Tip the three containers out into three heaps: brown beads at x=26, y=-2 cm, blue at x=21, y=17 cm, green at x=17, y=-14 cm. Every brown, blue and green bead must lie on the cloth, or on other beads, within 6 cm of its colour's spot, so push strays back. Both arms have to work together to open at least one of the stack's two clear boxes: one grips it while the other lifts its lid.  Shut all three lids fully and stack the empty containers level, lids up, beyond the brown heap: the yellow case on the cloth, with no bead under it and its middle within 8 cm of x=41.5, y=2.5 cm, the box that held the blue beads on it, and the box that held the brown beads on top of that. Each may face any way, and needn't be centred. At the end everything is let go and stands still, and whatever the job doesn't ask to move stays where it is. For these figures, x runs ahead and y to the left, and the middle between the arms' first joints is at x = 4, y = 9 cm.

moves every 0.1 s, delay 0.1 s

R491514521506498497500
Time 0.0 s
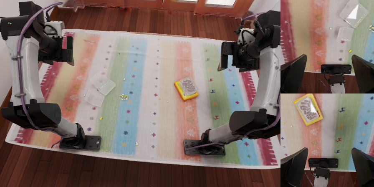C562 R595637354502589546600501495087 L421638363501590543600502495087

R483528543511496495500
R471545547510487493500
R469545545510480491500
R467545541509479492500
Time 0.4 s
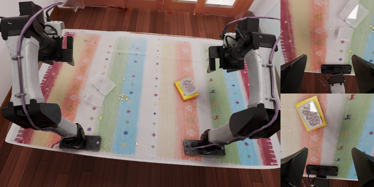C562 R587654363498589545600498508087 L421638363501590543600502495087

R466546539508479493500
R464552534504479495500
R463559528500479495500
R468552521499482496500
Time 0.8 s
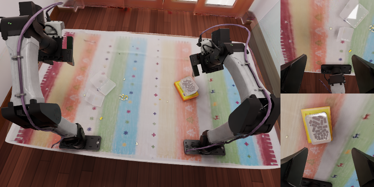C562 R576672371492590544595494530087 L421638363501590543600502495087

R473542516499484498500
R483527507498491500500
R490519498496496501500
R493511495496498501500
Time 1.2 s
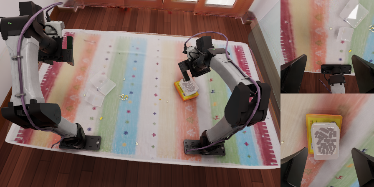C562 R571683373490591540591493540087 L421638363501590543600502495087

R494507495497498502500
R494505496498498502500
R494505496498498502500
R494505496498498502500
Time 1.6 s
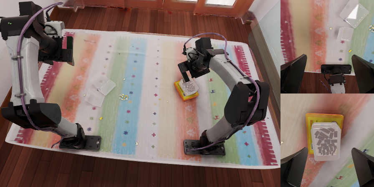C562 R571684373490592539591493540087 L421638363501590543600502495087

R494503497498498502500
R494503497
R495503498
R497502498
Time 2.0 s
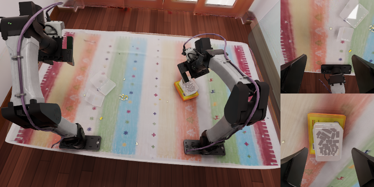C562 R570685372488592538591495541087 L421638363501590543600502495087

R499502499
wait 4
R502505499498500499500
R503511499496499498500
R503517500494499498500
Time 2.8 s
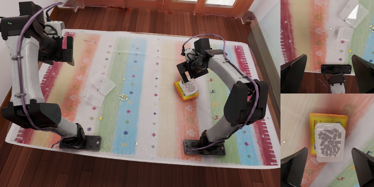C562 R570686372488592536591496542087 L421638363501590543600502495087

R502520500493499498500
R502518501494499498500
R502515502495500498500
R501510503497501499500
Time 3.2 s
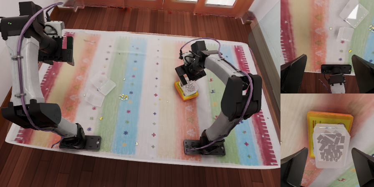C562 R570694371489595527590498543087 L421638363501590543600502495087

R501506503498501499500
R501501504
R501498504
R501496504
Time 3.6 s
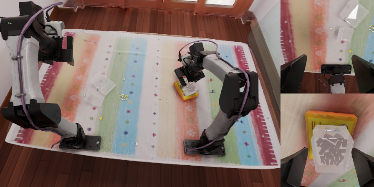C562 R570696371489596524590499543087 L421638363501590543600502495087

R500496505
R501496505
R501496505
R500496504
R500496504
R501497504
R501498503
hold
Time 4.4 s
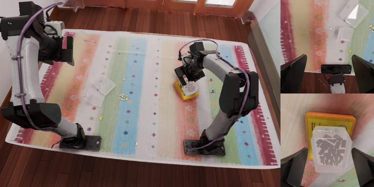C562 R570695372489596526590499543087 L421638363501590543600502495087

hold
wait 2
R500500499499501500492
R500500499499501500492
R500500499500500500484
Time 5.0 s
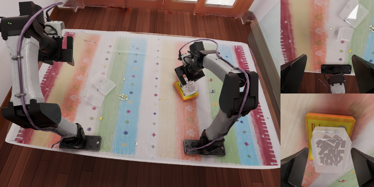C562 R570695372489596526591499542080 L421638363501590543600502495087

R501500499500500500484
R501500498500500500484
R501500498499500500484
R501500498499500500484
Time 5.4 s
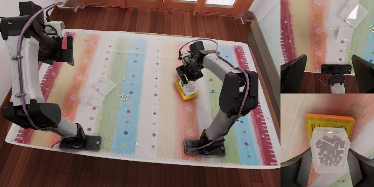C562 R570695373489596526591499542066 L421638363501590543600502495087

R501500498500500500492
R500500499500500500492
R502494491496499499492
R503487481492499499490
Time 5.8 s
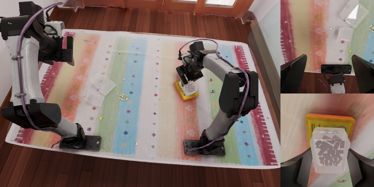C562 R570695372489596526591499542066 L421638363501590543600502495087

R505477487496495500490
R507468495501492501490
R522473490504493502490
R534480479505495504490
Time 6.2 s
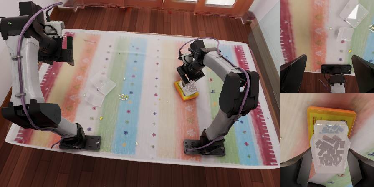C562 R572691371489597522589499546066 L421638363501590543600502495087

R547487470506498504490
R550495466505499503490
R550498473507499502490
R550499479509500501490
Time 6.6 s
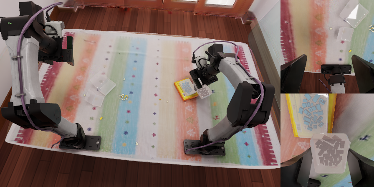C562 R589690360489596525591500541066 L421638363501590543600502495087

R548508484511503500490
R546517489511505499490
R527528492508506501490
R512533497505506502490
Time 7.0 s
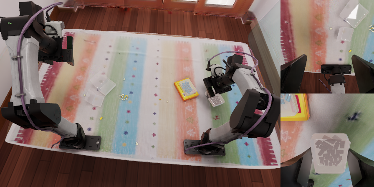C562 R604696351493596529595498530066 L421638363501590543600502495087

R500528501504503502490
R497524503503501502490
R497519499500500502490
R497516493497499501490
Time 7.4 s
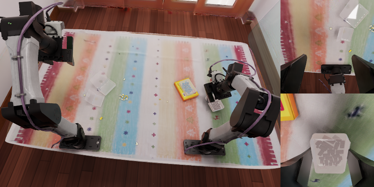C562 R605704349494596529596498528066 L421638363501590543600502495087

R497511494
R498507495
R498506497
R498505497
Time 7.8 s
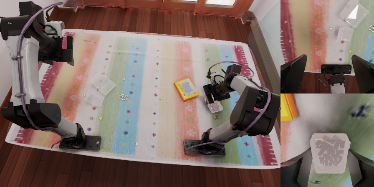C562 R604705348493596527596499528066 L421638363501590543600502495087

R498505497
R499505497
R499504498
R499502500
hold
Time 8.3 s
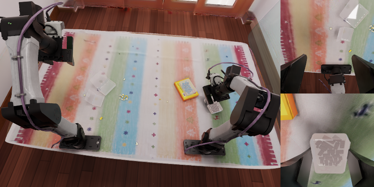C562 R604706348493596527596499528066 L421638363501590543600502495087

hold
hold
hold
R499500500500499500523
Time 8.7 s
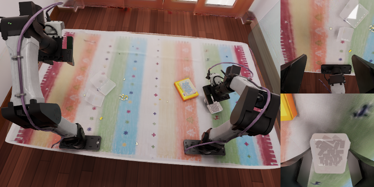C562 R604706348493596527596499529066 L421638363501590543600502495087

R499500500500499500523
R499500500500499500517
hold
hold
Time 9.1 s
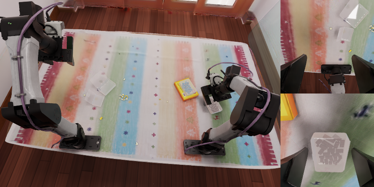C562 R604706348493596527596499530087 L421638363501590543600502495087

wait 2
R500490499505500499500
R500480498509500497500
R498469491511505496500
R499460488513509496500
R485455504509509496500
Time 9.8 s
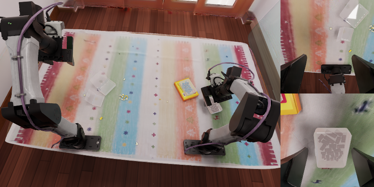C562 R603700347496593536596493528087 L421638363501590543600502495087

R472455518503508497500
R456465533498503499500
R451474540498502500500
R447488537496500501500
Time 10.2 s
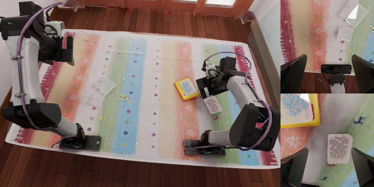C562 R589690357495591540594491532087 L421638363501590543600502495087

R445495535496498501500
R454495533498498501500
R463494532500499502500
R480497523502500502500
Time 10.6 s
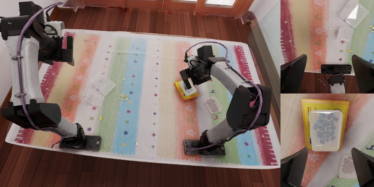C562 R572691368489593535591495542087 L421638363501590543600502495087

R491500518503499502500
R498499511503500501500
R499496511504501501500
R500495509503501501500
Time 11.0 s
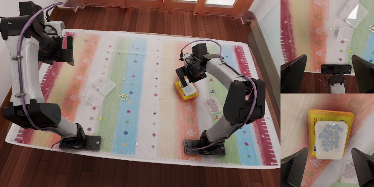C562 R570692370488593534590496542087 L421638363501590543600502495087

R500495508503501501500
R500495508503501501500
R500495508503501501500
R500495507
R500495506
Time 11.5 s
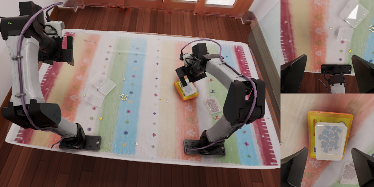C562 R570692371488593535590495542087 L421638363501590543600502495087

R500496505
R500496505
R500498503
hold
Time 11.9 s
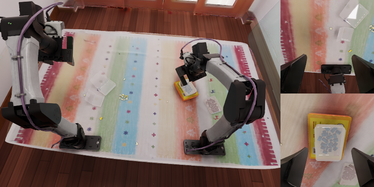C562 R569691372488592537590495542087 L421638363501590543600502495087

hold
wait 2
R500507498496505502500
R501514496493510503500
R501519497492509502500
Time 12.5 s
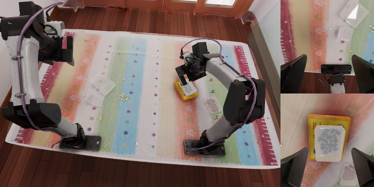C562 R569693372488593534592497539087 L421638363501590543600502495087

R502520498492507501500
R501519500493504500500
R501517501494502500500
R501513500495500499500
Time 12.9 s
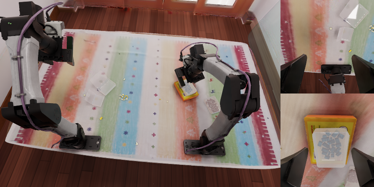C562 R569699372489595528593500536087 L421638363501590543600502495087

R502510499497497499500
R502505499498498499500
R502502499
R502501499
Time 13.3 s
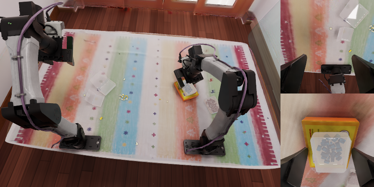C562 R569701372489596526593500537087 L421638363501590543600502495087

R502501499
R502501499
R502501498
R502501498
R502500498
R501500498
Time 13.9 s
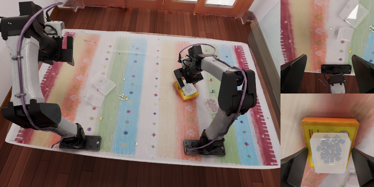C562 R569701372489596526593500537087 L421638363501590543600502495087

R501500498
R500500498
hold
R500500499500500500492
R500500499500500500492
R500500499500500500484
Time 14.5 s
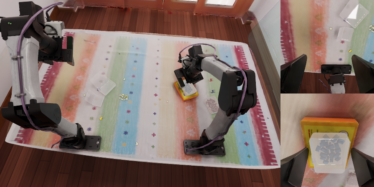C562 R570701372489596526593500538080 L421638363501590543600502495087

R500500499500500500484
R500500499500500500484
R500500499500500500484
R500500499500500500484
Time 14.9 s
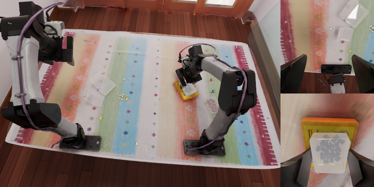C562 R570701372489596526593500538066 L421638363501590543600502495087

R500500499500500500492
R500500499500500500492
R502494489495500499492
R503487479491500498490
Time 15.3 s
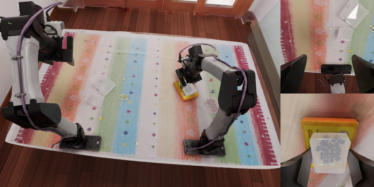C562 R570701372489596526593500538066 L421638363501590543600502495087

R503476481492496499490
R502465489496493499490
R517465511500493502490
R533470528502495504490
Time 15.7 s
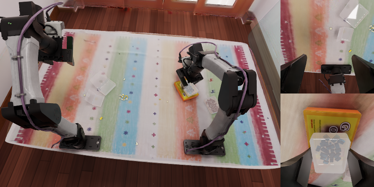C562 R571695370489597520591502542066 L421638363501590543600502495087

R552483540502499504490
R559501542499501502490
R558518543498502501490
R555523548501504501490
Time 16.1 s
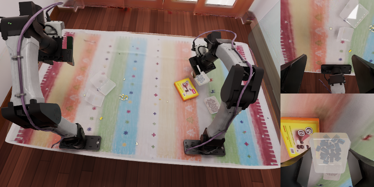C562 R591692386488596526593502537066 L421638363501590543600502495087

R537527540504505501490
R521530529506506500490
R505528514504504500490
R497527509503502501490
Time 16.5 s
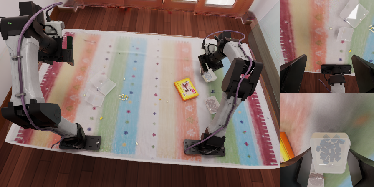C562 R603700395490595529595501531066 L421638363501590543600502495087

R496525500498501500490
R497522493495501499490
R497516493496501499490
R497511494497501499490
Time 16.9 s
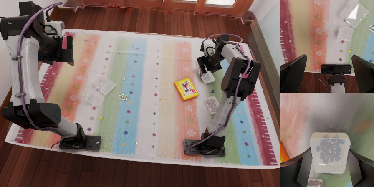C562 R602704395490596527595501530066 L421638363501590543600502495087

R497509496
R498507498
R498507498
R498507498
R498507498
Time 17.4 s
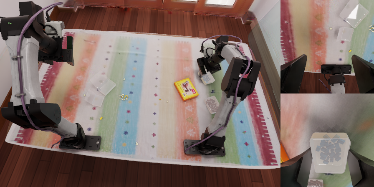C562 R602705394490596527595502530066 L421638363501590543600502495087

R498505499
R499504500
R501503500
R502502500
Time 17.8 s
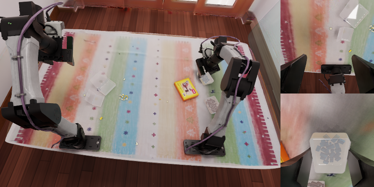C562 R601706394490596526595502530066 L421638363501590543600502495087

hold
hold
hold
hold
R500499500500500500522
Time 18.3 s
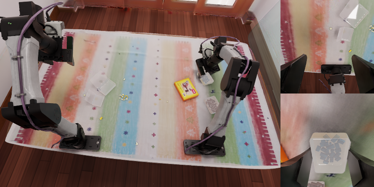C562 R601707394491596526596501530066 L421638363501590543600502495087

R500499500500500500522
R500499500500500500517
hold
hold
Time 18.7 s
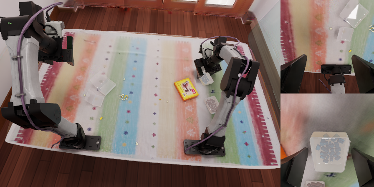C562 R601707394491596526596501530086 L421638363501590543600502495087

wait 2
R500489499502500499500
R500478498505500499500
R500468491504506499500
R500457484503511499500
R499450484500525497500
R498451482496537496500
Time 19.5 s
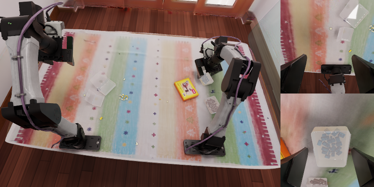C562 R601701391494596527598500521086 L421638363501590543600502495087

R492460481494546497500
R488465483494551499500
R486472480495554501500
R487475480496556502500
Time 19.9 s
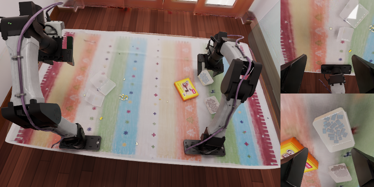C562 R597696389506598519597499477086 L421638363501590543600502495087

R487479479497557503500
R486481479498557504500
R484483481500555506500
R483486482502552509500
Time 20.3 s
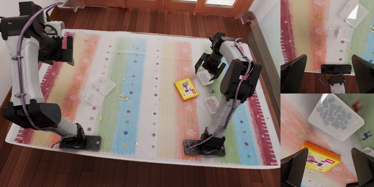C562 R592695386510599510572500430086 L421638363501590543600502495087

R481493486504543511500
R478499491507535514500
R487502492506523509500
R496503490502514505500
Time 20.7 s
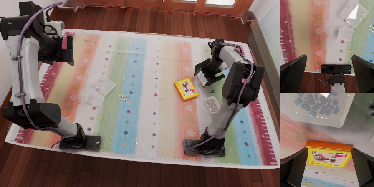C562 R588699380506600504541502409086 L421638363501590543600502495087

R500496496503507503500
R500490500504504502500
R500488502504502502500
R500487502504502502500
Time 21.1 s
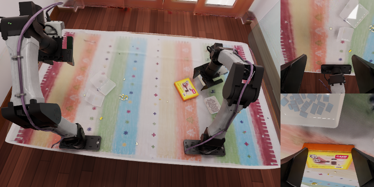C562 R588701379505600503537501407086 L421638363501590543600502495087

R500487501504502502500
R500487501504501502500
R500487501504501502500
R499491500503501502500
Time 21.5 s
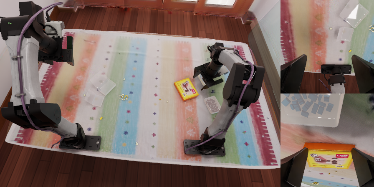C562 R588699379505600506536504407086 L421638363501590543600502495087

R499496499
R498501498
R499502499
hold
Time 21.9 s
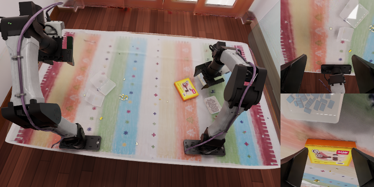C562 R588698379504600507536505407086 L421638363501590543600502495087

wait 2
R500509502497500500500 L524507511506506499493
R499517504495500500500 L548513523511513498493
R499523504494500500500 L568522522511520498487
R499527504492500500500 L571520518512522498491
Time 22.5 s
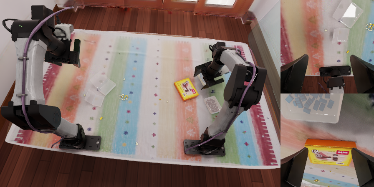C562 R587700379503600505535504406086 L434644365508590543598500480078

R498523504494500500500 L570520514511522497487
R498518505495499500500 L571520512510522496492
R495509503497498500500 L574523511509525495488
R491505501498497500500 L577525510508527495492
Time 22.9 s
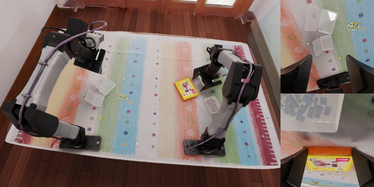C562 R587704379502600500535500406086 L457654365522588542588500453063

R486502499499498500500 L578526509508531495488
R481500498500500500500 L579529509507534496492
R481500500502505500500 L578533508506534497488
R483500502504511500500 L578534506505533497492
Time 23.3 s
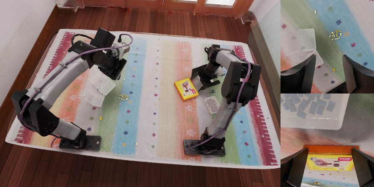C562 R584705378502600500534499406086 L481664363536586535569500428049

R484497503505515500500 L578531506506532495488
R484496502504517500500 L579529507506531494492
R478496495503516500500 L578531507506532494487
R474497488501515501500 L578533508507532493491
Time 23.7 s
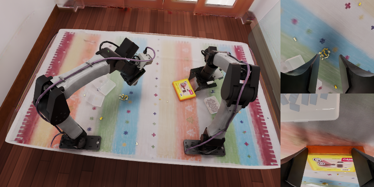C562 R580705378502600503520502402086 L502677362545586523544501410034

R474498486500513501500 L572536509506531493488
R477497490501513500500 L566540509506529493492
R470498493501508500500 L554538509505523494488
R463499493501504500500 L544536509504518495492
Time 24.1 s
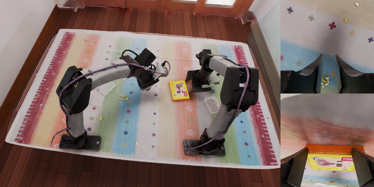C562 R572705374502600502508502400086 L519693361550586511519501402020

R462499494501500500500 L535526508502510495489
R467500494500499500500 L529519508501504495493
R480504491497497499500 L518514504500501498488
R488508488494496498500 L510513501499500500492
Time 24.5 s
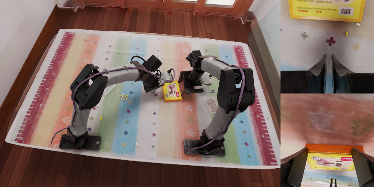C562 R562705373501600503510503400086 L525703362550586508513501401001

R494508489494496498500 L507508500
R496508489494497498500 L507504502
R498508490494497498500 L507502502
R498508490494497498500 L507502502
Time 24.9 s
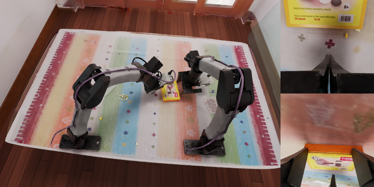C562 R561705372501600503511502401086 L525704362549587507513500401000

R498508490494497498500 L507502502
R498508490494497498500 L507502502
R499508490494498498500 L507501502
R499507491494498498500 L505500502
R500507491495498499500 L503499502
R500507491495499499500
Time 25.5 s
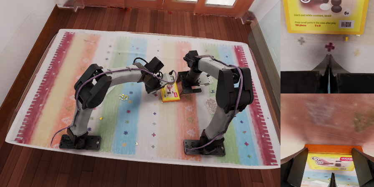C562 R560706371502600499512498401086 L527705362550586507513501401000

R501501497
R502496502
R501496503
R501496504
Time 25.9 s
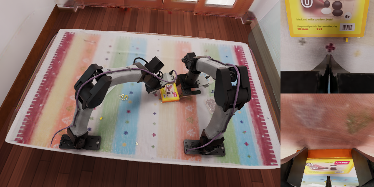C562 R560708369503600495513495401086 L527705362550586507513501401000

R501496504
R501496504
R501496504
R501497503
R500497503
R500497503
R499497503 L505505501498498503500
R499497503 L510510503496495505500
R499498502 L513512502497495506500
R500500502 L509513497497496507500
L511507496499500504500
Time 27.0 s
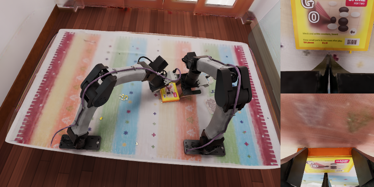C562 R559707369502600496513496401086 L534707365550586508516500401000

L516501499500504500500
L515499501501504499500
L516499500501504499500
R496500500 L514498498501503498500
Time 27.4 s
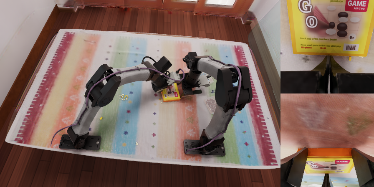C562 R561707370504600497512497401086 L536707366548587507516500401000

R496500499 L514497497501503498500
R495500499 L513494497502503497500
R495500499 L513491497502503497500
R495500499 L514487497502503496500
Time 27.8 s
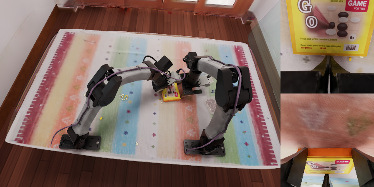C562 R561707370504600497512497401086 L536707366547588507516499401000

R495500499 L514484497502503496500
R496500499 L513481497502503496500
R496500499 L513478498503503496500
R496500499 L512476498503503495500
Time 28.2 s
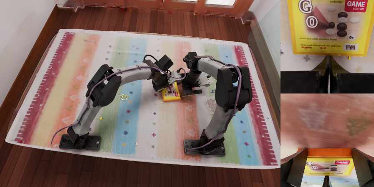C562 R561707370504600497512497401086 L536705366547588507516499401000

R496500499 L511474498503503495500
R496500499 L510472498503503495500
R497500499 L510468498503503495500
R498500500 L511465498504503494500
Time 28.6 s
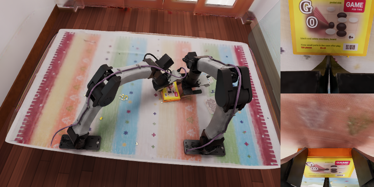C562 R561707370504600497512497401086 L536704366545589506516498401000

L512464499504503494500
L525454503506503480500
L538444508508503466500
L538441508509503460500
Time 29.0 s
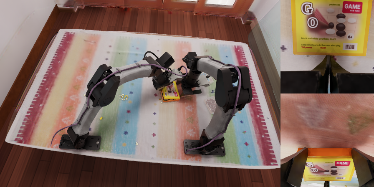C562 R560707370503600497512497401086 L536701366548587506516498401000

L537439508510503457500
L537440507511504458500
L536441506512504460500
L537443505512505462500
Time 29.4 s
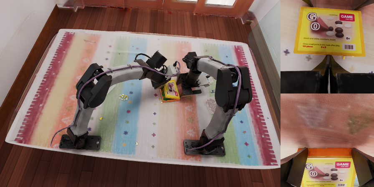C562 R560707370502600497513497401086 L540694367570571510518496402000

R502500500 L532448503510504466500
R506501501501500497500 L525457500508503473500
R510502502501501496500 L520462498506503477500
R510502502501501496500 L521463498505503480500
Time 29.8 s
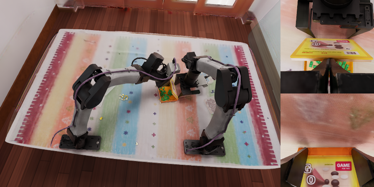C562 R558706369499600497514497401086 L548689368584552512516497401000

R509502502501501496500 L523465497505503482500
R508501502501501496500 L523473495504503486500
R508501502501501497500 L522481492503504490500
R507501501501501497500 L516491496503503495500
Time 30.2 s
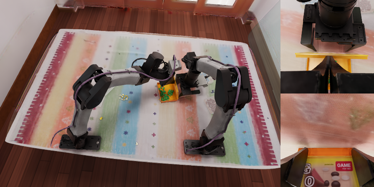C562 R558706369500600497514497401086 L553682368590542513515498401000

R505501501 L510497502504501499500
R504501501 L506497504504500500500
R502500500 L503495503503500499500
L502496502503500500500
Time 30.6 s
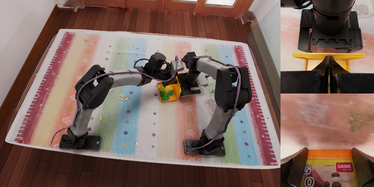C562 R559707370502600498514497401086 L555682368591541512514498401000

L501497501
L501497501
L501498501
L501498501
L501498501
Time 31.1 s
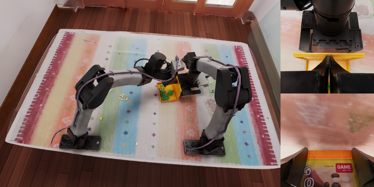C562 R559707369502600497514497401086 L556682368591540513514500401000

hold
hold
hold
hold
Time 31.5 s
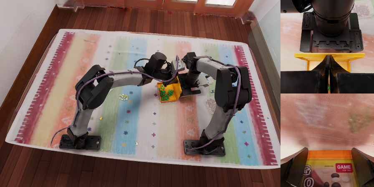C562 R559707369502600497513497401087 L556682368591540513514501401000

R509495490495497499492 L483504494500502504500
R518490481491494498492 L468508488500504508500
R527477488495490493484 L441508479497505510500
R530464499502486489484 L421501470494506510500
R520447506512477485484 L411485478494505507500
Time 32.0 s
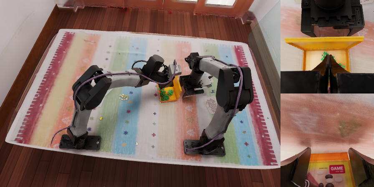C562 R565704367507600494517493402067 L543688364586551510511500401000

R511437506518469483484 L413476486495505504500
R505433503522466480484 L418474493495505503500
R498433505524464479484 L420477494494505504500
R491432511528467478484 L422477500494503504500
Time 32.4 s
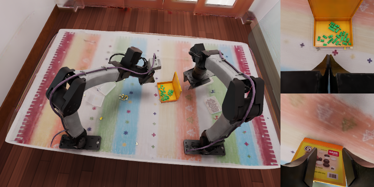C562 R566684368520596522544511411045 L518678369583554512514501401000

R487432518532470478484 L425474504495501503500
R471439516534471479488 L440471505496500502500
R458447513536471480494 L454470501498500501500
R445463505535470481500 L469478497499500503500
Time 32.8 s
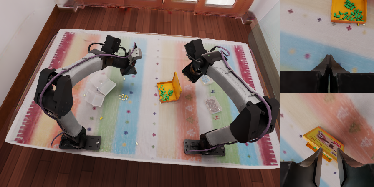C562 R557667368524579556573524436027 L496673379579559517521501402000

R438475502535470481500 L476484498500498504500
R435485502536469483500 L486487495499499503500
R433488503538469486500 L488490495
R446499502538470488500 L491492493
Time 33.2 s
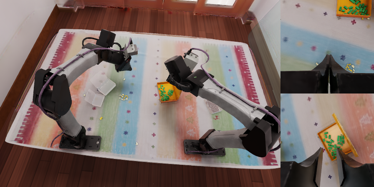C562 R538670362510558581595519474027 L493670379577561518521503402000

R456506501537471489500 L492494493
R473525497528474491500 L493494493
R480537493520475492500 L493493494
R484530497514484497500 L495493495
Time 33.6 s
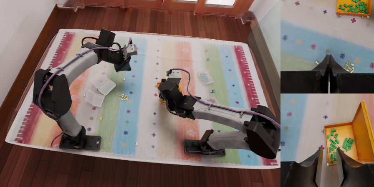C562 R534687356494541591600503505027 L492671379576563517521501402000

R482523501510490500500 L497493495
R482512505506495502500 L503494497500500497500
R488509504504498502500 L507495498499500495500
R490502503503499502500 L507498499499500496500
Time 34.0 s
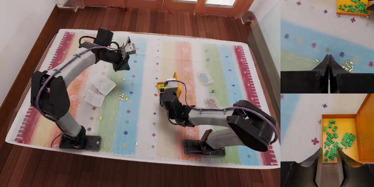C562 R534697355491540591599498511027 L491668378576562519522502402000

R491500502503499502500 L507499499499501496500
R491497503503499502500 L507499499499501496500
R491497503503499502500 L507499499499501496500
R492497502503498502500 L507499499499501496500
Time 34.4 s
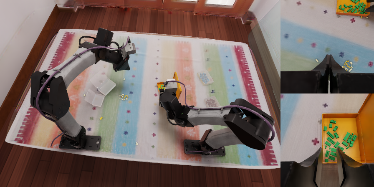C562 R534698355491540591599498511027 L491668378576562519522502403000

R492497502503498502500 L507499499499501496500
R493497502503499502500 L506499500500501496500
R495498501 L505501500
R497498501 L503503499
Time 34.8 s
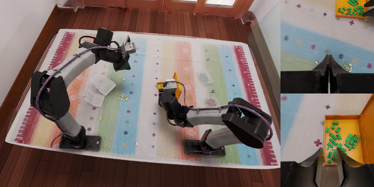C562 R532698355489538592599500512027 L492667379578559518522501402000

R500498501 L501504498
L500502499
hold
hold
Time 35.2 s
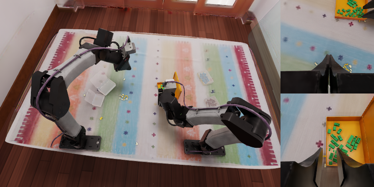C562 R532697355489536592599500512027 L493668378579559518522501402000

hold
R496498501500500501500
R492496503501501503500
R488493505503501505500
R484489507504501507500
R486493506504501508500
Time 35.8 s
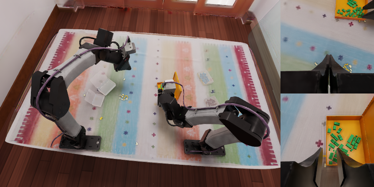C562 R531698355489536593599499512027 L493668378579559518522501402000

R489498505503501507500
R492504504502501506500
R495509502501501504500
R497512501501501503500
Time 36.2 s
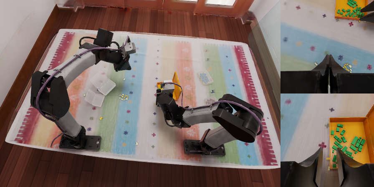C562 R529700357489534593599501512027 L493668378579559518522501402000

R499515499500501502500
R500515498498499500494
R501515497497498498494
R500509498497498499500
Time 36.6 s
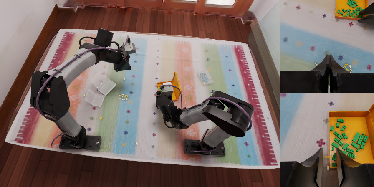C562 R530705356490535593599499511022 L493668378579559518522501402000

R499507498
R498504499
R498504499
R498504499
R498504499
R498504499
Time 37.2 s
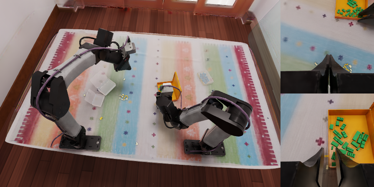C562 R530706356489536593599498512022 L493668378579559518522501402000

R498504499
R499503499
R500502499
R500502499
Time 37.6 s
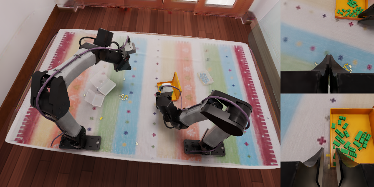C562 R530706355488537592599499513022 L493668378579559518522501402000

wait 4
R501501500500500500479
R501501500500500500479
R501501500500500500491
R501502499
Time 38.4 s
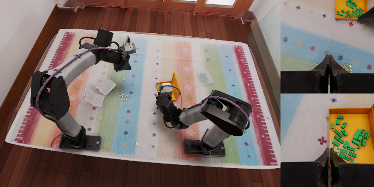C562 R529706355487537592599499514002 L493668378579559518522501402000

hold
hold
hold
hold
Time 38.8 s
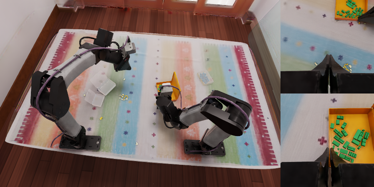C562 R529706355487536592599500514002 L493668378579559518522500402000

hold
hold
R502501500
R502501500
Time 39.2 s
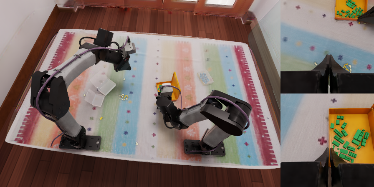C562 R529706355487536592599500514002 L493668378579559518522500402000

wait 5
R502495499501500501499
R502489499502500503499
R507495491498497498499
R511500485494494493499
R515498481489488485499
R518497479484483479499
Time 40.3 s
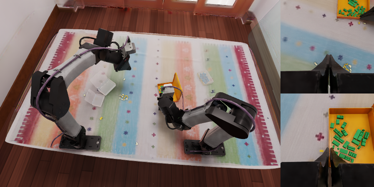C562 R532706352486540590598497517002 L493668378579559518522500402000

R525490477483481476499
R528485476482480475499
R532480472483480475499
R535477470484480476499
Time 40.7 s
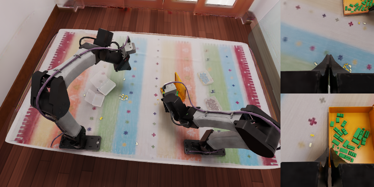C562 R541702346482558579593482534002 L493668378579559518522500402000

R539476468486480477499
R541474467488481477499
R541473466490481477499
R541471466491481478499
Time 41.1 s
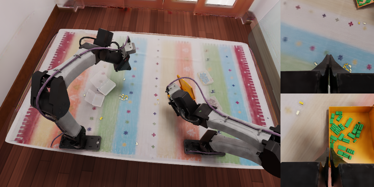C562 R554697335485574566580470552002 L493668378579559518522500402000

R541471467493482479499
R541472467494483479499
R544471471497486476499
R548470475499489474499
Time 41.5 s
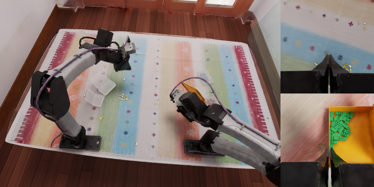C562 R567692324492583555564462567002 L493668378579559518522500402000

R544471478500488474499
R541472480501488476499
R531476481500490479499
R523479483499493481499
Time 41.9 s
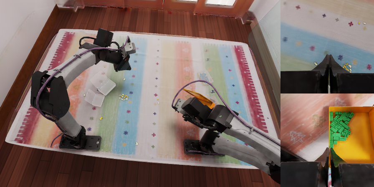C562 R577688315505587549543454578002 L493668378579559518522500402000

R515482489498493481499
R510484494497493480499
R505487499496492481499
R501487503496491483499
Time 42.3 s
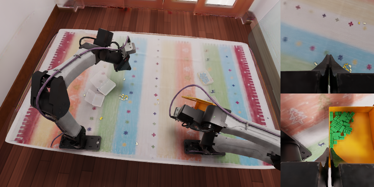C562 R580686310521590539524456587002 L493668378579559518522500402000

R498486507500491485499
R496485510503489485499
R495486509505490486499
R496486509507492488499
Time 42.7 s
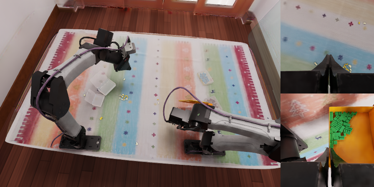C562 R579687310531588537510459590002 L493668378579559518522500402000

R496485507507492489499
R495484506507492489499
R495484506507492488499
R495484506507491488499
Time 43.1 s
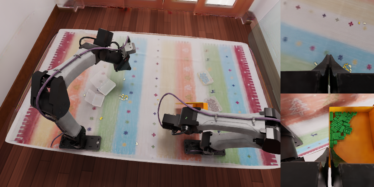C562 R577687310539583539497458591002 L493668378579559518522500402000

R495483506507491488499
R495483506507490487499
R495482506507490486499
R495482506507490486499
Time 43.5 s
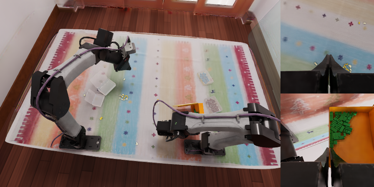C562 R575687310546578544484459590002 L493668378579559518522500402000

R495480506507490486499
R495480506507490486499
R495479505508489485499
R495478505508489485499
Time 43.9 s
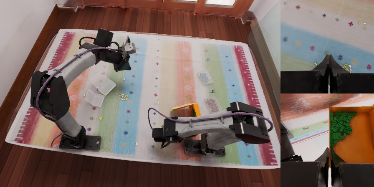C562 R573687309551571548472460587002 L493668378579559518522500402000

R494478505508489486499
R492478505508490487499
R492481502506489486499
R493483499503489485499
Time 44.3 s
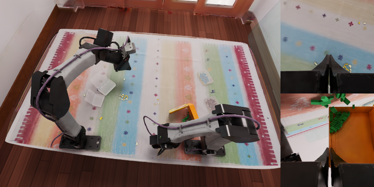C562 R571687309554564555460462584002 L493668378579559518522500402000

R496483500502491488499
R498482502502494491499
R500481503502496493499
R500481503502497494499
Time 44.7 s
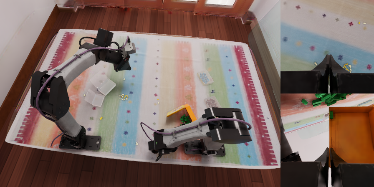C562 R570687308555561557455464582002 L493668378579559518522500402000

R500481503502497494499
R500481503502497494499
R501483503502497494499
R503485503502497494499
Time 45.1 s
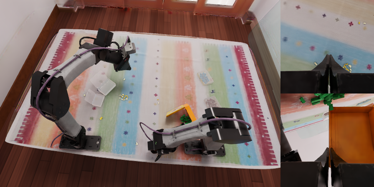C562 R569685308555560558454465581002 L493668378579559518522500402000

R503488503502497495499
R502492503501498497499
R501496502
hold
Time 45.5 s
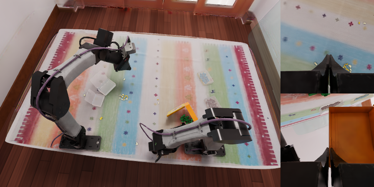C562 R570682309557556560450466580002 L493668378579559518522500402000

hold
hold
hold
R504495502494502509499
R508490505488503516499
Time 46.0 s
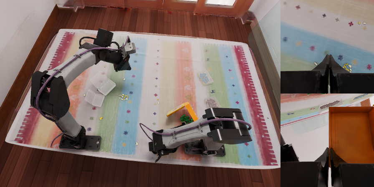C562 R570682309556557560449466579002 L493668378579559518522500402000

R505477515492507528499
R501468523497510534499
R473466535506513543499
R448468546514514551499
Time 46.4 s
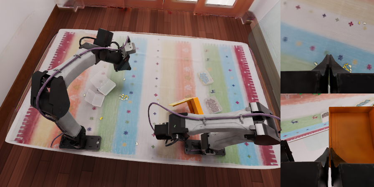C562 R571673315536578551476454586002 L493668378579559518522500402000

R434477552516516553499
R427486555517517555499
R426495554515519558499
R423500554514521562499
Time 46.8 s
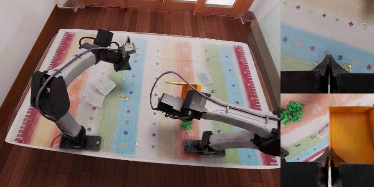C562 R559669328514580558517440578002 L493668378579559518522500402000

R422498556515522565499
R423497558517523566499
R424494560519522565499
R425489562520521565499
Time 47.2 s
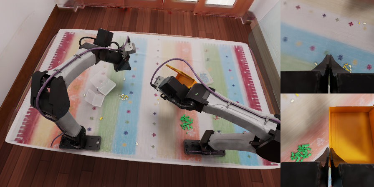C562 R547673342495573568561448560002 L493668378579559518522500402000

R427485564522519565499
R430483565522519564499
R439484562524519559499
R447481561525520556499
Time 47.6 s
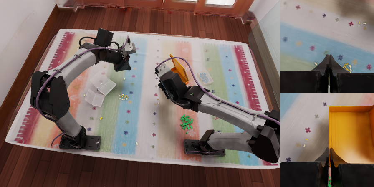C562 R534678356484556581589472537002 L493668378579559518522500402000

R454490556523517548499
R460498552521515540499
R456505551517509531499
R450506552516503525499
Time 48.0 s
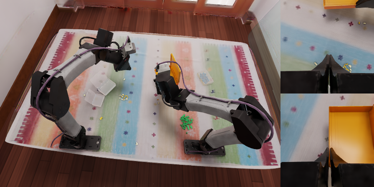C562 R526689367485545588597491521002 L493668378579559518522500402000

R460508541514501520499
R470506530513500518499
R477499520513500518499
R482500516512500517499
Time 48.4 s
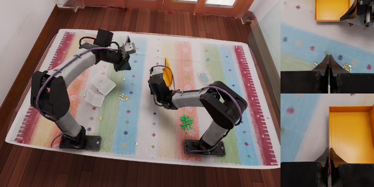C562 R520701374485544589598493520002 L493668378579559518522500402000

R486502513510500514499
R487501511509500513499
R487498510508499511499
R488499507506498509499
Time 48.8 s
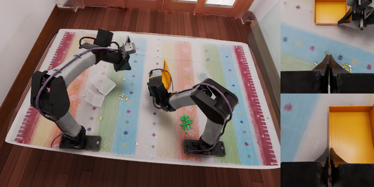C562 R520706374485543589598493520002 L493668378579559518522500402000

R490498505505498508499
R491498505505498508499
R491498505505498508499
R491498505505498508499
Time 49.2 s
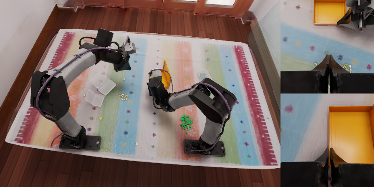C562 R520706374485542589598494519002 L493668378579559518522500402000

R491498505505498508499
R491498505505498507499
R492498504504498507499
R493498502503498506499
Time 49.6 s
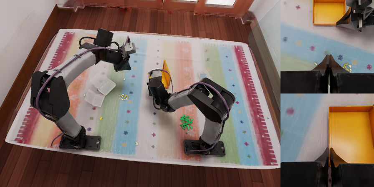C562 R519706375484540590598496519002 L493668378579559518522500402000

R493498502502497505499
R494498502502498504499
R495498501501498503499
R496498501
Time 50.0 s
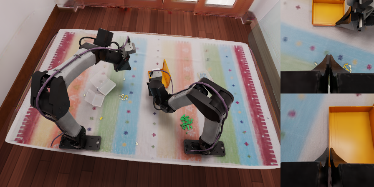C562 R518706376483537591598498519002 L493668378579559518522500402000

R497499500
R497499500
R498499500
R498499500
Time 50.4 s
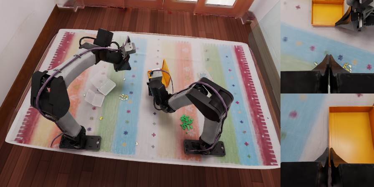C562 R518706376482537591598499520002 L493668378579559518522500402000

hold
hold
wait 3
R499499500500500500521
R500499500500500500521
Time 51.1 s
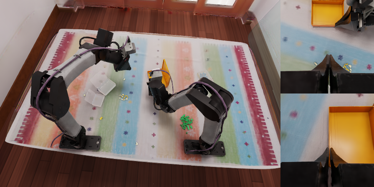C562 R518706376481538591598499521005 L493668378579559518522500402000

R500498501501501500516
R502498501
R503498501
R503498502
R504489502502502501500
R505481501504502503500
R505469499506502505500 L512499512501495500500
R504457496508501508500 L524498524501490501500
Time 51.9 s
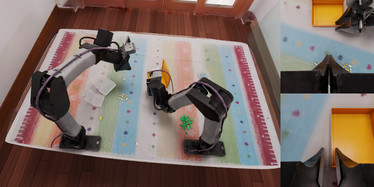C562 R518706375479538590597500523021 L493668378578559518523500403000

R511455484506501506500 L545500529501491500500
R518458473505502505500 L561504531501494500500
R529478448496499498500 L568513528499496500500
R536496429488496492500 L568516527498496501500
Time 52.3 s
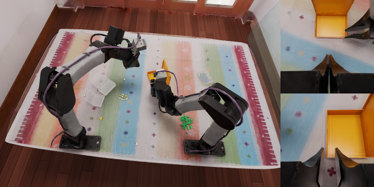C562 R523698366478536590597501524021 L509667383577560521525501403000

R538494436483489493500 L563519522495496503500
R539487451480485497500 L559523517493496505500
R547483479482485496500 L562521519495497504500
R555486495483485492500 L565520520497498502500
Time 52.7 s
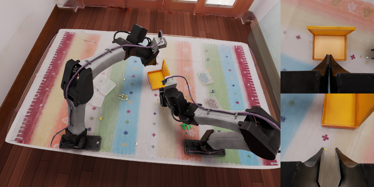C562 R536691352471549582595503531021 L531669388577561520525500403000

R559493507483487489517 L557521521500499500500
R555489515485488492517 L546523520502499498500
R552489522485489494527 L528530515502498498500
R550495527484490494517 L519533515502498498500
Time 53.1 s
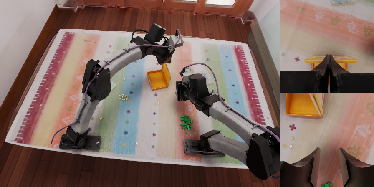C562 R561691358480566572596499528044 L547671392579559520523501403000

R546501531482490494527 L510529511503499497500
R545503533481490494517 L504529506503501498500
R544501535482491494527 L493528500503505498500
R545501535482491494517 L486513498506508496500
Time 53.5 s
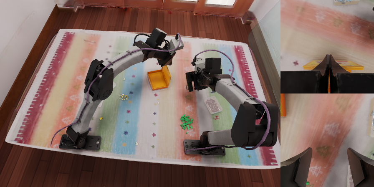C562 R580694370485583554596499528077 L548680393578559520523501403000

R552501535481494491511 L478505494507509496500
R559502535480497488500 L469497495507507496500
R550501539485498488500 L468498496507505498500
R539500541490498489500 L470506495505503500500
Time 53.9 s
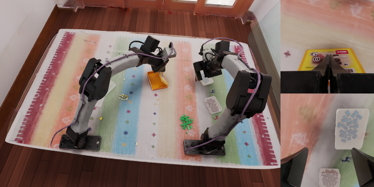C562 R598696386492592539596497529087 L537687390577561516520501402000

R522501529497497492500 L470521493501501507500
R513503519501498494500 L466532491497499513500
R507501505502498496500 L469534495498498514500
R505498504502499497500 L469536497498497515500
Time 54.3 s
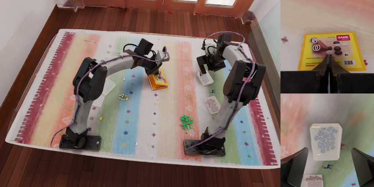C562 R603698393496593536595492530087 L529693388572567515519502402000

R504498503 L475534499499498512500
R503498503 L481533500499499509500
R503498503 L487531497497499505500
R502498503 L492531495495499501500
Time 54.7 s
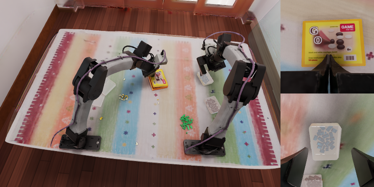C562 R603698393497593536595492530087 L525698387567572517520503402000

R497498500500500502500 L495527496496499500500
R491497496499501505500 L499522499
R491497496499501505500 L501518501
R492497496499501504500 L501517501
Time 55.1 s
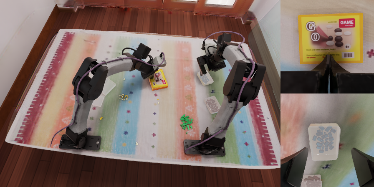C562 R604698393497593536595491530087 L524700387567573516521503402000

R493497496499501504500 L500518500
R493497496499501504500 L500518499
R493497496499501504500 L500518499
R493497496499501504500 L500518499
R493497496499501504500 L499518498
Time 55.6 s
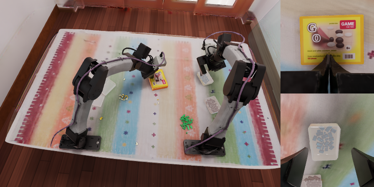C562 R603698393497593536595492530087 L525701387567572517521503402000

R494497497499500503500 L498514497
R496497498 L498510497
R497497499 L497510497
R499497500 L497510496
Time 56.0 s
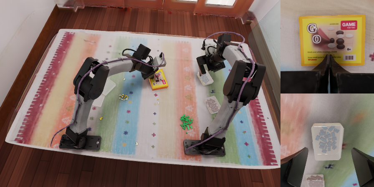C562 R602698393494594535596495529087 L525702387569571516521502402000

R500496501 L497510496498501502500
R500496502 L496510496498501502500
R500496502 L496510496498500502500
R500496503 L496510496498500503500
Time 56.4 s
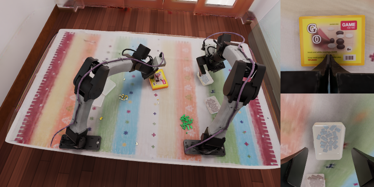C562 R602698392494594534596496529087 L525702388569570516521502402000

R500496503 L496509496498500503500
R501496503 L496509496498500503500
R500496503 L496509496498500503500
R500497503 L496509496498500503500
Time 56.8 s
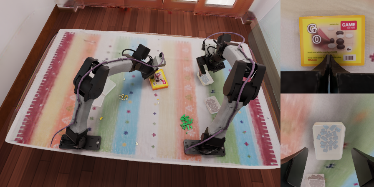C562 R602698392494594534596495529087 L525702388570570516521502402000

R500497502 L496509496498500503500
R500498501 L496509496498500503500
R500498501 L496509496498500503500
L496509496498500503500
L496509496498500503500
L496509496498500503500
R498504501499501501500 L491503489495501505500
R496509502498502501500 L486497482492501508500
R497516502496502502500 L484482482493503506500
R498525500494502502500 L482468484495505505500
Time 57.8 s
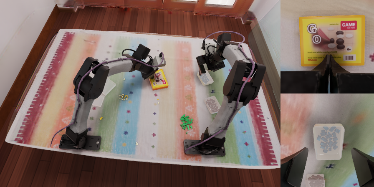C562 R601697394494593536596495529087 L525702387569571515520501402000

R499532499492502502500 L480458485497504503500
R499540496490502502500 L479448488499503501500
R500538495490501502500 L485446496503500499500
R501533494492499501500 L493444505507498496500
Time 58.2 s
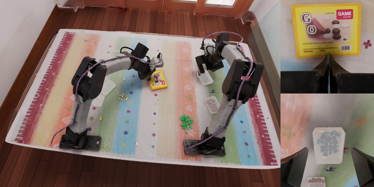C562 R601701394493594532596497529087 L518702383563577507519493402000

R501525496494499501500 L500445508509498494500
R501521496495500500500 L503448508510499494500
R501521496495500500500 L503451508509499495500
R501521496495500500500 L502452508509499495500
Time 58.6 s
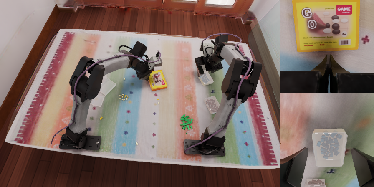C562 R601702394493595531596497529087 L518700383564577508520494402000

R501521496495500500500 L502452508509499495500
R501521496495500500500 L503452508509499495500
R501518496495500500500 L503454508509499495500
R501511497497500500500 L503461509508499496500
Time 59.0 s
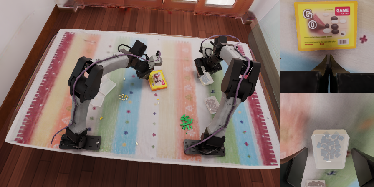C562 R601706393493596528596499529087 L518695383565575510520496402000

R501504499 L502474507506499497500
L500489504503499499500
hold
L499504500
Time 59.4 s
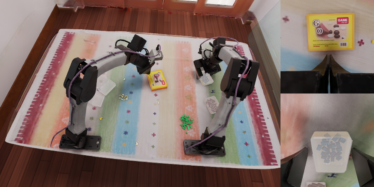C562 R601707393492596527596500529087 L519687385567572515520501402000

L500504500
L500504500
L500503499
L500503499
L500503499
L500503499
L500503500
L500503499
R501500499500500500492 L500503499
R501500499500500500492 L500503499
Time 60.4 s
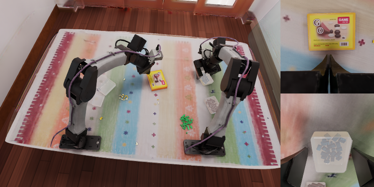C562 R601707393492596527596500529084 L518687385567573515521501402000

R501500499500500500484 L500503499
R501500499500500500484 L500503499
R500500499500500500484 L500503500
R500500499500500500484 L500503499
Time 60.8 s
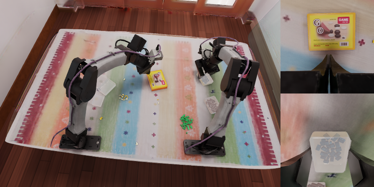C562 R601707393492596527596499529066 L518687385567573515521501402000

R500500499500500500484 L500503500
R500500499500500500492 L500503500
R500500499500500500492 L500503500
R499492490496501501492 L484481497509486489514
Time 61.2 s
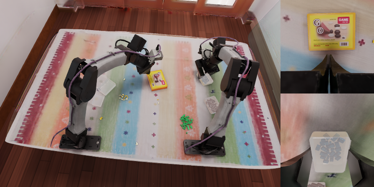C562 R601707393492596527596499529066 L518687385567573515521501402000

R498485481492502501490 L468460495519472478512
R495473478491509500490 L447444483524462474523
R492461474489515500490 L446418491533457470513
R486441485497523498490 L458412487538455467521
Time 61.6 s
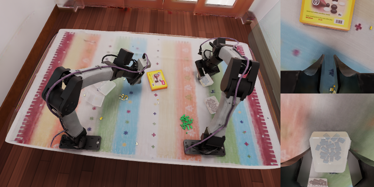C562 R600706389492598519597503525066 L500686373567563540548505413024

R479422497506527495490 L466422475537453465513
R461427493509528495490 L492435459533457460520
R447441484508529496490 L513439448531462454513
R437464475506529498490 L535455441523472455521
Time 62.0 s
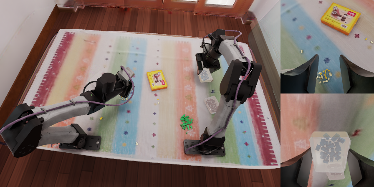C562 R589687389501596527600498504066 L497675354561528574575510434048

R434482471505530500490 L545470436516478458514
R437491463501531499490 L539498463513480475521
R440490459500532498490 L529523490512480491513
R442487460501532497490 L516510514509483493521
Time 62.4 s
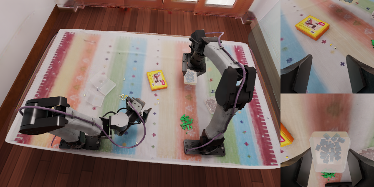C562 R565686379508597525598496483066 L512685334558512580580509441073

R443485458502532497490 L520483517508491488513
R443486462503530497490 L518464512506496483508
R443487464503528497490 L512471508504497487500
R452487473504525497490 L506483505503498493500
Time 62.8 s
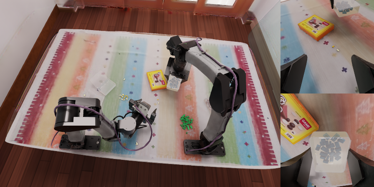C562 R543685368515596522593494463066 L516684337554504584584506446086

R460487482504522498490 L505488503503498495500
R471492492503515500490 L502491503501497496500
R477498496501509501490 L500496503500496497500
R488499498500505500490 L499496503499496497500
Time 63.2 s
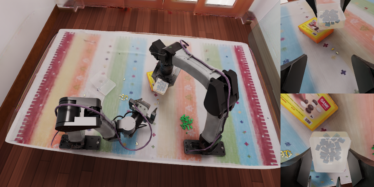C562 R529682364515596524587498452066 L516683338553503585585506447086

R494498500500504499490 L500496502499497497500
R498497500500503499490 L501496502500497497500
R499498499 L502496502500498498500
R499498499 L502496502
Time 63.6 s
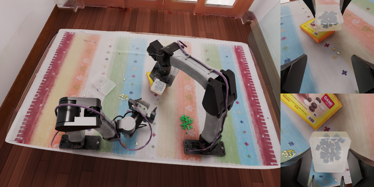C562 R528682364515596524587499450066 L516683338552503586585505448086

R499498499 L503496501
L502497501
L501498501
hold
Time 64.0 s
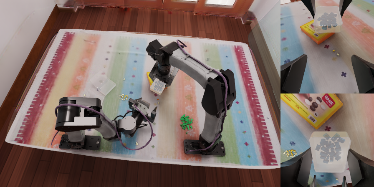C562 R527681364515596524586499449066 L516682338551502586586504449086

hold
hold
hold
hold
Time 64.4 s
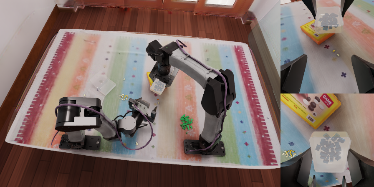C562 R528681364517596524586498449066 L516682338550502586586504450086

hold
L510503507500504501500
L520506515499507502500
L523511523499507504500
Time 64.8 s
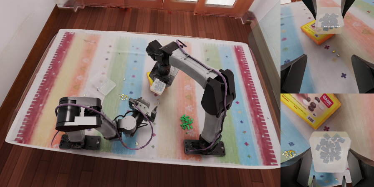C562 R528681364517596524586498449066 L517682341550502587587503450086

L523516524498507506500
L521515523498507506500
L519512524498506505500
L517508521499505503500
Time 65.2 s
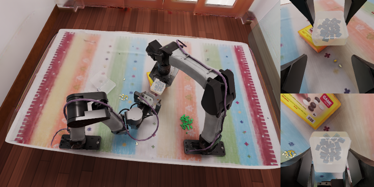C562 R528681364517596524586498449066 L523684351550504587587505450086

L516506517499505502500
L511503511500503500500
L507497509501501498500
L504498504
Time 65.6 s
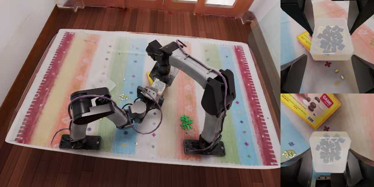C562 R528681364517596524586498449066 L525684357549503587587504451086

L504498502
L503499500
L503499500
L503499500
L503499500
L503499500
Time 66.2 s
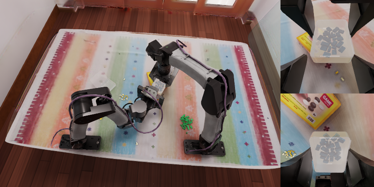C562 R528681364517596524586498449066 L525684357548503587587504451086

L503498500
L503497500
L502498500
L502498500
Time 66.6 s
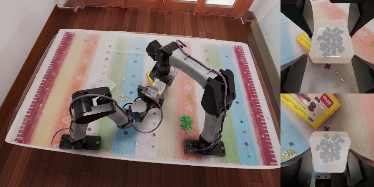C562 R528681364517596524586498449066 L526684357550502587587503450086

L501499500
hold
hold
hold
L499501500499500501460
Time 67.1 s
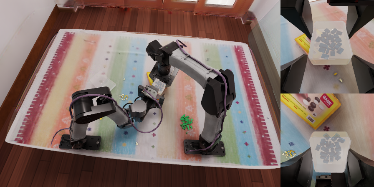C562 R528681364517596524586498449066 L526684357550502586586503450086

L499501500499500501460
L499501500499500501460
L498501500500499501460
L498501500500499501460
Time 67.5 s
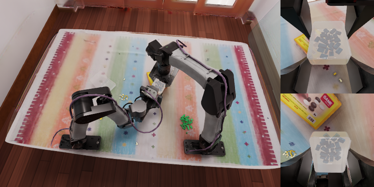C562 R527681364516596524586498448066 L527684357551502586586503449064

L498501500500499501460
R500500500500500500522
R500500500500500500522
R500500500500500500517
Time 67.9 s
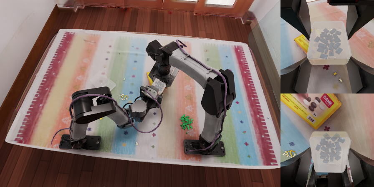C562 R527681364516596524586498449086 L527684357551502586586503449064

hold
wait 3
R499503499503497510500
R497506499506495519500
R501505495506496519500
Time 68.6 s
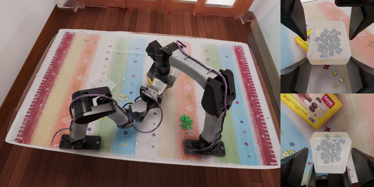C562 R528685362514596524587500451086 L527684357551502586586503449064

R500492499506498517500
R499486503506498511500
R501490500503499507500
R505493494499500504500
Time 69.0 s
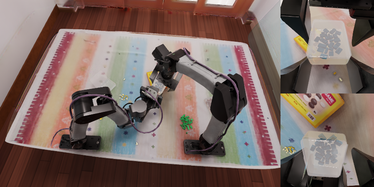C562 R529685362505596528588510453087 L527684357551503586586503449064

R508492489497500503500
R510488487496500502500
R513484483495500501500
R513480483495500501500
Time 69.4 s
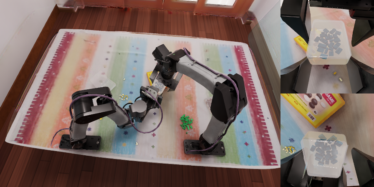C562 R529685362504596528588510453087 L527684357551503586586503449064

R514477483495500501500
R516475482495500501500 L499499501
R519476481495499500500 L499499501
R522475479495499500500 L499499501
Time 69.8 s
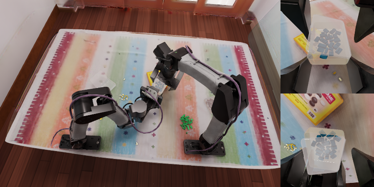C562 R529680361503596527587510453087 L527684356551503586586503449064

R525475478495499500500 L499499501
R530473475496499500500 L498501502
R535472472496499500500 L496502503
R539476470496499499500 L496501504
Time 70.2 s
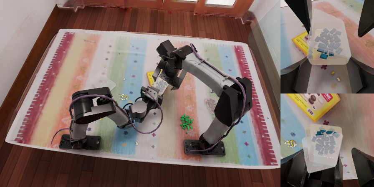C562 R533674359501596528588513453087 L527684356552503585585503448064

R539486471495499499500 L497499503
R535496472495500499500
R530499475496501500500 L504498497
R519498481 L505498496500503499490
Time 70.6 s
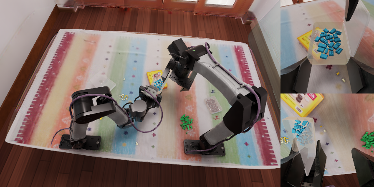C562 R543671354504596526587509452087 L525684358548503588588504452064

R511497486 L505498496500503499490
R507487484495502501500 L505499496500503499490
R507478480491504498500 L505499496500503499490
R501463493498504501500 L504499497
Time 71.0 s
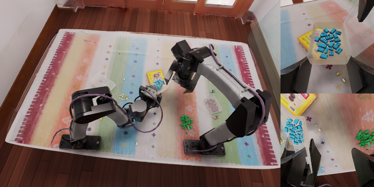C562 R545669351506597524587507452087 L525684358548503588588504452064

R495455510505504503500 L503499498
R497472508504503502500 L503499498
R501488502501503500500 L503499499
R505502494497503499500 L502499499
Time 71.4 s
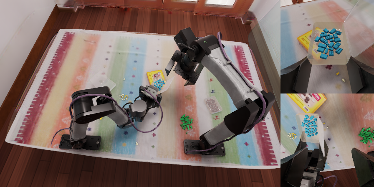C562 R543657355503595531586514451087 L526684358549503587587504451064

R504503494497503499500 L501499499
R503503496498502499500
R503502496498502500500
R502502497
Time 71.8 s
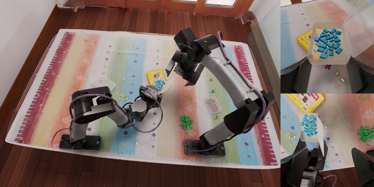C562 R544657355503595530586512451087 L526684358549503587587504451064

R502502498
R502502498
R501502499
R501502499
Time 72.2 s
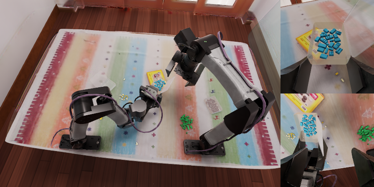C562 R544657354504596529586512450087 L526684358549503587587503451064

hold
hold
hold
hold
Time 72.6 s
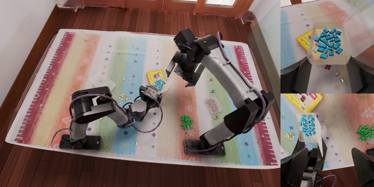C562 R544658354504596529586511450087 L526684358549503587587503451064

hold
R507499492500496501500 L497520488486507504490
R515499485500493503500 L495539476472513508490
R524497480500494503500 L483534466464516508490
R526490480503496505500 L472525461462515507490
R519488485504497505500 L458519456462513507490
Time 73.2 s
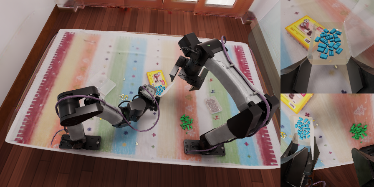C562 R552660349505597526586509450087 L523686350561522576579491439064

R514492487503497504500 L452518451462512508490
R506495493501497503500 L448522445461513510490
R501496495501497502500 L445525441461514512490
R498495497501497502500 L443525439461516512490
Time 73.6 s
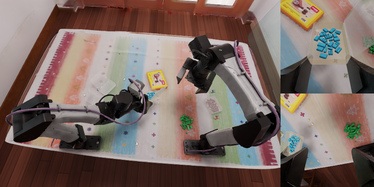C562 R555659346504596527586510450087 L510680338570540559570471435064

R498495497501497502500 L443522436462517512490
R498495498501497502500 L444519437465520512490
R498495498501497502500 L446516437469523512490
R498495498501498502500 L449513443472523511490
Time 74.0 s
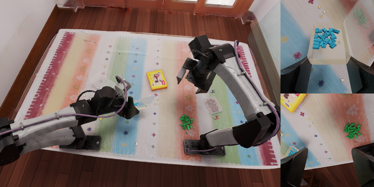C562 R555659346503596527587511451087 L494680326575556535563456436064

R499495498 L453506447474523509490
R499496499 L460502457475520508490
R500497500 L465500463476519507490
R500498501 L472504472475516507490
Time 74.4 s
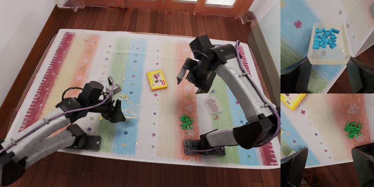C562 R555658345502596527587512452087 L480682318574566514559448438064

L477508479474514507490
L483509482473512507490
R500499501 L488507484473510506490
R500499501 L494500488474507506490
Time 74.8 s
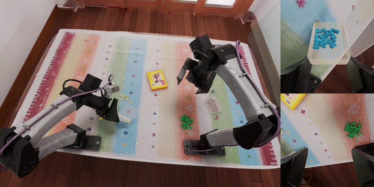C562 R555658345502596527587512452087 L475688317566574492560440447064

L499494493475505506490
R500499501 L501491495476503506490
L501491495477501507490
L499492493477500507490
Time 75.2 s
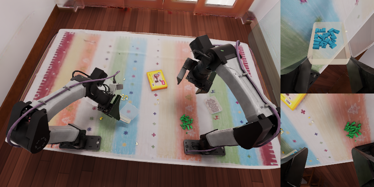C562 R555658345502596527587512452087 L476689321561576479563437455064

L498491492477500508490
L496493490475498513490
L493494488475496518490
L493493488474497519490
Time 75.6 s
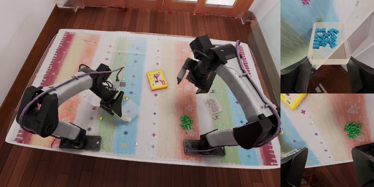C562 R555658345502596527587512452087 L477689324555578470570437465064

L493492488474498520490
L494491489474500519490
L494489488474500518490
L494488487473501518490
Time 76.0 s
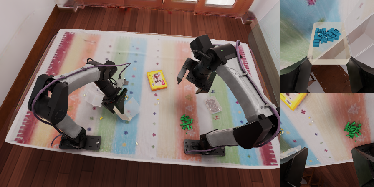C562 R555658345502596527587512452087 L479689327547580461576442472064

L494487487472501518490
L494486487472501518490
L493485486471501518490
R501499503501502499500 L498488492475502513490
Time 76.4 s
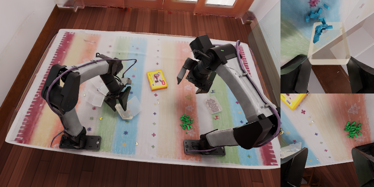C562 R555658345502596527587512452087 L481689330539578451582446480064

R503499504502504498500 L504491498479503508490
R502500504502504498500 L501491494483503506490
R503501503501503498500 L497489487484502506490
R503501503501502498500 L493487481484502506490
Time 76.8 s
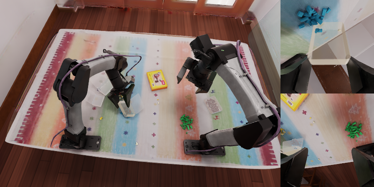C562 R555657345501596528586513451087 L484690334536576447583448481064

R503501503501502498500 L492487481485501506490
R503501503501502498500 L493487482485501505490
R503501503501502498500 L493487482485501505490
R503501503501502497500 L493488482486501505490
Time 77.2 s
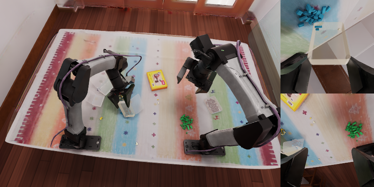C562 R555657345502596528586513450087 L484690334535576445584448482064

R503501502 L493488483487501504490
R502501502 L494488484489500504490
R501501501 L495489487491500503490
L496491490493500503490
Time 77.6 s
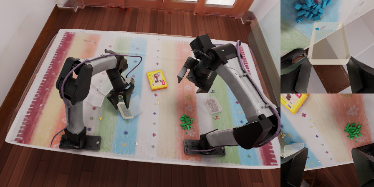C562 R556657346504596529585512449087 L483688331533572439585449485064

L497493493495500502490
L498496496497500501490
L499498498
hold
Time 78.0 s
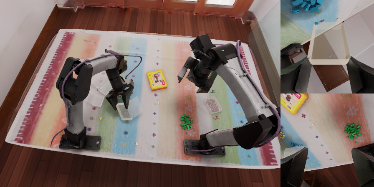C562 R556657346505596529585512449087 L482686329532570436585450487064

hold
hold
hold
hold
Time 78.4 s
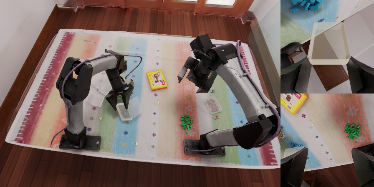C562 R556657346504596529585512449087 L482686329532570436585450487064

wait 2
L499498499513497498490
L498494497525494496490
L500476502537489493490
L505458514546485492490
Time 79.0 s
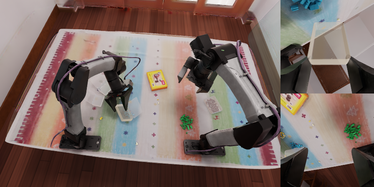C562 R556657346505596529585512449087 L481683326537576446584448484064

L516445532555481489490
L523441542559478488490
L533442551561477486490
L540441560562475484490
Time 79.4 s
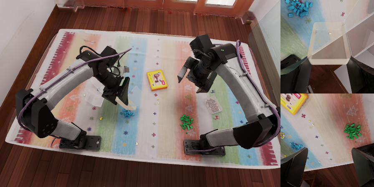C562 R556657346505596529585511449087 L486663330553585496579449466064

L548445566562475481490
L554444569562474479490
L556452567561477480490
L555455565561479481490
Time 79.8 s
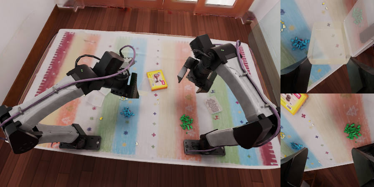C562 R556657346505596529585511449087 L501657338560570538577462449064

L548461561557480481490
L542465557553480482490
L535467553548480482490
L529464547545480480490
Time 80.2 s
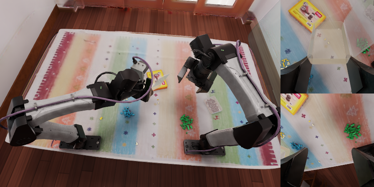C562 R556657346505596529585511449087 L515662347560546565579483441064

L522465540542481480490
L517469534539482480490
L511476528536483482490
L507481524533484484490
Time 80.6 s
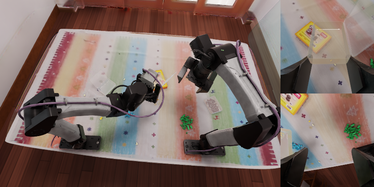C562 R556657346505596529585511449087 L524669353556525579582499442064

L503483519528486483490
L501483515523487482490
R500506509508511500500 L496487511517489481490
R500512518517523500500 L493493508513490482490
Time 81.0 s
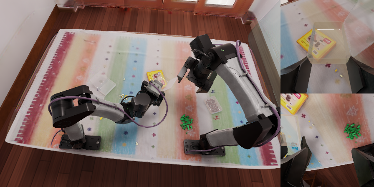C562 R556657346505596529585511448087 L528679356553512584583511446064

R502524504512521499500 L492503505507493485490
R503528490507514498500 L494511503503496487490
R504517492505508499500 L494498503503496486490
R503507498505505500500 L495484503504496485490
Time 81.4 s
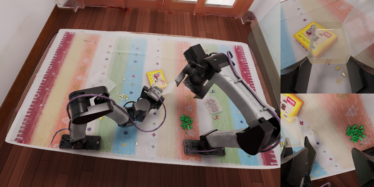C562 R555667343512595530578510438087 L527691356552513585583514447064

R503500505506505500500 L496473504505496483490
R503499505505504500500 L496470505505496483490
R504499503505503500500 L496471504505495484490
R503499502504502500500 L495473504504496484490
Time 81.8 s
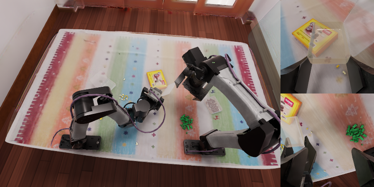C562 R555667344513594532576511436087 L527691356552512585584513447064

R503499501504501500500 L497474503504496485490
R502499501 L497475504504496487490
L499475504504497488490
L499479504504497490490
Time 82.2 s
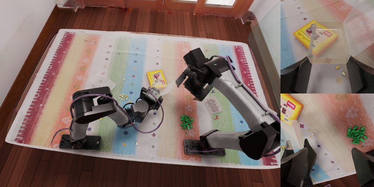C562 R556667344513593535575513435087 L526688357551508586585508448064

L500483502503498492490
L501486501502499495490
L501491501501500497490
L501495500
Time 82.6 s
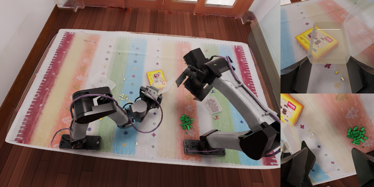C562 R556667344514593535575514435087 L526685357550504587587504450064

L501496500
L501497499
hold
hold
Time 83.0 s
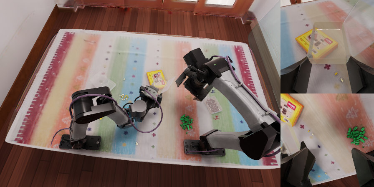C562 R556667344514593535575514435087 L526683357550502587587503450064

L501502500
L501503500
L501503500
L501503499
L501503499
L501503499
L500503500
R496508502496499498500 L500503500
R492516504492498496500 L500503500
R484514510492496496500 L500503500
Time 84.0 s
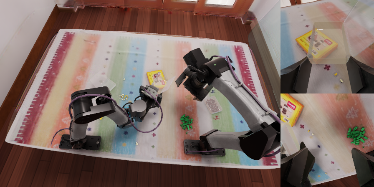C562 R555668344514593534576512436087 L526683357550502587587503450064

R476509516494495497500 L500503500
R468495522499494500500 L500503500
R463488526503493502500 L500502500
R462493526501494502500
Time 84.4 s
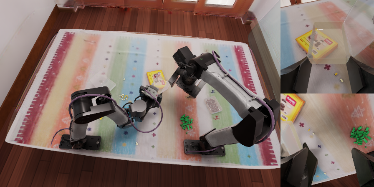C562 R547669349514594531580507441087 L526683357550502587587503450064

R463502525499494500500
R467512522496495498500
R470519520495496497500
R478521515494497496500
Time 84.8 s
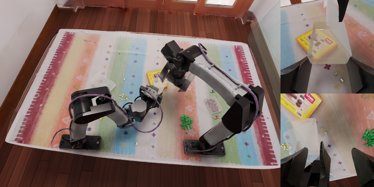C562 R537672356514595529584504446087 L526684357550503587587503450064

R484521512494498496500
R490519509495499497500
R493517506495500497500
R495511505497500498500
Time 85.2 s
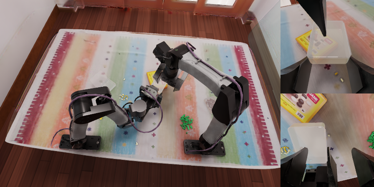C562 R534678358517595525585499447087 L526684357550504587587504450064

R495508505 L501498500
R496497504500500501500 L501497500
R496488504503500503500 L501496500
R488487509504499504500 L501496500
R481487513504498504500 L501496500
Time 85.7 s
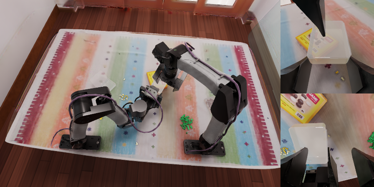C562 R534678358517595525585499447087 L526685357550504587587504450064

R477490517504498504500 L501497500
R477499518502498502500
R485515512497499498500
R491523508494500496500
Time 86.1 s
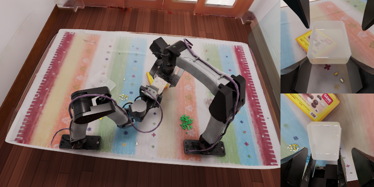C562 R528675363513595529586504449087 L526683357550502587587503450064

R497523505494500496500
R499519505495501497500
R499512504497501498500
R499509504
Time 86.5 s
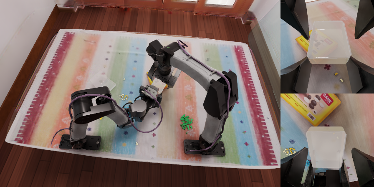C562 R528680363516595525586499449087 L526683357550502587587503450064

R499508504
R499508504
R499508504
R499506504
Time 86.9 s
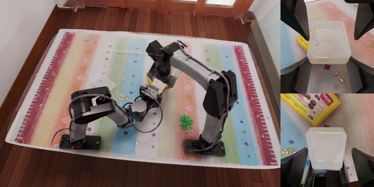C562 R527681363517596524586498449087 L526683357550502587587503450064

R499502504
R499498503
R499498502
hold
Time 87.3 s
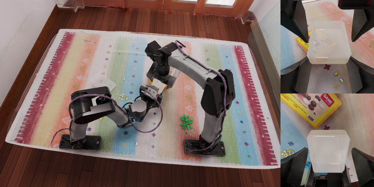C562 R527682364517596524586498449087 L526683357550502587587503450064

hold
hold
R500500499499500500492
R500500499499500500492
R500500499499500500484
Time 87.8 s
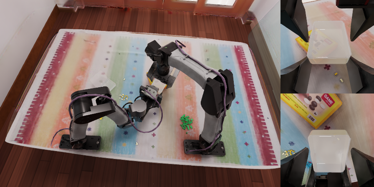C562 R527681364517596524586498449080 L526683357550502587587503450064

R501501498499500500484
R501501498499500500484
R501501498499500500484
R501501498499500500484
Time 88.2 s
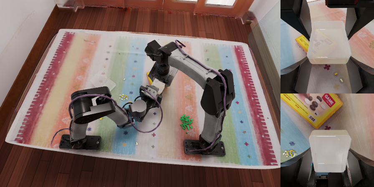C562 R527681364517596524586498449066 L526683357550502587587503450064

R501501498499500500492
R501501498499500500492
R501501498499500500492 L500501500500500501523
L500501500500500500523
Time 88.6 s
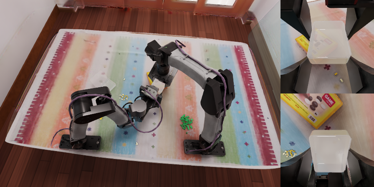C562 R527681364517596524586498449066 L526683357550502587587503450065

L500501500500500500521
hold
hold
hold
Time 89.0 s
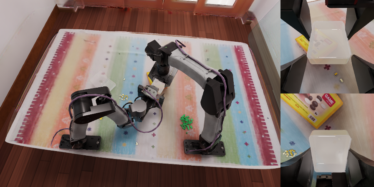C562 R526681364516596524586498449066 L526683357550502587587503450086

hold
R504501505499494499490 L491496494501496498500
R507501512498488499490 L482490488502492495500
R506502527499482501490 L475490478501492495500
R500501540501478504490 L472486471501492495500
R490500548503472505490 L473480468502494494500
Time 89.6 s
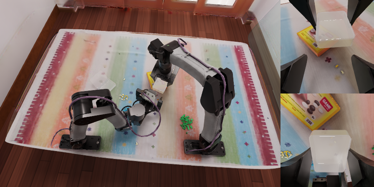C562 R531683368515597521591495458066 L522687351549505587587506451086

R483500551505467505490 L475477467502495492500
R474502554508463505490 L479480473502497493500
R469505557510461505490 L483483478501497494500
R472515549510461504490 L487484490501496494500
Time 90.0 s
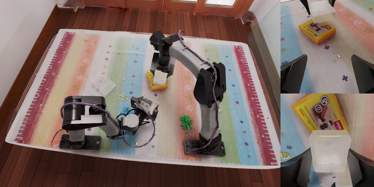C562 R527686382505597525599499486066 L517685340551504586586505449086

R477524540509461504490 L490485497501496494500
R486529523506466502490 L491486502501495494500
R491529514505472502490 L491487502501495495500
R494527508503481501490 L492487502501496495500
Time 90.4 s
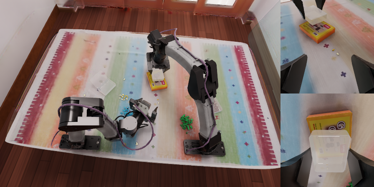C562 R525694388495596527599500517066 L517684339550503586586504450086

R494524507503488501490 L492488502501496495500
R496515507503495500490 L496492500500499497500
R500512503502499498490 L501499499500501501500
R500508503 L502503499500502503500
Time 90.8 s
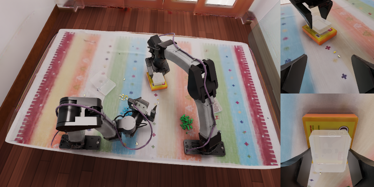C562 R526700386495597525597499524066 L515681339548501588588501452086

R498506505 L502505499500502503500
R497504506503500500490 L503505499499502503500
R497503507504500500490 L502505499500502503500
R496503507504500500490 L502505499500502503500
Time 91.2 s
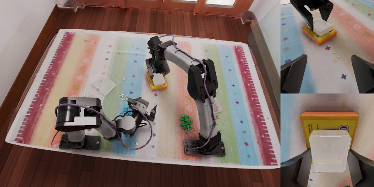C562 R527701386495597524597499524066 L515681339548501588588501452086

R496502507504500500490 L502505499500502503500
R497501508504500500490 L502505499499502503500
R499501506 L502505499499501503500
R500501504 L502504499500501503500
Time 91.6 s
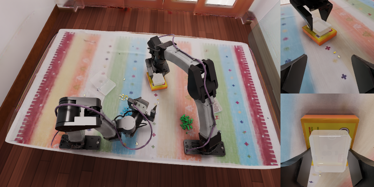C562 R526701387494596527597499524066 L515682339548501587587502452086

R501501502 L502502499
R501502500 L502501499
L502501499
hold
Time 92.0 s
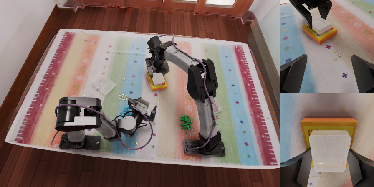C562 R526701388495596528597498523066 L515682339549502587587503451086

hold
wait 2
R500500499499500500522
R500500499499500500522
R500499499500500500517
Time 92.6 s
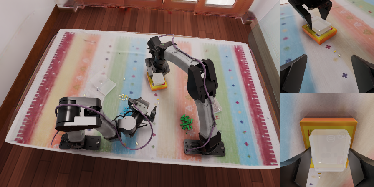C562 R527702388495596527597498523086 L515682339549502587587503451086

R500499500
R500498499
R499498499
hold
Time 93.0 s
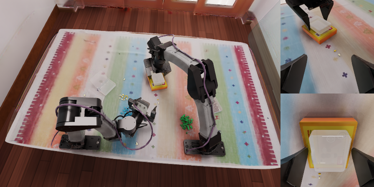C562 R527702388496596527597498523086 L515683339549502587587504451086

R500488499502500501500 L493496497500497497500
R500477499504500503500 L485493494500494495500
R500466498506500504500 L482492488500493495500
R500453499509500506500 L477492486500493495500
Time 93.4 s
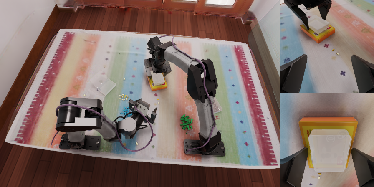C562 R527702387496596526597498523086 L515683336550502587587504450086

R490438508514501512500 L476492484500494495500
R481431515518501517500 L476490484500494494500
R475442489515501524500 L479489487499495494500
R471453460511501531500 L481490490499496495500
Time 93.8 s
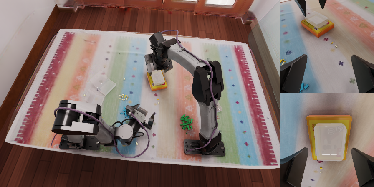C562 R526690388489592538598503522086 L512683329551502586586504449086

R472467438508498533492 L483491497499495495500
R466470439510495535492 L485495501499495497500
R469490445509493533484 L487496503499495497500
R475511447505493531484 L487496504499495497500
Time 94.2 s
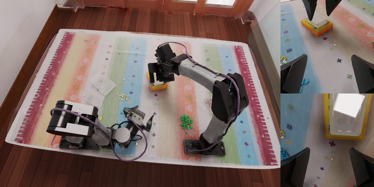C562 R524690364469587539595523523075 L511682327551501586586503449086

R485520458502494527484 L487496503499496497500
R489517470501496524484 L488496503500496497500
R493505485504497518484 L493499502500498499500
R497499493505497512484 L500502501500501501500
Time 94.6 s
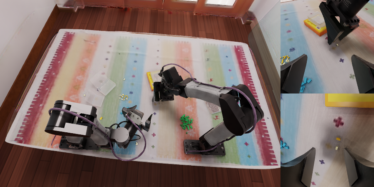C562 R526705346458585532590536522050 L509681328549501587587502451086

R495490502506498510484 L502502500
R493488504505497509484 L502502500
R491487503504497508484 L502502500
R491486503504497507484 L501502500
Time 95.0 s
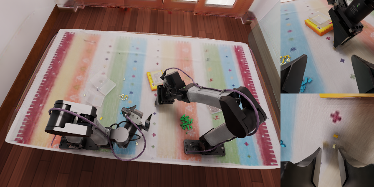C562 R527706346456583534590538522027 L509681328549501587587502451086

R491485504504497507484 L501502500
R491485504504497507487 L502502499
R492486504504497506490 L502502499
R494489503504498505493 L502502499
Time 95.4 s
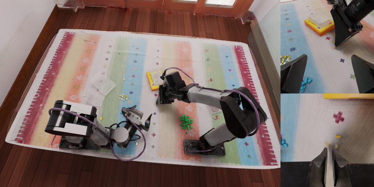C562 R526704346452581535588541524003 L509682328549501587587503451086

R497494502502499503500 L501502499
hold
hold
hold
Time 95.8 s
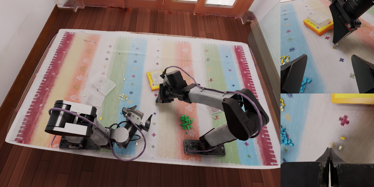C562 R525703347450579536586543526000 L509682327550502587587503450086

hold
R500507500498500498500
R500514499496500496500
R500518500495500496500
R500522500494500495500
R499518502495500496500
R497513503496500497500
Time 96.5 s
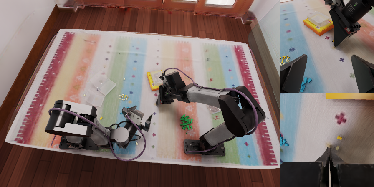C562 R526708345452582531588542524000 L509682327550502587587503450086

R498508506498501498500
R501509505498501497500
R508509504498503497500
R514509504497505497500
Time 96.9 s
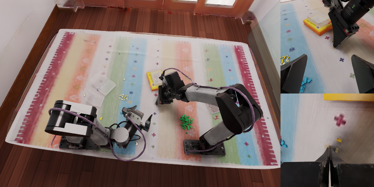C562 R526708346452582531588542524000 L509682327550502587587503450086

R518509504497506497500
R519509502497506497500
R519509499498506497500
R521508498498506496500
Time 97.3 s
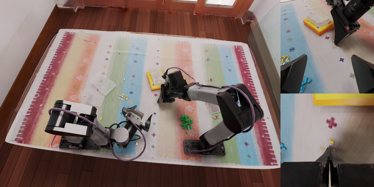C562 R529708349452581533588544519000 L509682327550502587587503450086

R523508498497507495500
R524508499497507495500
R524508499497507495500
R524509498497507494500
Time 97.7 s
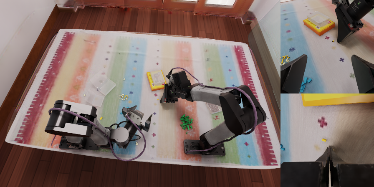C562 R533708350453581536588545514000 L509682327550502587587503450086

R523508497497507494500
R523508497497507494500
R520508496497506494500
R516507495498505495500
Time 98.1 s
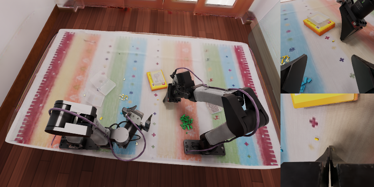C562 R537708351455581538589545510000 L509682327550502587587503450086

R512504494499503495500
R510500494500503496500
R509492496503503497500
R509484497506503499500
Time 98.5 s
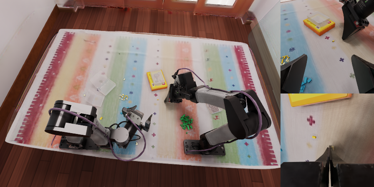C562 R538706350455580540589545510000 L509682327550502587587503450086

R518489479501500494500
R528499462494497488500
R538482473497493481513
R545462491502489477513
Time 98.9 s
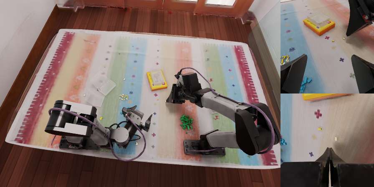C562 R542700344455579542589542516002 L509682327550502587587503450086

R553460503504487480523
R558468505504486484513
R569497494498488481520
R570513487495487480513
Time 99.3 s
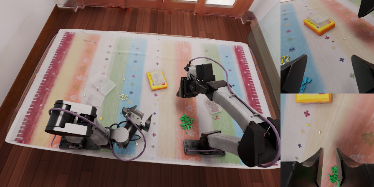C562 R560689350466581548594525524030 L509682327550502587587503450086

R572515490496487479520
R574514495497488478513
R580514497496493476521
R586514498495497474514
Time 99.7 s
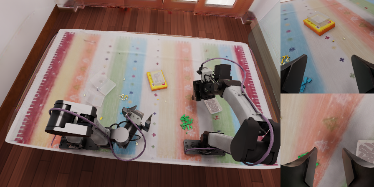C562 R584693348479586546595508529054 L509682327550502587587503450086

R573511502497498475520
R558507507500497477513
R532504505499497486520
R517504500497499494513
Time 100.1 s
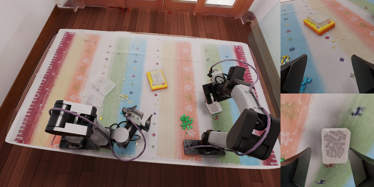C562 R601696349496588546595489530083 L509682327550502587587503450086

R509506496495501498508
R506505496495502498500
R505504496496502498500
R504504496496502498500
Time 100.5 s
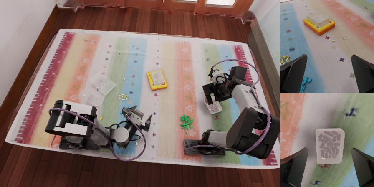C562 R602696348496589546595489530087 L509682327550502587587503450086

R504504496496501498500
R504504496496502498500
R504504496496501498500
R503503497496501499500
R501501498
hold
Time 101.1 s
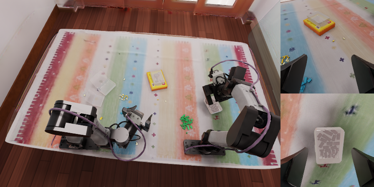C562 R603698348497590543595489529087 L509682327550502587587503450086

R500498499
R500498499
hold
hold
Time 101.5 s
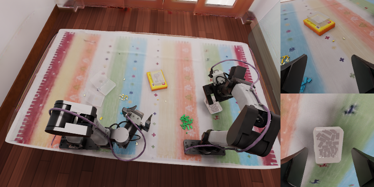C562 R604697348498590543595488529087 L509682327550502587587503450086

hold
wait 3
R502506498498501501500
R505513495495502501500
R505519496492502502500
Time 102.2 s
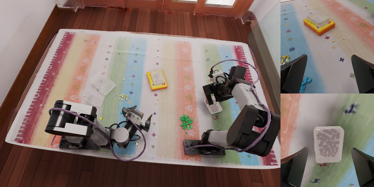C562 R604698347497591541595490529087 L509682327550502587587503450086

R504521498491501503500
R502520500491500503500
R502518501492500503500
R501515501494500502500
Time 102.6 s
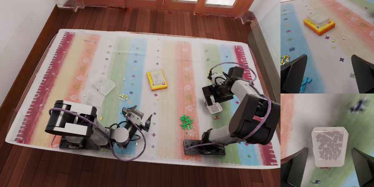C562 R604704347494595531596497528087 L509682327550502587587503450086

R500513499495500502500
R500508499497500501500
R500504500
R501502501
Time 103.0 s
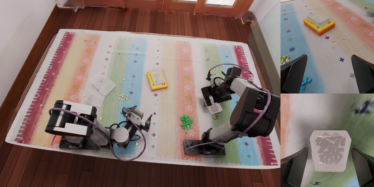C562 R604707347492596527596499528087 L509682327550502587587503450086

hold
R500502499
R500503499
R500503499
R500502499
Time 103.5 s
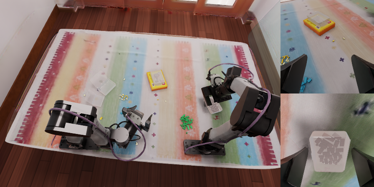C562 R604707347492596527596500528087 L509682327550502587587503450086

hold
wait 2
R500501500500500500492
R500501499500500500492
R500501499500500500484
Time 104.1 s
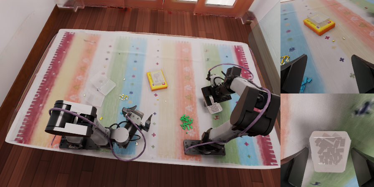C562 R604707347492596527596500528080 L509682327550502587587503450086

R500501499500500500484
R500501498500500500484
R499501498500500500484
R499501498500500500484
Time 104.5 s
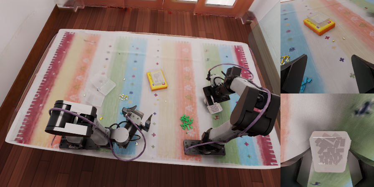C562 R604707347492596527596500528066 L509682327550502587587503450086

R500501498500500500492
R499501498500500500492
R496494488495501502492 L510503505500504502500
R493487478490503503490 L520506509500509504500
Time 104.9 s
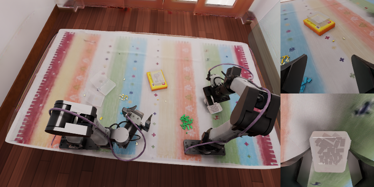C562 R604707347492596527596500528066 L510682327550502586586504450086

R490475474488510502490 L523506521499507504500
R487463472486517501490 L525503528499504503500
R485443491494525497490 L522500525499502501500
R482428510502530494490 L518500519
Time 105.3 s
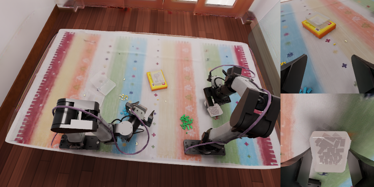C562 R602701341494598518598503517066 L514684336550503586586505450086

R464435518506531494490 L513501509500503501500
R449449517506531496490 L511499504
R435472509502530498490 L510498501
R432484507500530498490 L509496501
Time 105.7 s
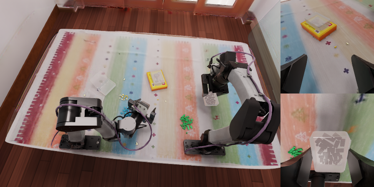C562 R587685350504597525600497497066 L515685338551505586586507449086

R433488508500530498490 L509495501
R434491511500531497490 L508495501
R434492511501531497490 L506497501
R434491511502530496490 L503500501
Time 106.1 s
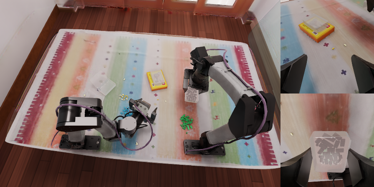C562 R563684354510597523597495477066 L517684338552504585585505447086

R434490512502528496490
R434490513503527496490
R443491512503524497490
R453493509503521497490
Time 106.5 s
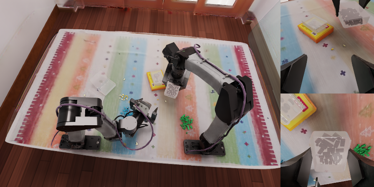C562 R538683361515596523591496458066 L517684338553504585585506447086

R467493506502514500490 L497496501500498498500
R473494506501508502490 L495493502500496496500
R485494502500504501490 L495493501500496496500
R491495500 L496493501500497497500
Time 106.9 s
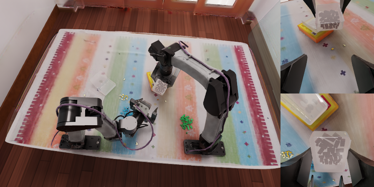C562 R529682365515596525587499450066 L517684338553504585585506447086

R495496497 L496493501501497497500
R496497496 L496493501501497497500
R496497496 L496493501500497497500
R496497496 L496493501500497496500
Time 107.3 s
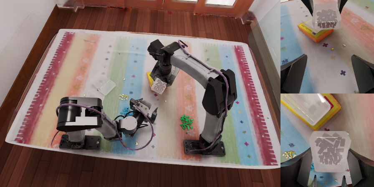C562 R528682365516596524586499449066 L517684338553504585585506447086

R497497496 L496493501500497496500
R499498497 L497493501501498497500
R500499498 L498493500500498497500
L499494500500499497500
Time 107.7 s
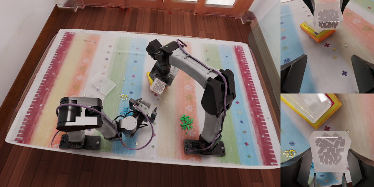C562 R528681364516596523586498449066 L516684339550504586586505450086

L500494500
L500496500
L501498499
hold
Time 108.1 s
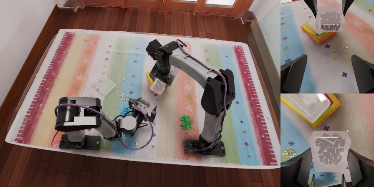C562 R528681364516596523586497449066 L516682339550503587587504450086

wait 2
L510505507500504502500
L520510514499508504500
L525511522499507505500
L526517526498507507500
L523523525498506509500
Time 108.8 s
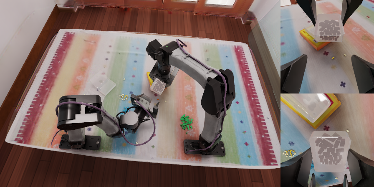C562 R528681364516596523586497449066 L520679346550500587587500450086

L521524525498505509500
L518523522498505508500
L516521519498505508500
L511516514498503506500
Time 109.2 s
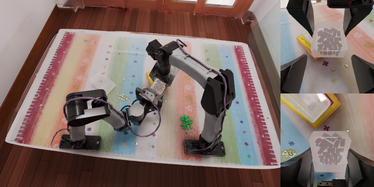C562 R528681364516596523586498449066 L525680354550500587587500450086

L507513511499500504500
L505515506499501505500
L504518504498501506500
L502518503498501506500
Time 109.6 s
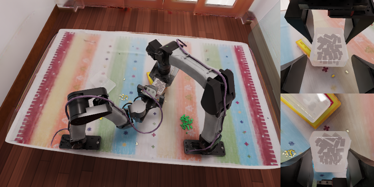C562 R528681364516596523586498449066 L526679356549499587587500451086

L503517503498501506500
L502518502498502506500
L502518502498501506500
L502517501498502506500
L503512500499502504500
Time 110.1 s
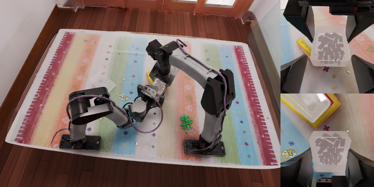C562 R528681364516596523586498449066 L526682357548501587587502451086

L503505499
L502501499
hold
hold
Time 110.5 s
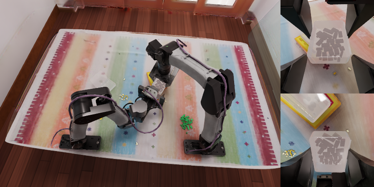C562 R528681364516596523586498449066 L527683357550503587587503450086

hold
hold
L500499500500500500460
L500499500500500500460
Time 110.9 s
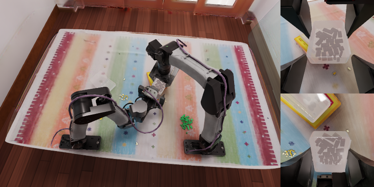C562 R528681364516596523586497449066 L527683357550503587587503450071

L500499500500500500460
L500499500500500500460
L500499500500500500460
L500499500500500500460
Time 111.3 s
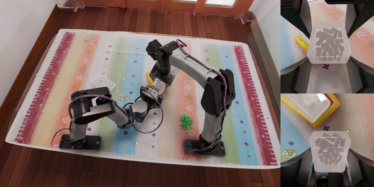C562 R528681364517596523586497449066 L527683357550503587587503450064

R500500501500500500522
R500500501500500500522
R500501500500500500517
L500498500
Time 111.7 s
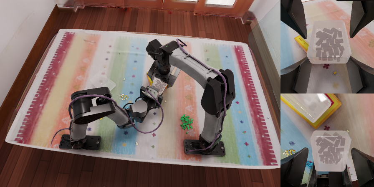C562 R527681364516596523586498449086 L527684357550504587587504450064

L500497500
R501502499 L500497500
R501502499 L500497500
R500504499503498509500 L500497500
R498507498507495519500 L500498500
R502504495506496518500 L500498500
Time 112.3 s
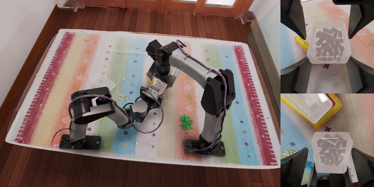C562 R528686363514596523587499450087 L527684357550504587587504450064

R500488500507497517500 L500498500
R497481505507498512500 L499497501
R500488500503498508500 L499498501
R503490493499499504500 L499498501
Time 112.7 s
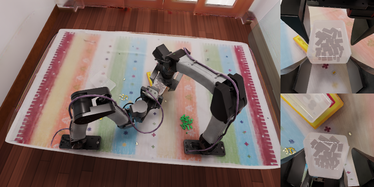C562 R529685362505596528587510452087 L527684356551504586586504449064

R507489489497499503500 L499498501
R509484486496499502500 L499498501
R511481483495499501500 L499498501
R511477484495499501500 L499498501
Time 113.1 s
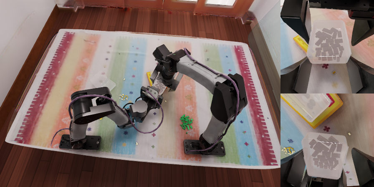C562 R529685362505596527587509452087 L527684356551504586586504449064

R511473484496499501500 L499498501
R514472482496499501500 L499498501
R517471481496499501500 L499498501
R520471479496499501500 L499498501
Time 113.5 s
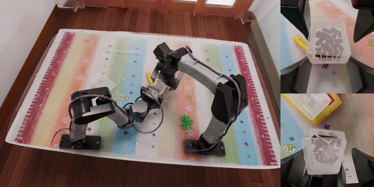C562 R530681361504596528587510452087 L527684356551504586586504449064

R523471477495498501500 L499498501
R529474474495498500500 L499499501
R533476472494498499500 L498499501
R537480470494498498500 L499499501
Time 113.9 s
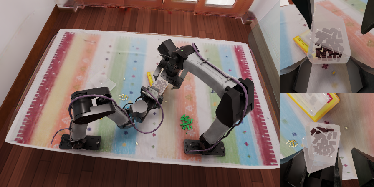C562 R533674360501596529587513453087 L527684356551503586586503449064

R538486469494498498500
R537493470494499498500
R532495473496500500500
R521495480497500501500
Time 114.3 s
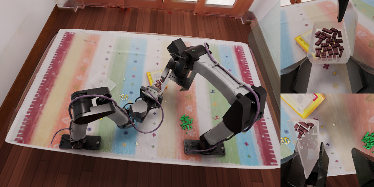C562 R543671354504596527587510452087 L527684357550503587587503450064

R513495485498500502500
R507485483495501500500
R507476478491503498500
R502460492497503500500
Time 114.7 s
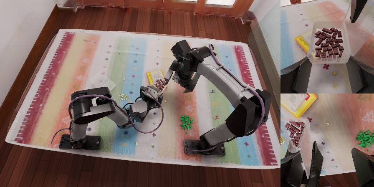C562 R545669352505597525587508452087 L527683357550503587587503450064

R496452508505504503500
R497469506504503502500
R502486499
R505499493497502498500
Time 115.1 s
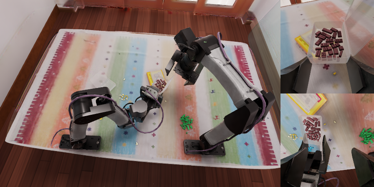C562 R543657356502595532586514451087 L527683357550503587587503450064

R505500493497502498500
R504499494498502499500
R503498495
R502498496
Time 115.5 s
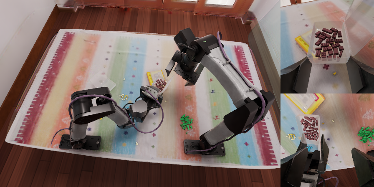C562 R544658355504596529586512450087 L527683357550503587587503450064

R502497497
R501497498
R500497500
R500498500
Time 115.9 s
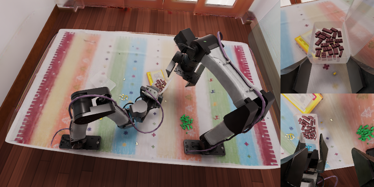C562 R544658354505596528585511449087 L527683357550503587587503450064

R500498500
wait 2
R512497495498495501500 L493516496489495503490
R524496489496490502500 L486532492479489506490
R534494486495490502500 L488523486474487503490
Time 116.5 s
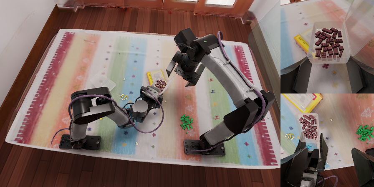C562 R546657354505596528586510451087 L527686356549510587587502451064

R540494482495491502500 L490509482474485499490
R537496482495492502500 L494499476476486496490
R535499484495492503500 L494499473476486496490
R533499488496495503500 L493504471475486497490
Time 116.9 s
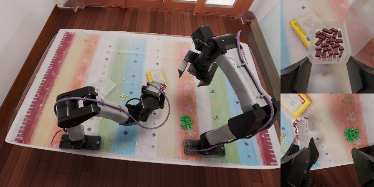C562 R560654352505596527587509452087 L529682351543527586590485460064

R533499491497497504500 L492506470475485497490
R525498492498498504500 L498508463471488496490
R518499493498498504500 L505509457468491494490
R506501492498497504500 L507509456468491492490
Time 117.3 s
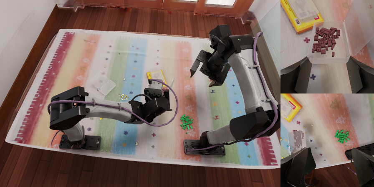C562 R571653351505596527586509449087 L534680343540546579591468473064

R500502493498496504500 L507511456468490492490
R497502494498497504500 L506515460469489492490
R497502494499497504500 L506519463470489492490
R497501494499498504500 L506526468470490492490
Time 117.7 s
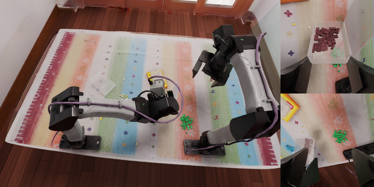C562 R572653351505596526586509450087 L540676332544561566585448492064

R497501494499498504500 L506529471470490492490
R497501495499498503500 L509527480472491489490
R498502497 L513523489475491485490
R499502498 L508525493477493488490
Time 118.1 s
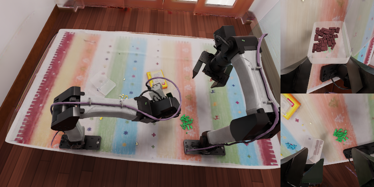C562 R571653350502597526587511452087 L543679325549571551577437513064

L502531495479495491490
L494530498480498493490
L491523501481499493490
L491515505483499492490
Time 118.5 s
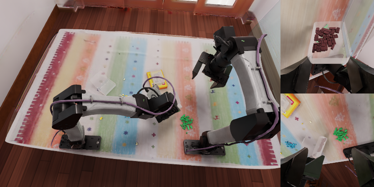C562 R571653349501597525587511452087 L543684326554575538570435528064

L491507505485499491490
L491504501485500492490
L491502498486501493490
L492501497485502494490
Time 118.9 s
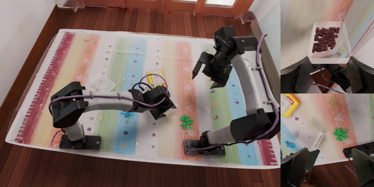C562 R571653349501597525587512452087 L541686330558576529566435539064

L491503496484502495490
L490504497482502496490
L489505497481502496490
L488506497480502497490
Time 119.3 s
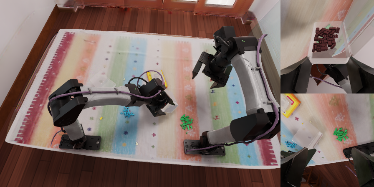C562 R571653349501597525587512452087 L539685333563576518562437547064

L488508497479502498490
L488510495478502499490
L487512495477502499490
L489513495476503499490
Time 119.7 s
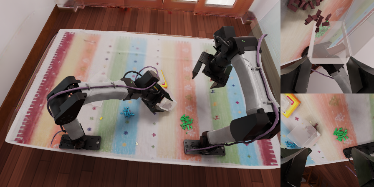C562 R571653349501597525587512452087 L537683336568573506558441556064

L490514496476503499490
R501499506502502499500 L492515504482502500490
R502499512504505498500 L494514511489501500490
R502499512504504498500 L496513507493501501490
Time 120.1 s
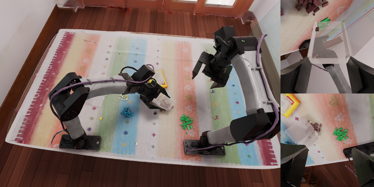C562 R571653349501597525587512452087 L535684340571570496556447564064

R502499510504504498500 L497513500494502502490
R503499510503503498500 L498513494495503503490
R503499509503502498500 L499513493495503503490
R502499509503502498500 L499514493495502503490
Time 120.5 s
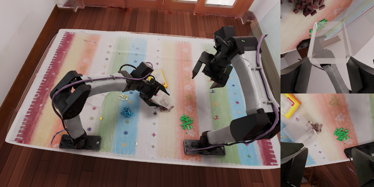C562 R571653350501597525586512451087 L535683342572569496555447564064

R502499509503502498500 L498516493495502504490
R502499508503502498500 L497514494496501504490
R502499507 L497509495497501503490
R501499505 L498504496
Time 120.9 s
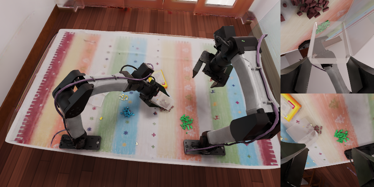C562 R572653351504596527585511449087 L534686341570571493557450565064

R500500503 L499503497
R500500502 L499502498
L500502498
hold
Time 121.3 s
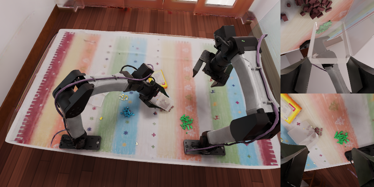C562 R572653352504596528585511449087 L534687341570571492558451566064

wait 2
L487507494512501517490
L473512488524502534490
L475489491535505538490
L479460499541508534490
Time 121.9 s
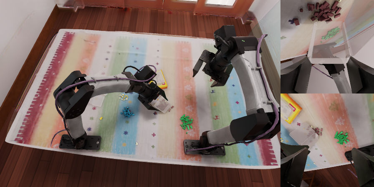C562 R572653352504596528585511449087 L532690336553585499570456556064

L486435514546510528490
L490426523549511524490
L492429528551511522490
L492436530552511521490
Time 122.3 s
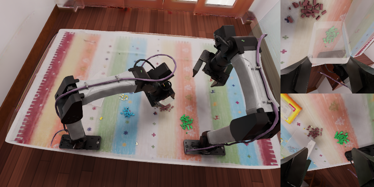C562 R572653352504596528585511449087 L537667337543585530583449522064

L496444536555507516490
L502445541557505510490
L498457540555504508490
L493461539553503505490
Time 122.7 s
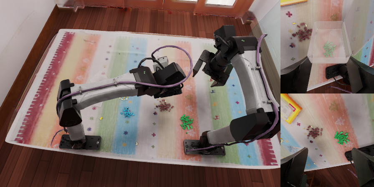C562 R572653352504596528585511449087 L540655343542568561589457486064

L484469534548501504490
L483467531545500500490
L484467528542499497490
L484469526539498494490
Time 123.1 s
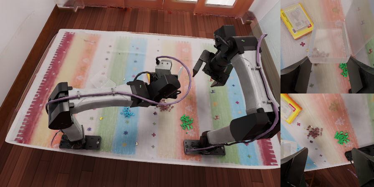C562 R572653352504596528585511449087 L535660349543547577590477464064

L485471524536498493490
L484472522533497492490
L485472520531498490490
L487472517530500489490
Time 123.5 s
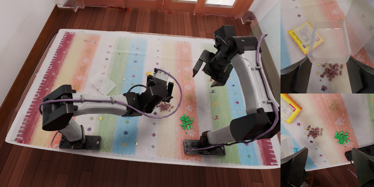C562 R572653352504596528585511449087 L533665352547527584588492453064

R493503504505509500500 L489477515528502489490
R486507508511519499500 L492485512526504490490
R478513502512520498500 L493495510521503491490
R475514494511519499500 L491502508517501492490
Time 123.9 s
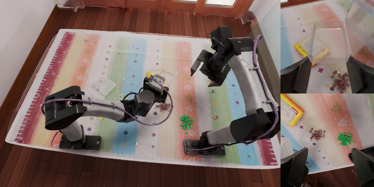C562 R567656353508595531581512443087 L530669355552509585585502447064

R475511493512517500500 L492508506512500492490
R476511494512515501500 L493514505509499491490
R481520485505509500500 L492524504504497494490
R487527476499503498500 L489530503500494496490
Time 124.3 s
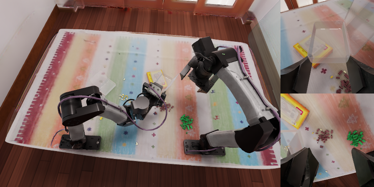C562 R557661349511593536576516437087 L530680356554505584584507446064

R495521480498502498500 L489514503500494495490
R500510488 L490499503501495493490
R503501497503503500500 L490489503502495491490
R504499498503502500500 L490488503501495491490
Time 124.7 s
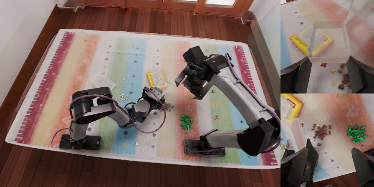C562 R555666345512594532576512436087 L530686356554507584583509446064

R504500497503502499500 L490490503501495492490
R504500497502502499500 L490491503501495493490
R504500497 L491490503501495494490
R502500498 L494491503501496494490
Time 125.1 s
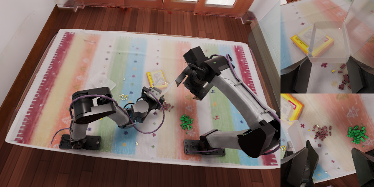C562 R556666345513593534575513435087 L528685356552505585585506447064

R501501498 L496492503501497496490
L498494502501498497490
L499496501
L499498500
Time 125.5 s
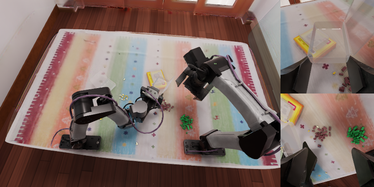C562 R556666345514593534575513435087 L527684357550502587587503450064

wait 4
R496508502497498498500
R492516504493497496500
R483514510493496496500
R476511516494495497500
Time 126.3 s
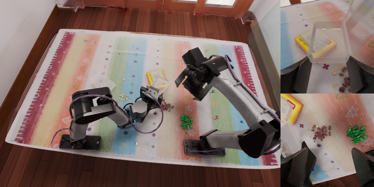C562 R554669345515594530577508436087 L527684357550502587587503450064

R468498523499494499500
R464489527503493502500
R462494528502493501500
R464502527499494499500
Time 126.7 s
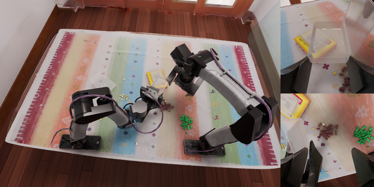C562 R545668351513594531581508442087 L527684357550502587587503450064

R467513524496495497500
R470520522495496496500
R479523516494497496500
R484522513495498496500
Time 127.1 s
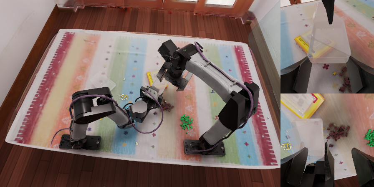C562 R535673357514595528584503446087 L527684357550502587587503450064

R490520510495499496500
R493518507495499497500
R495513506497500498500
R496509505
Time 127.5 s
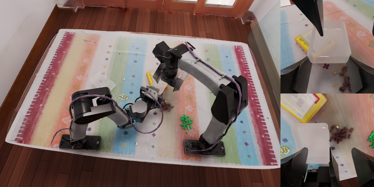C562 R534677358517596524585499447087 L527684356550503587587504450064

R496498505501500501500 L502498500
R496489505503500502500 L502498500
R488489509504499503500 L502498501
R481488514504498504500 L502498501
R478492517504497503500 L501498501
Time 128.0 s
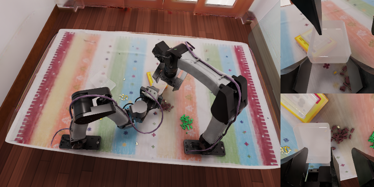C562 R532675359514595527585502448087 L527684356550503587587504450064

R478500519 L501498501
R486516514497499498500 L501498501
R492524509494499496500 L501498501
R497524505494500495500 L501498501
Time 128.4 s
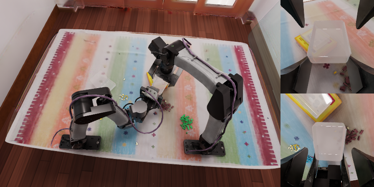C562 R528676363513595528586503449087 L527684356550503587587504450064

R499521505495500496500 L501498501
R499515505496500497500 L501498501
R499511505497500498500 L501498501
R499509505 L501498501
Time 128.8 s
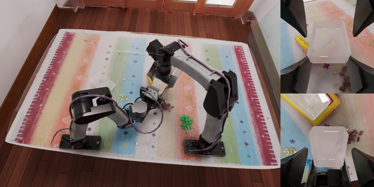C562 R528679363516596525586499449087 L527684356550503587587503450064

R499508505
R499507505
R499507505
R499506504
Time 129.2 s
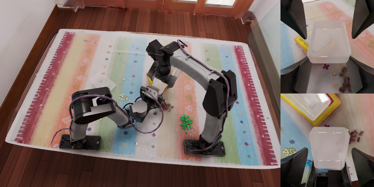C562 R527680364516596524586498449087 L527683357550502587587503450064

R500503502
hold
hold
hold
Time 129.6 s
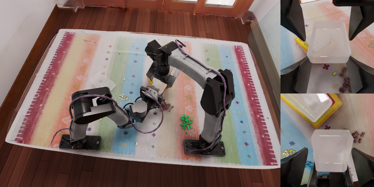C562 R527681364516596524586498449087 L527683357550502587587503450064

hold
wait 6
R501500499500500500492
R501500499500500500492
R501500499500500500484
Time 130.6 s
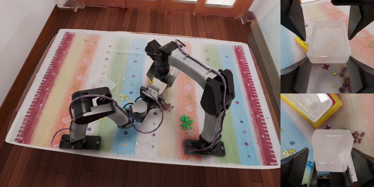C562 R527681364516596524586498449080 L527683357550502587587503450064

R501501499500500500484
R501500499500500500484
R499500499500501500484
R499500499500500500484 L501501498
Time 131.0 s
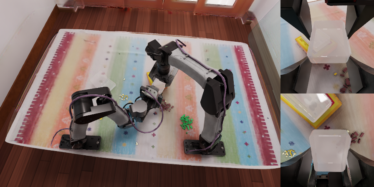C562 R527681364517596524586497449066 L527683357549502587587503451064

R499500499500500500492 L501501498
R500501499500500500492 L501500498
R500501499500500500492 L501500498500501500523
L501501499500501500523
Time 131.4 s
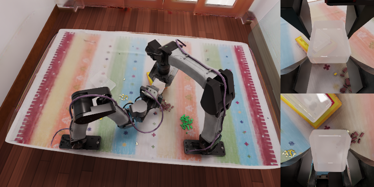C562 R527681364517596524586497449066 L527683357549502587587503451065

L500501499500501500521
hold
hold
hold
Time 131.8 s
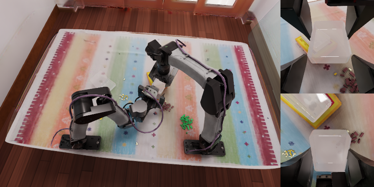C562 R527681364517596523586497449066 L527683357549502587587503451086

hold
R502499507500495500490 L485506493497494502500
R505499514499490500490 L470512487495487504500
R503499526500483503490 L449530462488488516500
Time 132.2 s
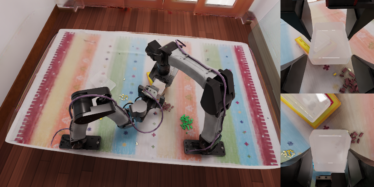C562 R528682364517596523588496452066 L525682356548502588588501452086

R498499539501479505490 L434550440481490528500
R493500543501472505490 L423537439478493530500
R487502543501467504490 L417518449479494528500
R481502540502463504490 L412503469476495523500
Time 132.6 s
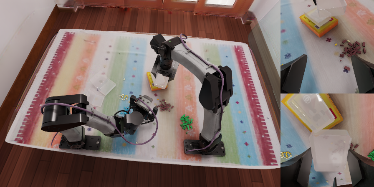C562 R530682374511596525595497470066 L513683337548521585586504450086

R478503540503462504490 L407500479472496522500
R475505544506461504490 L404498484469499523500
R473508547508461505490 L405492485467502521500
R480518535506467504490 L408486488469506522500
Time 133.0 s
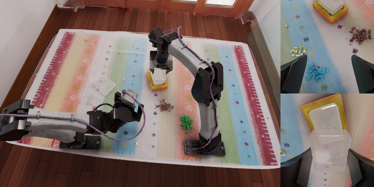C562 R526684385500596529600499504066 L493674336545539580588499452086

R487526522503472503490 L411487487471511523500
R493526510501481502490 L414501490472511524500
R495526505500488502490 L421513492471511523500
R495522503499493502490 L420517497469502520500
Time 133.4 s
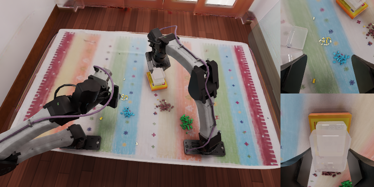C562 R526691388495596529597498524066 L465661343536556574591498458086

R495518504499496502490 L420510502470494514500
R494511506500497503490 L439506503471494510500
R494510505500497503490 L455506503472496507500
R498508502499500501490 L475504503478499504500
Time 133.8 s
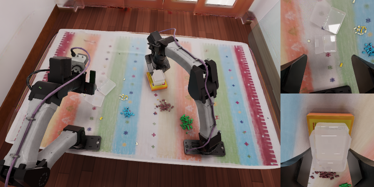C562 R526694388494596528597498526066 L440660352515575565597501476086

R501506499499502499490 L481501505485497503500
R501505500 L488503499490498503500
R500505499 L494504494492500502500
R500505500 L496508492492500502500
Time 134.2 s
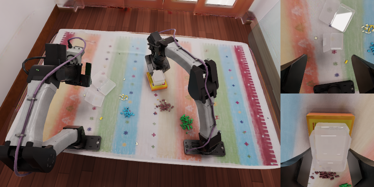C562 R526694388494596528597498525066 L436659355513579560597501478086

R500505501 L497509491492500501500
R500504501 L497508492492500501500
R499504501 L497508492492500501500
R500503501 L497507493493500501500
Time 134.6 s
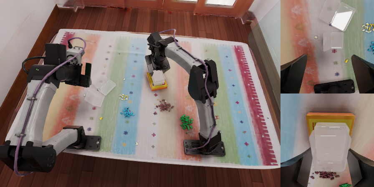C562 R526694387494596528597498525066 L436659355512581557597501478086

R500503501 L498505494495500501500
R500503501 L499502496
R500503501
hold
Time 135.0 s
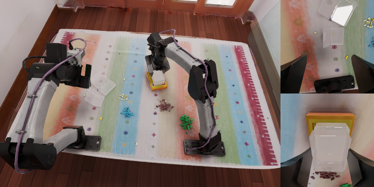C562 R526695387495596527597498525066 L435661353512583554597501477086

hold
hold
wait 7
R500499501500500500523
R500499501500500500523
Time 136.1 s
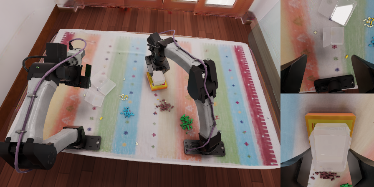C562 R526695387495596527597498525070 L435661353512584554597501477086

R499499501500500500517
hold
hold
hold
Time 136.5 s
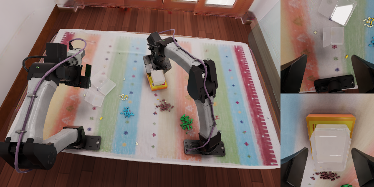C562 R525695388495596527597499525087 L435661353512584554597501477086

hold
R501489499502500501500
R501478499504500502500
R501467498507500504500
R501455498509500505500
R503444504514503506500
R504439509518505506500
R517451490517511501500
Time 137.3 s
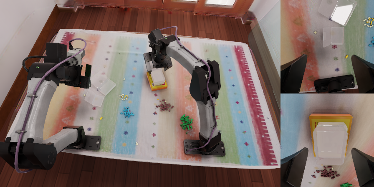C562 R526686389492593535597500523087 L435661353512584554597501477086

R529466469516516496500
R536477452513519493492
R532477450514518494492
R525483455516517496484
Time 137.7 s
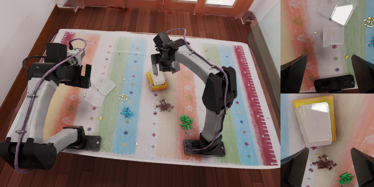C562 R536681375506591542599489508080 L435661353512584554597501477086

R526492457516518497484
R525510460514518496484
R523523463512518495484
R522535464510517493484
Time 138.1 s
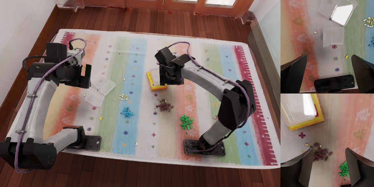C562 R544686359520586546598481492057 L435661353512584554597501477086

R523541464508516492484
R519537470507512492484
R515531476506509492484
R510520481503504494484
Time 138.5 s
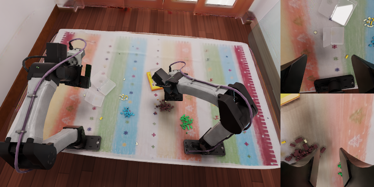C562 R550700347535583543594470482032 L435661353512584554597501477086

R510516481498501493484
R510510485497500495484
R509506489498499496487
R509503490499499496490
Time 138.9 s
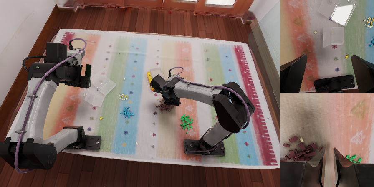C562 R550703345538583542593467480009 L435661353512584554597501477086

R508503491499499496493
R508502491499499497500
R508502491499499497500
R507501493499499497500
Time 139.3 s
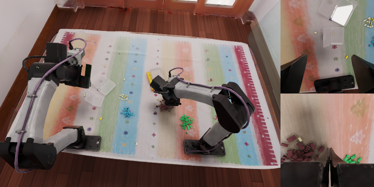C562 R551704343539583541592466481000 L435661353512583554597501477086

R504498497
R502497499
R502497499
R502497499
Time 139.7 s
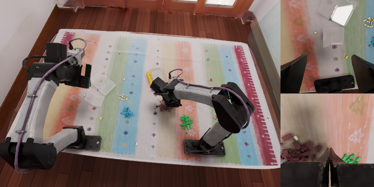C562 R552705343540582541592464482000 L435661353512583554597501477086

R501497499
R501498499
hold
hold
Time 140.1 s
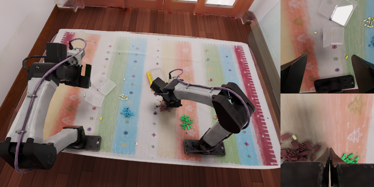C562 R552704342540582541592464482000 L435661353512583554597501477086

hold
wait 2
R499507501498500498500
R498513501496500496500
R498518502495500494500
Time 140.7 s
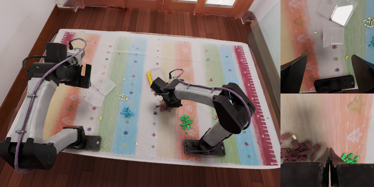C562 R552704342541582541591464482000 L435661353512583554597501477086

R498521502494500493500
R496516504495500495500
R494512506497500497500
R492509506
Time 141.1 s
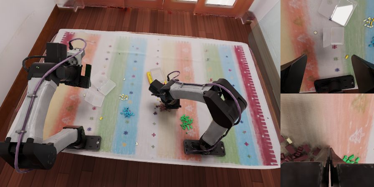C562 R553709341546582536589457484000 L435661353512583554597501477086

R491508505498499498500
R486508504499497499500
R481508505499496500500
R476508505500496502500
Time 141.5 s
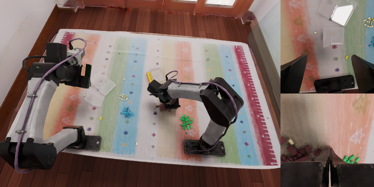C562 R552709341547580536588454487000 L435661353512583554597501477086

R474508506500496503500
R474508505500496503500
R474508505500496503500
R479507505500498503500
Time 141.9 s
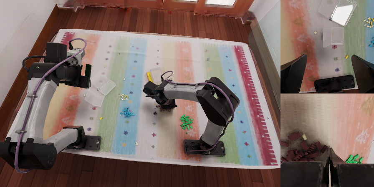C562 R547709342545580539589455491000 L435661353512583554597501477086

R485507505500499503500
R490503504500500504500
R491499504501500505500
R492490503503500508500
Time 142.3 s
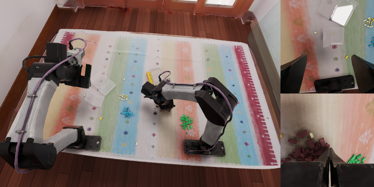C562 R545709342544580540589455492000 L435661353512583554597501477086

R493482503505500511500
R480475506507496519500
R467474510507491525500
R449485499501474532500
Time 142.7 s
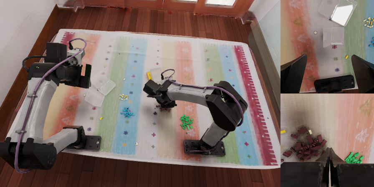C562 R543701343534581548594467490000 L435661353512583554597501477086

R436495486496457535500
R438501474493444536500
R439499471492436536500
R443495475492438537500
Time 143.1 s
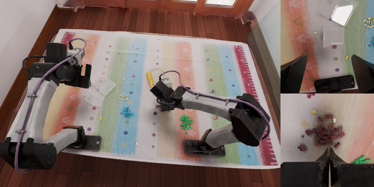C562 R535702334491588546595495530000 L435661353512583554597501477086

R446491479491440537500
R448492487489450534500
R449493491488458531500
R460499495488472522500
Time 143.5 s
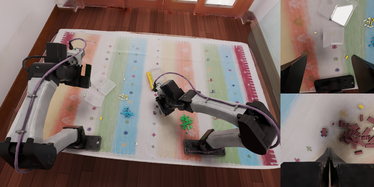C562 R528703328453586521573523565000 L435661353512583554597501477086

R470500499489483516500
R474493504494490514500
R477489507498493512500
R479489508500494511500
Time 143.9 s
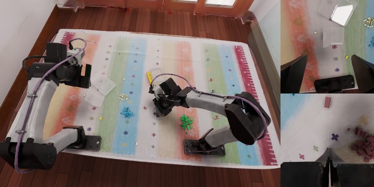C562 R526705326448585507565534568000 L435661353512583554597501477086

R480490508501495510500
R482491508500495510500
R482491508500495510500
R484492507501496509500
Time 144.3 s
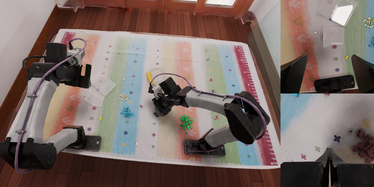C562 R524704327445583506563536569000 L435661353512583554597501477086

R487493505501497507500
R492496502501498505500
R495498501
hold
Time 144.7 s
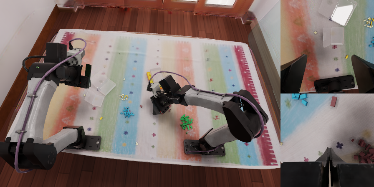C562 R521702328439579505558539571000 L435661353512583554597501477086

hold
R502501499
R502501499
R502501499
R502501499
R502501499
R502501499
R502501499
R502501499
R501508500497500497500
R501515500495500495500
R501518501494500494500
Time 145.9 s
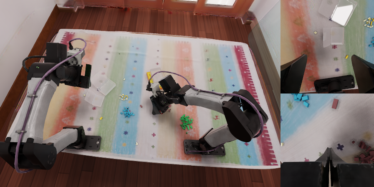C562 R521704328440580504558540571000 L435661353512583554597501477086

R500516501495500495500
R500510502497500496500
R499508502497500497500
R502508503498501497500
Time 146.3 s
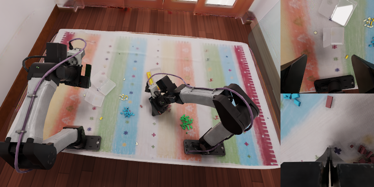C562 R520708329443582500560541569000 L435661353512583554597501477086

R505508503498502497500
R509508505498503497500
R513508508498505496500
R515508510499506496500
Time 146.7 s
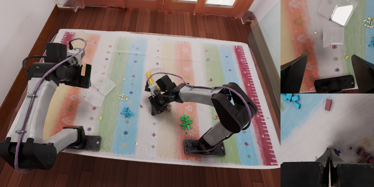C562 R521708330442581500560543567000 L435661353512583554597501477086

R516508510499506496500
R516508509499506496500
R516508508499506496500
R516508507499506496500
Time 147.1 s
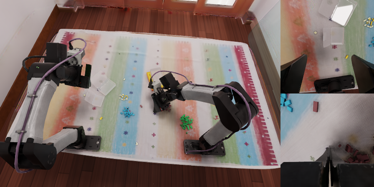C562 R524708334442581504565543563000 L435661353512583554597501477086

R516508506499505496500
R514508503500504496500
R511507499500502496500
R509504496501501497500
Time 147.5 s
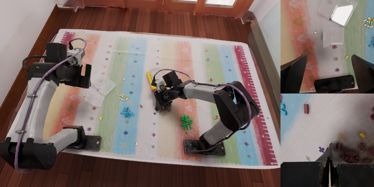C562 R526708336442581506567543560000 L435661353512583554597501477086

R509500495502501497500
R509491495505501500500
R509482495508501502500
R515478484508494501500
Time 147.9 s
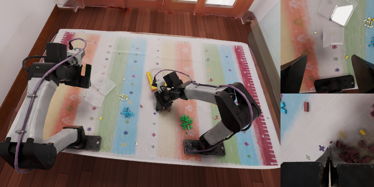C562 R527706335441581508567543561000 L435661353512583554597501477086

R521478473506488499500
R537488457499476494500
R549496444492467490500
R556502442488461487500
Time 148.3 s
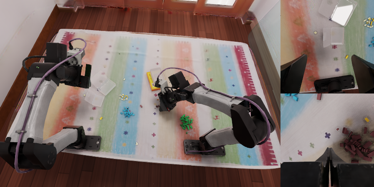C562 R534700329442581504557537573000 L435661353512583554597501477086

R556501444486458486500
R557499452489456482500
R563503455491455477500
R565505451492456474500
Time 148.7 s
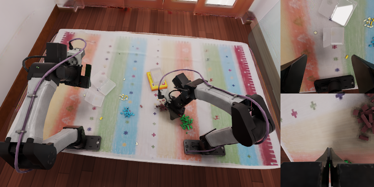C562 R549701318458588478532537587000 L435661353512583554597501477086

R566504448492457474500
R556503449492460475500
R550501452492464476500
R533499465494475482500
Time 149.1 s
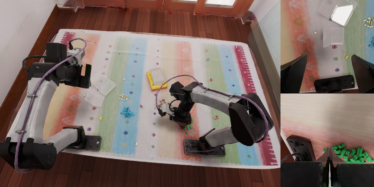C562 R561703307487592464503537593000 L435661353512583554597501477086

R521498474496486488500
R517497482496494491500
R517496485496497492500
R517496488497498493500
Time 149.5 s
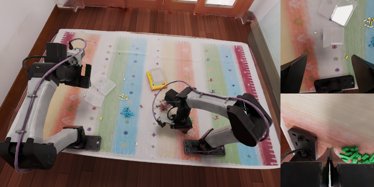C562 R562704303495592462494538592000 L435661353512583554597501477086

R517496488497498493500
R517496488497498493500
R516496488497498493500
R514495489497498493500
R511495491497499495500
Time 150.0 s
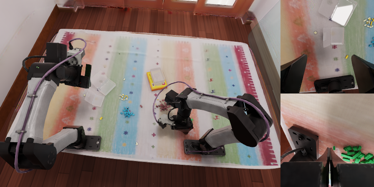C562 R564704302498592461494539592000 L435661353512583554597501477086

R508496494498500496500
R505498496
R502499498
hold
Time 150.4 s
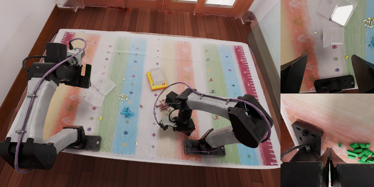C562 R566703300502591459495541591000 L435661353512583554597501477086

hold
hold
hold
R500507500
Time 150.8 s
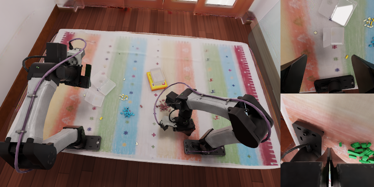C562 R566703300502591459496541591000 L435661353512583554597501478086

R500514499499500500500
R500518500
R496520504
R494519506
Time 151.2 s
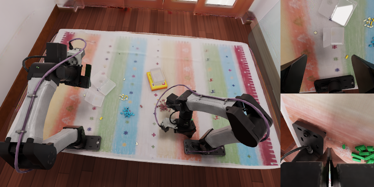C562 R568705298504590457497544590000 L435661353512583554597501478086

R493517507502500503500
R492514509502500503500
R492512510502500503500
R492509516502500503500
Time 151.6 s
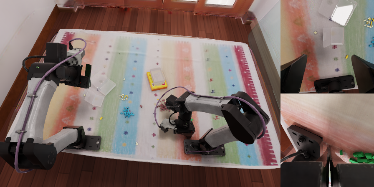C562 R568708298504590457497543590000 L435661353512583554597501478086

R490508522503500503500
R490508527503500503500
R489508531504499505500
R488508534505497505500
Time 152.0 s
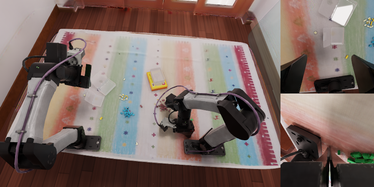C562 R568708300504589454500546589000 L435661353512583554597501478086

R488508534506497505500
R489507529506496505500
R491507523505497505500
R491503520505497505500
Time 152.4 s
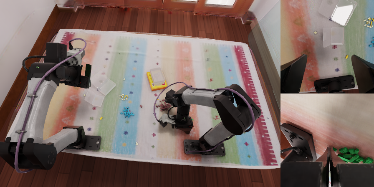C562 R567708305503589455499545589000 L435661353512583554597501478086

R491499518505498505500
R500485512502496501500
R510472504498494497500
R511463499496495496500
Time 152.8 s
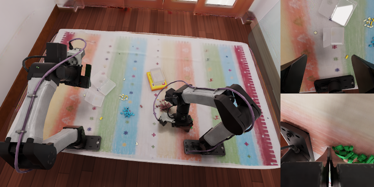C562 R567705307504590456496544590000 L435661353512583554597501478086

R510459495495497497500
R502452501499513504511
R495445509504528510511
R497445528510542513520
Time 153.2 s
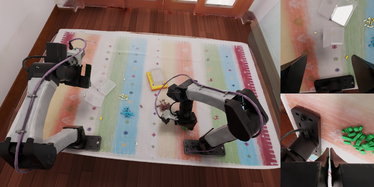C562 R569693308500591458503542591010 L435661353512583554597501478086

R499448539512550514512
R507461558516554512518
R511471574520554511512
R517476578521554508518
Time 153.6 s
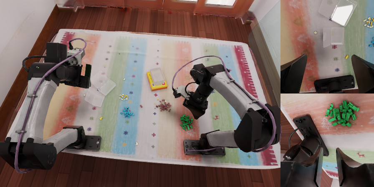C562 R573680321475595482550528582032 L435661353512583554597501478086

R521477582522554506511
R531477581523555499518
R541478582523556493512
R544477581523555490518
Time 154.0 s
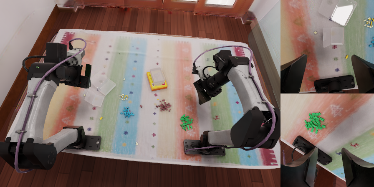C562 R581673339476596514587515547054 L435661353512583554597501478086

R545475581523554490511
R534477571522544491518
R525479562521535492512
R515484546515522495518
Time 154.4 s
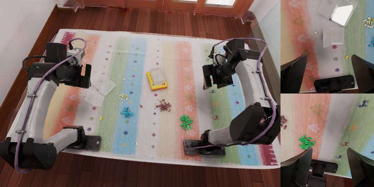C562 R589668353497595532600502506076 L435661353512583554597501478086

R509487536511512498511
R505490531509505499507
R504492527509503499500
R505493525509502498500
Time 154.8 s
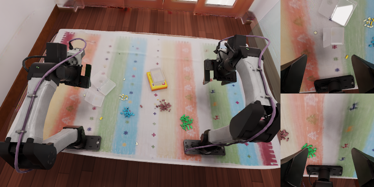C562 R590667356501594534600501496086 L435661353512583554597501478086

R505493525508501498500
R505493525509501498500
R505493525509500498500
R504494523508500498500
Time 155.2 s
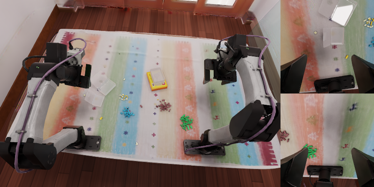C562 R591667357501594535600500495087 L435661353512583554597501478086

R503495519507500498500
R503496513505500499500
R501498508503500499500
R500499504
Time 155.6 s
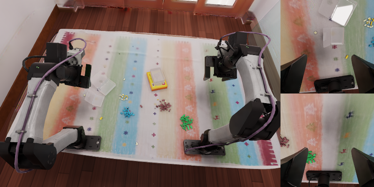C562 R592666362503592540600499495087 L435661353512583554597501478086

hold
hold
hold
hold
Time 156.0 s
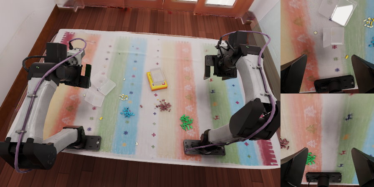C562 R592666362503591541600499495087 L435661353512583554597501478086

R474499494501505506500
R448498490502511511500
R429496488505510512492
R427494486507508512492
R429492485507507512484
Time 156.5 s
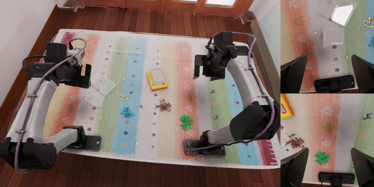C562 R571665361496590543600507494080 L435661353512583554597501478086

R430493486506505513484
R425494488506503514484
R422494490507502516484
R422502492507501517484
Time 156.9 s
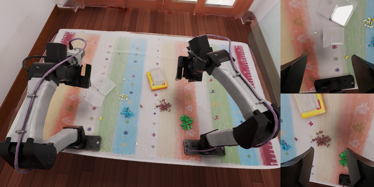C562 R545663357484586548598519498057 L435661353512583554597501478086

R422512493507500518484
R430530493504500517484
R435542494503500516484
R440550495502500515484
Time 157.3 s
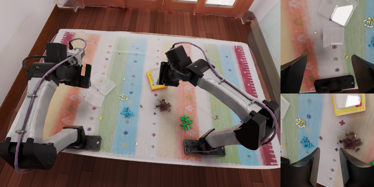C562 R522670353469581550594533505032 L435661353512583554597501478086

R440549495503499516484
R442549491502498515484
R444551488501496514487
R456546483497495513490
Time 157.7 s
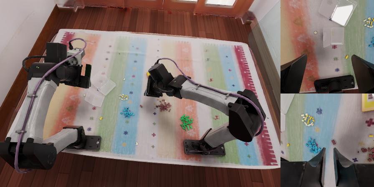C562 R504692347459579546590542509006 L435661353512583554597501478086

R467541479494494512493
R482527485496495507500
R491519491498495501500
R496511494500496500500
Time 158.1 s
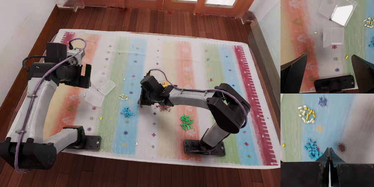C562 R499701343455579543589545510000 L435661353512583554597501478086

R499507495499497500500
R499503496500497501500
R500503496
R500503496
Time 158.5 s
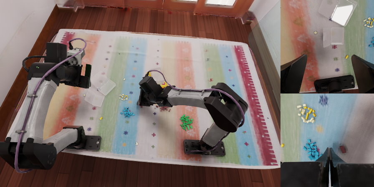C562 R498702343455579542589545511000 L435661353512583554597501478086

R501504496
R501504495
R502504495
R502503496
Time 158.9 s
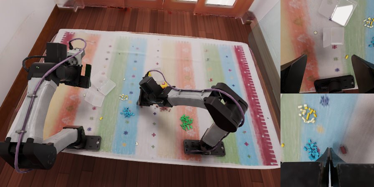C562 R499702343454578542588545512000 L435661353512583554597501478086

R501502497
hold
hold
hold
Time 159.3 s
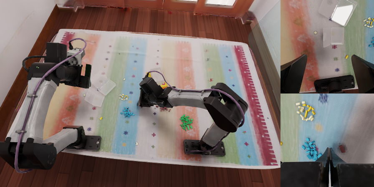C562 R499703342454579541588545513000 L435661353512583554597501478086

hold
R499506500498500498500
R499513500497500497500
R499517500497500496500
R498515501497500496500
R496508503
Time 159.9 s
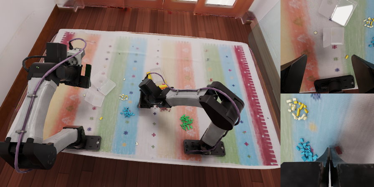C562 R499708341457582538590542511000 L435661353512583554597501478086

R495507503
R499508503499501498500
R503510502498501497500
R511509501498503496500
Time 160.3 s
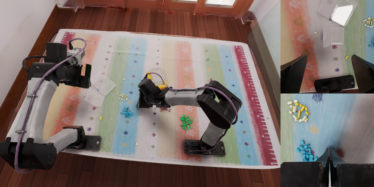C562 R498708342455581539589544512000 L435661353512583554597501478086

R518508502497504496500
R523508502497505495500
R527509500497505495500
R531509500497506494500
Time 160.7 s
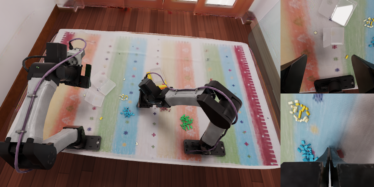C562 R498708342454580538588546512000 L435661353512583554597501478086

R535508500497507493500
R535508500497507493500
R536508500497507492500
R536508500497507492500
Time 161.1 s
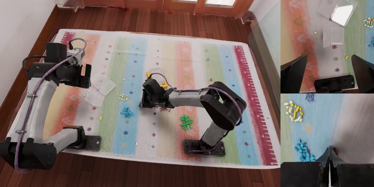C562 R503708343454580539588547508000 L435661353512583554597501478086

R536508500497507492500
R537507500498507492500
R537507500498507492500
R536507500498508492500
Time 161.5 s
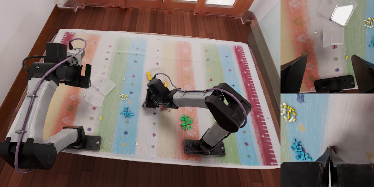C562 R508708343455580540588547505000 L435661353512583554597501478086

R536508500498508492500
R536508500498508492500
R537508500498508491500
R537508500498508491500
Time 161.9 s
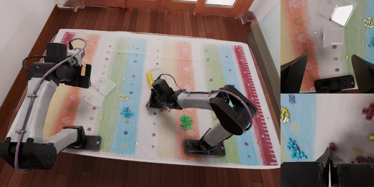C562 R513708343457580542588547501000 L435661353512583554597501478086

R537508500498509491500
R537507500498509492500
R537507500498509492500
R531507499498507492500
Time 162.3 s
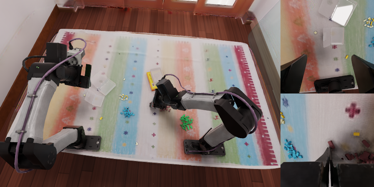C562 R518708344459580543588547497000 L435661353512583554597501478086

R526506498498506492500
R522503498499505493500
R521499498500505494500
R520491498503505496500
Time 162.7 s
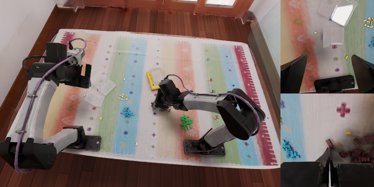C562 R520708343460581544589546495000 L435661353512583554597501478086

R519482499505505499500
R514473502508505502500
R509467504510504504500
R509477505507504502500
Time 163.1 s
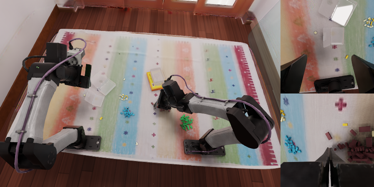C562 R522701342457576549587550498000 L435661353512583554597501478086

R510489504504504499500
R511498503501504497500
R511501502500504496500
R511500503501504497500
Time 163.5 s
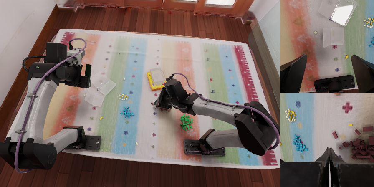C562 R522698342456574551585552499000 L435661353512583554597501478086

R510499503501504497500
R508498503501503497500
R506498503501502498500
R504498503
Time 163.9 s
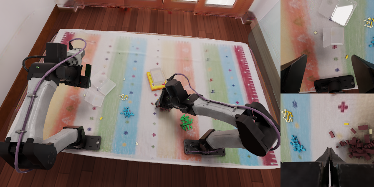C562 R524699342459575552587549497000 L435661353512583554597501478086

R501498503
R499497502
R498497501
R498497501
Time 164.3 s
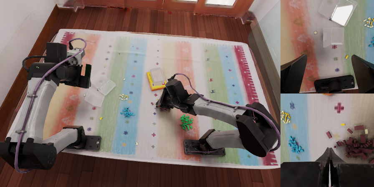C562 R525699342460575552587549497000 L435661353512583554597501478086

R498497501
R498498501
R498498501
R498498501
R498498501
R498498501
R489498512501507502500
R479498522501513504500
R474505524499514502500
R472513519497512501500
R482518508494509497500
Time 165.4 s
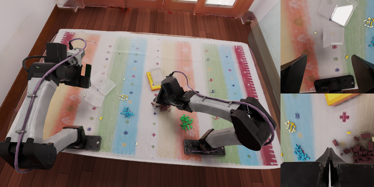C562 R519699348465576555587549488000 L435661353512583554597501478086

R490519500492507494500
R492519497493502495500
R492523495493498495500
R496527493493498495500
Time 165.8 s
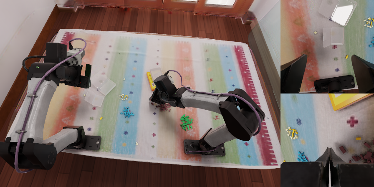C562 R515702350469578553587546484000 L435661353512583554597501478086

R497526493493498495500
R497521493494498496500
R496518494495498497500
R498517493495498497500
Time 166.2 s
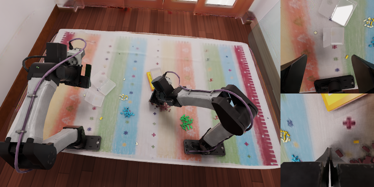C562 R515706350471581551589542482000 L435661353512583554597501478086

R501517492495499497500
R507514492496500498500
R513512491496501498500
R518512490496502498500
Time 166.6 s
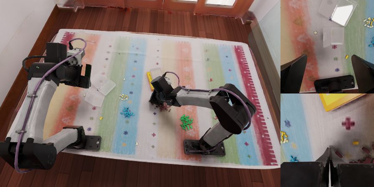C562 R516707350472582550589541482000 L435661353512583554597501478086

R522511489496503498500
R523509489497503499500
R523509489497503499500
R521509489497503499500
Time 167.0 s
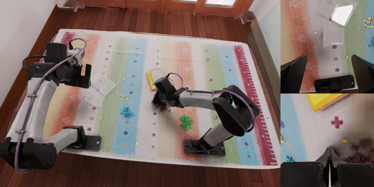C562 R521708349474582550589541479000 L435661353512583554597501478086

R520509489497503499500
R515508490497502499500
R511508491497501499500
R507504492498500500500
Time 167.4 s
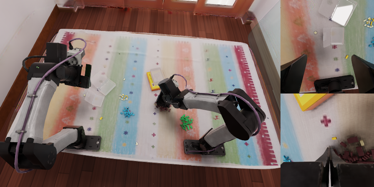C562 R524708348475582551588541476000 L435661353512583554597501478086

R506501491499500501500
R511495490500502501500
R515491490501505502500
R509484491504502504500
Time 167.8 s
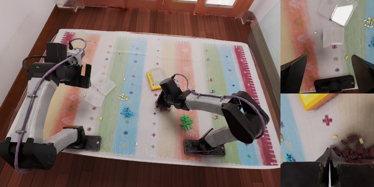C562 R525704348473580554587545478000 L435661353512583554597501478086

R502480492506498507500
R501489493503498504500
R501499493
R501508493
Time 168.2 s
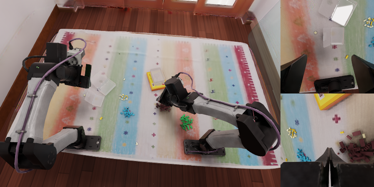C562 R525696348468574560584552481000 L435661353512583554597501478086

R502510493
R502510493
R502510493
R502509493
R501508495
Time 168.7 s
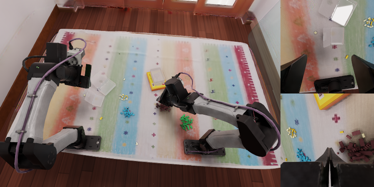C562 R526697347469574559584551481000 L435661353512583554597501478086

R500505497
R500503499
R499502499
R499502499
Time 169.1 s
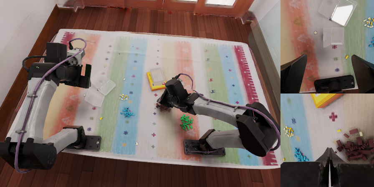C562 R526698346469575558584550481000 L435661353512583554597501478086

hold
hold
hold
hold
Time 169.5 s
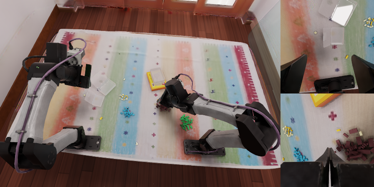C562 R526699346469575558584550480000 L435661353512583554597501478086

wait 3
R517486487493491491511
R535473474486482480511
R546454483488481480520
R549442495493483484512
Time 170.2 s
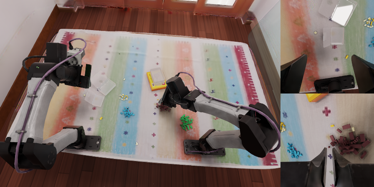C562 R532692345472582549591540486015 L435661353512583554597501478086

R560456499494486485518
R566471498492487484512
R569478498491487484518
R567477500492487485511
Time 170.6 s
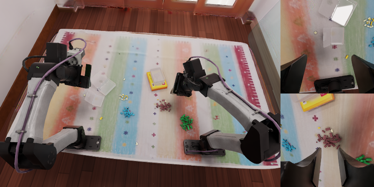C562 R551680351480586546596528490037 L435661353512583554597501478086

R564476503493487485518
R563478504493487486512
R564478506493490486518
R566477508494493486511
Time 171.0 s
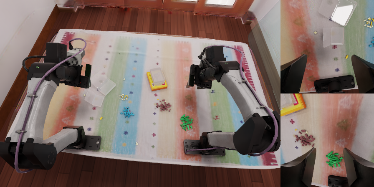C562 R573673357490590543599514494058 L435661353512583554597501478086

R558479506494495484518
R552482503494496482512
R533486502497498487518
R520487504499501493511
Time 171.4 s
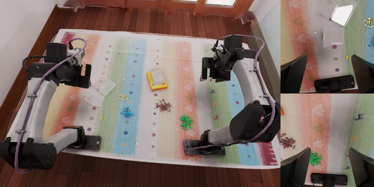C562 R588668362499591541600502497080 L435661353512583554597501478086

R512490500499502497507
R508492498499502498500
R506494495498502498500
R504495494498501498500
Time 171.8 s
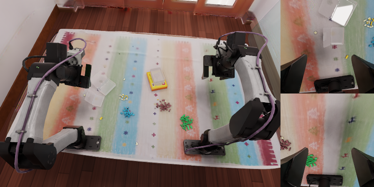C562 R590667363501591542600501497086 L435661353512583554597501478086

R504495494498501498500
R504495494498501498500
R504495495498501498500
R504496496
R503498497
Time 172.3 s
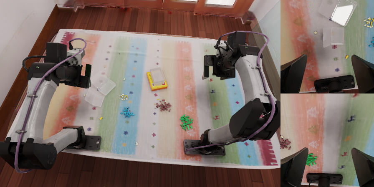C562 R591666363502591542600500496087 L435661353512583554597501478086

R502500497
hold
hold
hold
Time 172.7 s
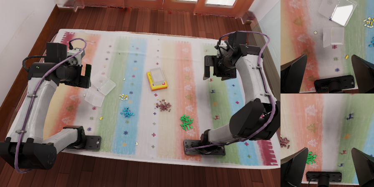C562 R591666362502592540600499496087 L435661353512583554597501478086

hold
hold
hold
hold
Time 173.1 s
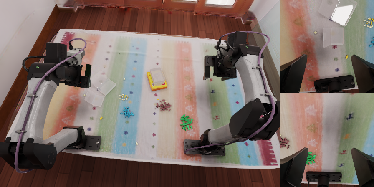C562 R591666362502592540600499496087 L435661353512583554597501478086

hold
hold
hold
hold
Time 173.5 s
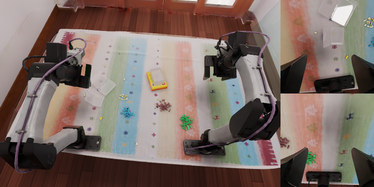C562 R591666362502592540600499496087 L435661353512583554597501478086

hold
hold
hold
hold
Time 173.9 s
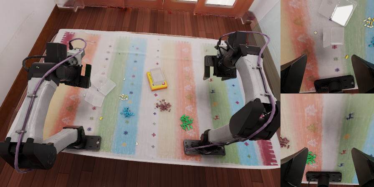C562 R591666362502592540600499496087 L435661353512583554597501478086

done
